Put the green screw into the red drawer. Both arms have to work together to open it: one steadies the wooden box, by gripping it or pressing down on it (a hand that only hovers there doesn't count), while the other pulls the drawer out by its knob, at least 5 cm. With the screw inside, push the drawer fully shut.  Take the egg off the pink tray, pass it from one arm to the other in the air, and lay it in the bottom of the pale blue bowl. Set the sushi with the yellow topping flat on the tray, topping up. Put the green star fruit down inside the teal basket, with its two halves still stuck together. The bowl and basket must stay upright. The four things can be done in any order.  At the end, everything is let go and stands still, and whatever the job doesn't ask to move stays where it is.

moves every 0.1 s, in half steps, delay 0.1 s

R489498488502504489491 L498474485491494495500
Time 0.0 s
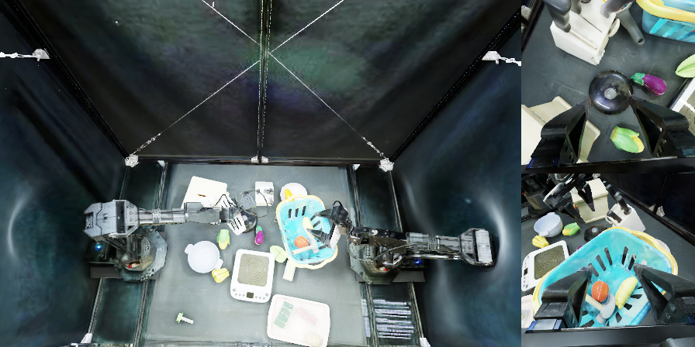C564 R552766331419546537547511588060 L489786343541586530551506414061

R479498476503508479491 L496448469484486491500
R467488465505506477482 L495430461482484487500
R464484462506508476485 L501420455481482483500
R464482465504512474490 L505416450479480481500
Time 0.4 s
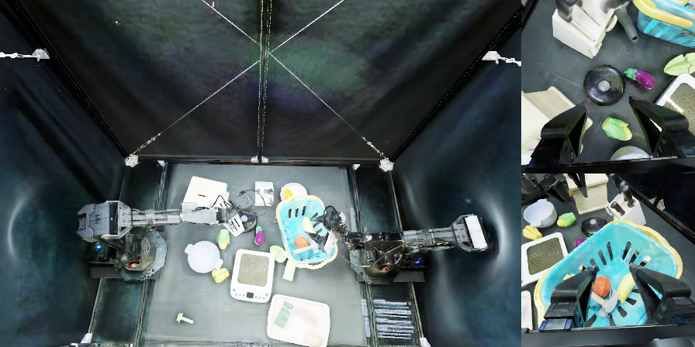C564 R550767327427555541550502586044 L487780338541588525557497418061

R467484468503512476500 L505424453481482483500
R467484468503510476500 L503430446479484481500
R466482466504512474500 L503436438478482483500
R466484466505510477500 L503442438481482483500
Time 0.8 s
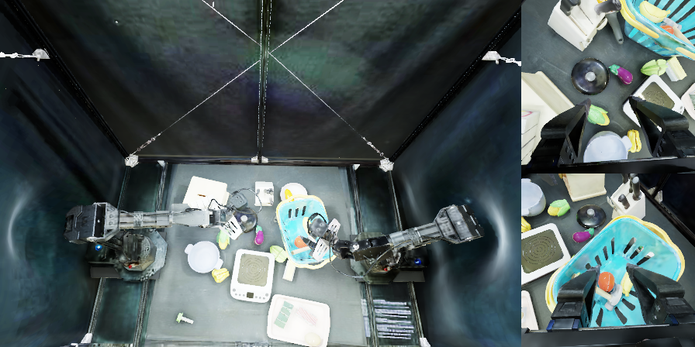C564 R545767321442566547556491583037 L486771329545587519565482426061

R467484465505508477500 L502450432481484483500
R466488466506508476500 L502454426481484483500
R467488468507508477500 L498462428481484485500
R467490465507508477500 L495468425480484487500
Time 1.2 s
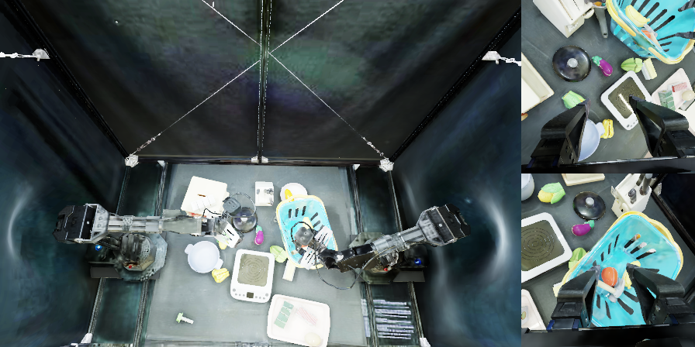C564 R540767316457573552557477579037 L486763316551585514571467438061

R467492465507508477500 L494472427480482487500
R467492465506508478500 L495472431482484487500
R469494466509506478500 L494474430482486487500
R469496466510506477500 L492474425481484485500
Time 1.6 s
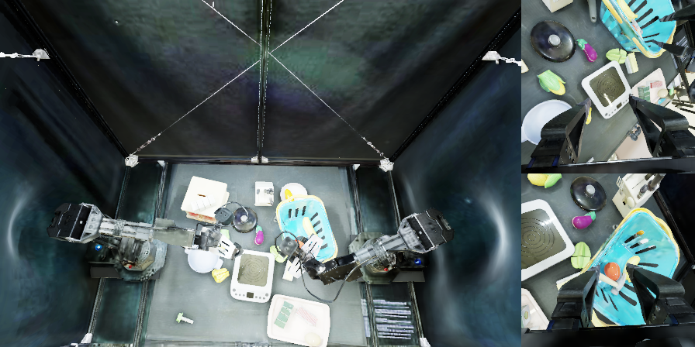C564 R536768310472577558555463575037 L485759303556582509575454451061

R470496467509506478500 L494474432482484487500
R469496469509506478500 L495472431482486487500
R470498467509506478500 L495472428481484485500
R470496467509504481500 L495474431482486487500
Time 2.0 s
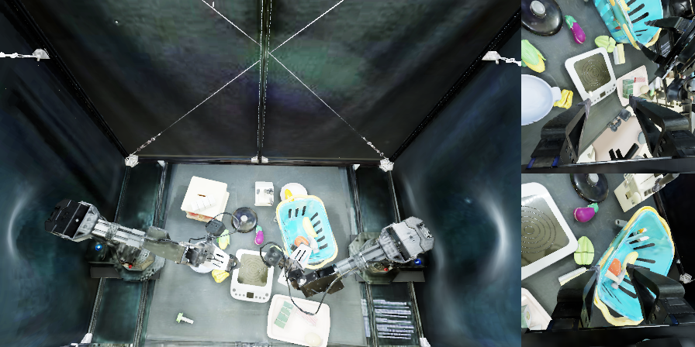C564 R531770305488576563549449571037 L484755290562579505575443467061

R470498467509504481500 L495474428482486487500
R470500467509506478500 L495472428482484487500
R473500467509506478500 L495470431482486487500
R474506469510506480500 L498468428484486485500
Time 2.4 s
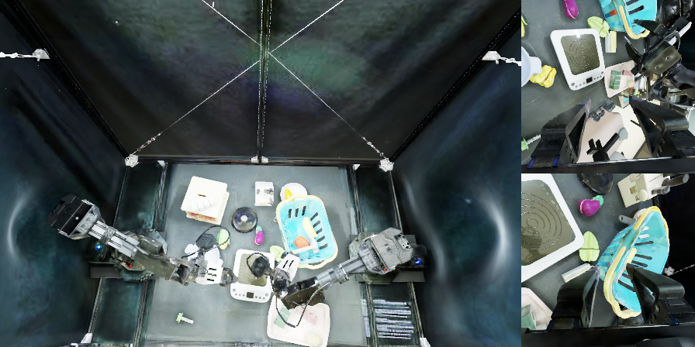C564 R527774300502573568541437566037 L482752277566575502574435483061

R474512469510506480500 L502462426482484484500
R474516469509504481500 L502464426484484485500
R486530477506502487500 L505472453491492489500
R495536487505502494500 L508482480498498493500
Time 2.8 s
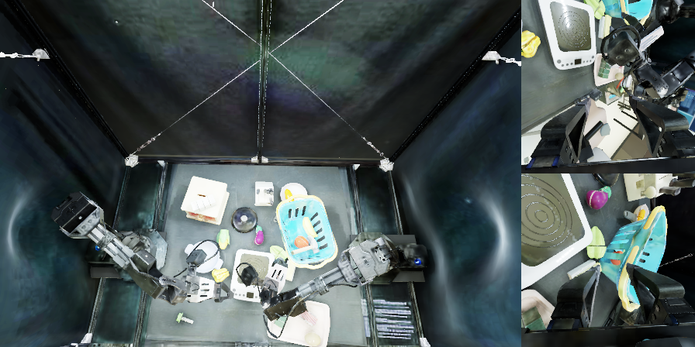C564 R524780295516567573531427560037 L480748264571570500570429498061

R498534493504502498500 L510486498
R498524493 L509486502
R501518499 L507488501
R506512500500500506500 L508488500
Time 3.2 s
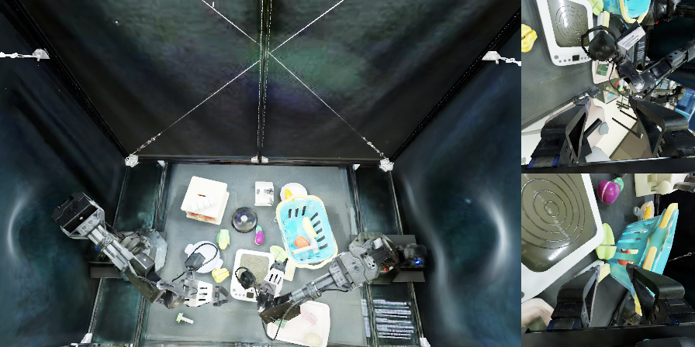C564 R524789295520564574528424558037 L480747263572569500569428499061

R507508501 L508488500
R507504501 L510488501
R506500500500502506500 L509490502
R506500500500502506500 L509490502
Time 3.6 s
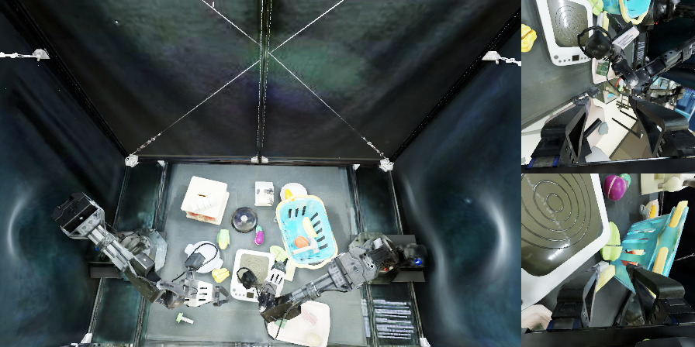C564 R525793295519564574527424558037 L480747263572569500569428499061

R504498501499502507500 L508488500
R504498501499500507500 L508488500
R501494501502500507500 L507490501
R500488500502502507500 L509490502
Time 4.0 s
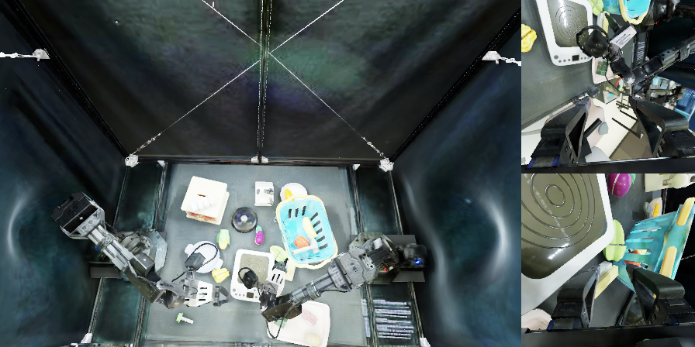C564 R526795296520564574527424558037 L480747263572569500569428499061

R499484499502502507500 L509490502
R499482499500500506500 L507490501
R497482497500500506500 L507490501
R497482497500500506500 L507490501
R497482497500500506500 L507490501
R497482497500500506500 L509490502
R499482499 L507490501
R497482497500500506500 L507490501
R497482497500500506500 L507490501
R497482497499500507500 L507490501
R499482499500500506500 L507490501
R497482497500500506500 L507492501
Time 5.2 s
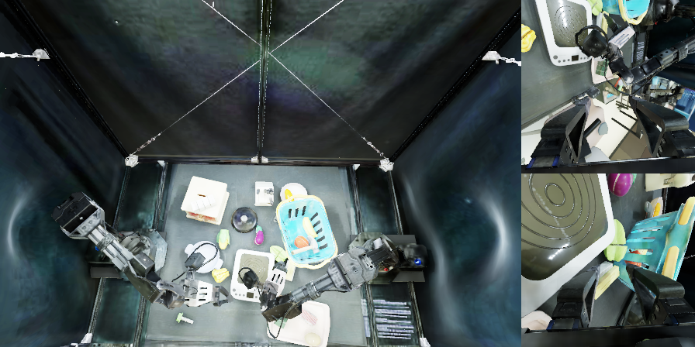C564 R526796296520564574528424558037 L480747263573569500569427499061

R497480497500500506500 L507492501
R497482497500500506500 L507492501
R497482497500500506500 L503496500
R497482497500500506500 L503496500
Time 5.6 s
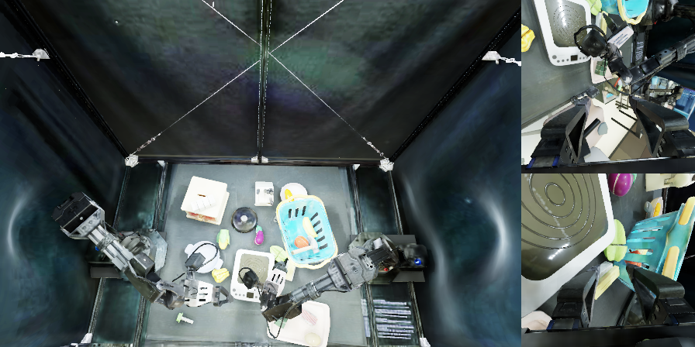C564 R526796296520564574528424558037 L481746262573568500568427499061

R497482500500500506500 L503496500
R497486506500502506500 L504496501
R498488511500502506500 L503496500
R501490517500502506500 L503496500
R499488513499502507500 L503496500
R498486517499502507500 L503496500
R495484520500504508500 L503496500
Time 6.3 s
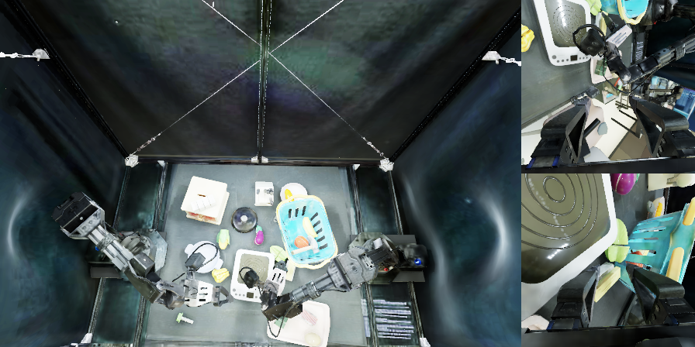C564 R527798297520564574527424559037 L481746262573568500568427499061

R497484521500504508500 L503496500
R497484521500504508500
R497480516500504508500
R494478513500504508500
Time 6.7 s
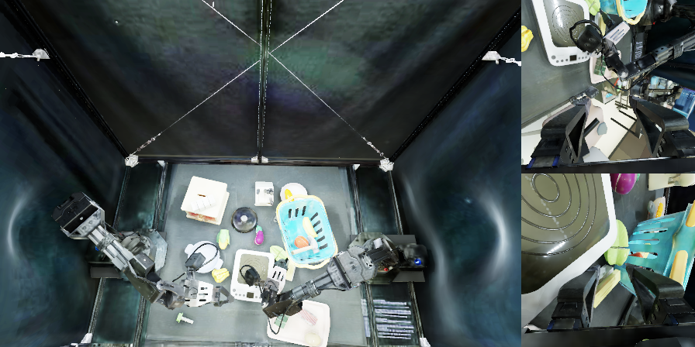C564 R528799298520564575526423558037 L481746262573568500568427499061

R494478513499504510500
R494478513499504510500
R495478512499504510500
R495478512500504508500
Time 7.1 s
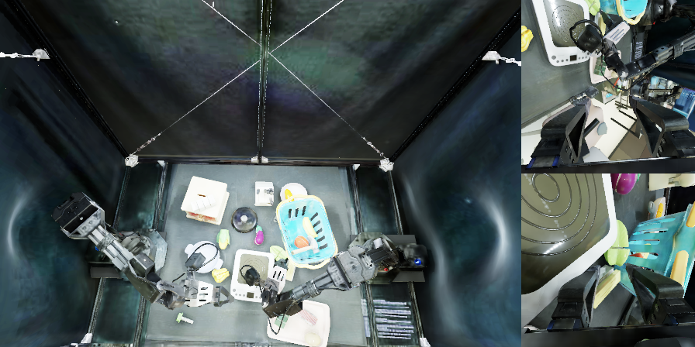C564 R528799299520564575526423559037 L481746262573568500568427499061

R495476512500504508500
R493478510500504508500
R493478510500504508500
R493476510500504508500
R493476510500504508500
R493478510499504507500
R493478510498504509500
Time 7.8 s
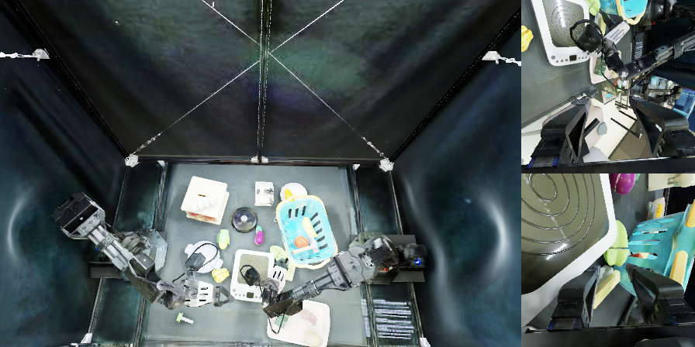C564 R528799299520563575526423558037 L481746262573568500568427499061

R495478512499504507500
R493478510499504507500
R493478510499504507500
R493478510498504509500
R493478510499504510500
R495478512499504507500
R495478512499504507500
R495478512499504507500
R490476520499508513500
R487472529498510517500
R489476533498510517500
R493480531499508513500
R497484524499504510500
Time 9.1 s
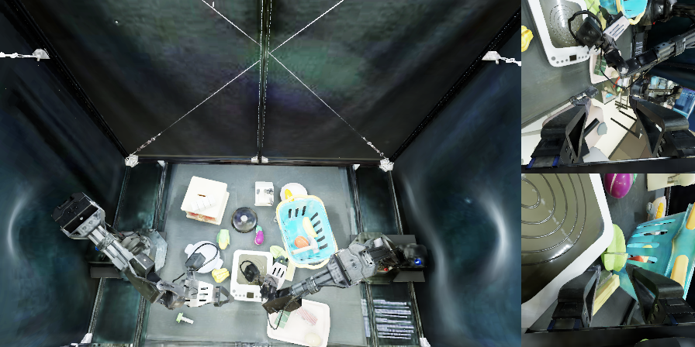C564 R527799302520565574530424558036 L481746262573568500568427499061

R498488523499504510500
R495486520499504510500
R495482517500504508500
R495478514500504508494
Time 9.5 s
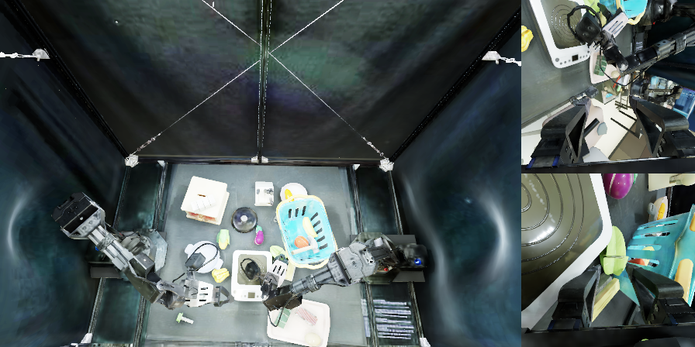C564 R527800303519565574531425558036 L481746262573568500568427499061

R495478512500504508494
R495478512500504508487
R495478509500504508487
R495478509500504508487
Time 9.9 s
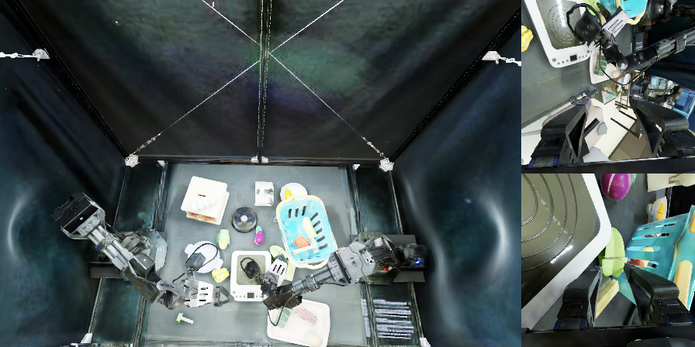C564 R527800304519565574531425558029 L481746262573568500568427499061

R495478509500504508487
R495478509499504507487
R495478509500504508494
R496480507499504507494
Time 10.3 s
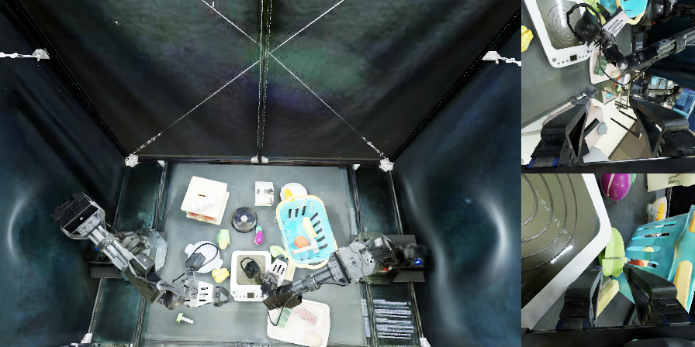C564 R527800304519565574531425558027 L481746262573568500568427499061

R496478513499510507494
R498476517499516507504
R498476520499520510500
R497476521500522508500
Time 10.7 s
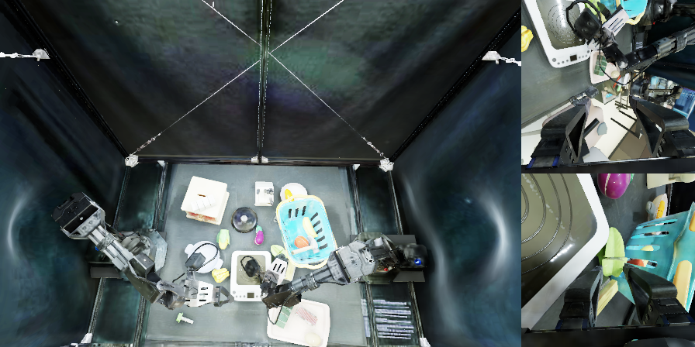C564 R528800305522565573533425557027 L481746262573568500568427499061

R490472518500516508500
R484468518502510507500
R474452517503506506500
R465436517503502503500
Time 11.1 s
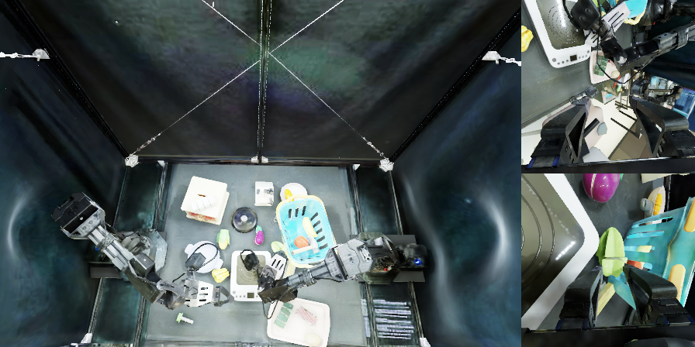C564 R527798307527565571537425554027 L481746262573568500568427499061

R472446516
R482462511502502507500
R490474508502504507500
R492476506500502508500
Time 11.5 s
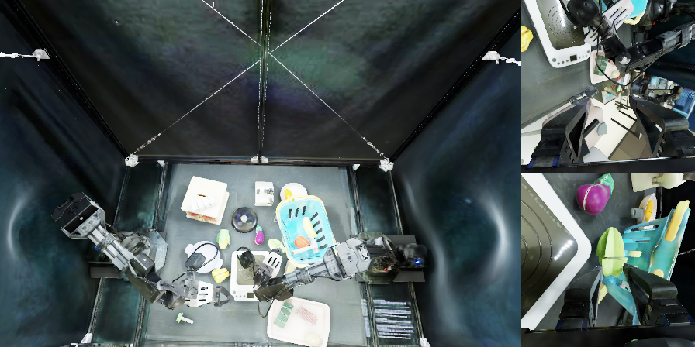C564 R524794309528564572536424554027 L481746262573568500568427499061

R490476505500502508500
R492476506500502508500
R492476506502502507500
R492476506502502507500
R492476506500502508500
R492478506500502508500
R492478506500502508500
R492478506500502508500
R492478506500502508500
R493476505500502508500
R476446511486508512500
R461414516471514517500
R461390519463520526500
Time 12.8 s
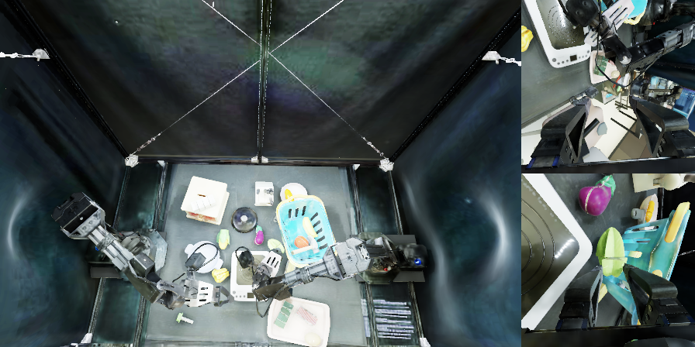C564 R523792309529567569536426557027 L481746262573568500568427499061

R471378520462522533500
R483378509462522536500
R490382505462522536500
R499386507464522537500
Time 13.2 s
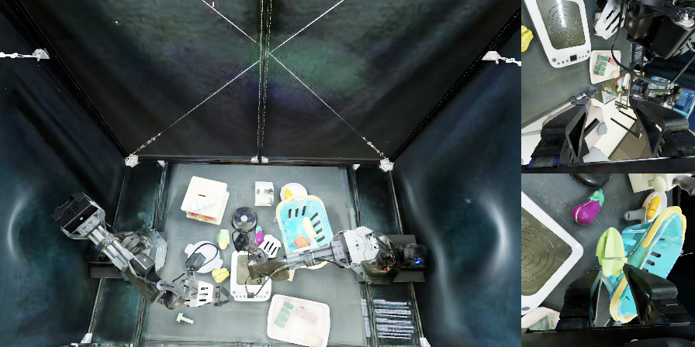C564 R519778310527583548551445566027 L481746262573568500568427499061

R508388512466522537500
R524396524469524540500
R540406531471524541500
R557428541475524539500
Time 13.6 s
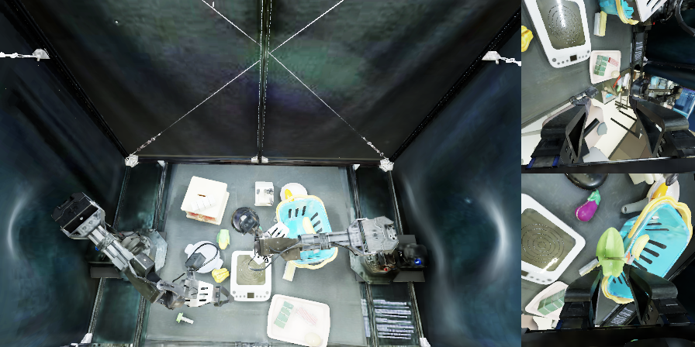C564 R521765312517595527567469567027 L481746262573568500568427499061

R565446548479524538500
R557460544486522530500
R555476547490520529500
R558488550490520529500
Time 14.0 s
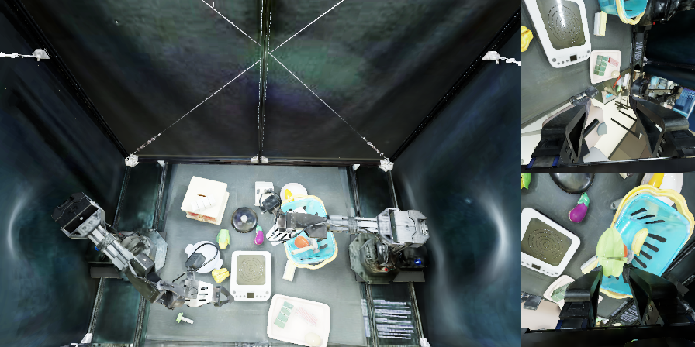C564 R531759320503599514579489561027 L481746262573568500568427499061

R561494558492520530500
R542490543495514523500
R534510534497512519500
R533532530497510519500
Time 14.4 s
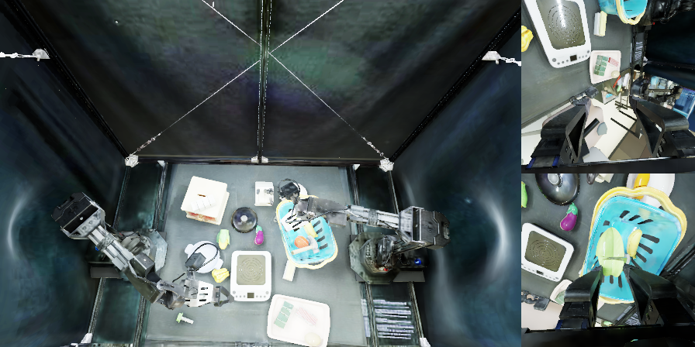C564 R540760328492599510585502553027 L481746262573568500568427499061

R534540537497512519500
R524552530499510516500
R512562516501506511500
R503558506500502508500
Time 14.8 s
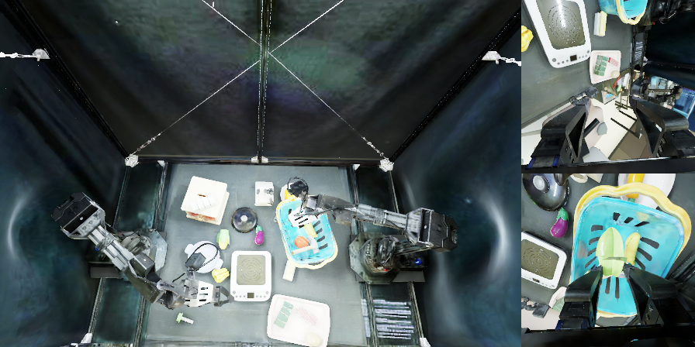C564 R545770332486599508587509548027 L481746262573568500568427499061

R502562504500500506500
R499566504
R499562504
R497538506
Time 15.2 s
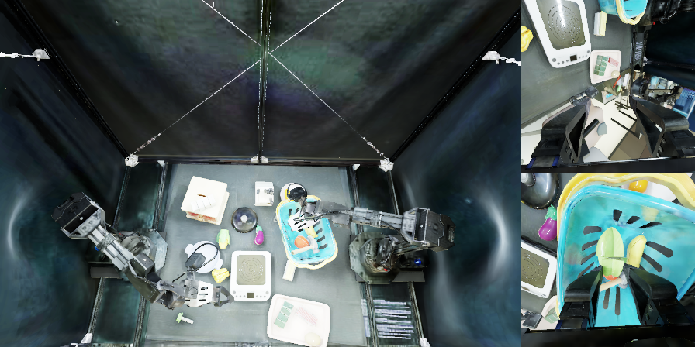C564 R545782332484598508587510548027 L481746262573568500568427499061

R499530507
R500528506
R500528506
R500522506
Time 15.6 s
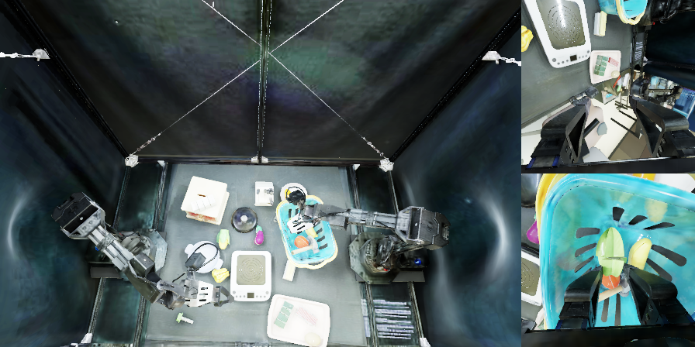C564 R545789332484598508587510548027 L481746262573568500568427499061

R499518507
R497514506
R500512506
R497510506
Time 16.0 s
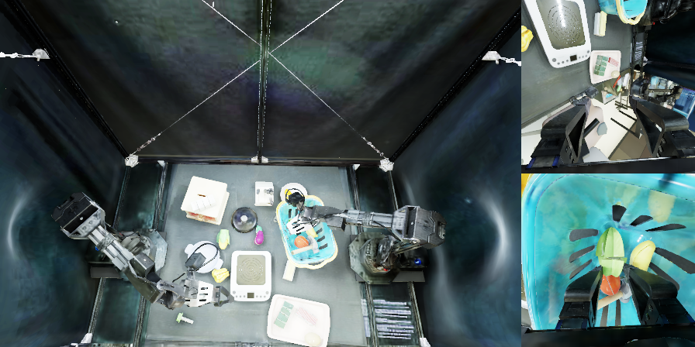C564 R545794332484598508587510549027 L481746262573568500568427499061

R500512506
R499506504
R500500506
R499496504
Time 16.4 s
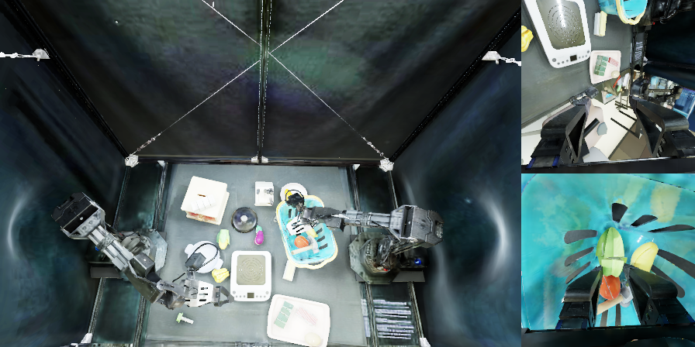C564 R545796332484598508587510549027 L481746262573568500568427499061

R499496504
R499496504
R499494504
R499494504
R499494504
R499494504
R499494504
R499494504
R499494504
R499494504
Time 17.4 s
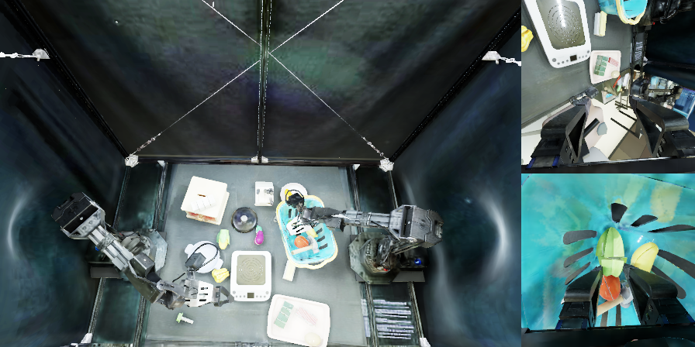C564 R545796332484598508587510548027 L481746262573568500568427499061

R499494504
R499494504
R500494503
R499494501
R497492503
R497492503500502503514
R497492503500502503514
R497492503500502503510
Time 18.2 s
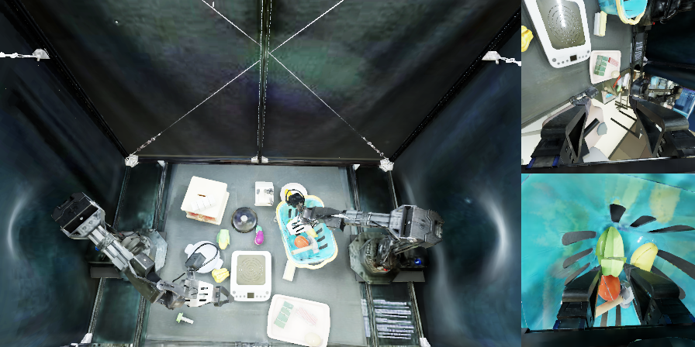C564 R545796332484598508587510548034 L481746262573568500568427499061

R497492503
R497492503
R497494503
R499492501
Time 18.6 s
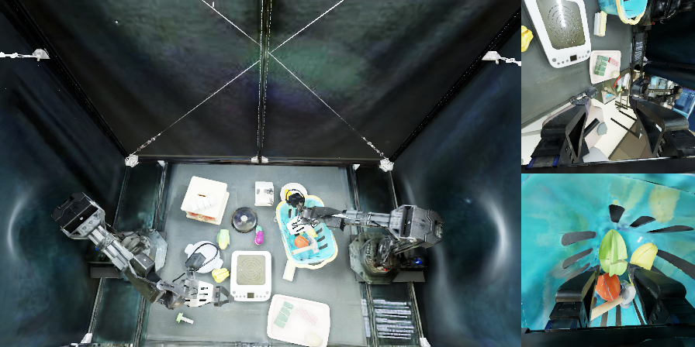C564 R545796333484598508587510547040 L481746262573568500568427499061

R499452501
R499414501
R494384503
R493376505
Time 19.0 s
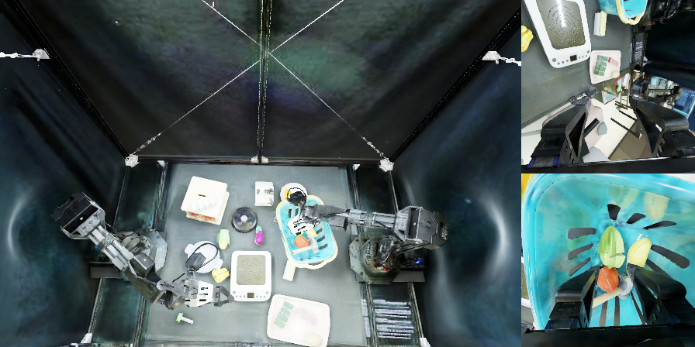C564 R546789332485599508588510547040 L481746262573568500568427499061

R493376496503498506500
R494376486503494506500
R497406459504488504518
R498436434504482504518
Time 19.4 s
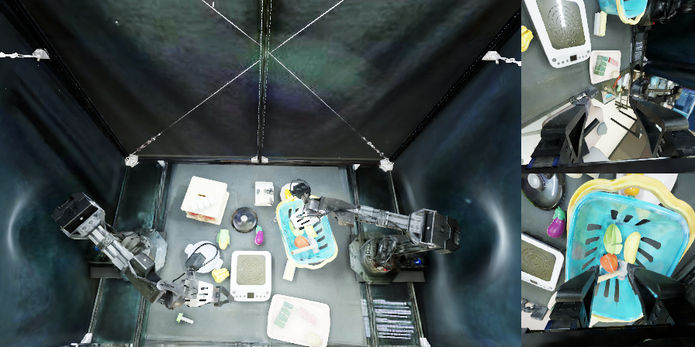C564 R546770331484598508587510548043 L481746262573568500568427499061

R498456422506478505510
R499470418506478505500
R500482416506478505500
R504492412504478504500
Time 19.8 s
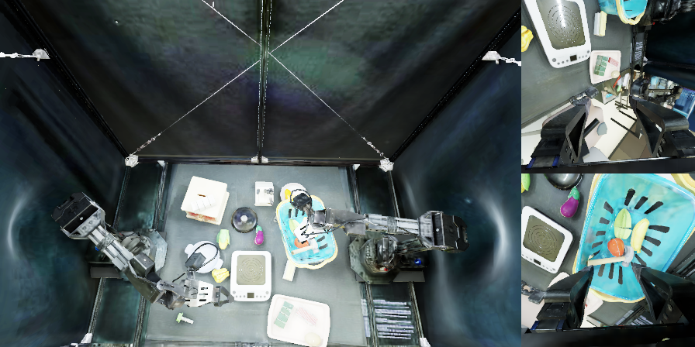C564 R546764318481598509581510557057 L481746262573568500568427499061

R504496442503484503500
R506498443504484501500
R507498436504484501500
R507498415506478503500
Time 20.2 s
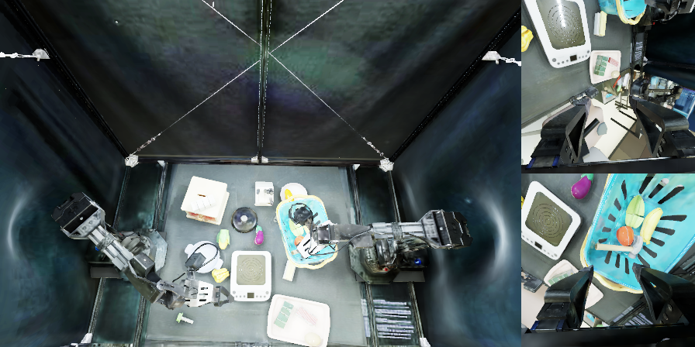C564 R547763307479597509576510565057 L481746262573568500568427499061

R505498437503484503500
R506500440503484503500
R508502434504484501500
R509504416506478503500
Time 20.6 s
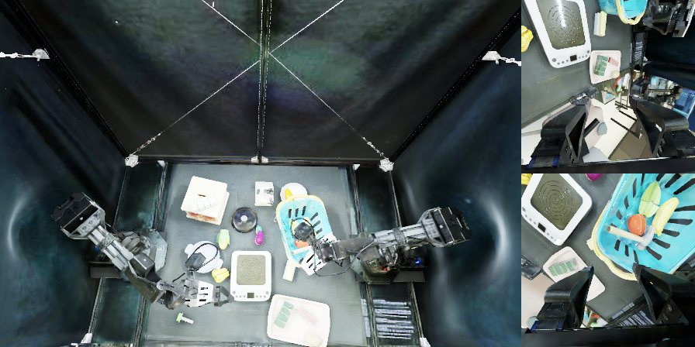C564 R548764296477597509569509571057 L481746262573568500568427499061

R507504439504482501500
R507506442504482501500
R507510436506484503500
R510512415506478503500
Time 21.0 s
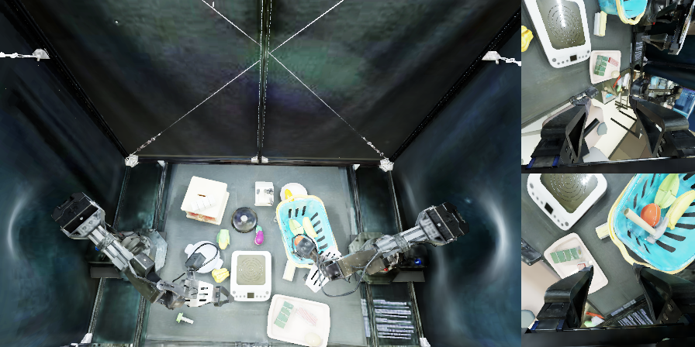C564 R550764285475596509562508578057 L481746262573568500568427499061

R508510437504482501500
R508510440503484503500
R508510434503484503500
R511514416506478503500
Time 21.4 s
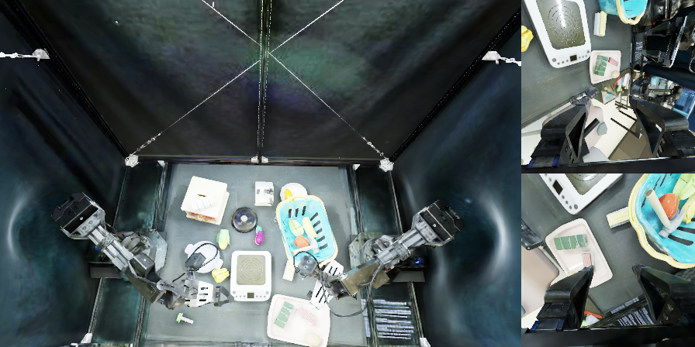C564 R552767274474596509554507584057 L481746262573568500568427499061

R508508437503482503500
R505508437502484504500
R508512432503484506500
R514516416504478504500
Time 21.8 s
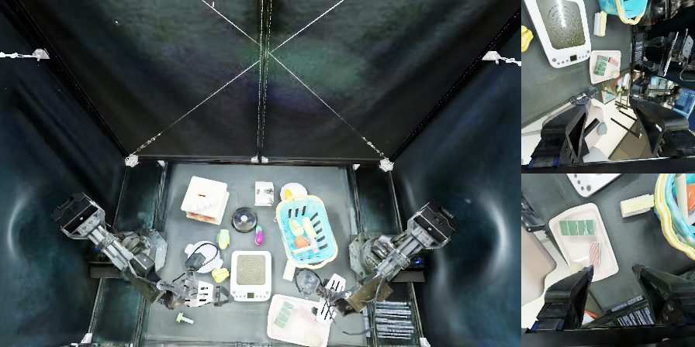C564 R555770263473596509546505589057 L481746262573568500568427499061

R510508436502482504500
R508508437502484504500
R509512433503484506500
R517516416503478506500
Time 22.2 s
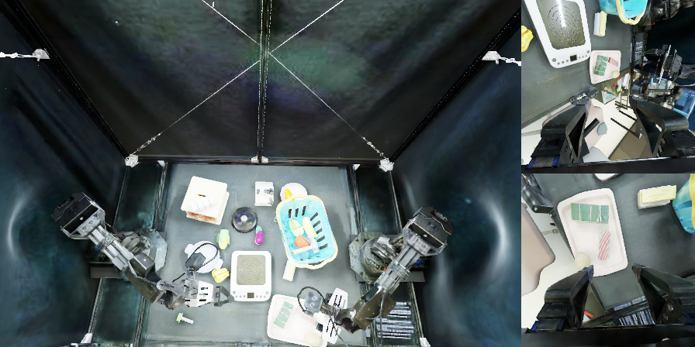C564 R557774253471595509538503593057 L481746262573568500568427499061

R512508436502482504500
R510510436502484504500
R508516432502484504500
R515518421502480504500
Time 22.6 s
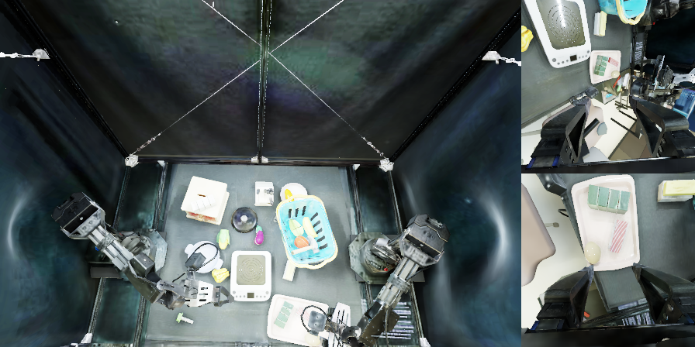C564 R560778243469595508528501596057 L481746262573568500568427499061

R512510436500484503500
R502518459500490503500
R492522476499494504500
R489524479
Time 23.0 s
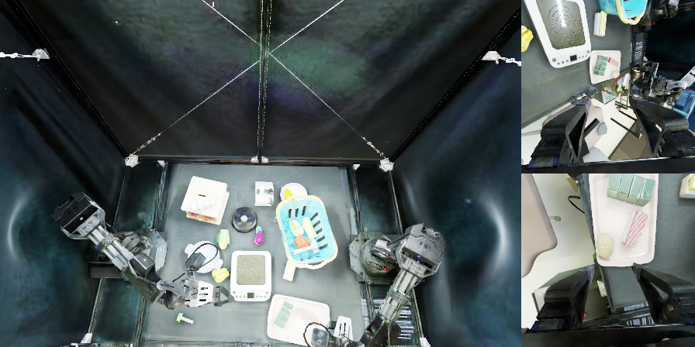C564 R561782234468595507521499598057 L481746262573568500568427499061

R492522485
R495522490
R497518494
R497516494500496500500
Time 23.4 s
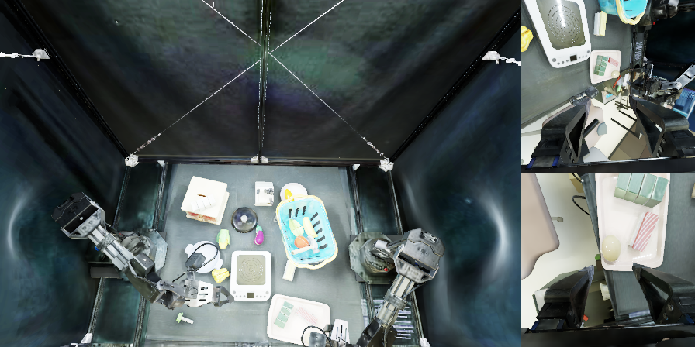C564 R560786232467594506520501598057 L481746262573568500568427499061

R497514494
R496516496
R497514497
R497508500
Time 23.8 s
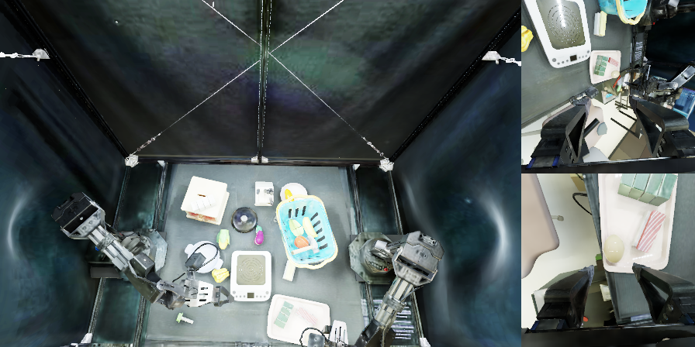C564 R560789231467594505518501598057 L481746262573568500568427499061

hold
hold
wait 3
R487524505501502501500
R479550508500504500500
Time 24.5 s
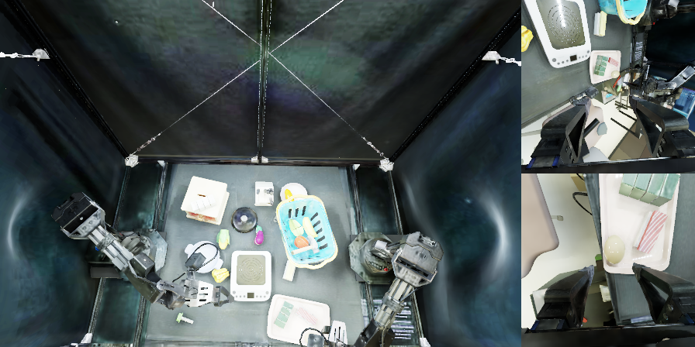C564 R559791231467594506518500598057 L481746262573568500568427499061

R475566513
R475566513501504499500
R482552508
R489538503
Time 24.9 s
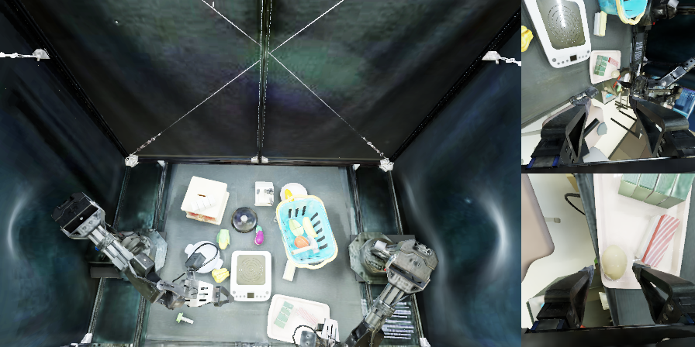C564 R555801233467594507520500598057 L481746262573568500568427499061

R494518500500502500491
R497508500500502500491
R500504500500502500482
R500500500500500500482
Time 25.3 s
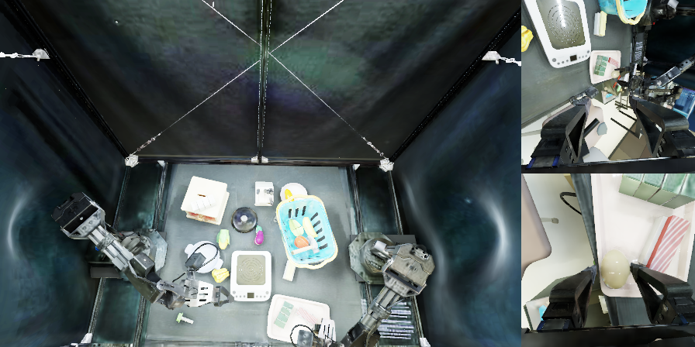C564 R554804233467594507520499598046 L481746262573568500568427499061

R500500500500500500482
R500500500500500500482
R500500500500500500491
R500500500500500500491
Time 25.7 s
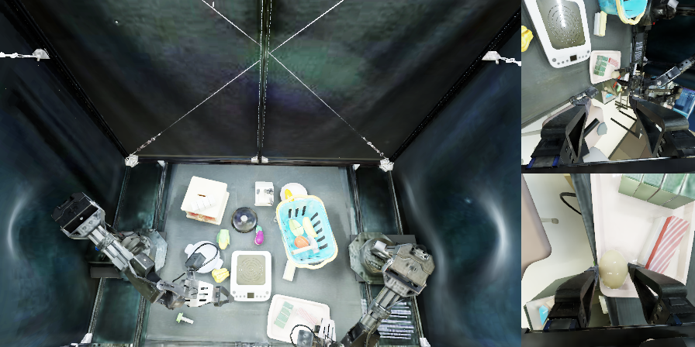C564 R554804233467594507521499598041 L481746262573568500568427499061

R493470505500498506491
R489440509499496510490
R486416512499494516490
R490434508498494511490
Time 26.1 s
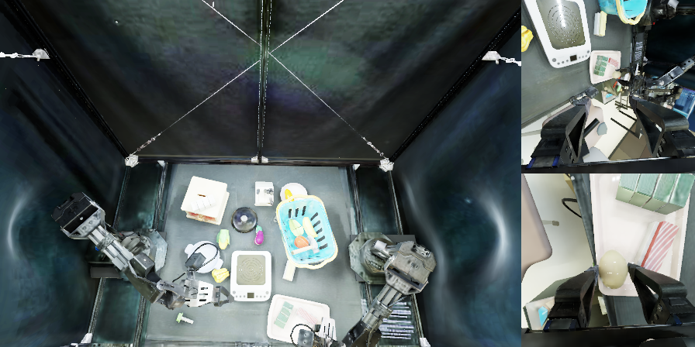C564 R553800234464593508520499598041 L481746262573568500568427499061

R481440515501494511490
R469438523501494514490
R456426530501492517490
R445432537499492518490
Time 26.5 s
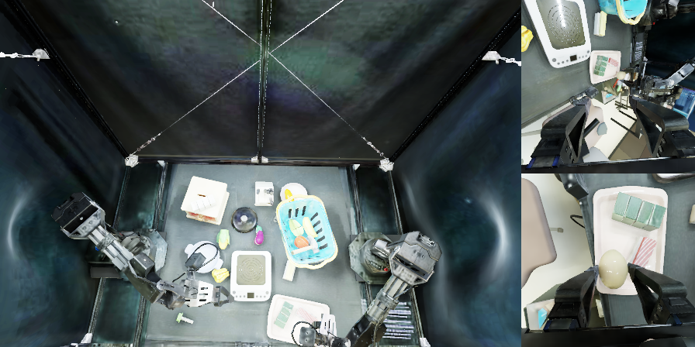C564 R549790237458590507516500599041 L481746262573568500568427499061

R441444541499494518490
R436450544498494517490
R458464529499494510490
R458466529501496511490 L509502505
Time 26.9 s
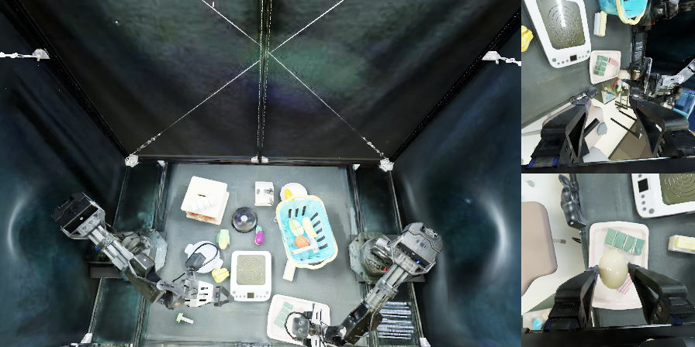C564 R539782244449586506512501599041 L481746262573568500568427499061

R449464532501494514490 L518504510
R438456538498492517490 L525508514
R453466531498496511490 L519508509
R456464530499496513490 L520506508
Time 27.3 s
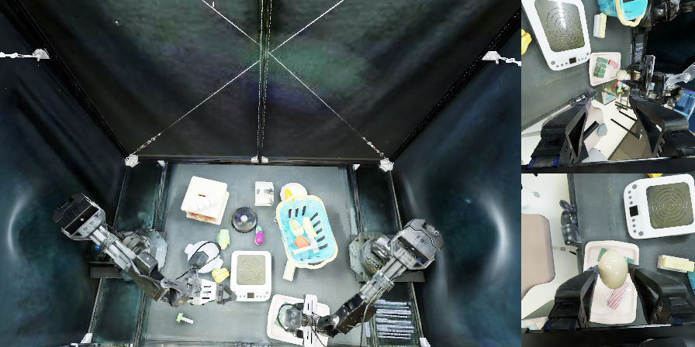C564 R531777250444582505509500600041 L483747264573568501568427499061

R451462531499492516490 L523504507
R438454538498492517490 L527502511
R453464531498496511490 L522500509
R453462528499496513490 L522502509
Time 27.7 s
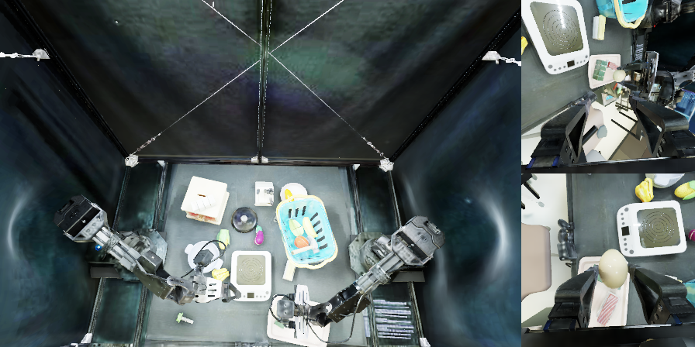C564 R522774257438579504506500600041 L487748266573569501569427499061

R445454525498494517490 L523502507
R436446531497494519490 L526502510
R449454527497496516490 L520500508
R457456521496496513490 L519498506
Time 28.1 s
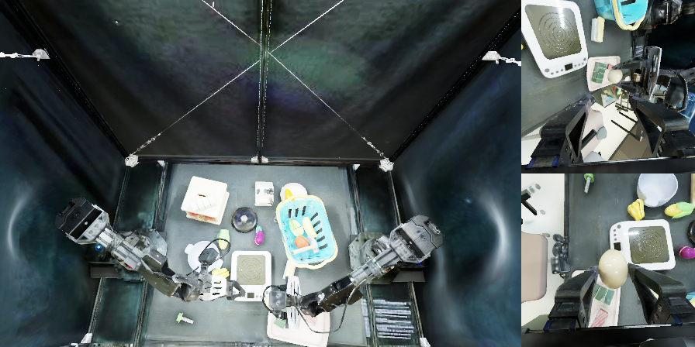C564 R514770263434575503503499600041 L490749267573569501569427499061

R462458512496496513490 L517498505
R464458510496496513490 L517498505
R467462513496498510490 L514498505
R471466509496498510490 L513496504
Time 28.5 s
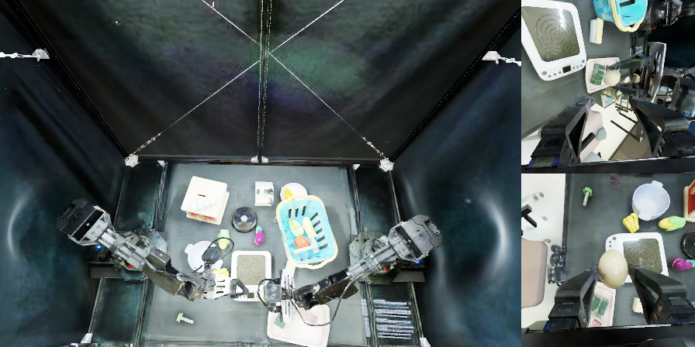C564 R509767266430572501501499600041 L492750268573569501569427499061

R475470504496498510490 L510496504
R479474502498498509490 L509496502
R479474502497496506490 L510496501
R479474502497496506490 L510496501
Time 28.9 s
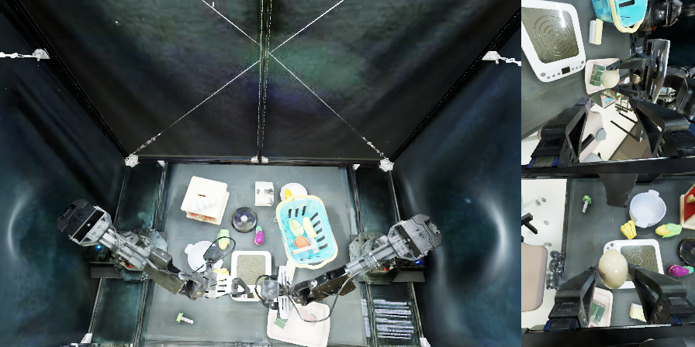C564 R506764268428570500500499600041 L493750269573569501569427499061

R478476504496498507490 L510496504
R482480499496500507490 L509496502
R487480496497500506490 L506494503
R491484495 L504494498
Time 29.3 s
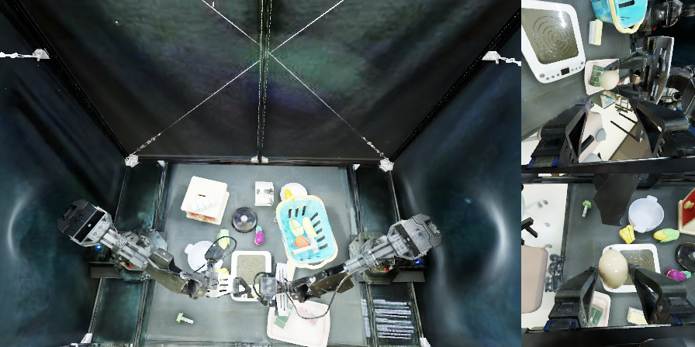C564 R504763270427568499499499600041 L494751269573569501569427499061

R491486495 L506496500
R491488495 L506496500
R491486495 L504494498
R494490495 L504494501
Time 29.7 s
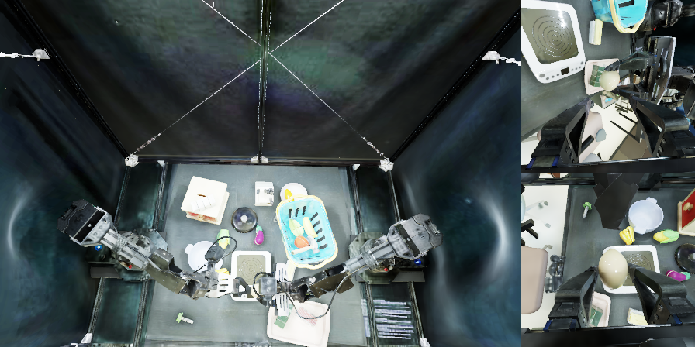C564 R504762270427568499499499600041 L494751269573569501569427499061

R496492496 L504494498
R496492496 L504494501
R496492496 L504494498
R496492496 L504494501
R496492496 L504494498
R496492496 L506494500
R497496497 L504494498
L504494501
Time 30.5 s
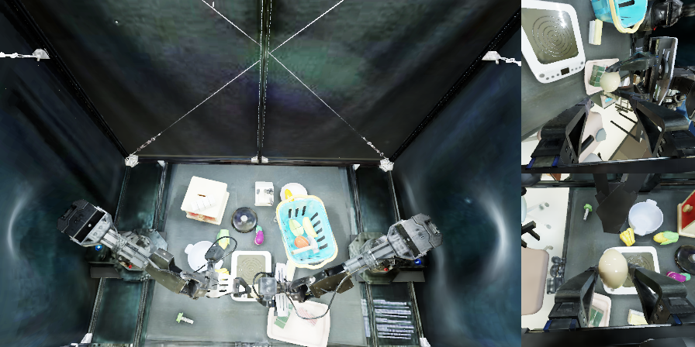C564 R503761269426567499499500600041 L494751269573569501569428499061

L504494501
L506494500
L504494501
L503496500
L504494501
L506492500
L503496500
L504494501
L504496501
L524512500
L547530499
L559538500
L561538498
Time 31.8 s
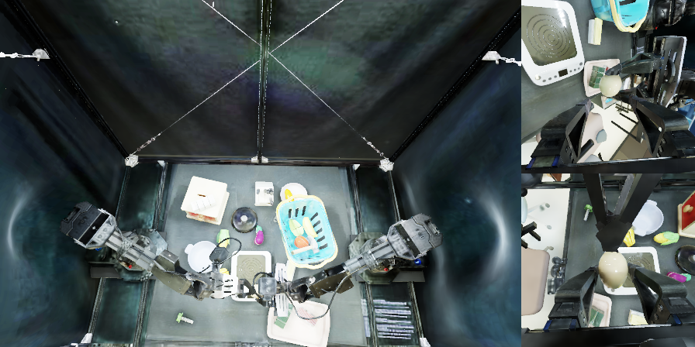C564 R503761269426567499499500600041 L498755269572569501569428498061

L550530499
L540522501
L523506502497498497491
L513498501497498497491
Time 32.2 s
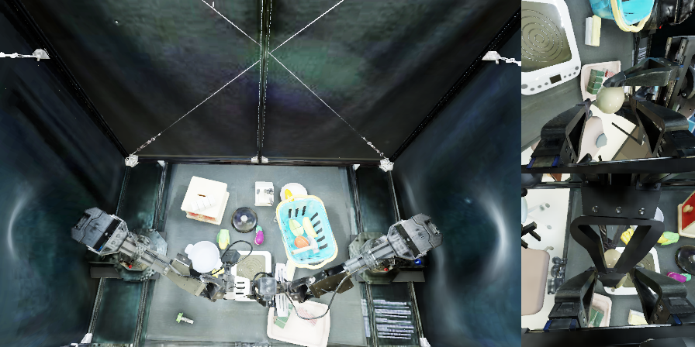C564 R503761269426567499499500600041 L505761268572569501569428498059

L507492501497498497482
L507492501498500496482
L507492501500500497482
L504492501500500497482
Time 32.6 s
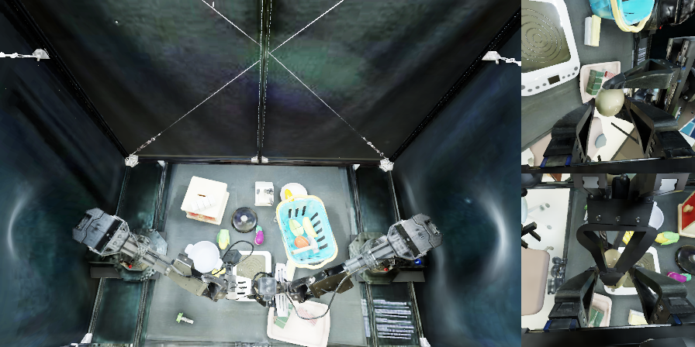C564 R503761269426567499499500600041 L506761268572569501569428499044

L504492501499498499491
L504492501500500497491
R500498500500500500520 L504494501499500499491
R500498500500500500520 L504492501
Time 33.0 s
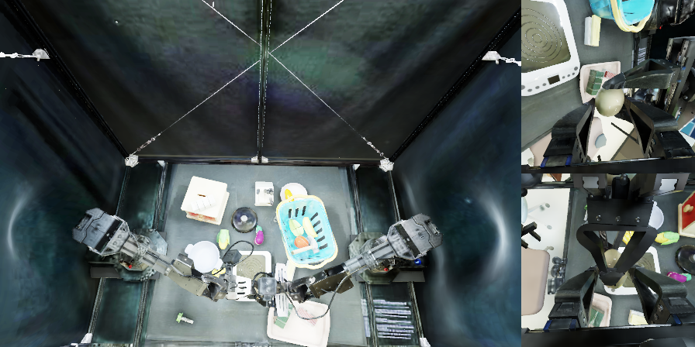C564 R503761269426567499499500600043 L506761268572569500569428499044

R500498500500500500514 L504492501
L504492501
L504492501
L504492501
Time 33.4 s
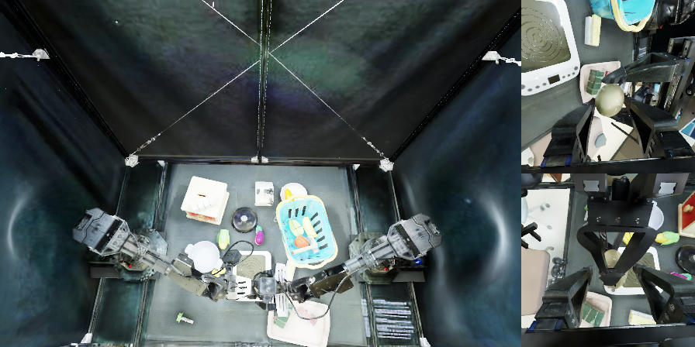C564 R503761269426567499499500600059 L506761268572569500569428499044

L504492501
L478480507500500500490
L451466512500500503490
L431460516500500506490
R508502500505492494500 L426486525501500514490
R517502496509486487500 L426514531502502521490
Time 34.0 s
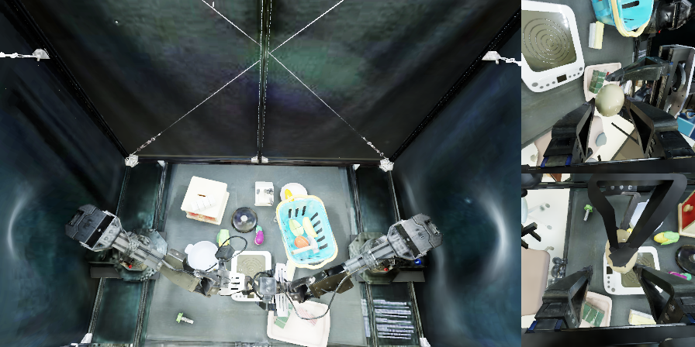C564 R503761269426568499498500600059 L499757272570571501571430499044

R522502496512484484500 L427532539501504525490
R517498499507490490500 L449524532499502518490
R517496499507490490500 L451526536499498518490
R520492499509486487500 L444532541501500523490
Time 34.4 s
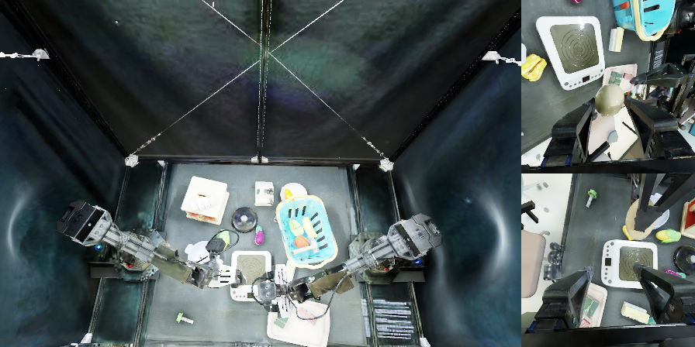C564 R507763268433574497488493599059 L489760277561579501579439496044

R523492499512484484500 L434538549503500527490
R517490499507490490500 L452528538501498520490
R517492499505490488500 L452530535501498520490
R521494498509486487500 L444534538501502523490
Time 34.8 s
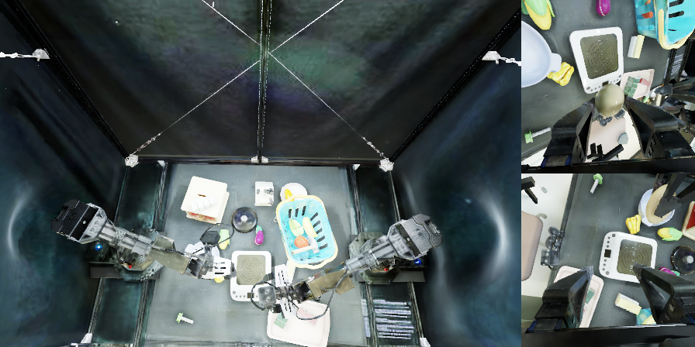C564 R510763268440580496479488597059 L480765283550586502586450495044

R523494499511484485500 L433540547503500527490
R515494498507490490500 L451530536501498520490
R515498498508490488500 L451530534501498520490
R518502501511486485500 L444534538501500523490
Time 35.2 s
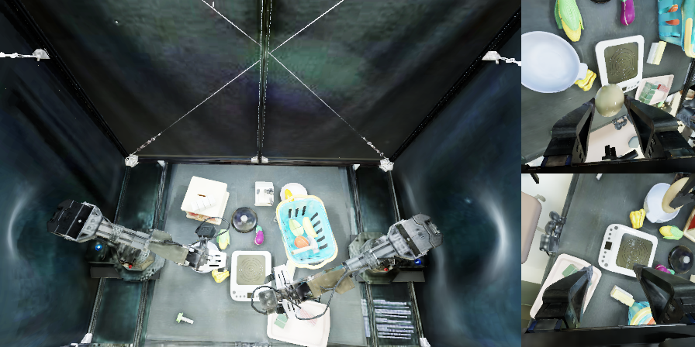C564 R513763268447585497470485594059 L472770290539592503592461494044

R521508500512482481500 L433542547503500527490
R516508501508488485500 L451532534501500520490
R516510501508488485500 L455538529499500518490
R517512502512486484500 L452552529501500520490
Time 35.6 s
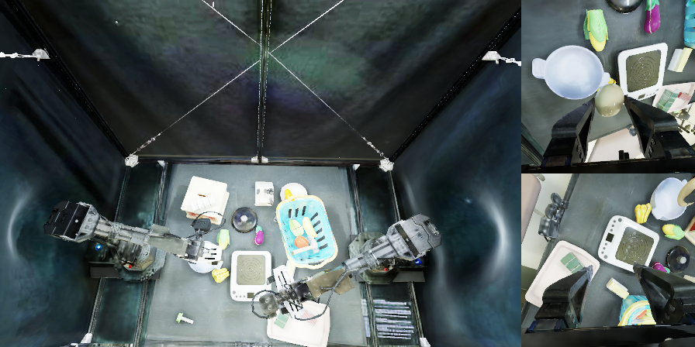C564 R516763268454589497459482590059 L463775297528596504596473492044

R519514503513484482500 L445562537501498523490
R520514505513482480493 L456574528501498517490
R520516508514480478493 L470584518499498513490
R517516508513482480500 L479578511500500508490
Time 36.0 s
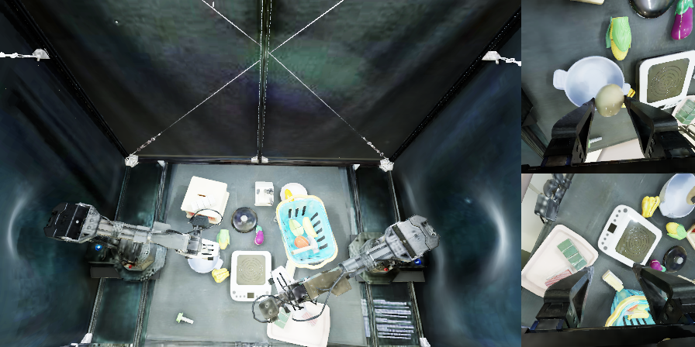C564 R519764269464593501448479583055 L456785302518598505598482492044

R519518509513482480500 L486580506500500506490
R518520510514482478500 L489584503
R515516511513484480500 L490580502
R516520515514480478500 L490552502
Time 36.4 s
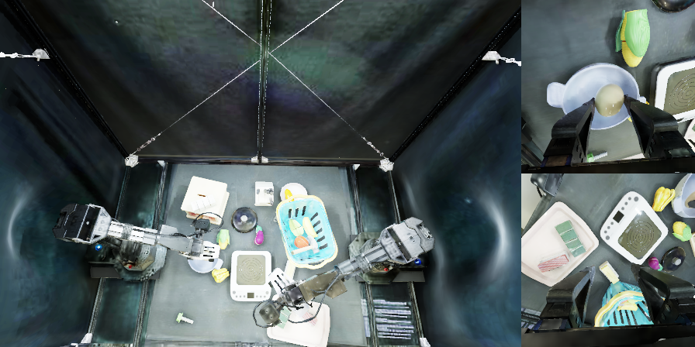C564 R522767270475597505435479574053 L455798302517598505598484490044

R521524519519476474500 L490526502
R521528522521474471500 L490512502
R521528522521474471500 L490508502
R522528523521474471500 L490510502
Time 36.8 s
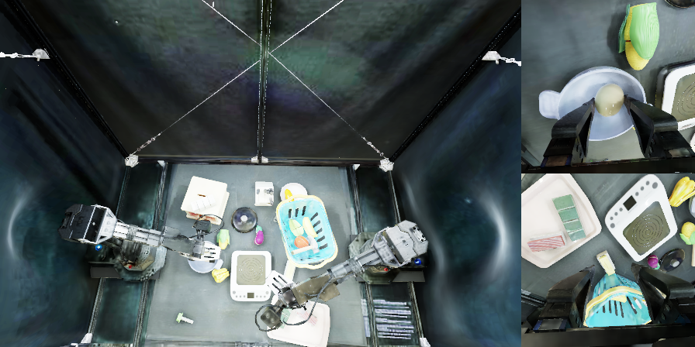C564 R526771273488598513422483560053 L455802302517598505598484490044

R522528523523474472500 L493506502
R522530523523472472500 L493506502
R524532521521472471500 L492506503
R527540521521470471500 L492506503
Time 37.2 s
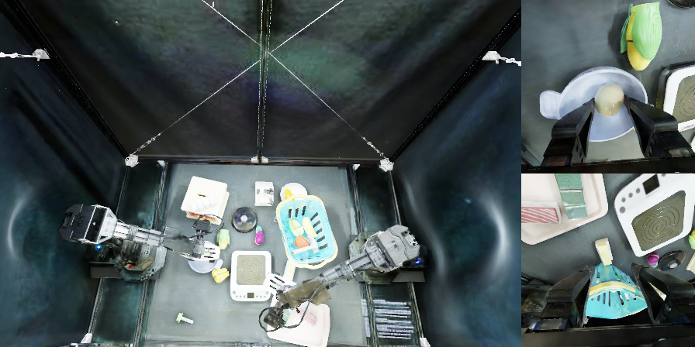C564 R529776278501597525411490545053 L455802303516599505598484490044

R528546523521470471500 L493504502
R523536516516480479500 L494504500
R521540516509490487500 L493506499
R521542516505494491500 L493506499
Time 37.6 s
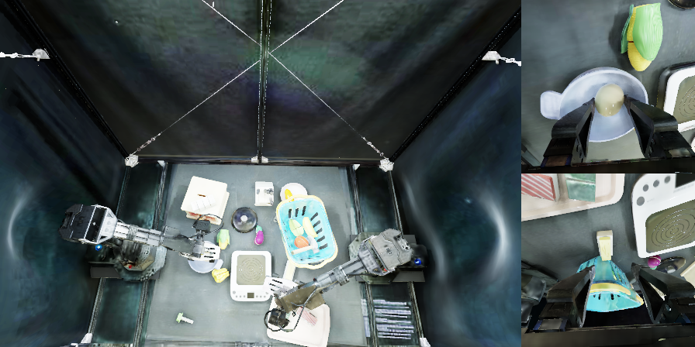C564 R531781281509593535405497531053 L455802303516599505598484491044

R518544516505496491500 L494504500
R516538518504496493500 L494504500
R515532516503498494500 L494504500
R515528516503498494500 L494504500
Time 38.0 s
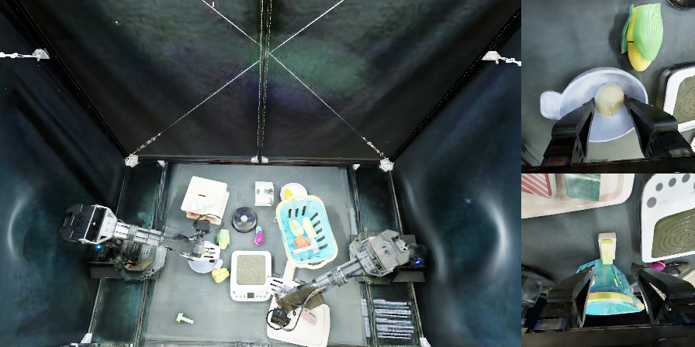C564 R532787283510592537404499529053 L455802303516599505598484491044

R513526515503498494500 L492506500
R513526515503498494500 L494504500
R513524515503500494500
R513524515503500494500
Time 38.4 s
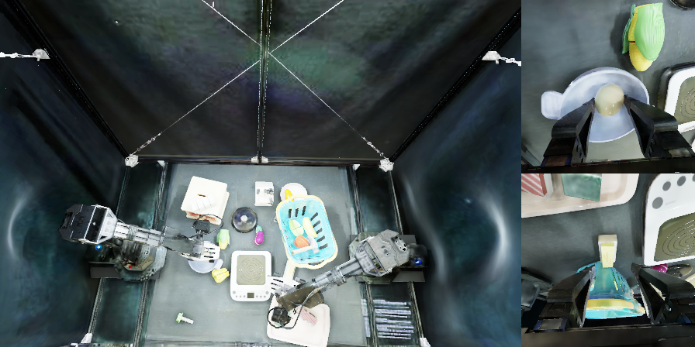C564 R533790284510592537404499528053 L454802303516599505598485491044

R513518512503500494500
R512514511503500494500
R513510509503500494500
R513510509503500494500 L497502500
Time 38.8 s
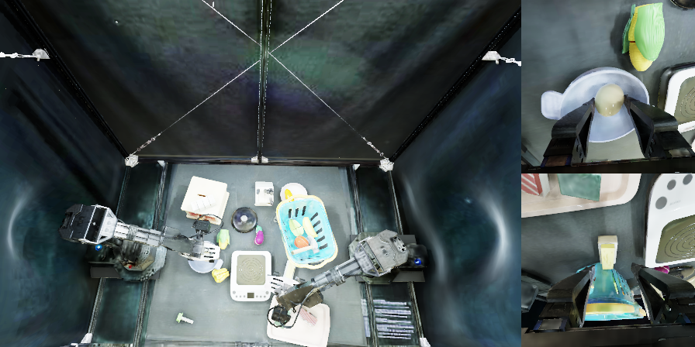C564 R533792285510592538404499528053 L454802303516599505598485491044

R512508508
R512508508
R512508508
R512508508
R512508508
R512508508
R510504507
R507504504
R503502503
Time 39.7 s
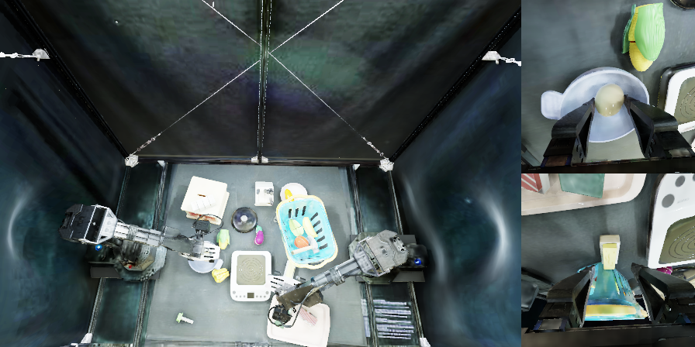C564 R534792285512592538404501528053 L454802303516599505598485491044

hold
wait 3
L497500500500500500514
L500500500500500500511
L500500500500500500508
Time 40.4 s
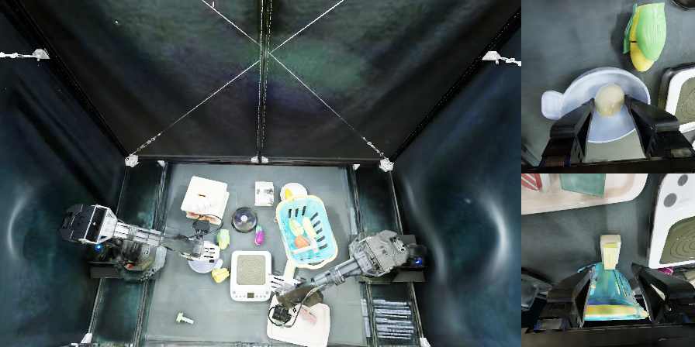C564 R534793286512592538404501528053 L454803303515599505599485491050

hold
hold
L503496500
R503524511 L503468500
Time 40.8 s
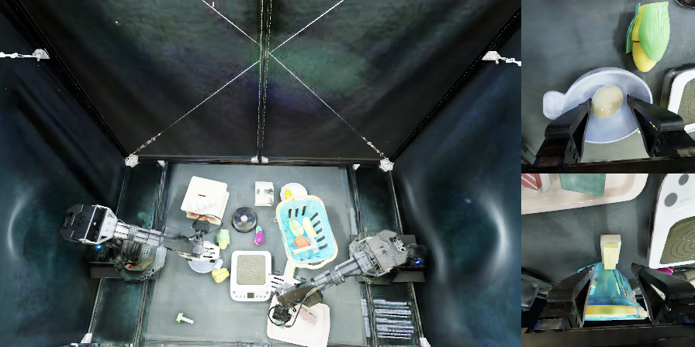C564 R534793286512592538404501528053 L454803303515599505599486492054

R508550521 L503440500
R510560528503500500500 L508416500
R508560526 L514408499
R507546519 L513408498
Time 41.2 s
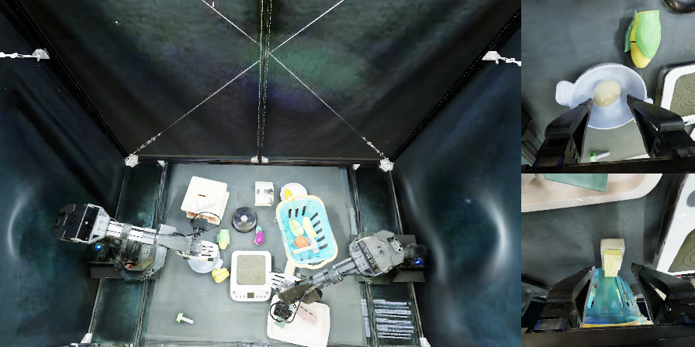C564 R536800289513591539404502527053 L452795303513599505599487493054

R505536513 L511408499
R502520507499502501491 L513432498
R500510503499500501491 L513460498
R500502500499502501482 L513480498
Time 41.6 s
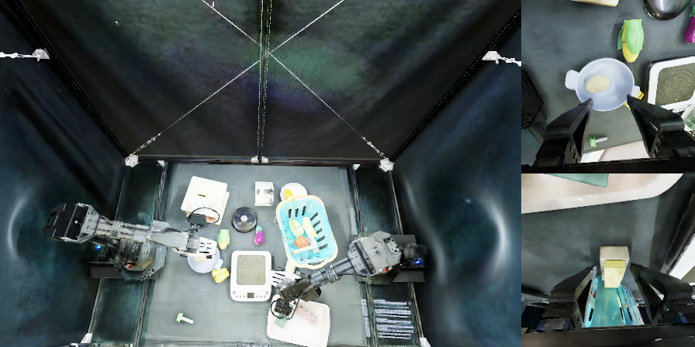C564 R536806292513591540404502527047 L452784303513599506599487493054

R501502499500502500482 L513484498
R501502499500500500482 L513484498
R500500500501500501482 L513484498
R501500499500500500491 L513484498
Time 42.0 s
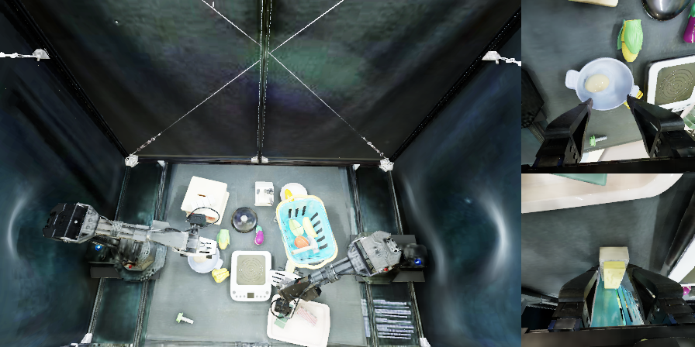C564 R536806292512591539404501527036 L452783303513599505599487493054

R501500499500502500491 L513484498
R498474485500502500491 L513484498
R494450473 L513486498
R487438467 L513486498
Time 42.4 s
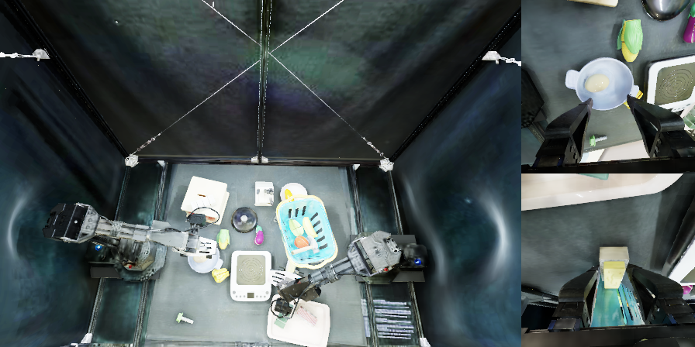C564 R537805292514590540404503528036 L452783303513599505599487493054

R487438458497498506490 L513486498
R488444457497496506490 L513486498
R490452461497496506490 L513486498
R491458465497498506490 L513486498
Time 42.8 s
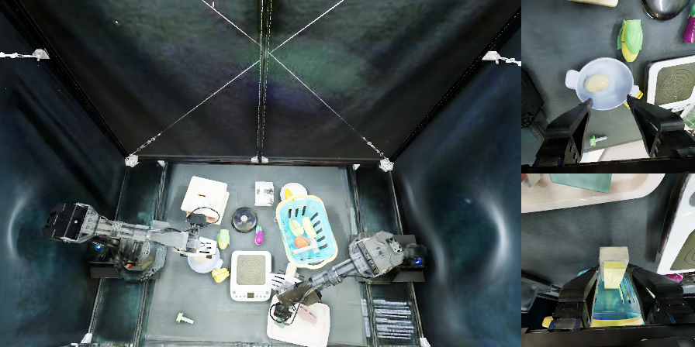C564 R536797288515590541404503529036 L452783303513599505599487493054

R490462469496498507490 L513486498
R490466472496498507490 L511488499
R490468472496498507490 L507492498
R492470474497500506490 L504496498
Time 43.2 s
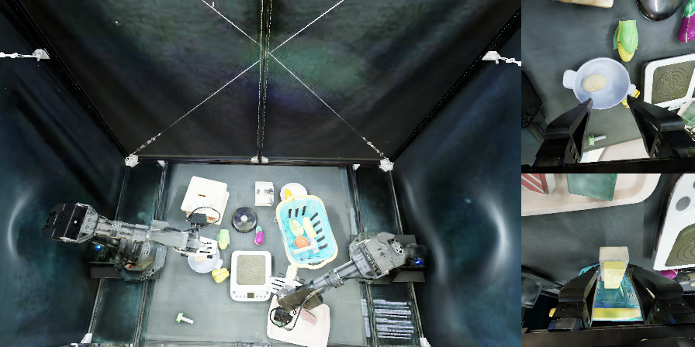C564 R536794285515590541404503528036 L454782303515599505599486492054

R492468474497500506490
R492470474497498506490
R492476479496498507490
R492482482496498507490
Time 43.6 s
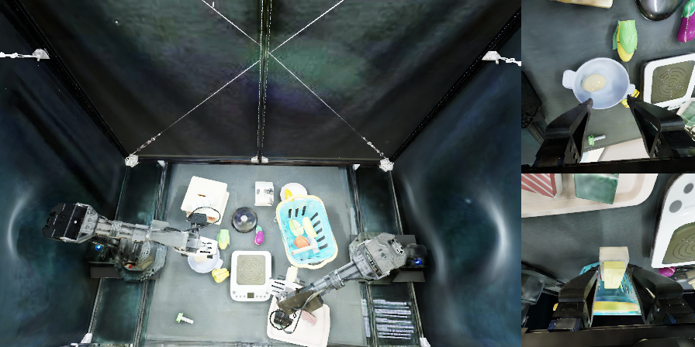C564 R536791283515590541404503528036 L454782303515599505599485492054

R492482485496500507490
R492482485496500507490
R492484485496500507490
R494484486497500506490
R492484485497498506490
R494482486497498506490
R494484486496498507490
R494484486496500507490
R492484485496500507490
R494484486497498506490
R494486486497498506490
R494484486497498506490
R496484469497514506490 L493500510507500501491
R498486452497530506490 L490500520511502502491
R499490442497540506490 L486500528514502502491
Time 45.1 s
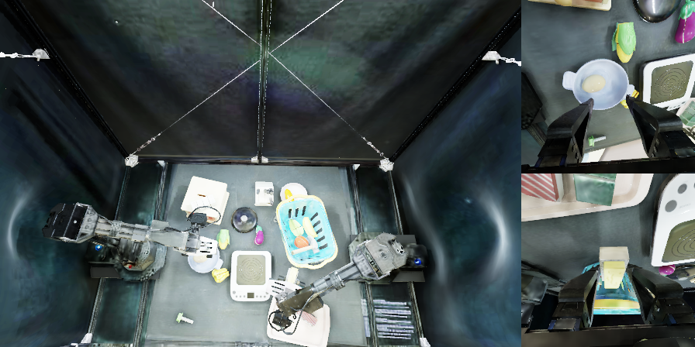C564 R536790281516590540406502533036 L454781304515599507598485491049

R501494439497540503490 L484500529517502502500
R501494439497542503490 L482504529517502502500
R500494438497542503490 L477506528517502505500
R501494439497542503490 L476508530517500505500
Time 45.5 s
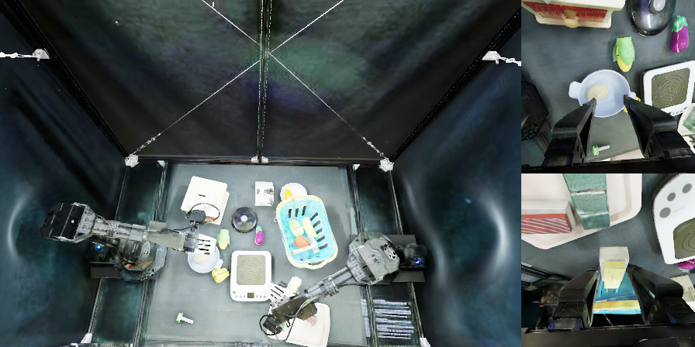C564 R536790273526590535418501557036 L453780309516597516598486488043

R501494439497540503490 L476508530517500505500
R504494439497540503490 L477506531517502505500
R503492438497542503490 L477506531517502505500
R505492437497542503490 L477508531516500503500
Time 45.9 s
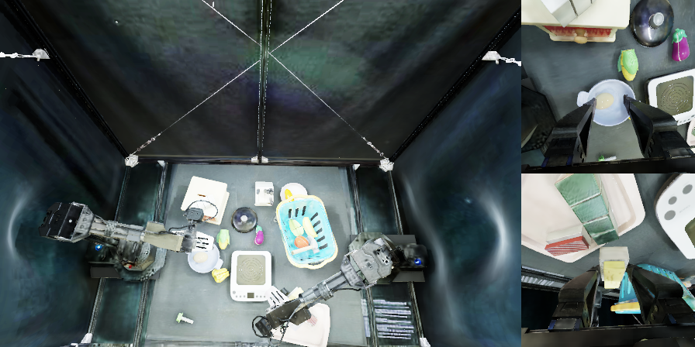C564 R537790265534590527437501577036 L451780313516595526598488485043

R505492437497542503490 L476508530517500505500
R508492437497540503490 L477508528519502503500
R508492437497540503490 L476506530519502503500
R510492439497540503490 L477508531517502505500
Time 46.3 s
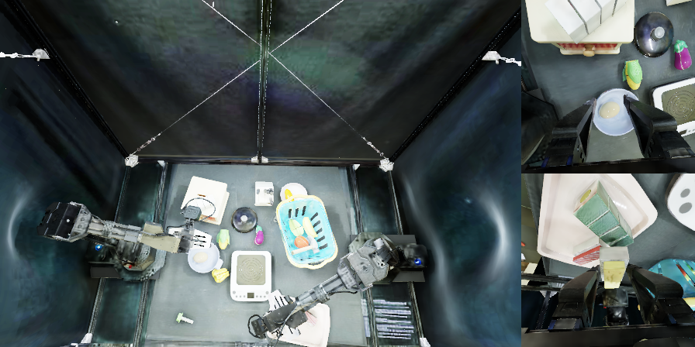C564 R539791257540590518460500592036 L449779318516592535598489482043

R511492440497542503490 L477508531517502505500
R514492440496542504490 L477508531517500505500
R514494440496542504490 L477506531519500503500
R517498440496542504490 L476508532517500505500
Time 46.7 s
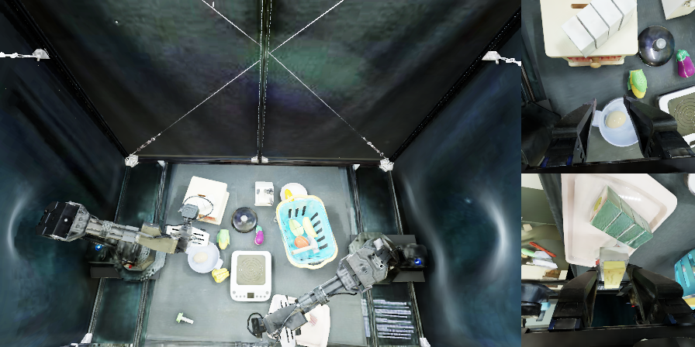C564 R541791249543590507486499599036 L446779323516589543598492480043

R520500442497540503490 L476508532517502505500
R517516448496534504490 L480514534517502505500
R512526457496526504490 L480518534516500503500
R510526466496518504490 L484518529513500504500
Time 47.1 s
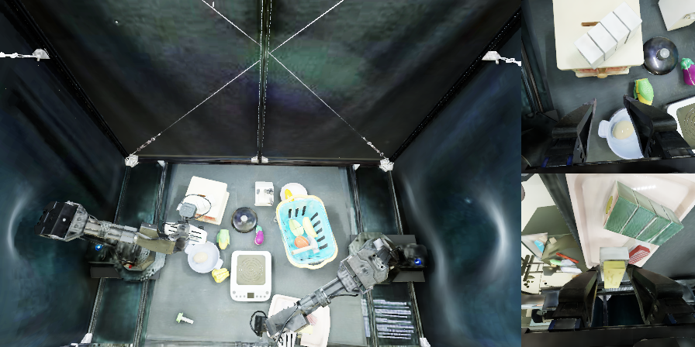C564 R543795242543590497510499599036 L444779328517584551597494477043

R507526474497510503490 L487520523507500504500
R506526484 L490522520504498504500
R506526487 L488524519502496504500
R505518488 L489522515502496504500
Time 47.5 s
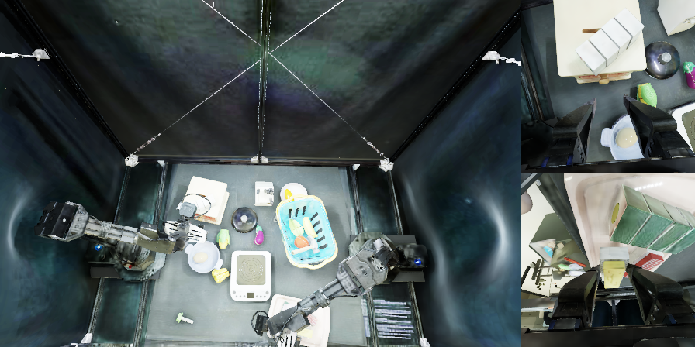C564 R544800240542591493517500599036 L444781330518582554597495476043

R505516488 L488520513502496504500
R505514488 L488518513502496504500
R505514488 L488518513502496504500
R505512488 L488520513502496504500
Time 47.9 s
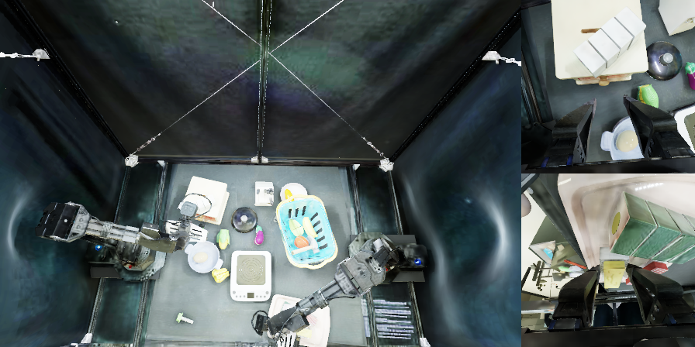C564 R544804240542591493518499598036 L445782331518582554597495475043

R505508488 L488518513502496504500
R505502488 L488514511502496504500
R505500488 L486512509502496504500
R505500488 L486512506502496504500
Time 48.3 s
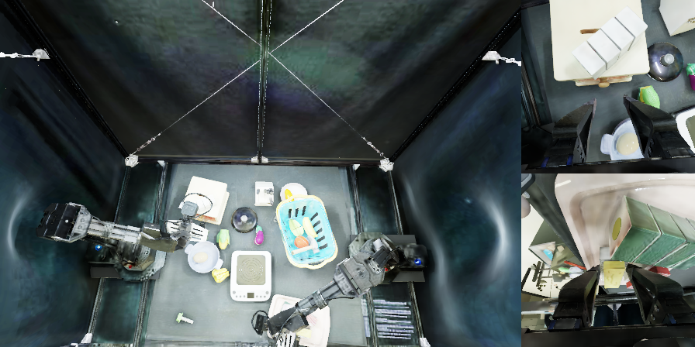C564 R544805240542591493518499598036 L445783332518582555597495475043

R505500488 L486510506
R505500488 L488510508
R504500490 L486510506
R504500490 L486510506
R504500490 L486510506
R505500491 L486512506
R505500491 L486512506500496506500
R505500491 L486512506500496506500
R505498491 L486510506
R507500493 L488510508
R505498491 L488510508
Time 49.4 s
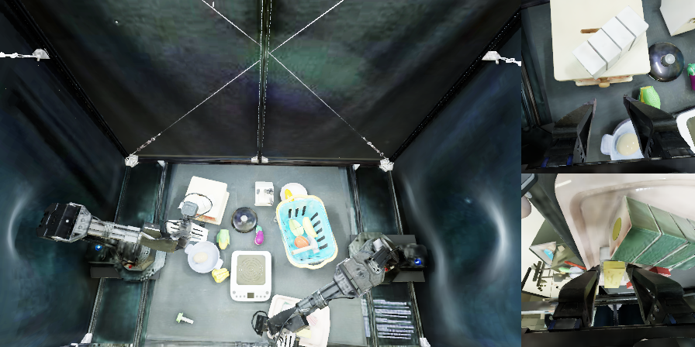C564 R543805239542591493518500598036 L445783332518582555597495476043

R504498493 L488510508
R504498493 L489508506
R505498494 L489508506
R505498494 L490508505
R505498494 L490508505
R504498496 L490508505
R504498496 L489508503
R504498496 L490508505
R505498494 L489508503
R504498496 L489508503
R504498496 L489508503
R504498496 L489508503
R504498496 L489508503
R504498496 L490508505
R504498496499498499514 L489508503
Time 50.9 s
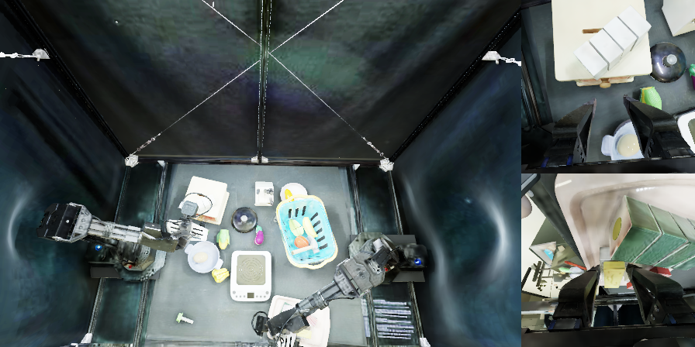C564 R544805239541591493517500598036 L444784333517582555597496477043

R504498496499498499511 L492506503
R503498497500498500507 L492506503
R497498503 L493504502
R495498506 L494504503
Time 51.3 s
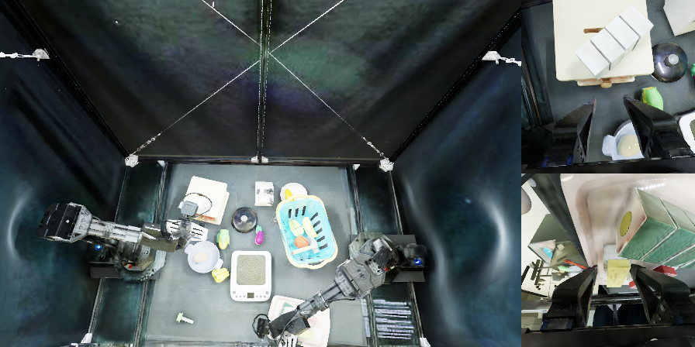C564 R545806237542591493516501599045 L444784333517582555597496477043

R495498506 L494504503
R495468509 L496518513
R495438509 L497532524
R492410506 L496544531497498503500
R486422504497504506500 L495532523
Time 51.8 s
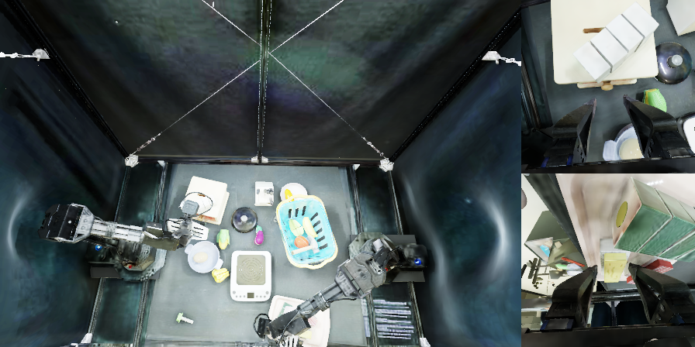C564 R546802238544590494514499599045 L444787335516582555597497477043

R474426517498504511491 L497530521
R463426534499504516491 L497532521
R456416546501504517482 L497536524
R464436537499506513482 L495526517
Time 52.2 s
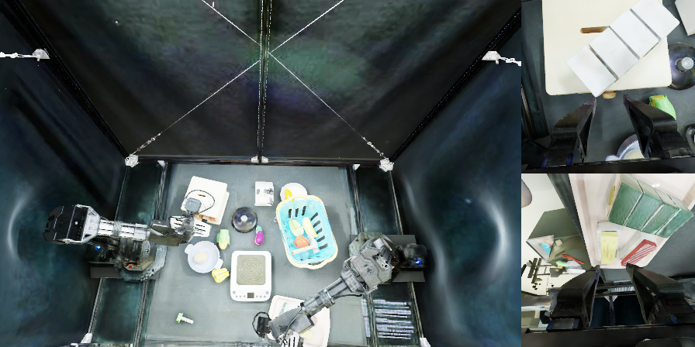C564 R544792241541591495514499599035 L444792339515583554597497477043

R460446544499504516482 L496518513
R452448553498504520484 L496516510
R445442564501504523487 L496518510
R456452552499504518490 L496514507
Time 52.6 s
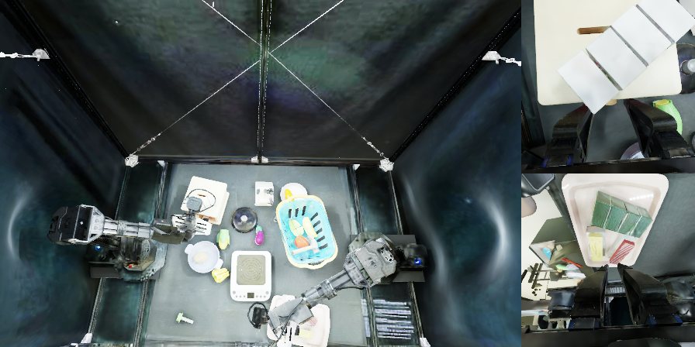C564 R539785248534594496515499599008 L445795341516583554597497477043

R456452552499504518495 L495508506500498503491
R453450555501502520500 L493506502500500503491
R447444565501502523500 L494504503499498501482
R454452553501504520500 L494502503500498500482
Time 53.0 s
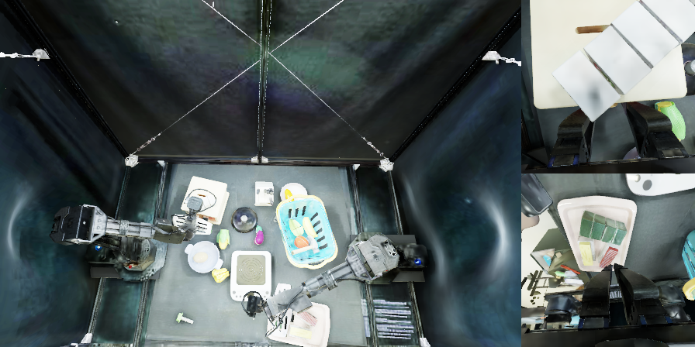C564 R532780256526596497514499599000 L445796341515583554597497477032

R456452555501506520500 L494502503500498500482
R453448558502504521500 L496502502500500500485
R445440566501504525500 L496502502500500500491
R456450555501504520500 L494502503501500501491
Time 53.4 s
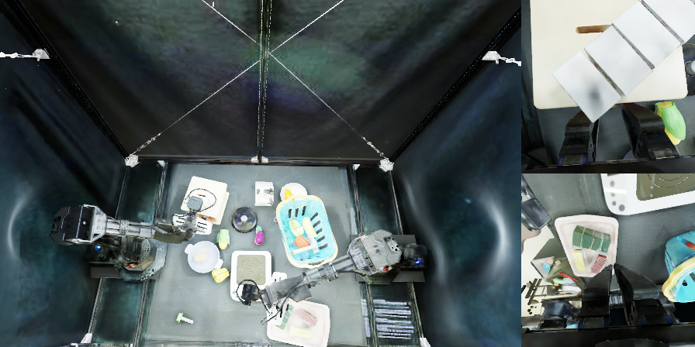C564 R526775264518598498515499599000 L445796341515583554597497477023

R456450557501504520500 L494502503501500501491
R453448560500504521500 L494502503
R447440568501504525500 L494502500
R457450556501506520500 L494502500
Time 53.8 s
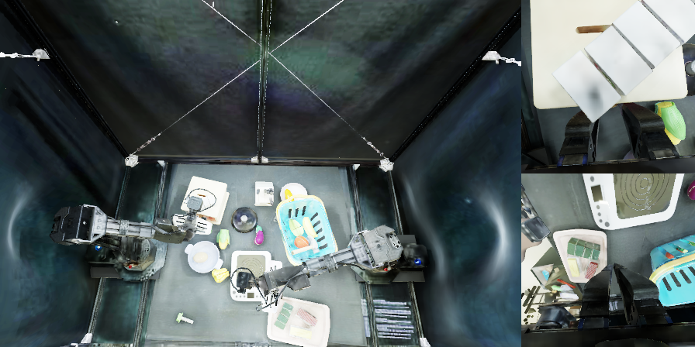C564 R520770273509600499515499599000 L445796341515583554597497477023

R459450557501504520500 L496502502
R455446562501502523500 L496502502
R450442570503502527500 L496502502
R460450559502506521500 L496502502
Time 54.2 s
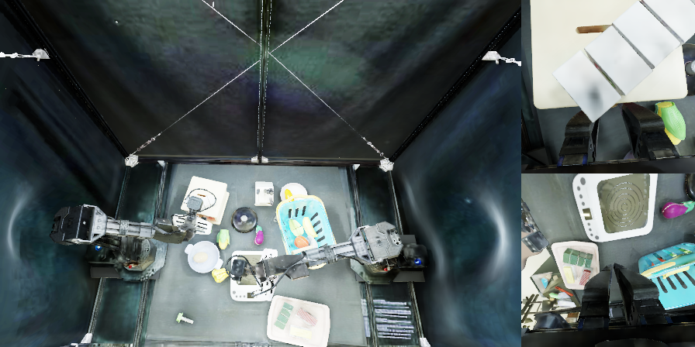C564 R513765281500600500514500599000 L445796341515583554597497477023

R460454559502506521500 L496502502
R457452566502504521500 L494502500
R448450575503504524500 L496502502
R461458564501506520500 L496502502
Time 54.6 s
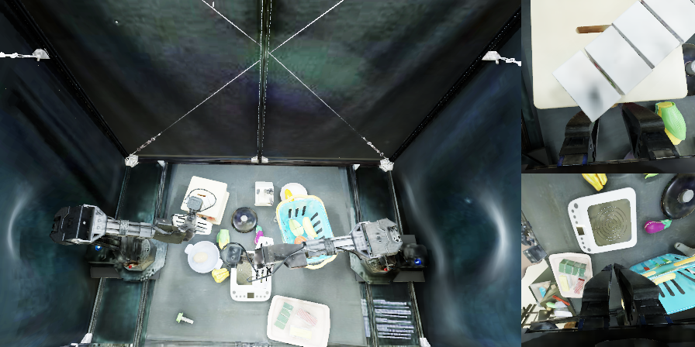C564 R507760290491600502515500599000 L445796341515583554597497477023

R461466564502506521500
R457468569504502522500
R450464579504502525500
R461468567504506520500
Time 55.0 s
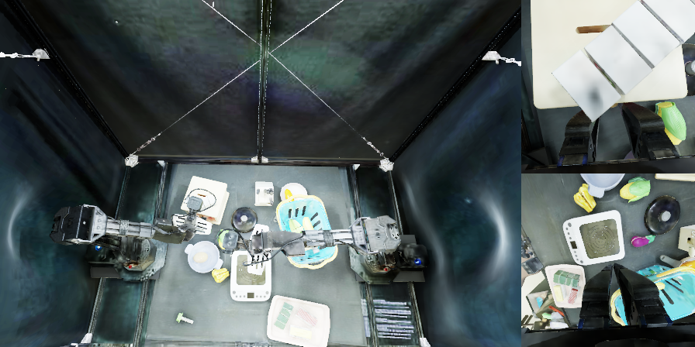C564 R501757299481598503515500599000 L445796341515583554597497477023

R461474567502506518500 L497502500
R457482572502504521500
R452484580503504524500
R464486570502506518500
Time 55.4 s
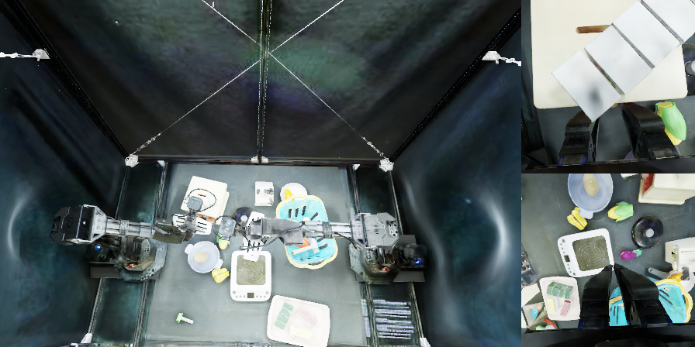C564 R494755309471596505515500599000 L445796342515583554597497477023

R464492570502506515500
R458494570502504518500
R453494582504504522500
R465490568502504518500
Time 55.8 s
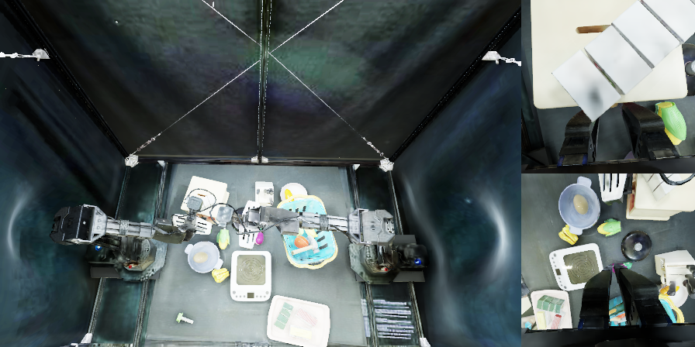C564 R488756319463593506516500599000 L445796342515583554597497477023

R465492571502504518500
R460494571502504518500
R453496584504504522500
R467492570504506517500
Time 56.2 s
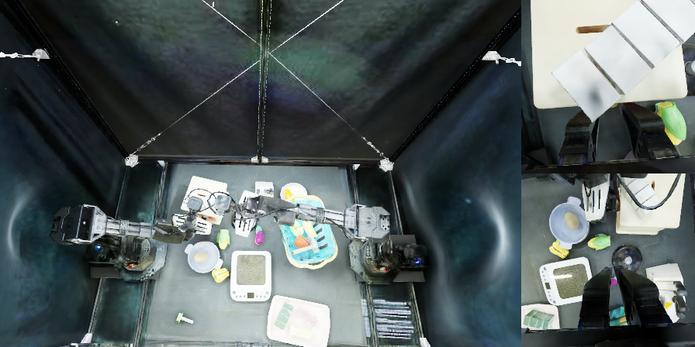C564 R482757329455589507516500599000 L445796342515583554597497477023

R467490570502506518500
R461492573502504521500
R455492583504504522500
R468488574502506518500
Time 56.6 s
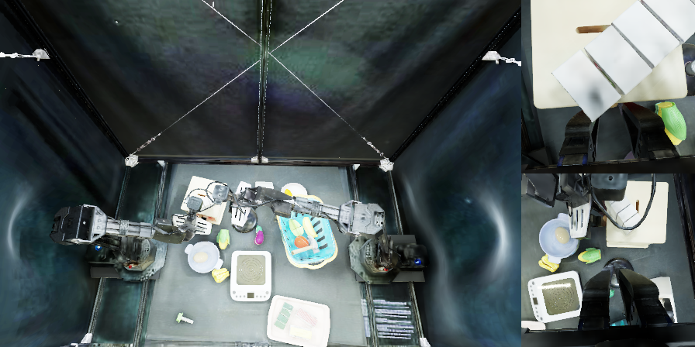C564 R476759339448585509516500599000 L445796342515583554597497477023

R468490574502506518500
R463488574502504521500
R456490584504504522500
R470486572502504518500
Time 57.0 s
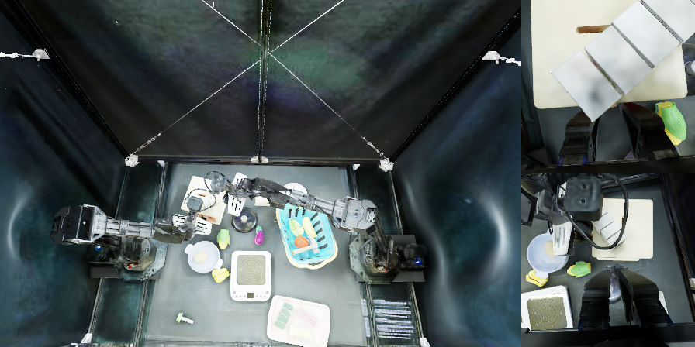C564 R470761349441580510516500599000 L445796342515583554597497477023

R471496571502506518500
R467502572504504520500
R461512578504504522500
R473530565501506517500
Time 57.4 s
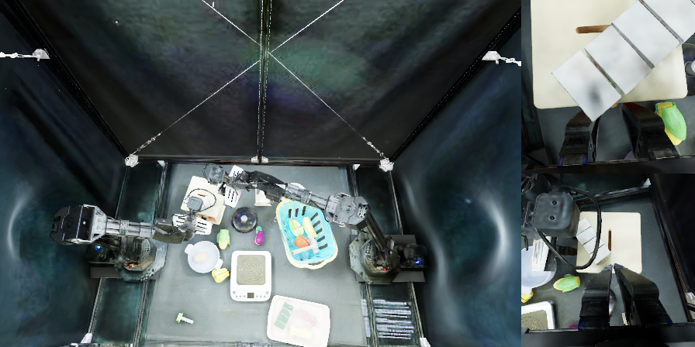C564 R464764358435575511516500599000 L445796342515583554597497477023

R485540546501506511500
R494546527502504507500
R499538518500504506500
R501530514
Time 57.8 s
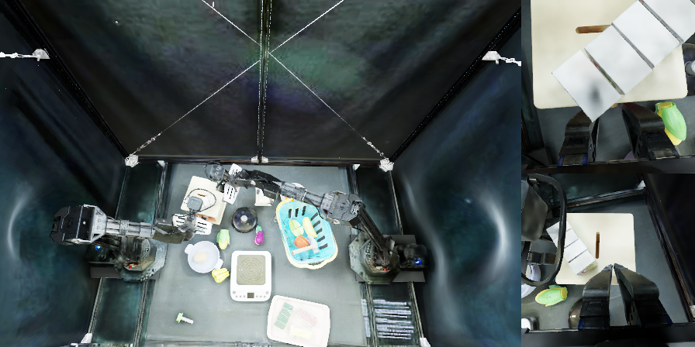C564 R462773364431571512518500598000 L445796342515583554597497477023

R501524514
R501518514
R502508515
R504508514
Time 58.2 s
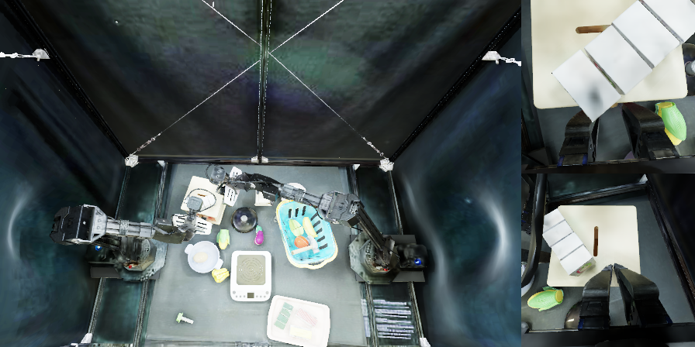C564 R461778364430570513518500598000 L445796342515583554597497477023

R505514513
R506520514
R508524512
R508528512
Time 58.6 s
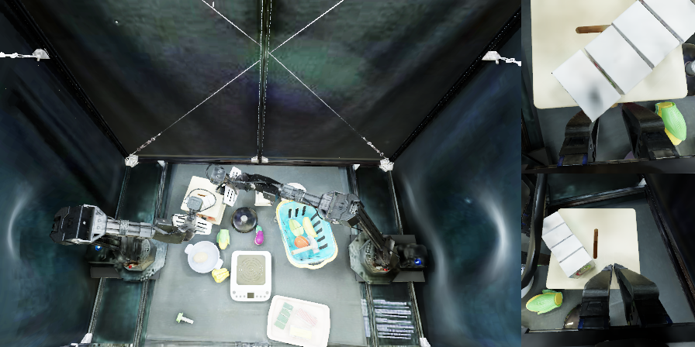C564 R460778365428569513518500598000 L445796342515583554597497477023

R509532511
R509530511
R512532511498502493500
R512532511498502493500
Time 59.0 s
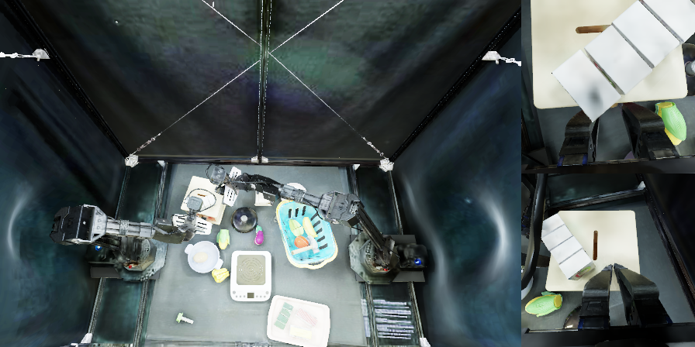C564 R460778365427567514519500598000 L445796342515583554597497477023

R512530511498502493500
R512530511498502493500
R512530511497502494500
R512530511497502494500
R512530511497502494500
R512532511498502493500
R512532508498502493500
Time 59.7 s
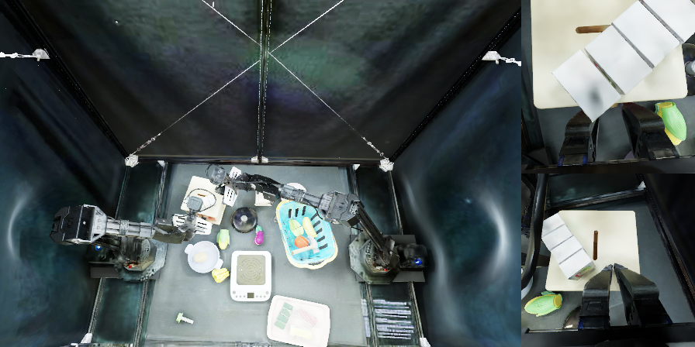C564 R460778365427567514518500598000 L445796342515583554597497477023

R512532511498502493500
R512532511497502494500
R512532511497502494500
R512532511497502494500 L493500478
R513532509497502492500 L489500455
R513532509497504492500 L486500444
R512530511497504494500 L488500448
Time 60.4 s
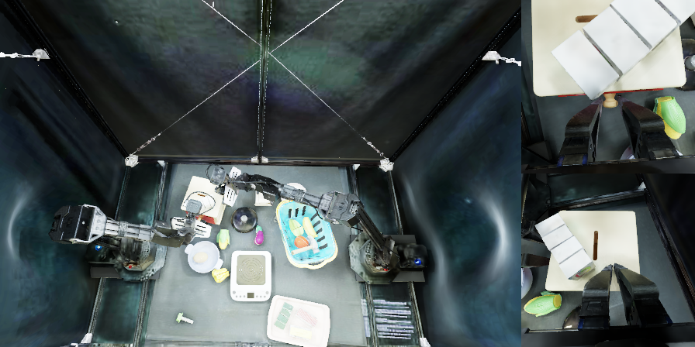C564 R460778365427567514518499598000 L444796337515582555597498477023

R512530511497502494500 L489500455
R512530511497502494500 L493500472
R513532509495502493500 L493500478
R513530509498502493500 L495500479
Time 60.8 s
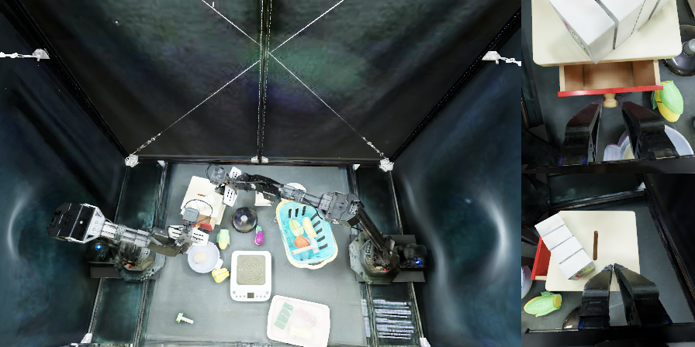C564 R460778365427567514518500598000 L442796331515582555597498477023

R513532509498502493500 L493500478
R512530511497504494500 L495500479
R513530512497504492500 L496500480
R513530512497502492500 L493502481
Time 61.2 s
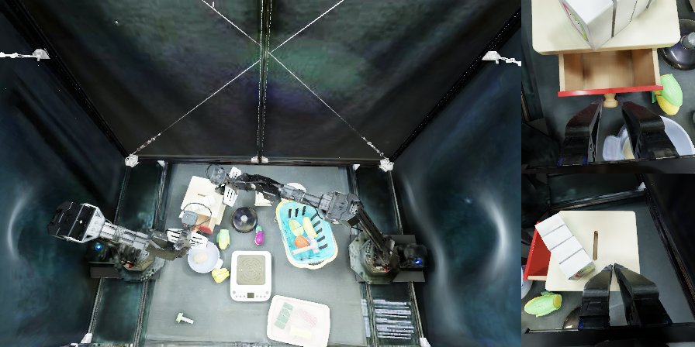C564 R460778365427567514518500598000 L442796328515582555597498477023

R513532509498502493500 L496500480
R513534509497502492500 L496500486
R512530511497502494500 L497500492
R512530511497502494500 L498500496
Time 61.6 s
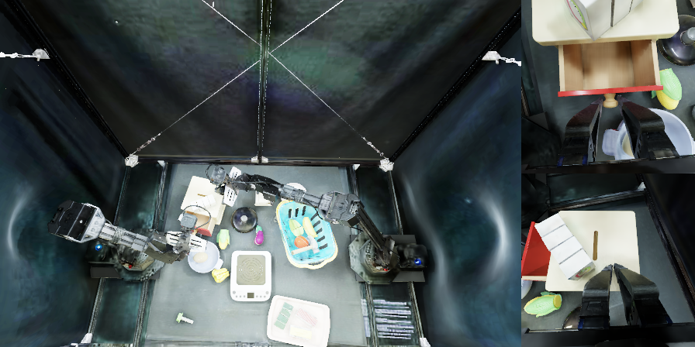C564 R460778365427567514518499598000 L441796325515582555597498477023

R512530511497502494500
R513532509497502492500
R513532509497502492500
R513532509495502493500
R515532511497504492500
R513532509497504492500
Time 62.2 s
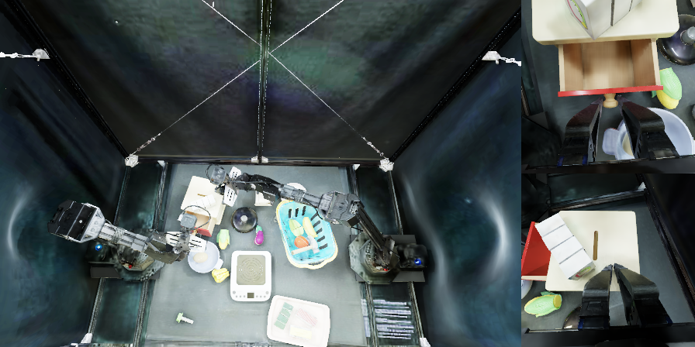C564 R460778365427567514518500598000 L441796325515582555597498477023

R513532509498502493500
R513530512498502493500
R513532512495502493500
R513532512495502493500
R513532509495502493500
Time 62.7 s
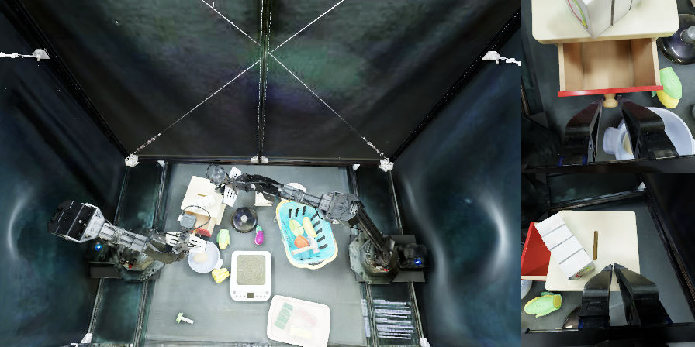C564 R460778365427567514518500598000 L441796325515582555597498477023

R512532508498502493500
R513532509497502492500
R513532509498502493500 L500500500500500500514
R513532512498502493500 L500500500500500500510
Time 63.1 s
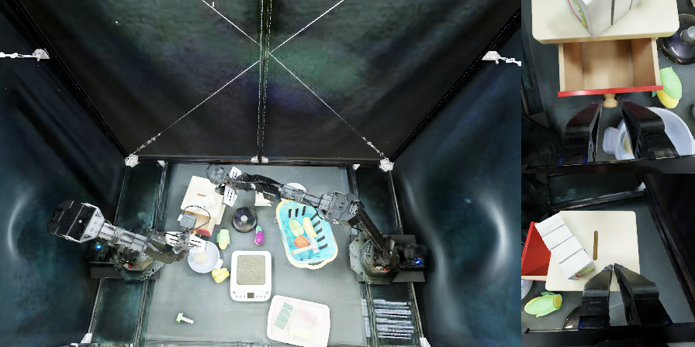C564 R460778365427567514518500598000 L441796325515583554597498477024

R513532512497502492500 L503500500499500499506
R513532512497502492500 L504498501
R515532511497502492500 L504498501
R513534509497502492500
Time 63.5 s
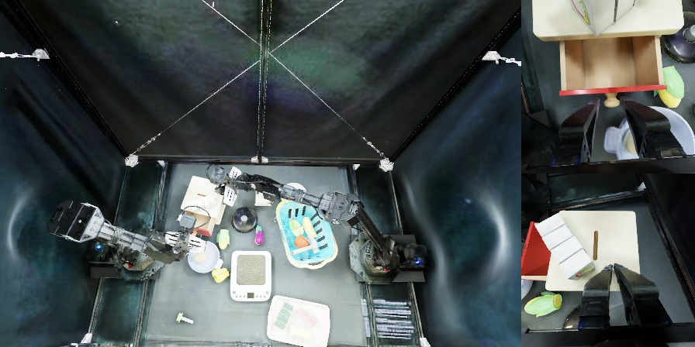C564 R460778365427567514518500598000 L440797325514583554597498478032

R513534509497502492500 L499458486501502499500
R513532512498502493500 L498418466501506499500
R515532511498502493500 L503416440503520497522
R513530512497504494500 L509436425503532494522
R515532511497504492500 L511462440501528496514
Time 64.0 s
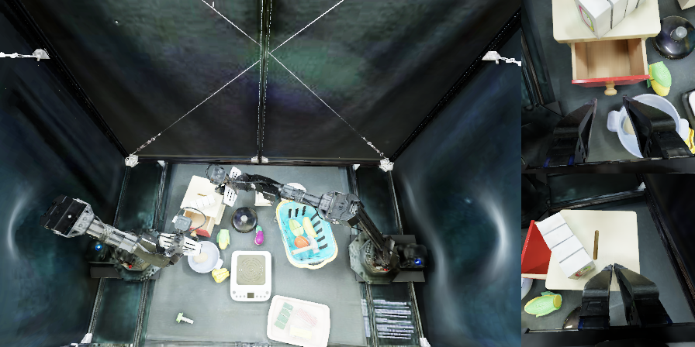C564 R460778365427567514518500598000 L438787319517582554596498472046

R513530509497502492500 L514474440503532494500
R513532509498502493500 L517478434501536493500
R513532512498502493500 L516480420502546491500
R513530512497502494500 L514482419502546491500
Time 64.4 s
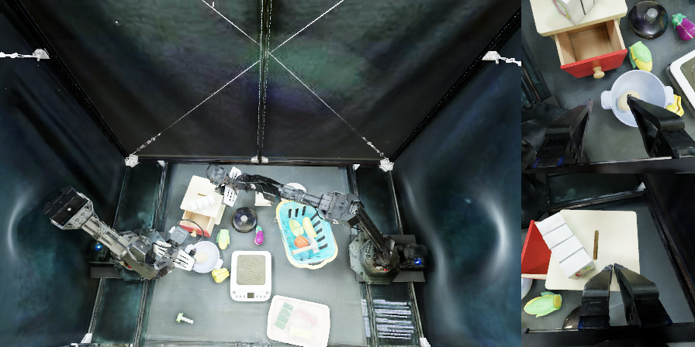C564 R460778365427567514518499598000 L439784308529581550588497453054

R513530512497502494500 L513482420504546493500
R513530509495502493500 L510484420504546493500
R513530509497504492500 L509486419504546493500
R512530511497504492500 L507486415502546491500
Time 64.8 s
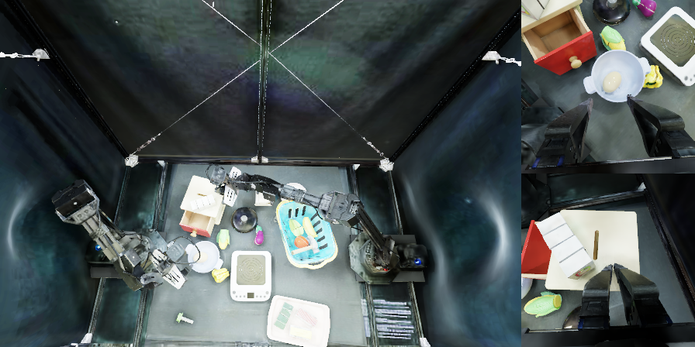C564 R460778365427567514518500598000 L439782295544579542572496431054

R513532509497502492500 L504490415502546491500
R515532511497502492500 L500492414502546491500
R515532511497502492500 L494496414502546491500
R512530511495502493500 L492498414502546491500
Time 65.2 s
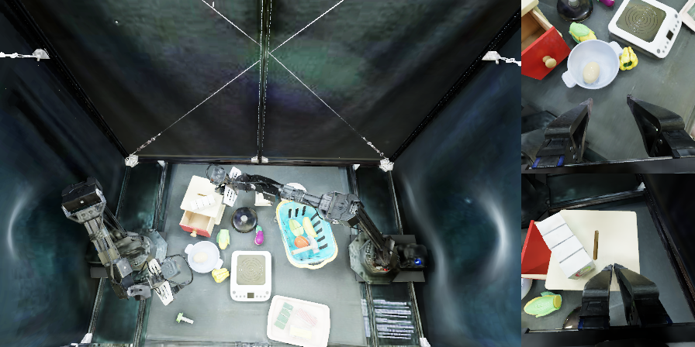C564 R460778365427567514518499598000 L438782283556577530551496414054

R512532511495502493500 L485504416501548493500
R513532509497502492500 L480508420501548493500
R513532509497502492500 L475514421501546493500
R513534509497502492500 L471516425504546493500
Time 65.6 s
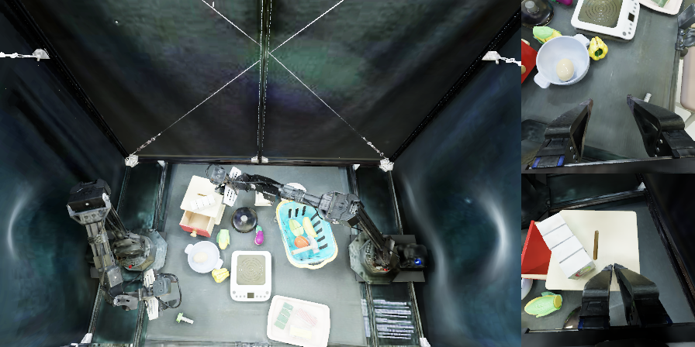C564 R460778365427567514518500598000 L435783269565574514526495404054

R513534509497502492500 L471518425504546493500
R513534509497502492500 L471518428504546493500
R515534511497502492500 L481512450501532496500
R513534509497502492500 L484516458501530496500
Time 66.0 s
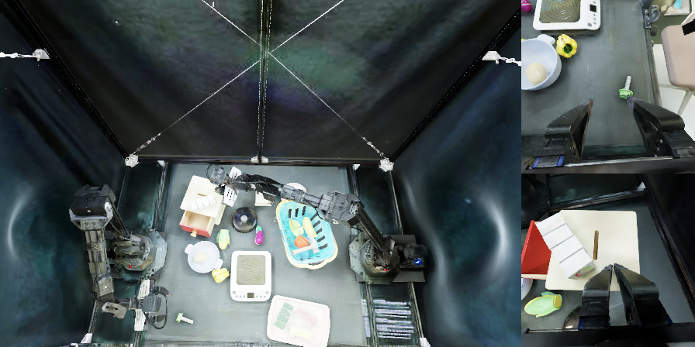C564 R460778365427567514518500598000 L430786258569572498500497400054

R513532509497502492500 L487520461501530496500
R513532512497502492500 L485522462501530496500
R513532509497502492500 L490524475503526497500
R513532509498502493500 L496524486503520497500
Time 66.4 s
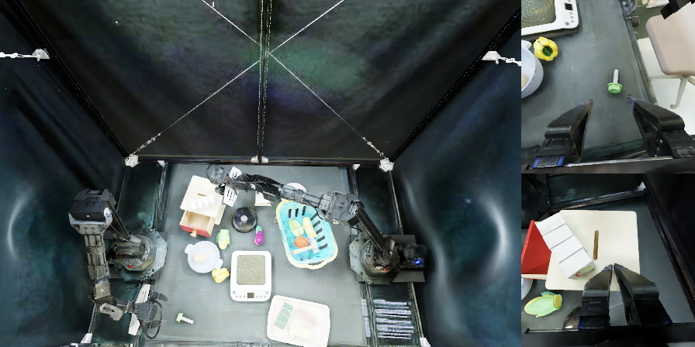C564 R460778365427567514518500598000 L428790253569571488485499401054

R513534509497502492500 L498520490501518496500
R513532512498502493500 L498518490500516497500
R513530512498502493500 L498516490501514499500
R513532512498502493500 L497516492501514499500
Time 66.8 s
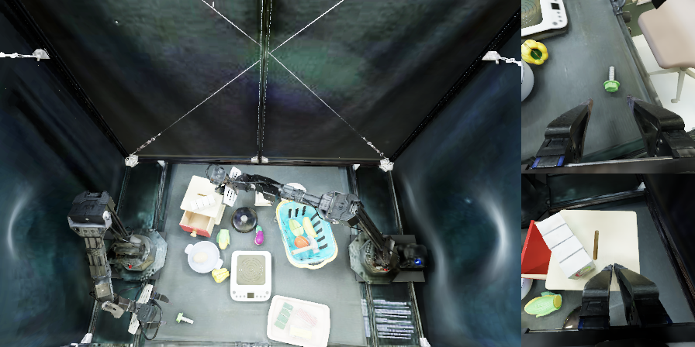C564 R460778365427567514518500598000 L427794252569570483476500403054

R513532512497502492500 L498516493500512497500
R513532512497502492500 L500514494500510497500
R513532509497502494500 L500508494500508500500
R513534509497502492500 L500502494
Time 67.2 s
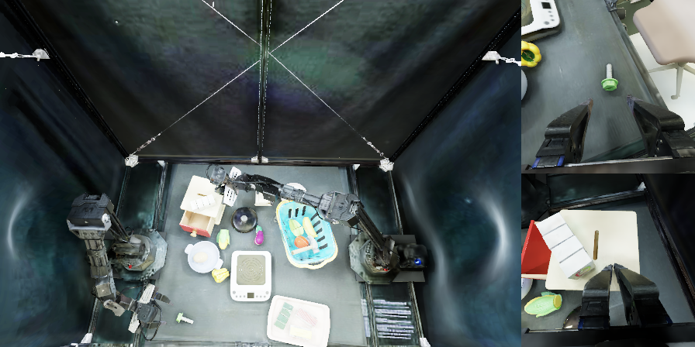C564 R460778365427567514518499598000 L427796251568570479470500405054

R513530509498502493500 L498500496
R513530509495502493500 L501498496
R513532512495504493500 L503498497
R513532509497502492500 L501498496
R515530511498502493500 L501498496
R513530509497502492500 L501498496
R513532509497502492500 L501498496
R513532509497502492500 L501498496
R513532509495502493500 L503498497
R515532511497502492500
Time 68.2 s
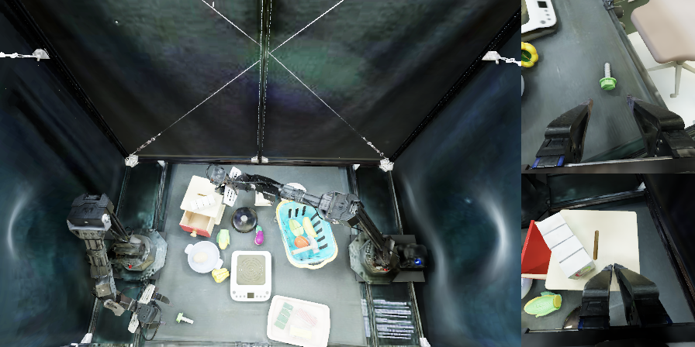C564 R460778365427567514518499598000 L427797251568570478469500405054

R515530511497504494500
R513530509495502493500
R513530512498502493500
R515532511497502492500 L519516493
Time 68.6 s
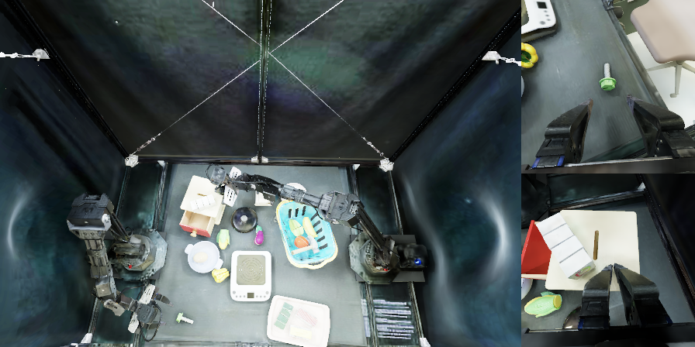C564 R460778365427567514518500598000 L427797251568570478468500405054

R513530509497502492500 L540532488
R513530512498502493500 L549540491
R513530512498502493500 L546538488
R515532511497502492500 L533530487
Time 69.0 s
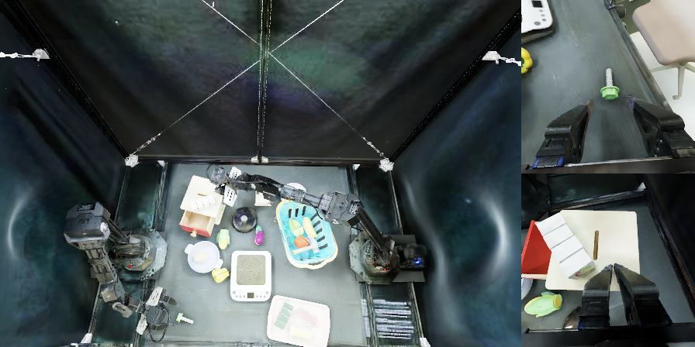C564 R460778365427567514518500598000 L433802250568570478469501405054

R513530512497502492500 L525520485
R513530512497502492500 L514510488499502499491
R513532509497502492500 L507502490497500500491
R515534508497502492500 L502498491497500500482
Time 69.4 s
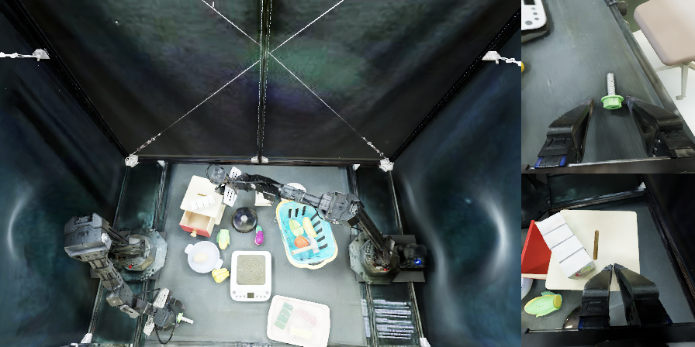C564 R460778365427567514518500598000 L437806249568570478467502405049

R513532509498502493500 L501496493497498500482
R515532511497502492500 L501496493496498499482
R513532512498502493500 L501496493497498500482
R513532512498504493500 L500496494497498500482
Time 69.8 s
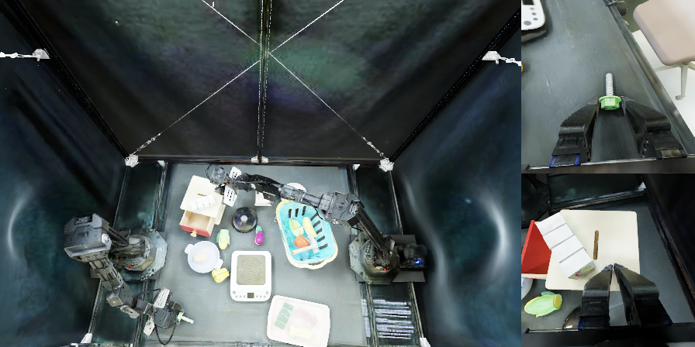C564 R460778365427567514518500598000 L437806249568570478467502405032

R515532511497504492500 L500496494497498500491
R513532509497502492500 L501496493497498500491
R513532512495502493500 L500466500493484505491
R513532512495502493500 L502436507489472512490
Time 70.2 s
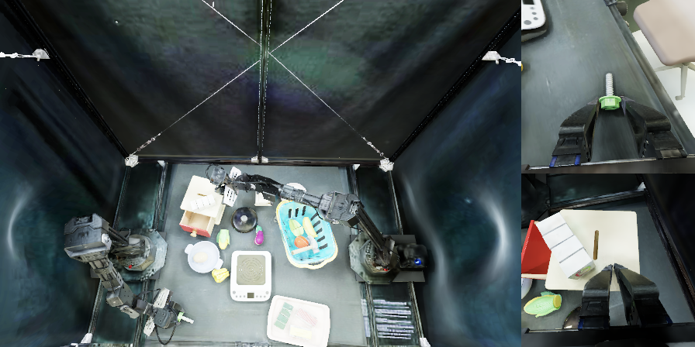C564 R460778365427567514518499598000 L437805249567571479469502405032

R513530509497502494500 L499418513484462518490
R513530509498502493500 L501414517483456519490
R513532509497502492500 L498422526484454521490
R513530512498502493500 L500426533484456521490
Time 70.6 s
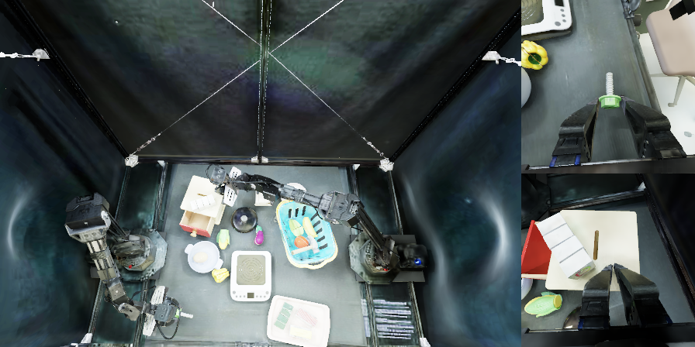C564 R460778365427567514518500598000 L437793253564576488488495401032

R513532512498502493500 L501438544484458521490
R515532511497502492500 L501444552484458521490
R513530512498504493500 L502452561484458521490
R513532512497504492500 L503456565483458519490
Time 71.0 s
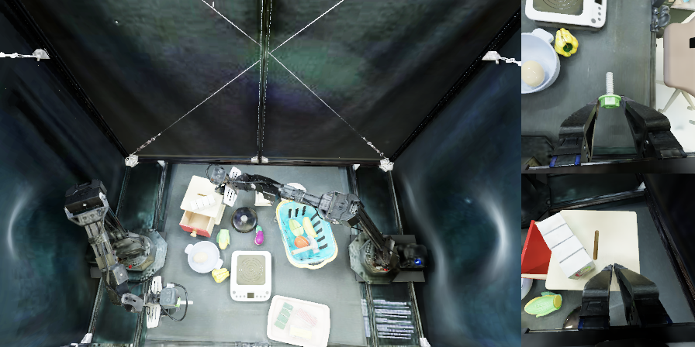C564 R460778365427567514518500598000 L437783262556583498514488402032

R513530512497502492500 L503472541489472512490
R515532511497502492500 L502472542489474512490
R515534511497502492500 L501468550488472513490
R513532509495502493500 L505472539489476509490
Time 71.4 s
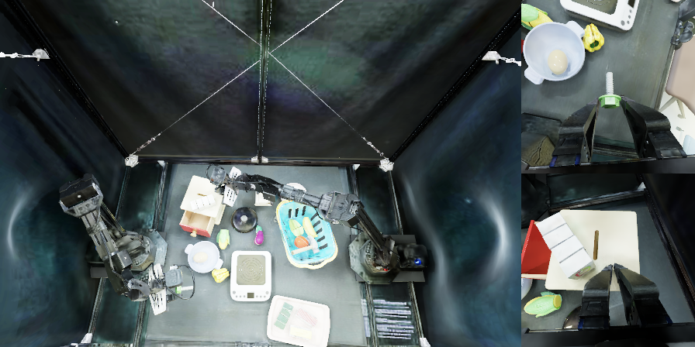C564 R460778365427567514518499598000 L437779272548588504533485407032

R513530509497502494500 L505474542489472512490
R512530511498502493500 L501470550488470513490
R513532509497502492500 L506474541489474509490
R513530509497502492500 L505474545489474512490
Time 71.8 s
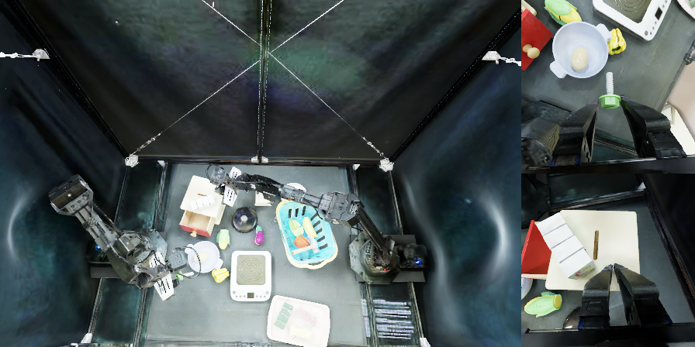C564 R460778365427567514518500598000 L437776283540591507551484415032

R513532509497502492500 L503470551488472513490
R513532509497502492500 L505474542491474510490
R513532509497502492500 L505474545491472510490
R513532509497502492500 L503472551489472512490
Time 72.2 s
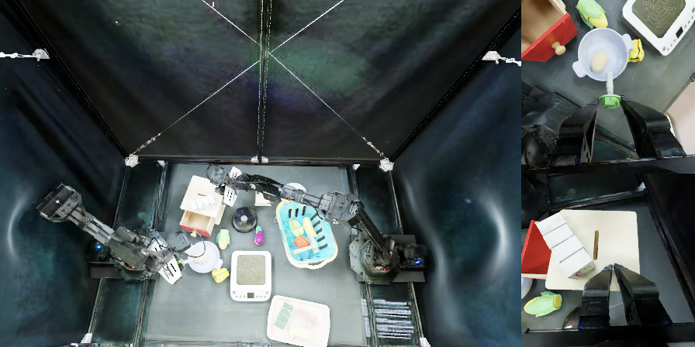C564 R460778365427567514518499598000 L437772292531595509564486425032

R513534509497502492500 L505476542490476508490
R513534509497502492500 L505478548489472509490
R513532509495502493500 L505474554489470512490
R513534509497502492500 L505478545492474509490
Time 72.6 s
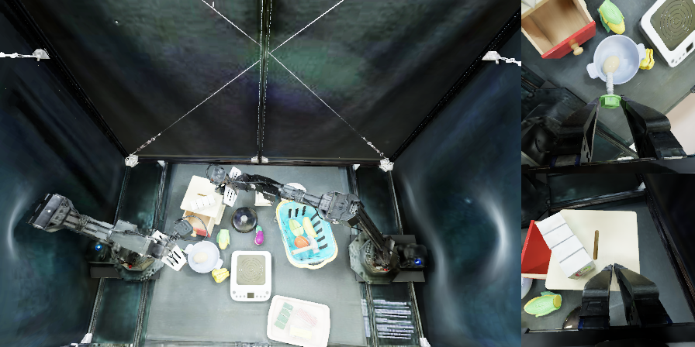C564 R460778365427567514518499598000 L436770301523597508576488436032

R513532509497504492500 L507482549491474510490
R512532511498502493500 L508482553488472513490
R513530512497502494500 L512486570488464513490
R513530512497502494500 L515490564489466512490
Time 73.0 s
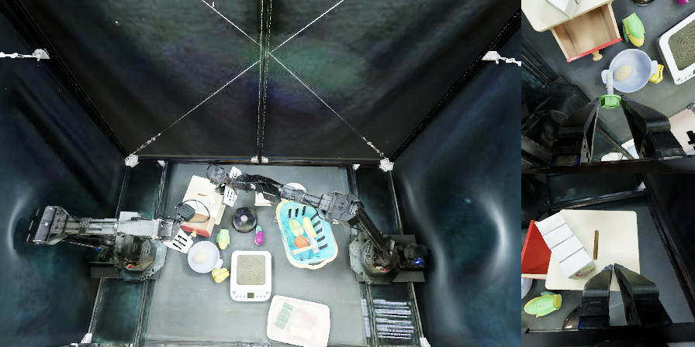C564 R460778365427567514518499598000 L436768311512599507587492451032

R513532509495502493500 L517494550492474509490
R513530509497502492500 L514494526495486506490
R513530509497502492500 L515494522497488503490
R513530509498502493500 L515496522496488502490
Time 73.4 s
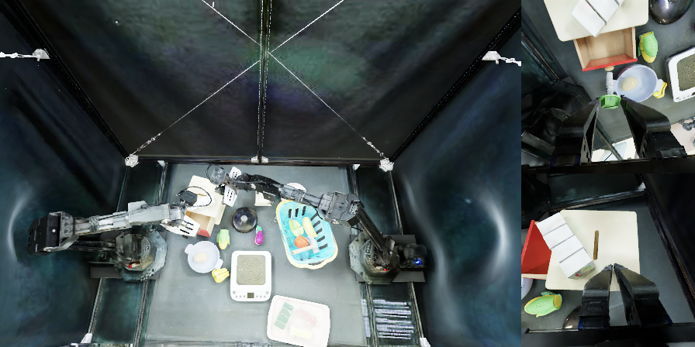C564 R460778365427567514518500598000 L436768319505600504594497465032

R515532511497504492500 L515498525496488502490
R513530512498502493500 L515498522496490502490
R513532509497502492500 L515496516497492500490
R513530512497502494500 L513496515497492500490
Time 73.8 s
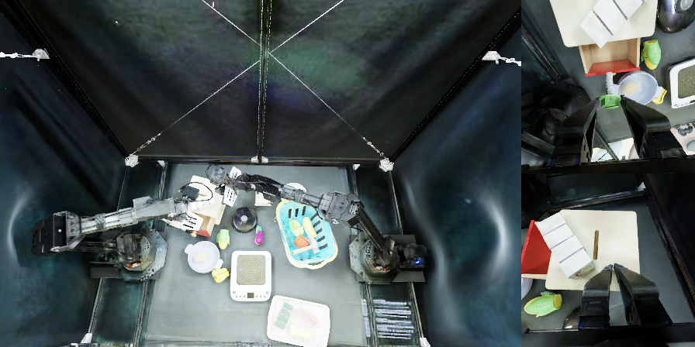C564 R460778365427567514518499598000 L437769323501600502596500471032

R513532509495502493500 L513496515497492500490
R513530509495502493500 L514496518497492500490
R513530509497502492500 L513494512
R513530509498502493500 L510492507
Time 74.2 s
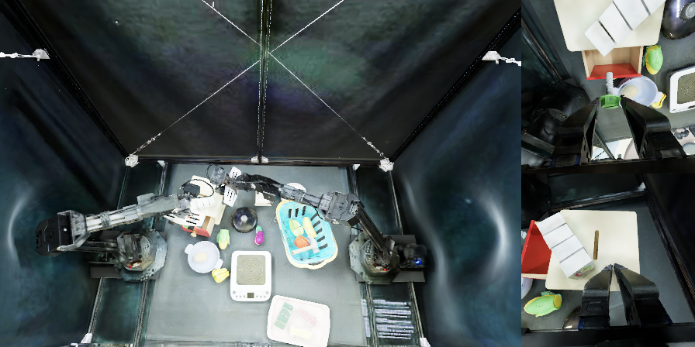C564 R460778365427567514518500598000 L438769325499600501597502475032

R513532509497502492500 L511492502
R513530512498504493500 L511492502
R513530512498502493500 L510492501
R512530511498502493500 L510492501
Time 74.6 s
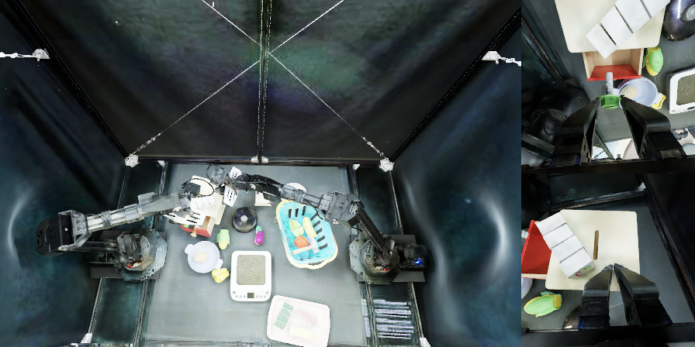C564 R460778365427567514518499598000 L438770326498600500597502476032

R513530512495502493500 L510492501
R513530509495502493500 L510492501
R512530511495504493500 L510492501
R513530509497502492500 L510492501
R513530509498502493500 L510492501
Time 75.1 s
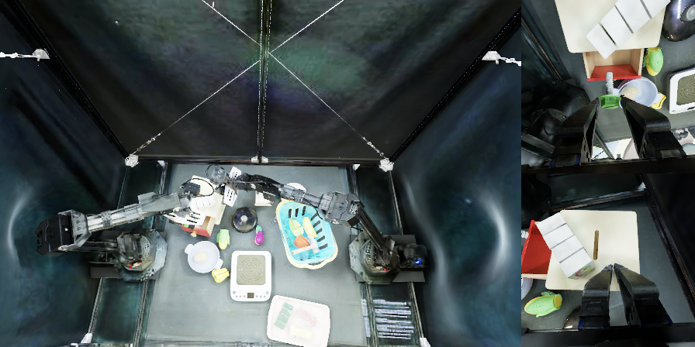C564 R460778365427567514518500598000 L438769326498600500597502476032

R513532512498502493500 L507494501
R513530512498502493500 L506496500
R513530512498502493500
R513530512498502493500
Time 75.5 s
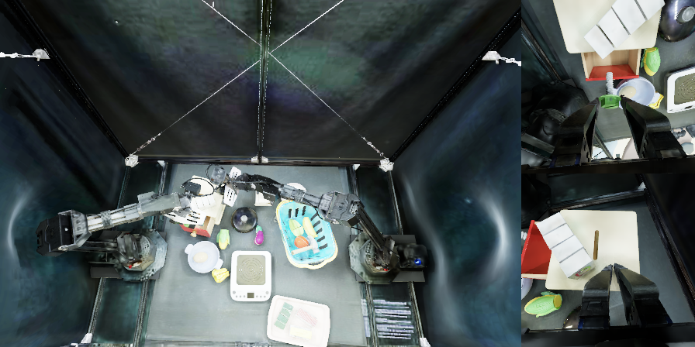C564 R460778365427567514518500598000 L439769326500600500597500476032

R513530512498502493500
R513530512498502493500
R513530512498502493500
R513530512498502493500
R513530512498502493500 L502522515
R513530512498502493500 L504544528
R513532512497502492500 L503560538
R513530512498502493500 L499566537
R513532509498502493500 L497566527
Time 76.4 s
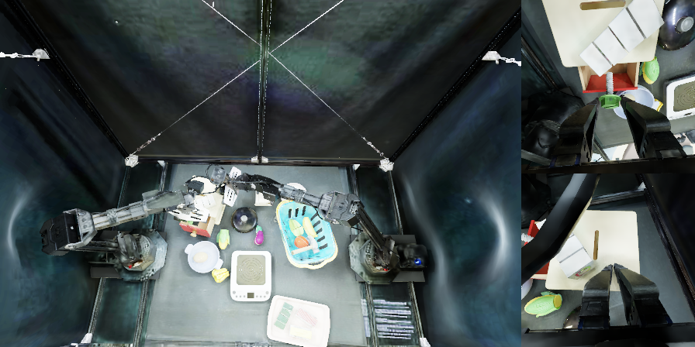C564 R460778365427567514518500598000 L441775331501600501597499476032

R513530509498502493500 L495564517
R513530512498502493500 L493560507
R512530511497504494500 L490558502
R513532509497504492500 L489556498
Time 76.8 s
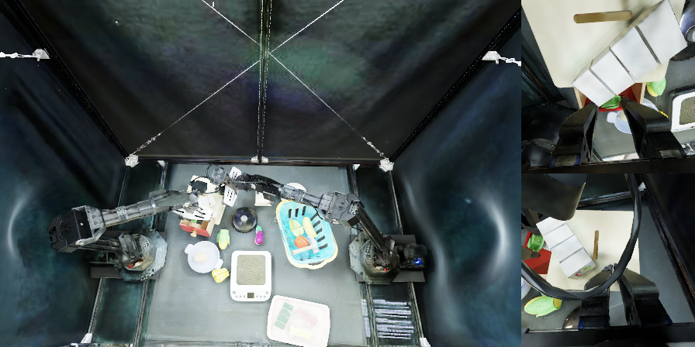C564 R460778365427567514518500598000 L442784334501600501597499476032

R512530511497502492500 L489556498
R513532512498502493500 L489540498500500503514
R515534511497502492500 L489522498500500503513
R513530512497502494500 L487512496500500503509
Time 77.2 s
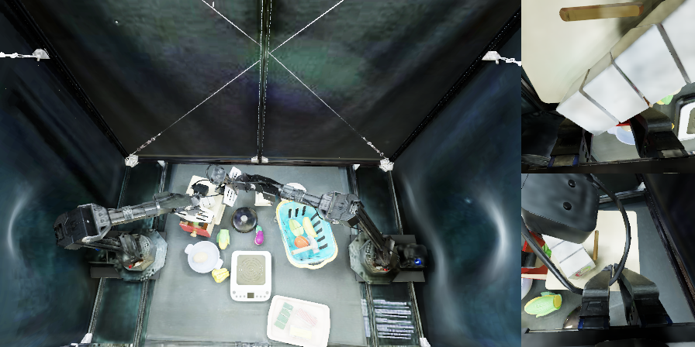C564 R460778365427567514518499598000 L442791334501600501597499476039

R513532512495502493500 L487508496
R512530511497502494500 L488508495
R513532509498502493500 L488508495
R513532509497502492500 L488476495
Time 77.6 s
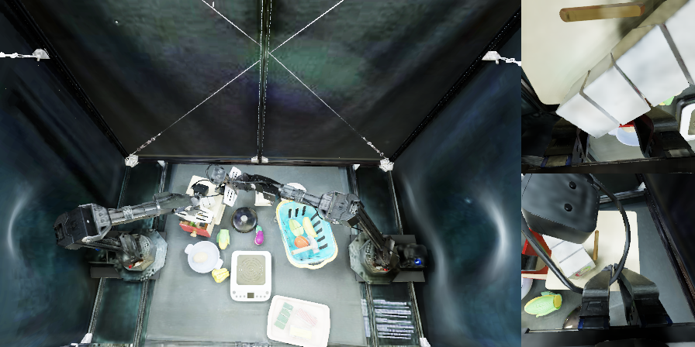C564 R460778365427567514518500598000 L442791335501600501597499476044

R513532512497504492500 L488444495
R513532512498504493500 L492424490506500500500
R513532509497502492500 L496422486511500497500
R513532512495502493500 L497452468524502495500
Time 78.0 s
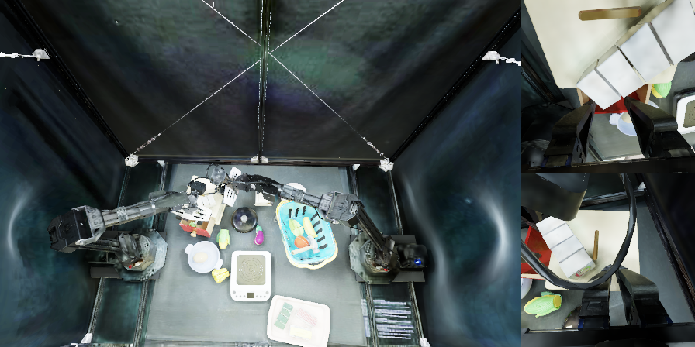C564 R460778365427567514518499598000 L441783334500600502597500477044

R515532511495502493500 L496480456536504493500
R512530511497502494500 L493500445542506492500
R513532509498502493500 L489510447542506492500
R513532509498502493500 L488538460538506494500
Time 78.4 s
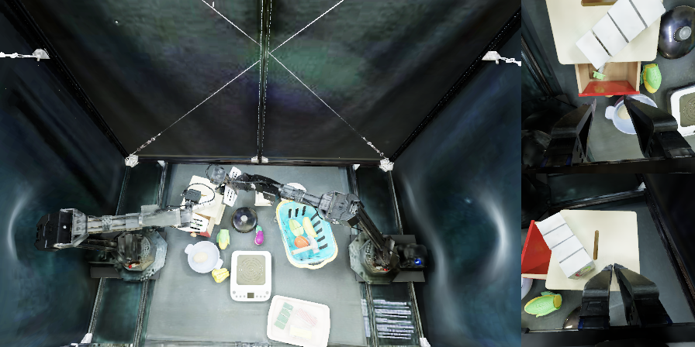C564 R460778365427567514518500598000 L441778327506597523598499478044

R513532512497504492500 L489564474535506494500
R513532512497502492500 L495572509532506497500
R513532509497502492500 L499566543534506498500
R513534509497502492500 L503544568537504498500
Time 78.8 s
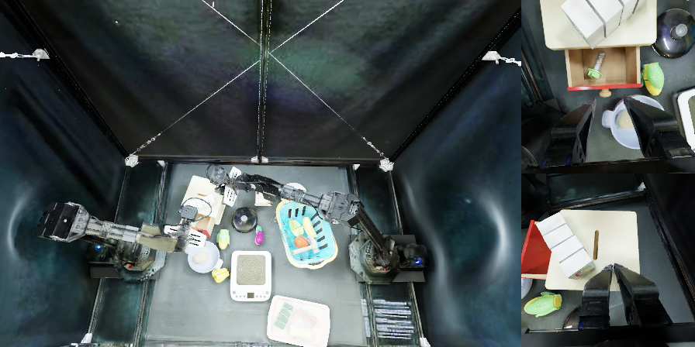C564 R460778365427567514518499598000 L442786323512590542597498477044

R513534509495502493500 L503524571538502497500
R513532509495502493500 L499512558528502499500
R512532511498502493500 L497508551524502500500
R513532509498502493500 L494508546521500500500
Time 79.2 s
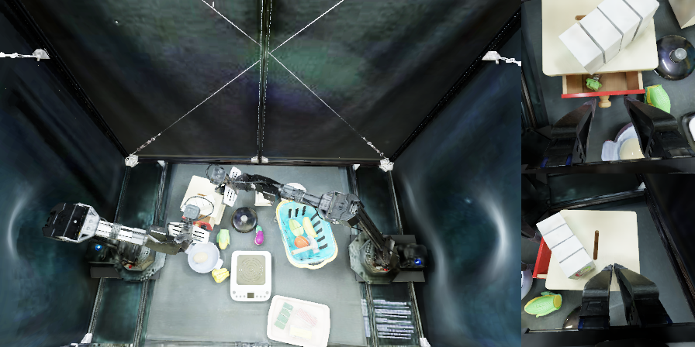C564 R460778365427567514518500598000 L445790333516581557597498476044

R512532511498502493500 L492508541521500500500
R513532509497504492500 L492508536517500502500
R513532509497502492500 L490508532514502502500
R513530512497502494500 L488508522510500504500
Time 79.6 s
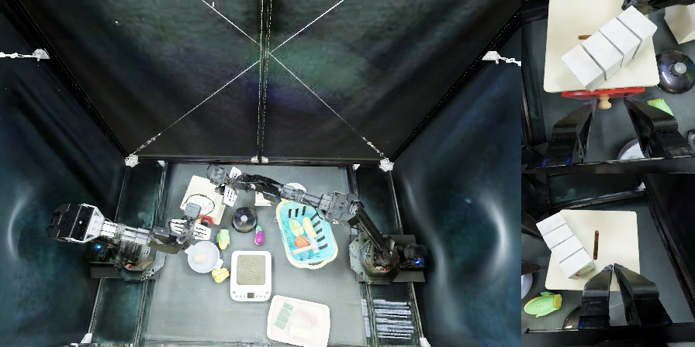C564 R460778365427567514518499598000 L446790339518574565597498475044

R513532512495502493500 L487508518506500505500
R513532509495502493500 L488506519
R513532509497502492500 L488506522
R513532509498502493500 L490504523
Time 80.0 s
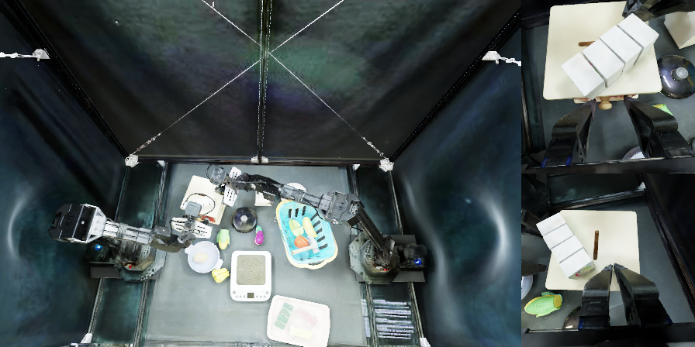C564 R460778365427567514518500598000 L446790342518572567597499475044

R513532509498502493500 L491504519
R513532512498502493500 L491504516
R515532511497504492500 L489502515
R513530509497502492500 L488502513
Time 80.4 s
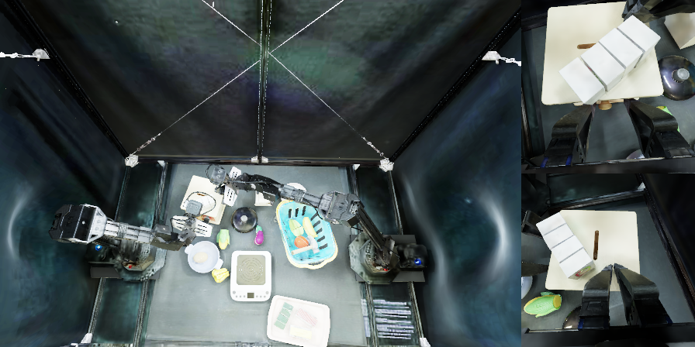C564 R460778365427567514518499598000 L447791342518573566597499474044

R513532509497502492500 L488500513
R513532509495502493500 L488500513
R513532509497502492500 L488500513
R513532509495502493500 L488500513
R512532508497502492500 L488500513
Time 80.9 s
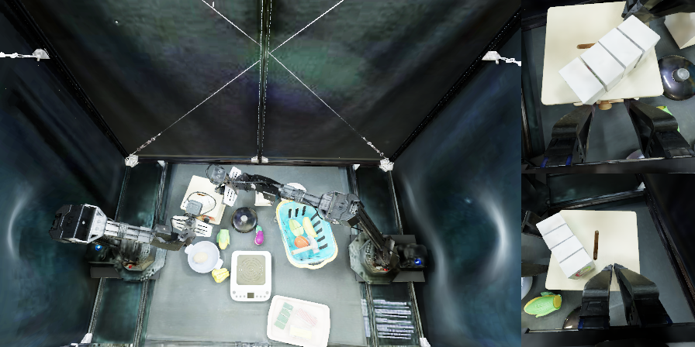C564 R460778365427567514518500598000 L447791342518573566597499474044

R513532509497502492500 L488500513
R512532508497502492500 L489502512
R512530508495502493500 L489502509
R512530508495502493500 L489502506
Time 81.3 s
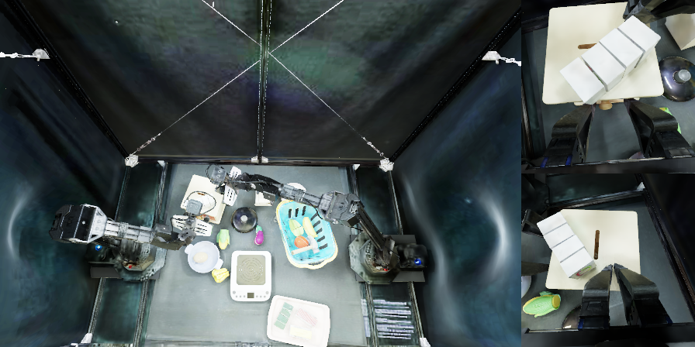C564 R460778365427567514518499598000 L447791343518572567597500474044

R512532508497502494500 L489502506
R513532506495502493500 L489502506
R513530506498502493500 L490502508
R513532506497502492500 L490502508
R513532506497502492500 L492502506
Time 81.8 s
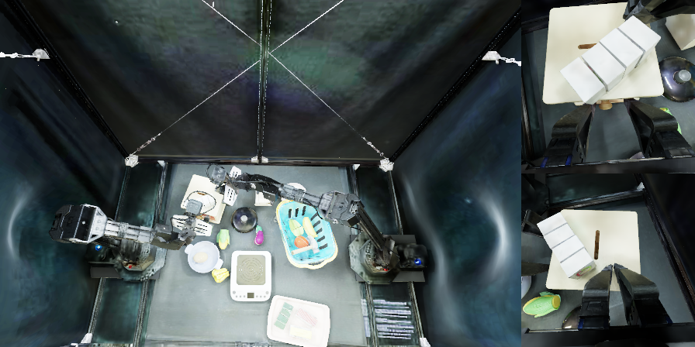C564 R460778366427567514518499598000 L446790344518572567597500474044

R512530505495502493500 L492502503
R512530505495502493500 L490502505
R512532505495502493500 L490502505
R512530505495502493500 L490502505
R512530505497502492500 L490502505
R512532505497502492500 L490502505
R512532505495502493500 L490502505
R512530505495502493500 L490502505
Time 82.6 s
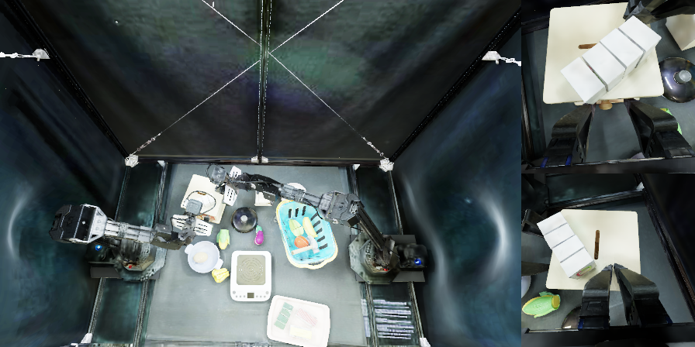C564 R460778366427567514519499598000 L446790344518572567597500474044

R521502500495502493500 L488492492501498501517
R531474498495502493500 L485484481503498500517
R532464497497502494500 L487482475503500500510
R535442497 L491482465
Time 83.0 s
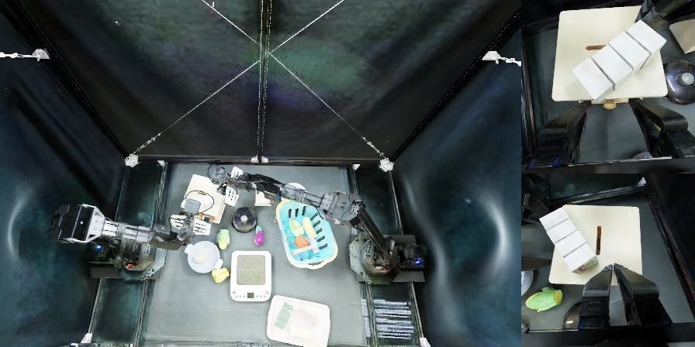C564 R462778364430570513518500598000 L444789344516571568597501477060

R537416498 L492482455
R531408498 L495484458
R541410491500504506540 L498484458
R551418482500504506540 L499482459500506500500
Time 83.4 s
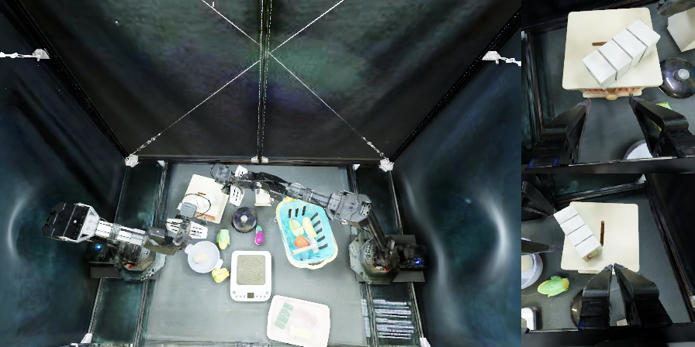C564 R468771362432572512517500598004 L442785339515571569598501478060

R557418476500504506540 L501478457501506499500
R559420470502502507531 L502478456
R562428467502502507518 L502478456
R559434467500502506508 L502480459
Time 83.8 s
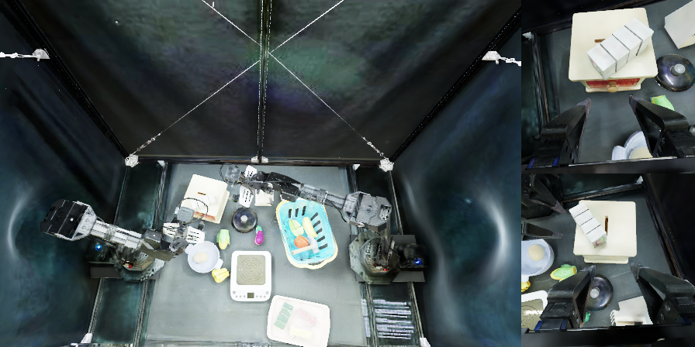C564 R478762357432572513518500598055 L441782335515570570597502477060

R540448477500502506500 L504486466
R532454483500502506500 L504488469
R532462486 L504488471
R530460484 L504490471
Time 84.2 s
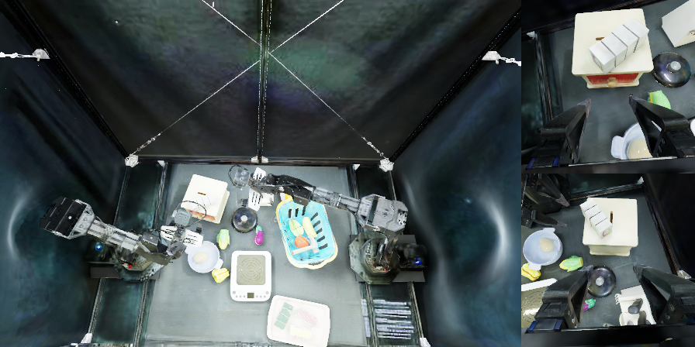C564 R485757353431572513518500598059 L440779332515569570597502477060

R526464486 L506492473
R521466489 L504494474500504497500
R518470492 L506494476
R517474494 L505494477499506499500
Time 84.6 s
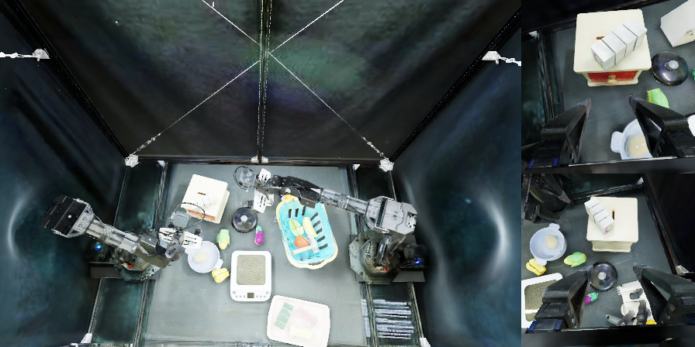C564 R489753350431571513518500598059 L439778330515569571597502478060

R515474495 L506494478497506497500
R515474495 L505496477497506497500
R513474495 L506496478
R508478497 L508498480
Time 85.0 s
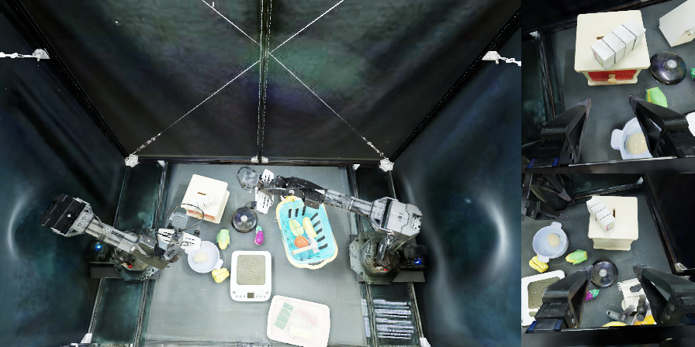C564 R492752349431571513518500598059 L439777329516569571597502477060

R504482498 L508498483
R504486501 L506500484
R501484501 L508500483
R503484503 L508500483
R502482504 L508500483
R501482501 L506500484
R501482501 L506500484
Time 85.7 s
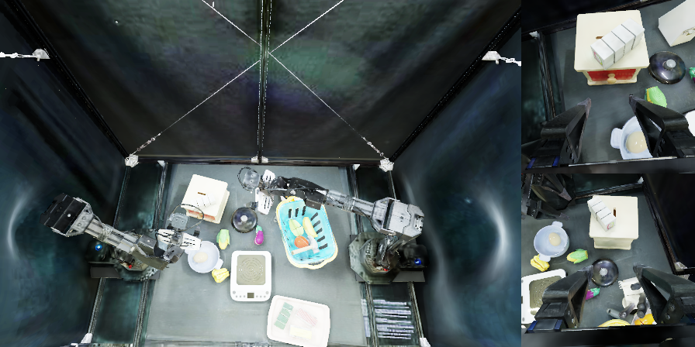C564 R492751348431571513518500598059 L439777328516569571597501477060

R502482504 L505500488
R502482504 L504498490
R502484504 L504498490
R500484503 L505500488
R500484503 L504500490
R500484503 L504500490
R502482504 L504500490
R500484503 L505500491
R500484503 L505500491
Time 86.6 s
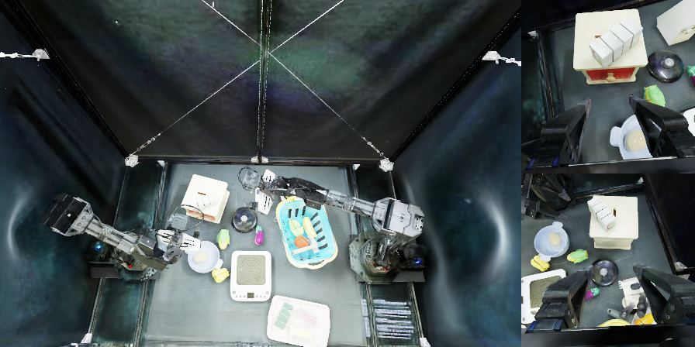C564 R492751348431571513518500598059 L439777328517569570597501476060

R500486503 L504500490
R500486503 L504500490
R500486503 L504500490
R500486503 L505500491
R500488503 L504500490
R500490503 L504500490
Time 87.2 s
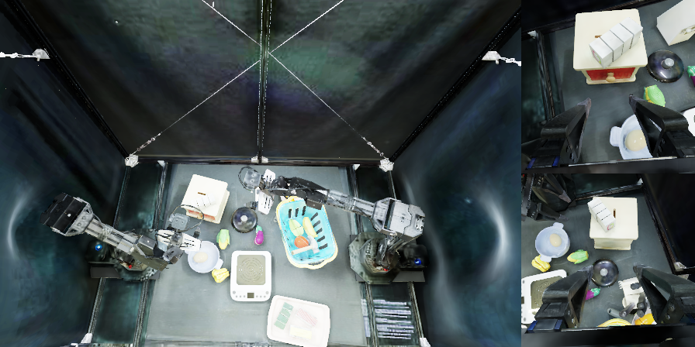C564 R492750348430571513518500598059 L439777328517569570597501476060

R500496503 L505500491
R499496504 L505500491
R499496504 L504500490
R499496504 L504500490
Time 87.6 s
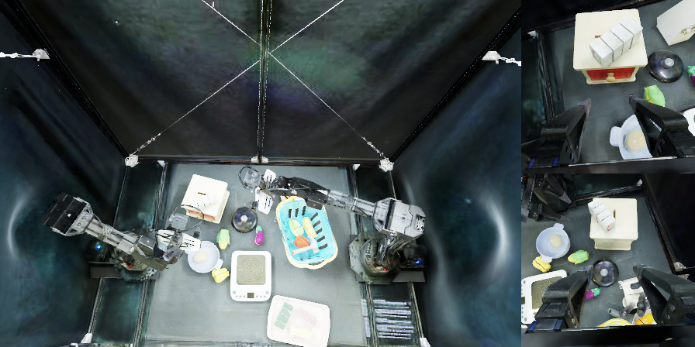C564 R493750348430570513518500598059 L439777328517569570597501476060

R499496504 L505500491
R499496504 L505500491
R500498503 L505500491
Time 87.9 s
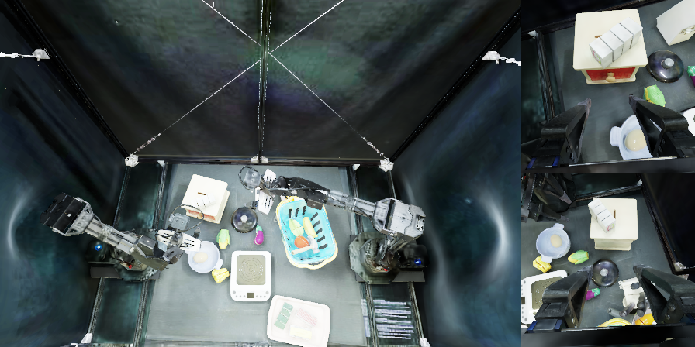C564 R492750348430570513518500598059 L439777328517569570597501476060

done
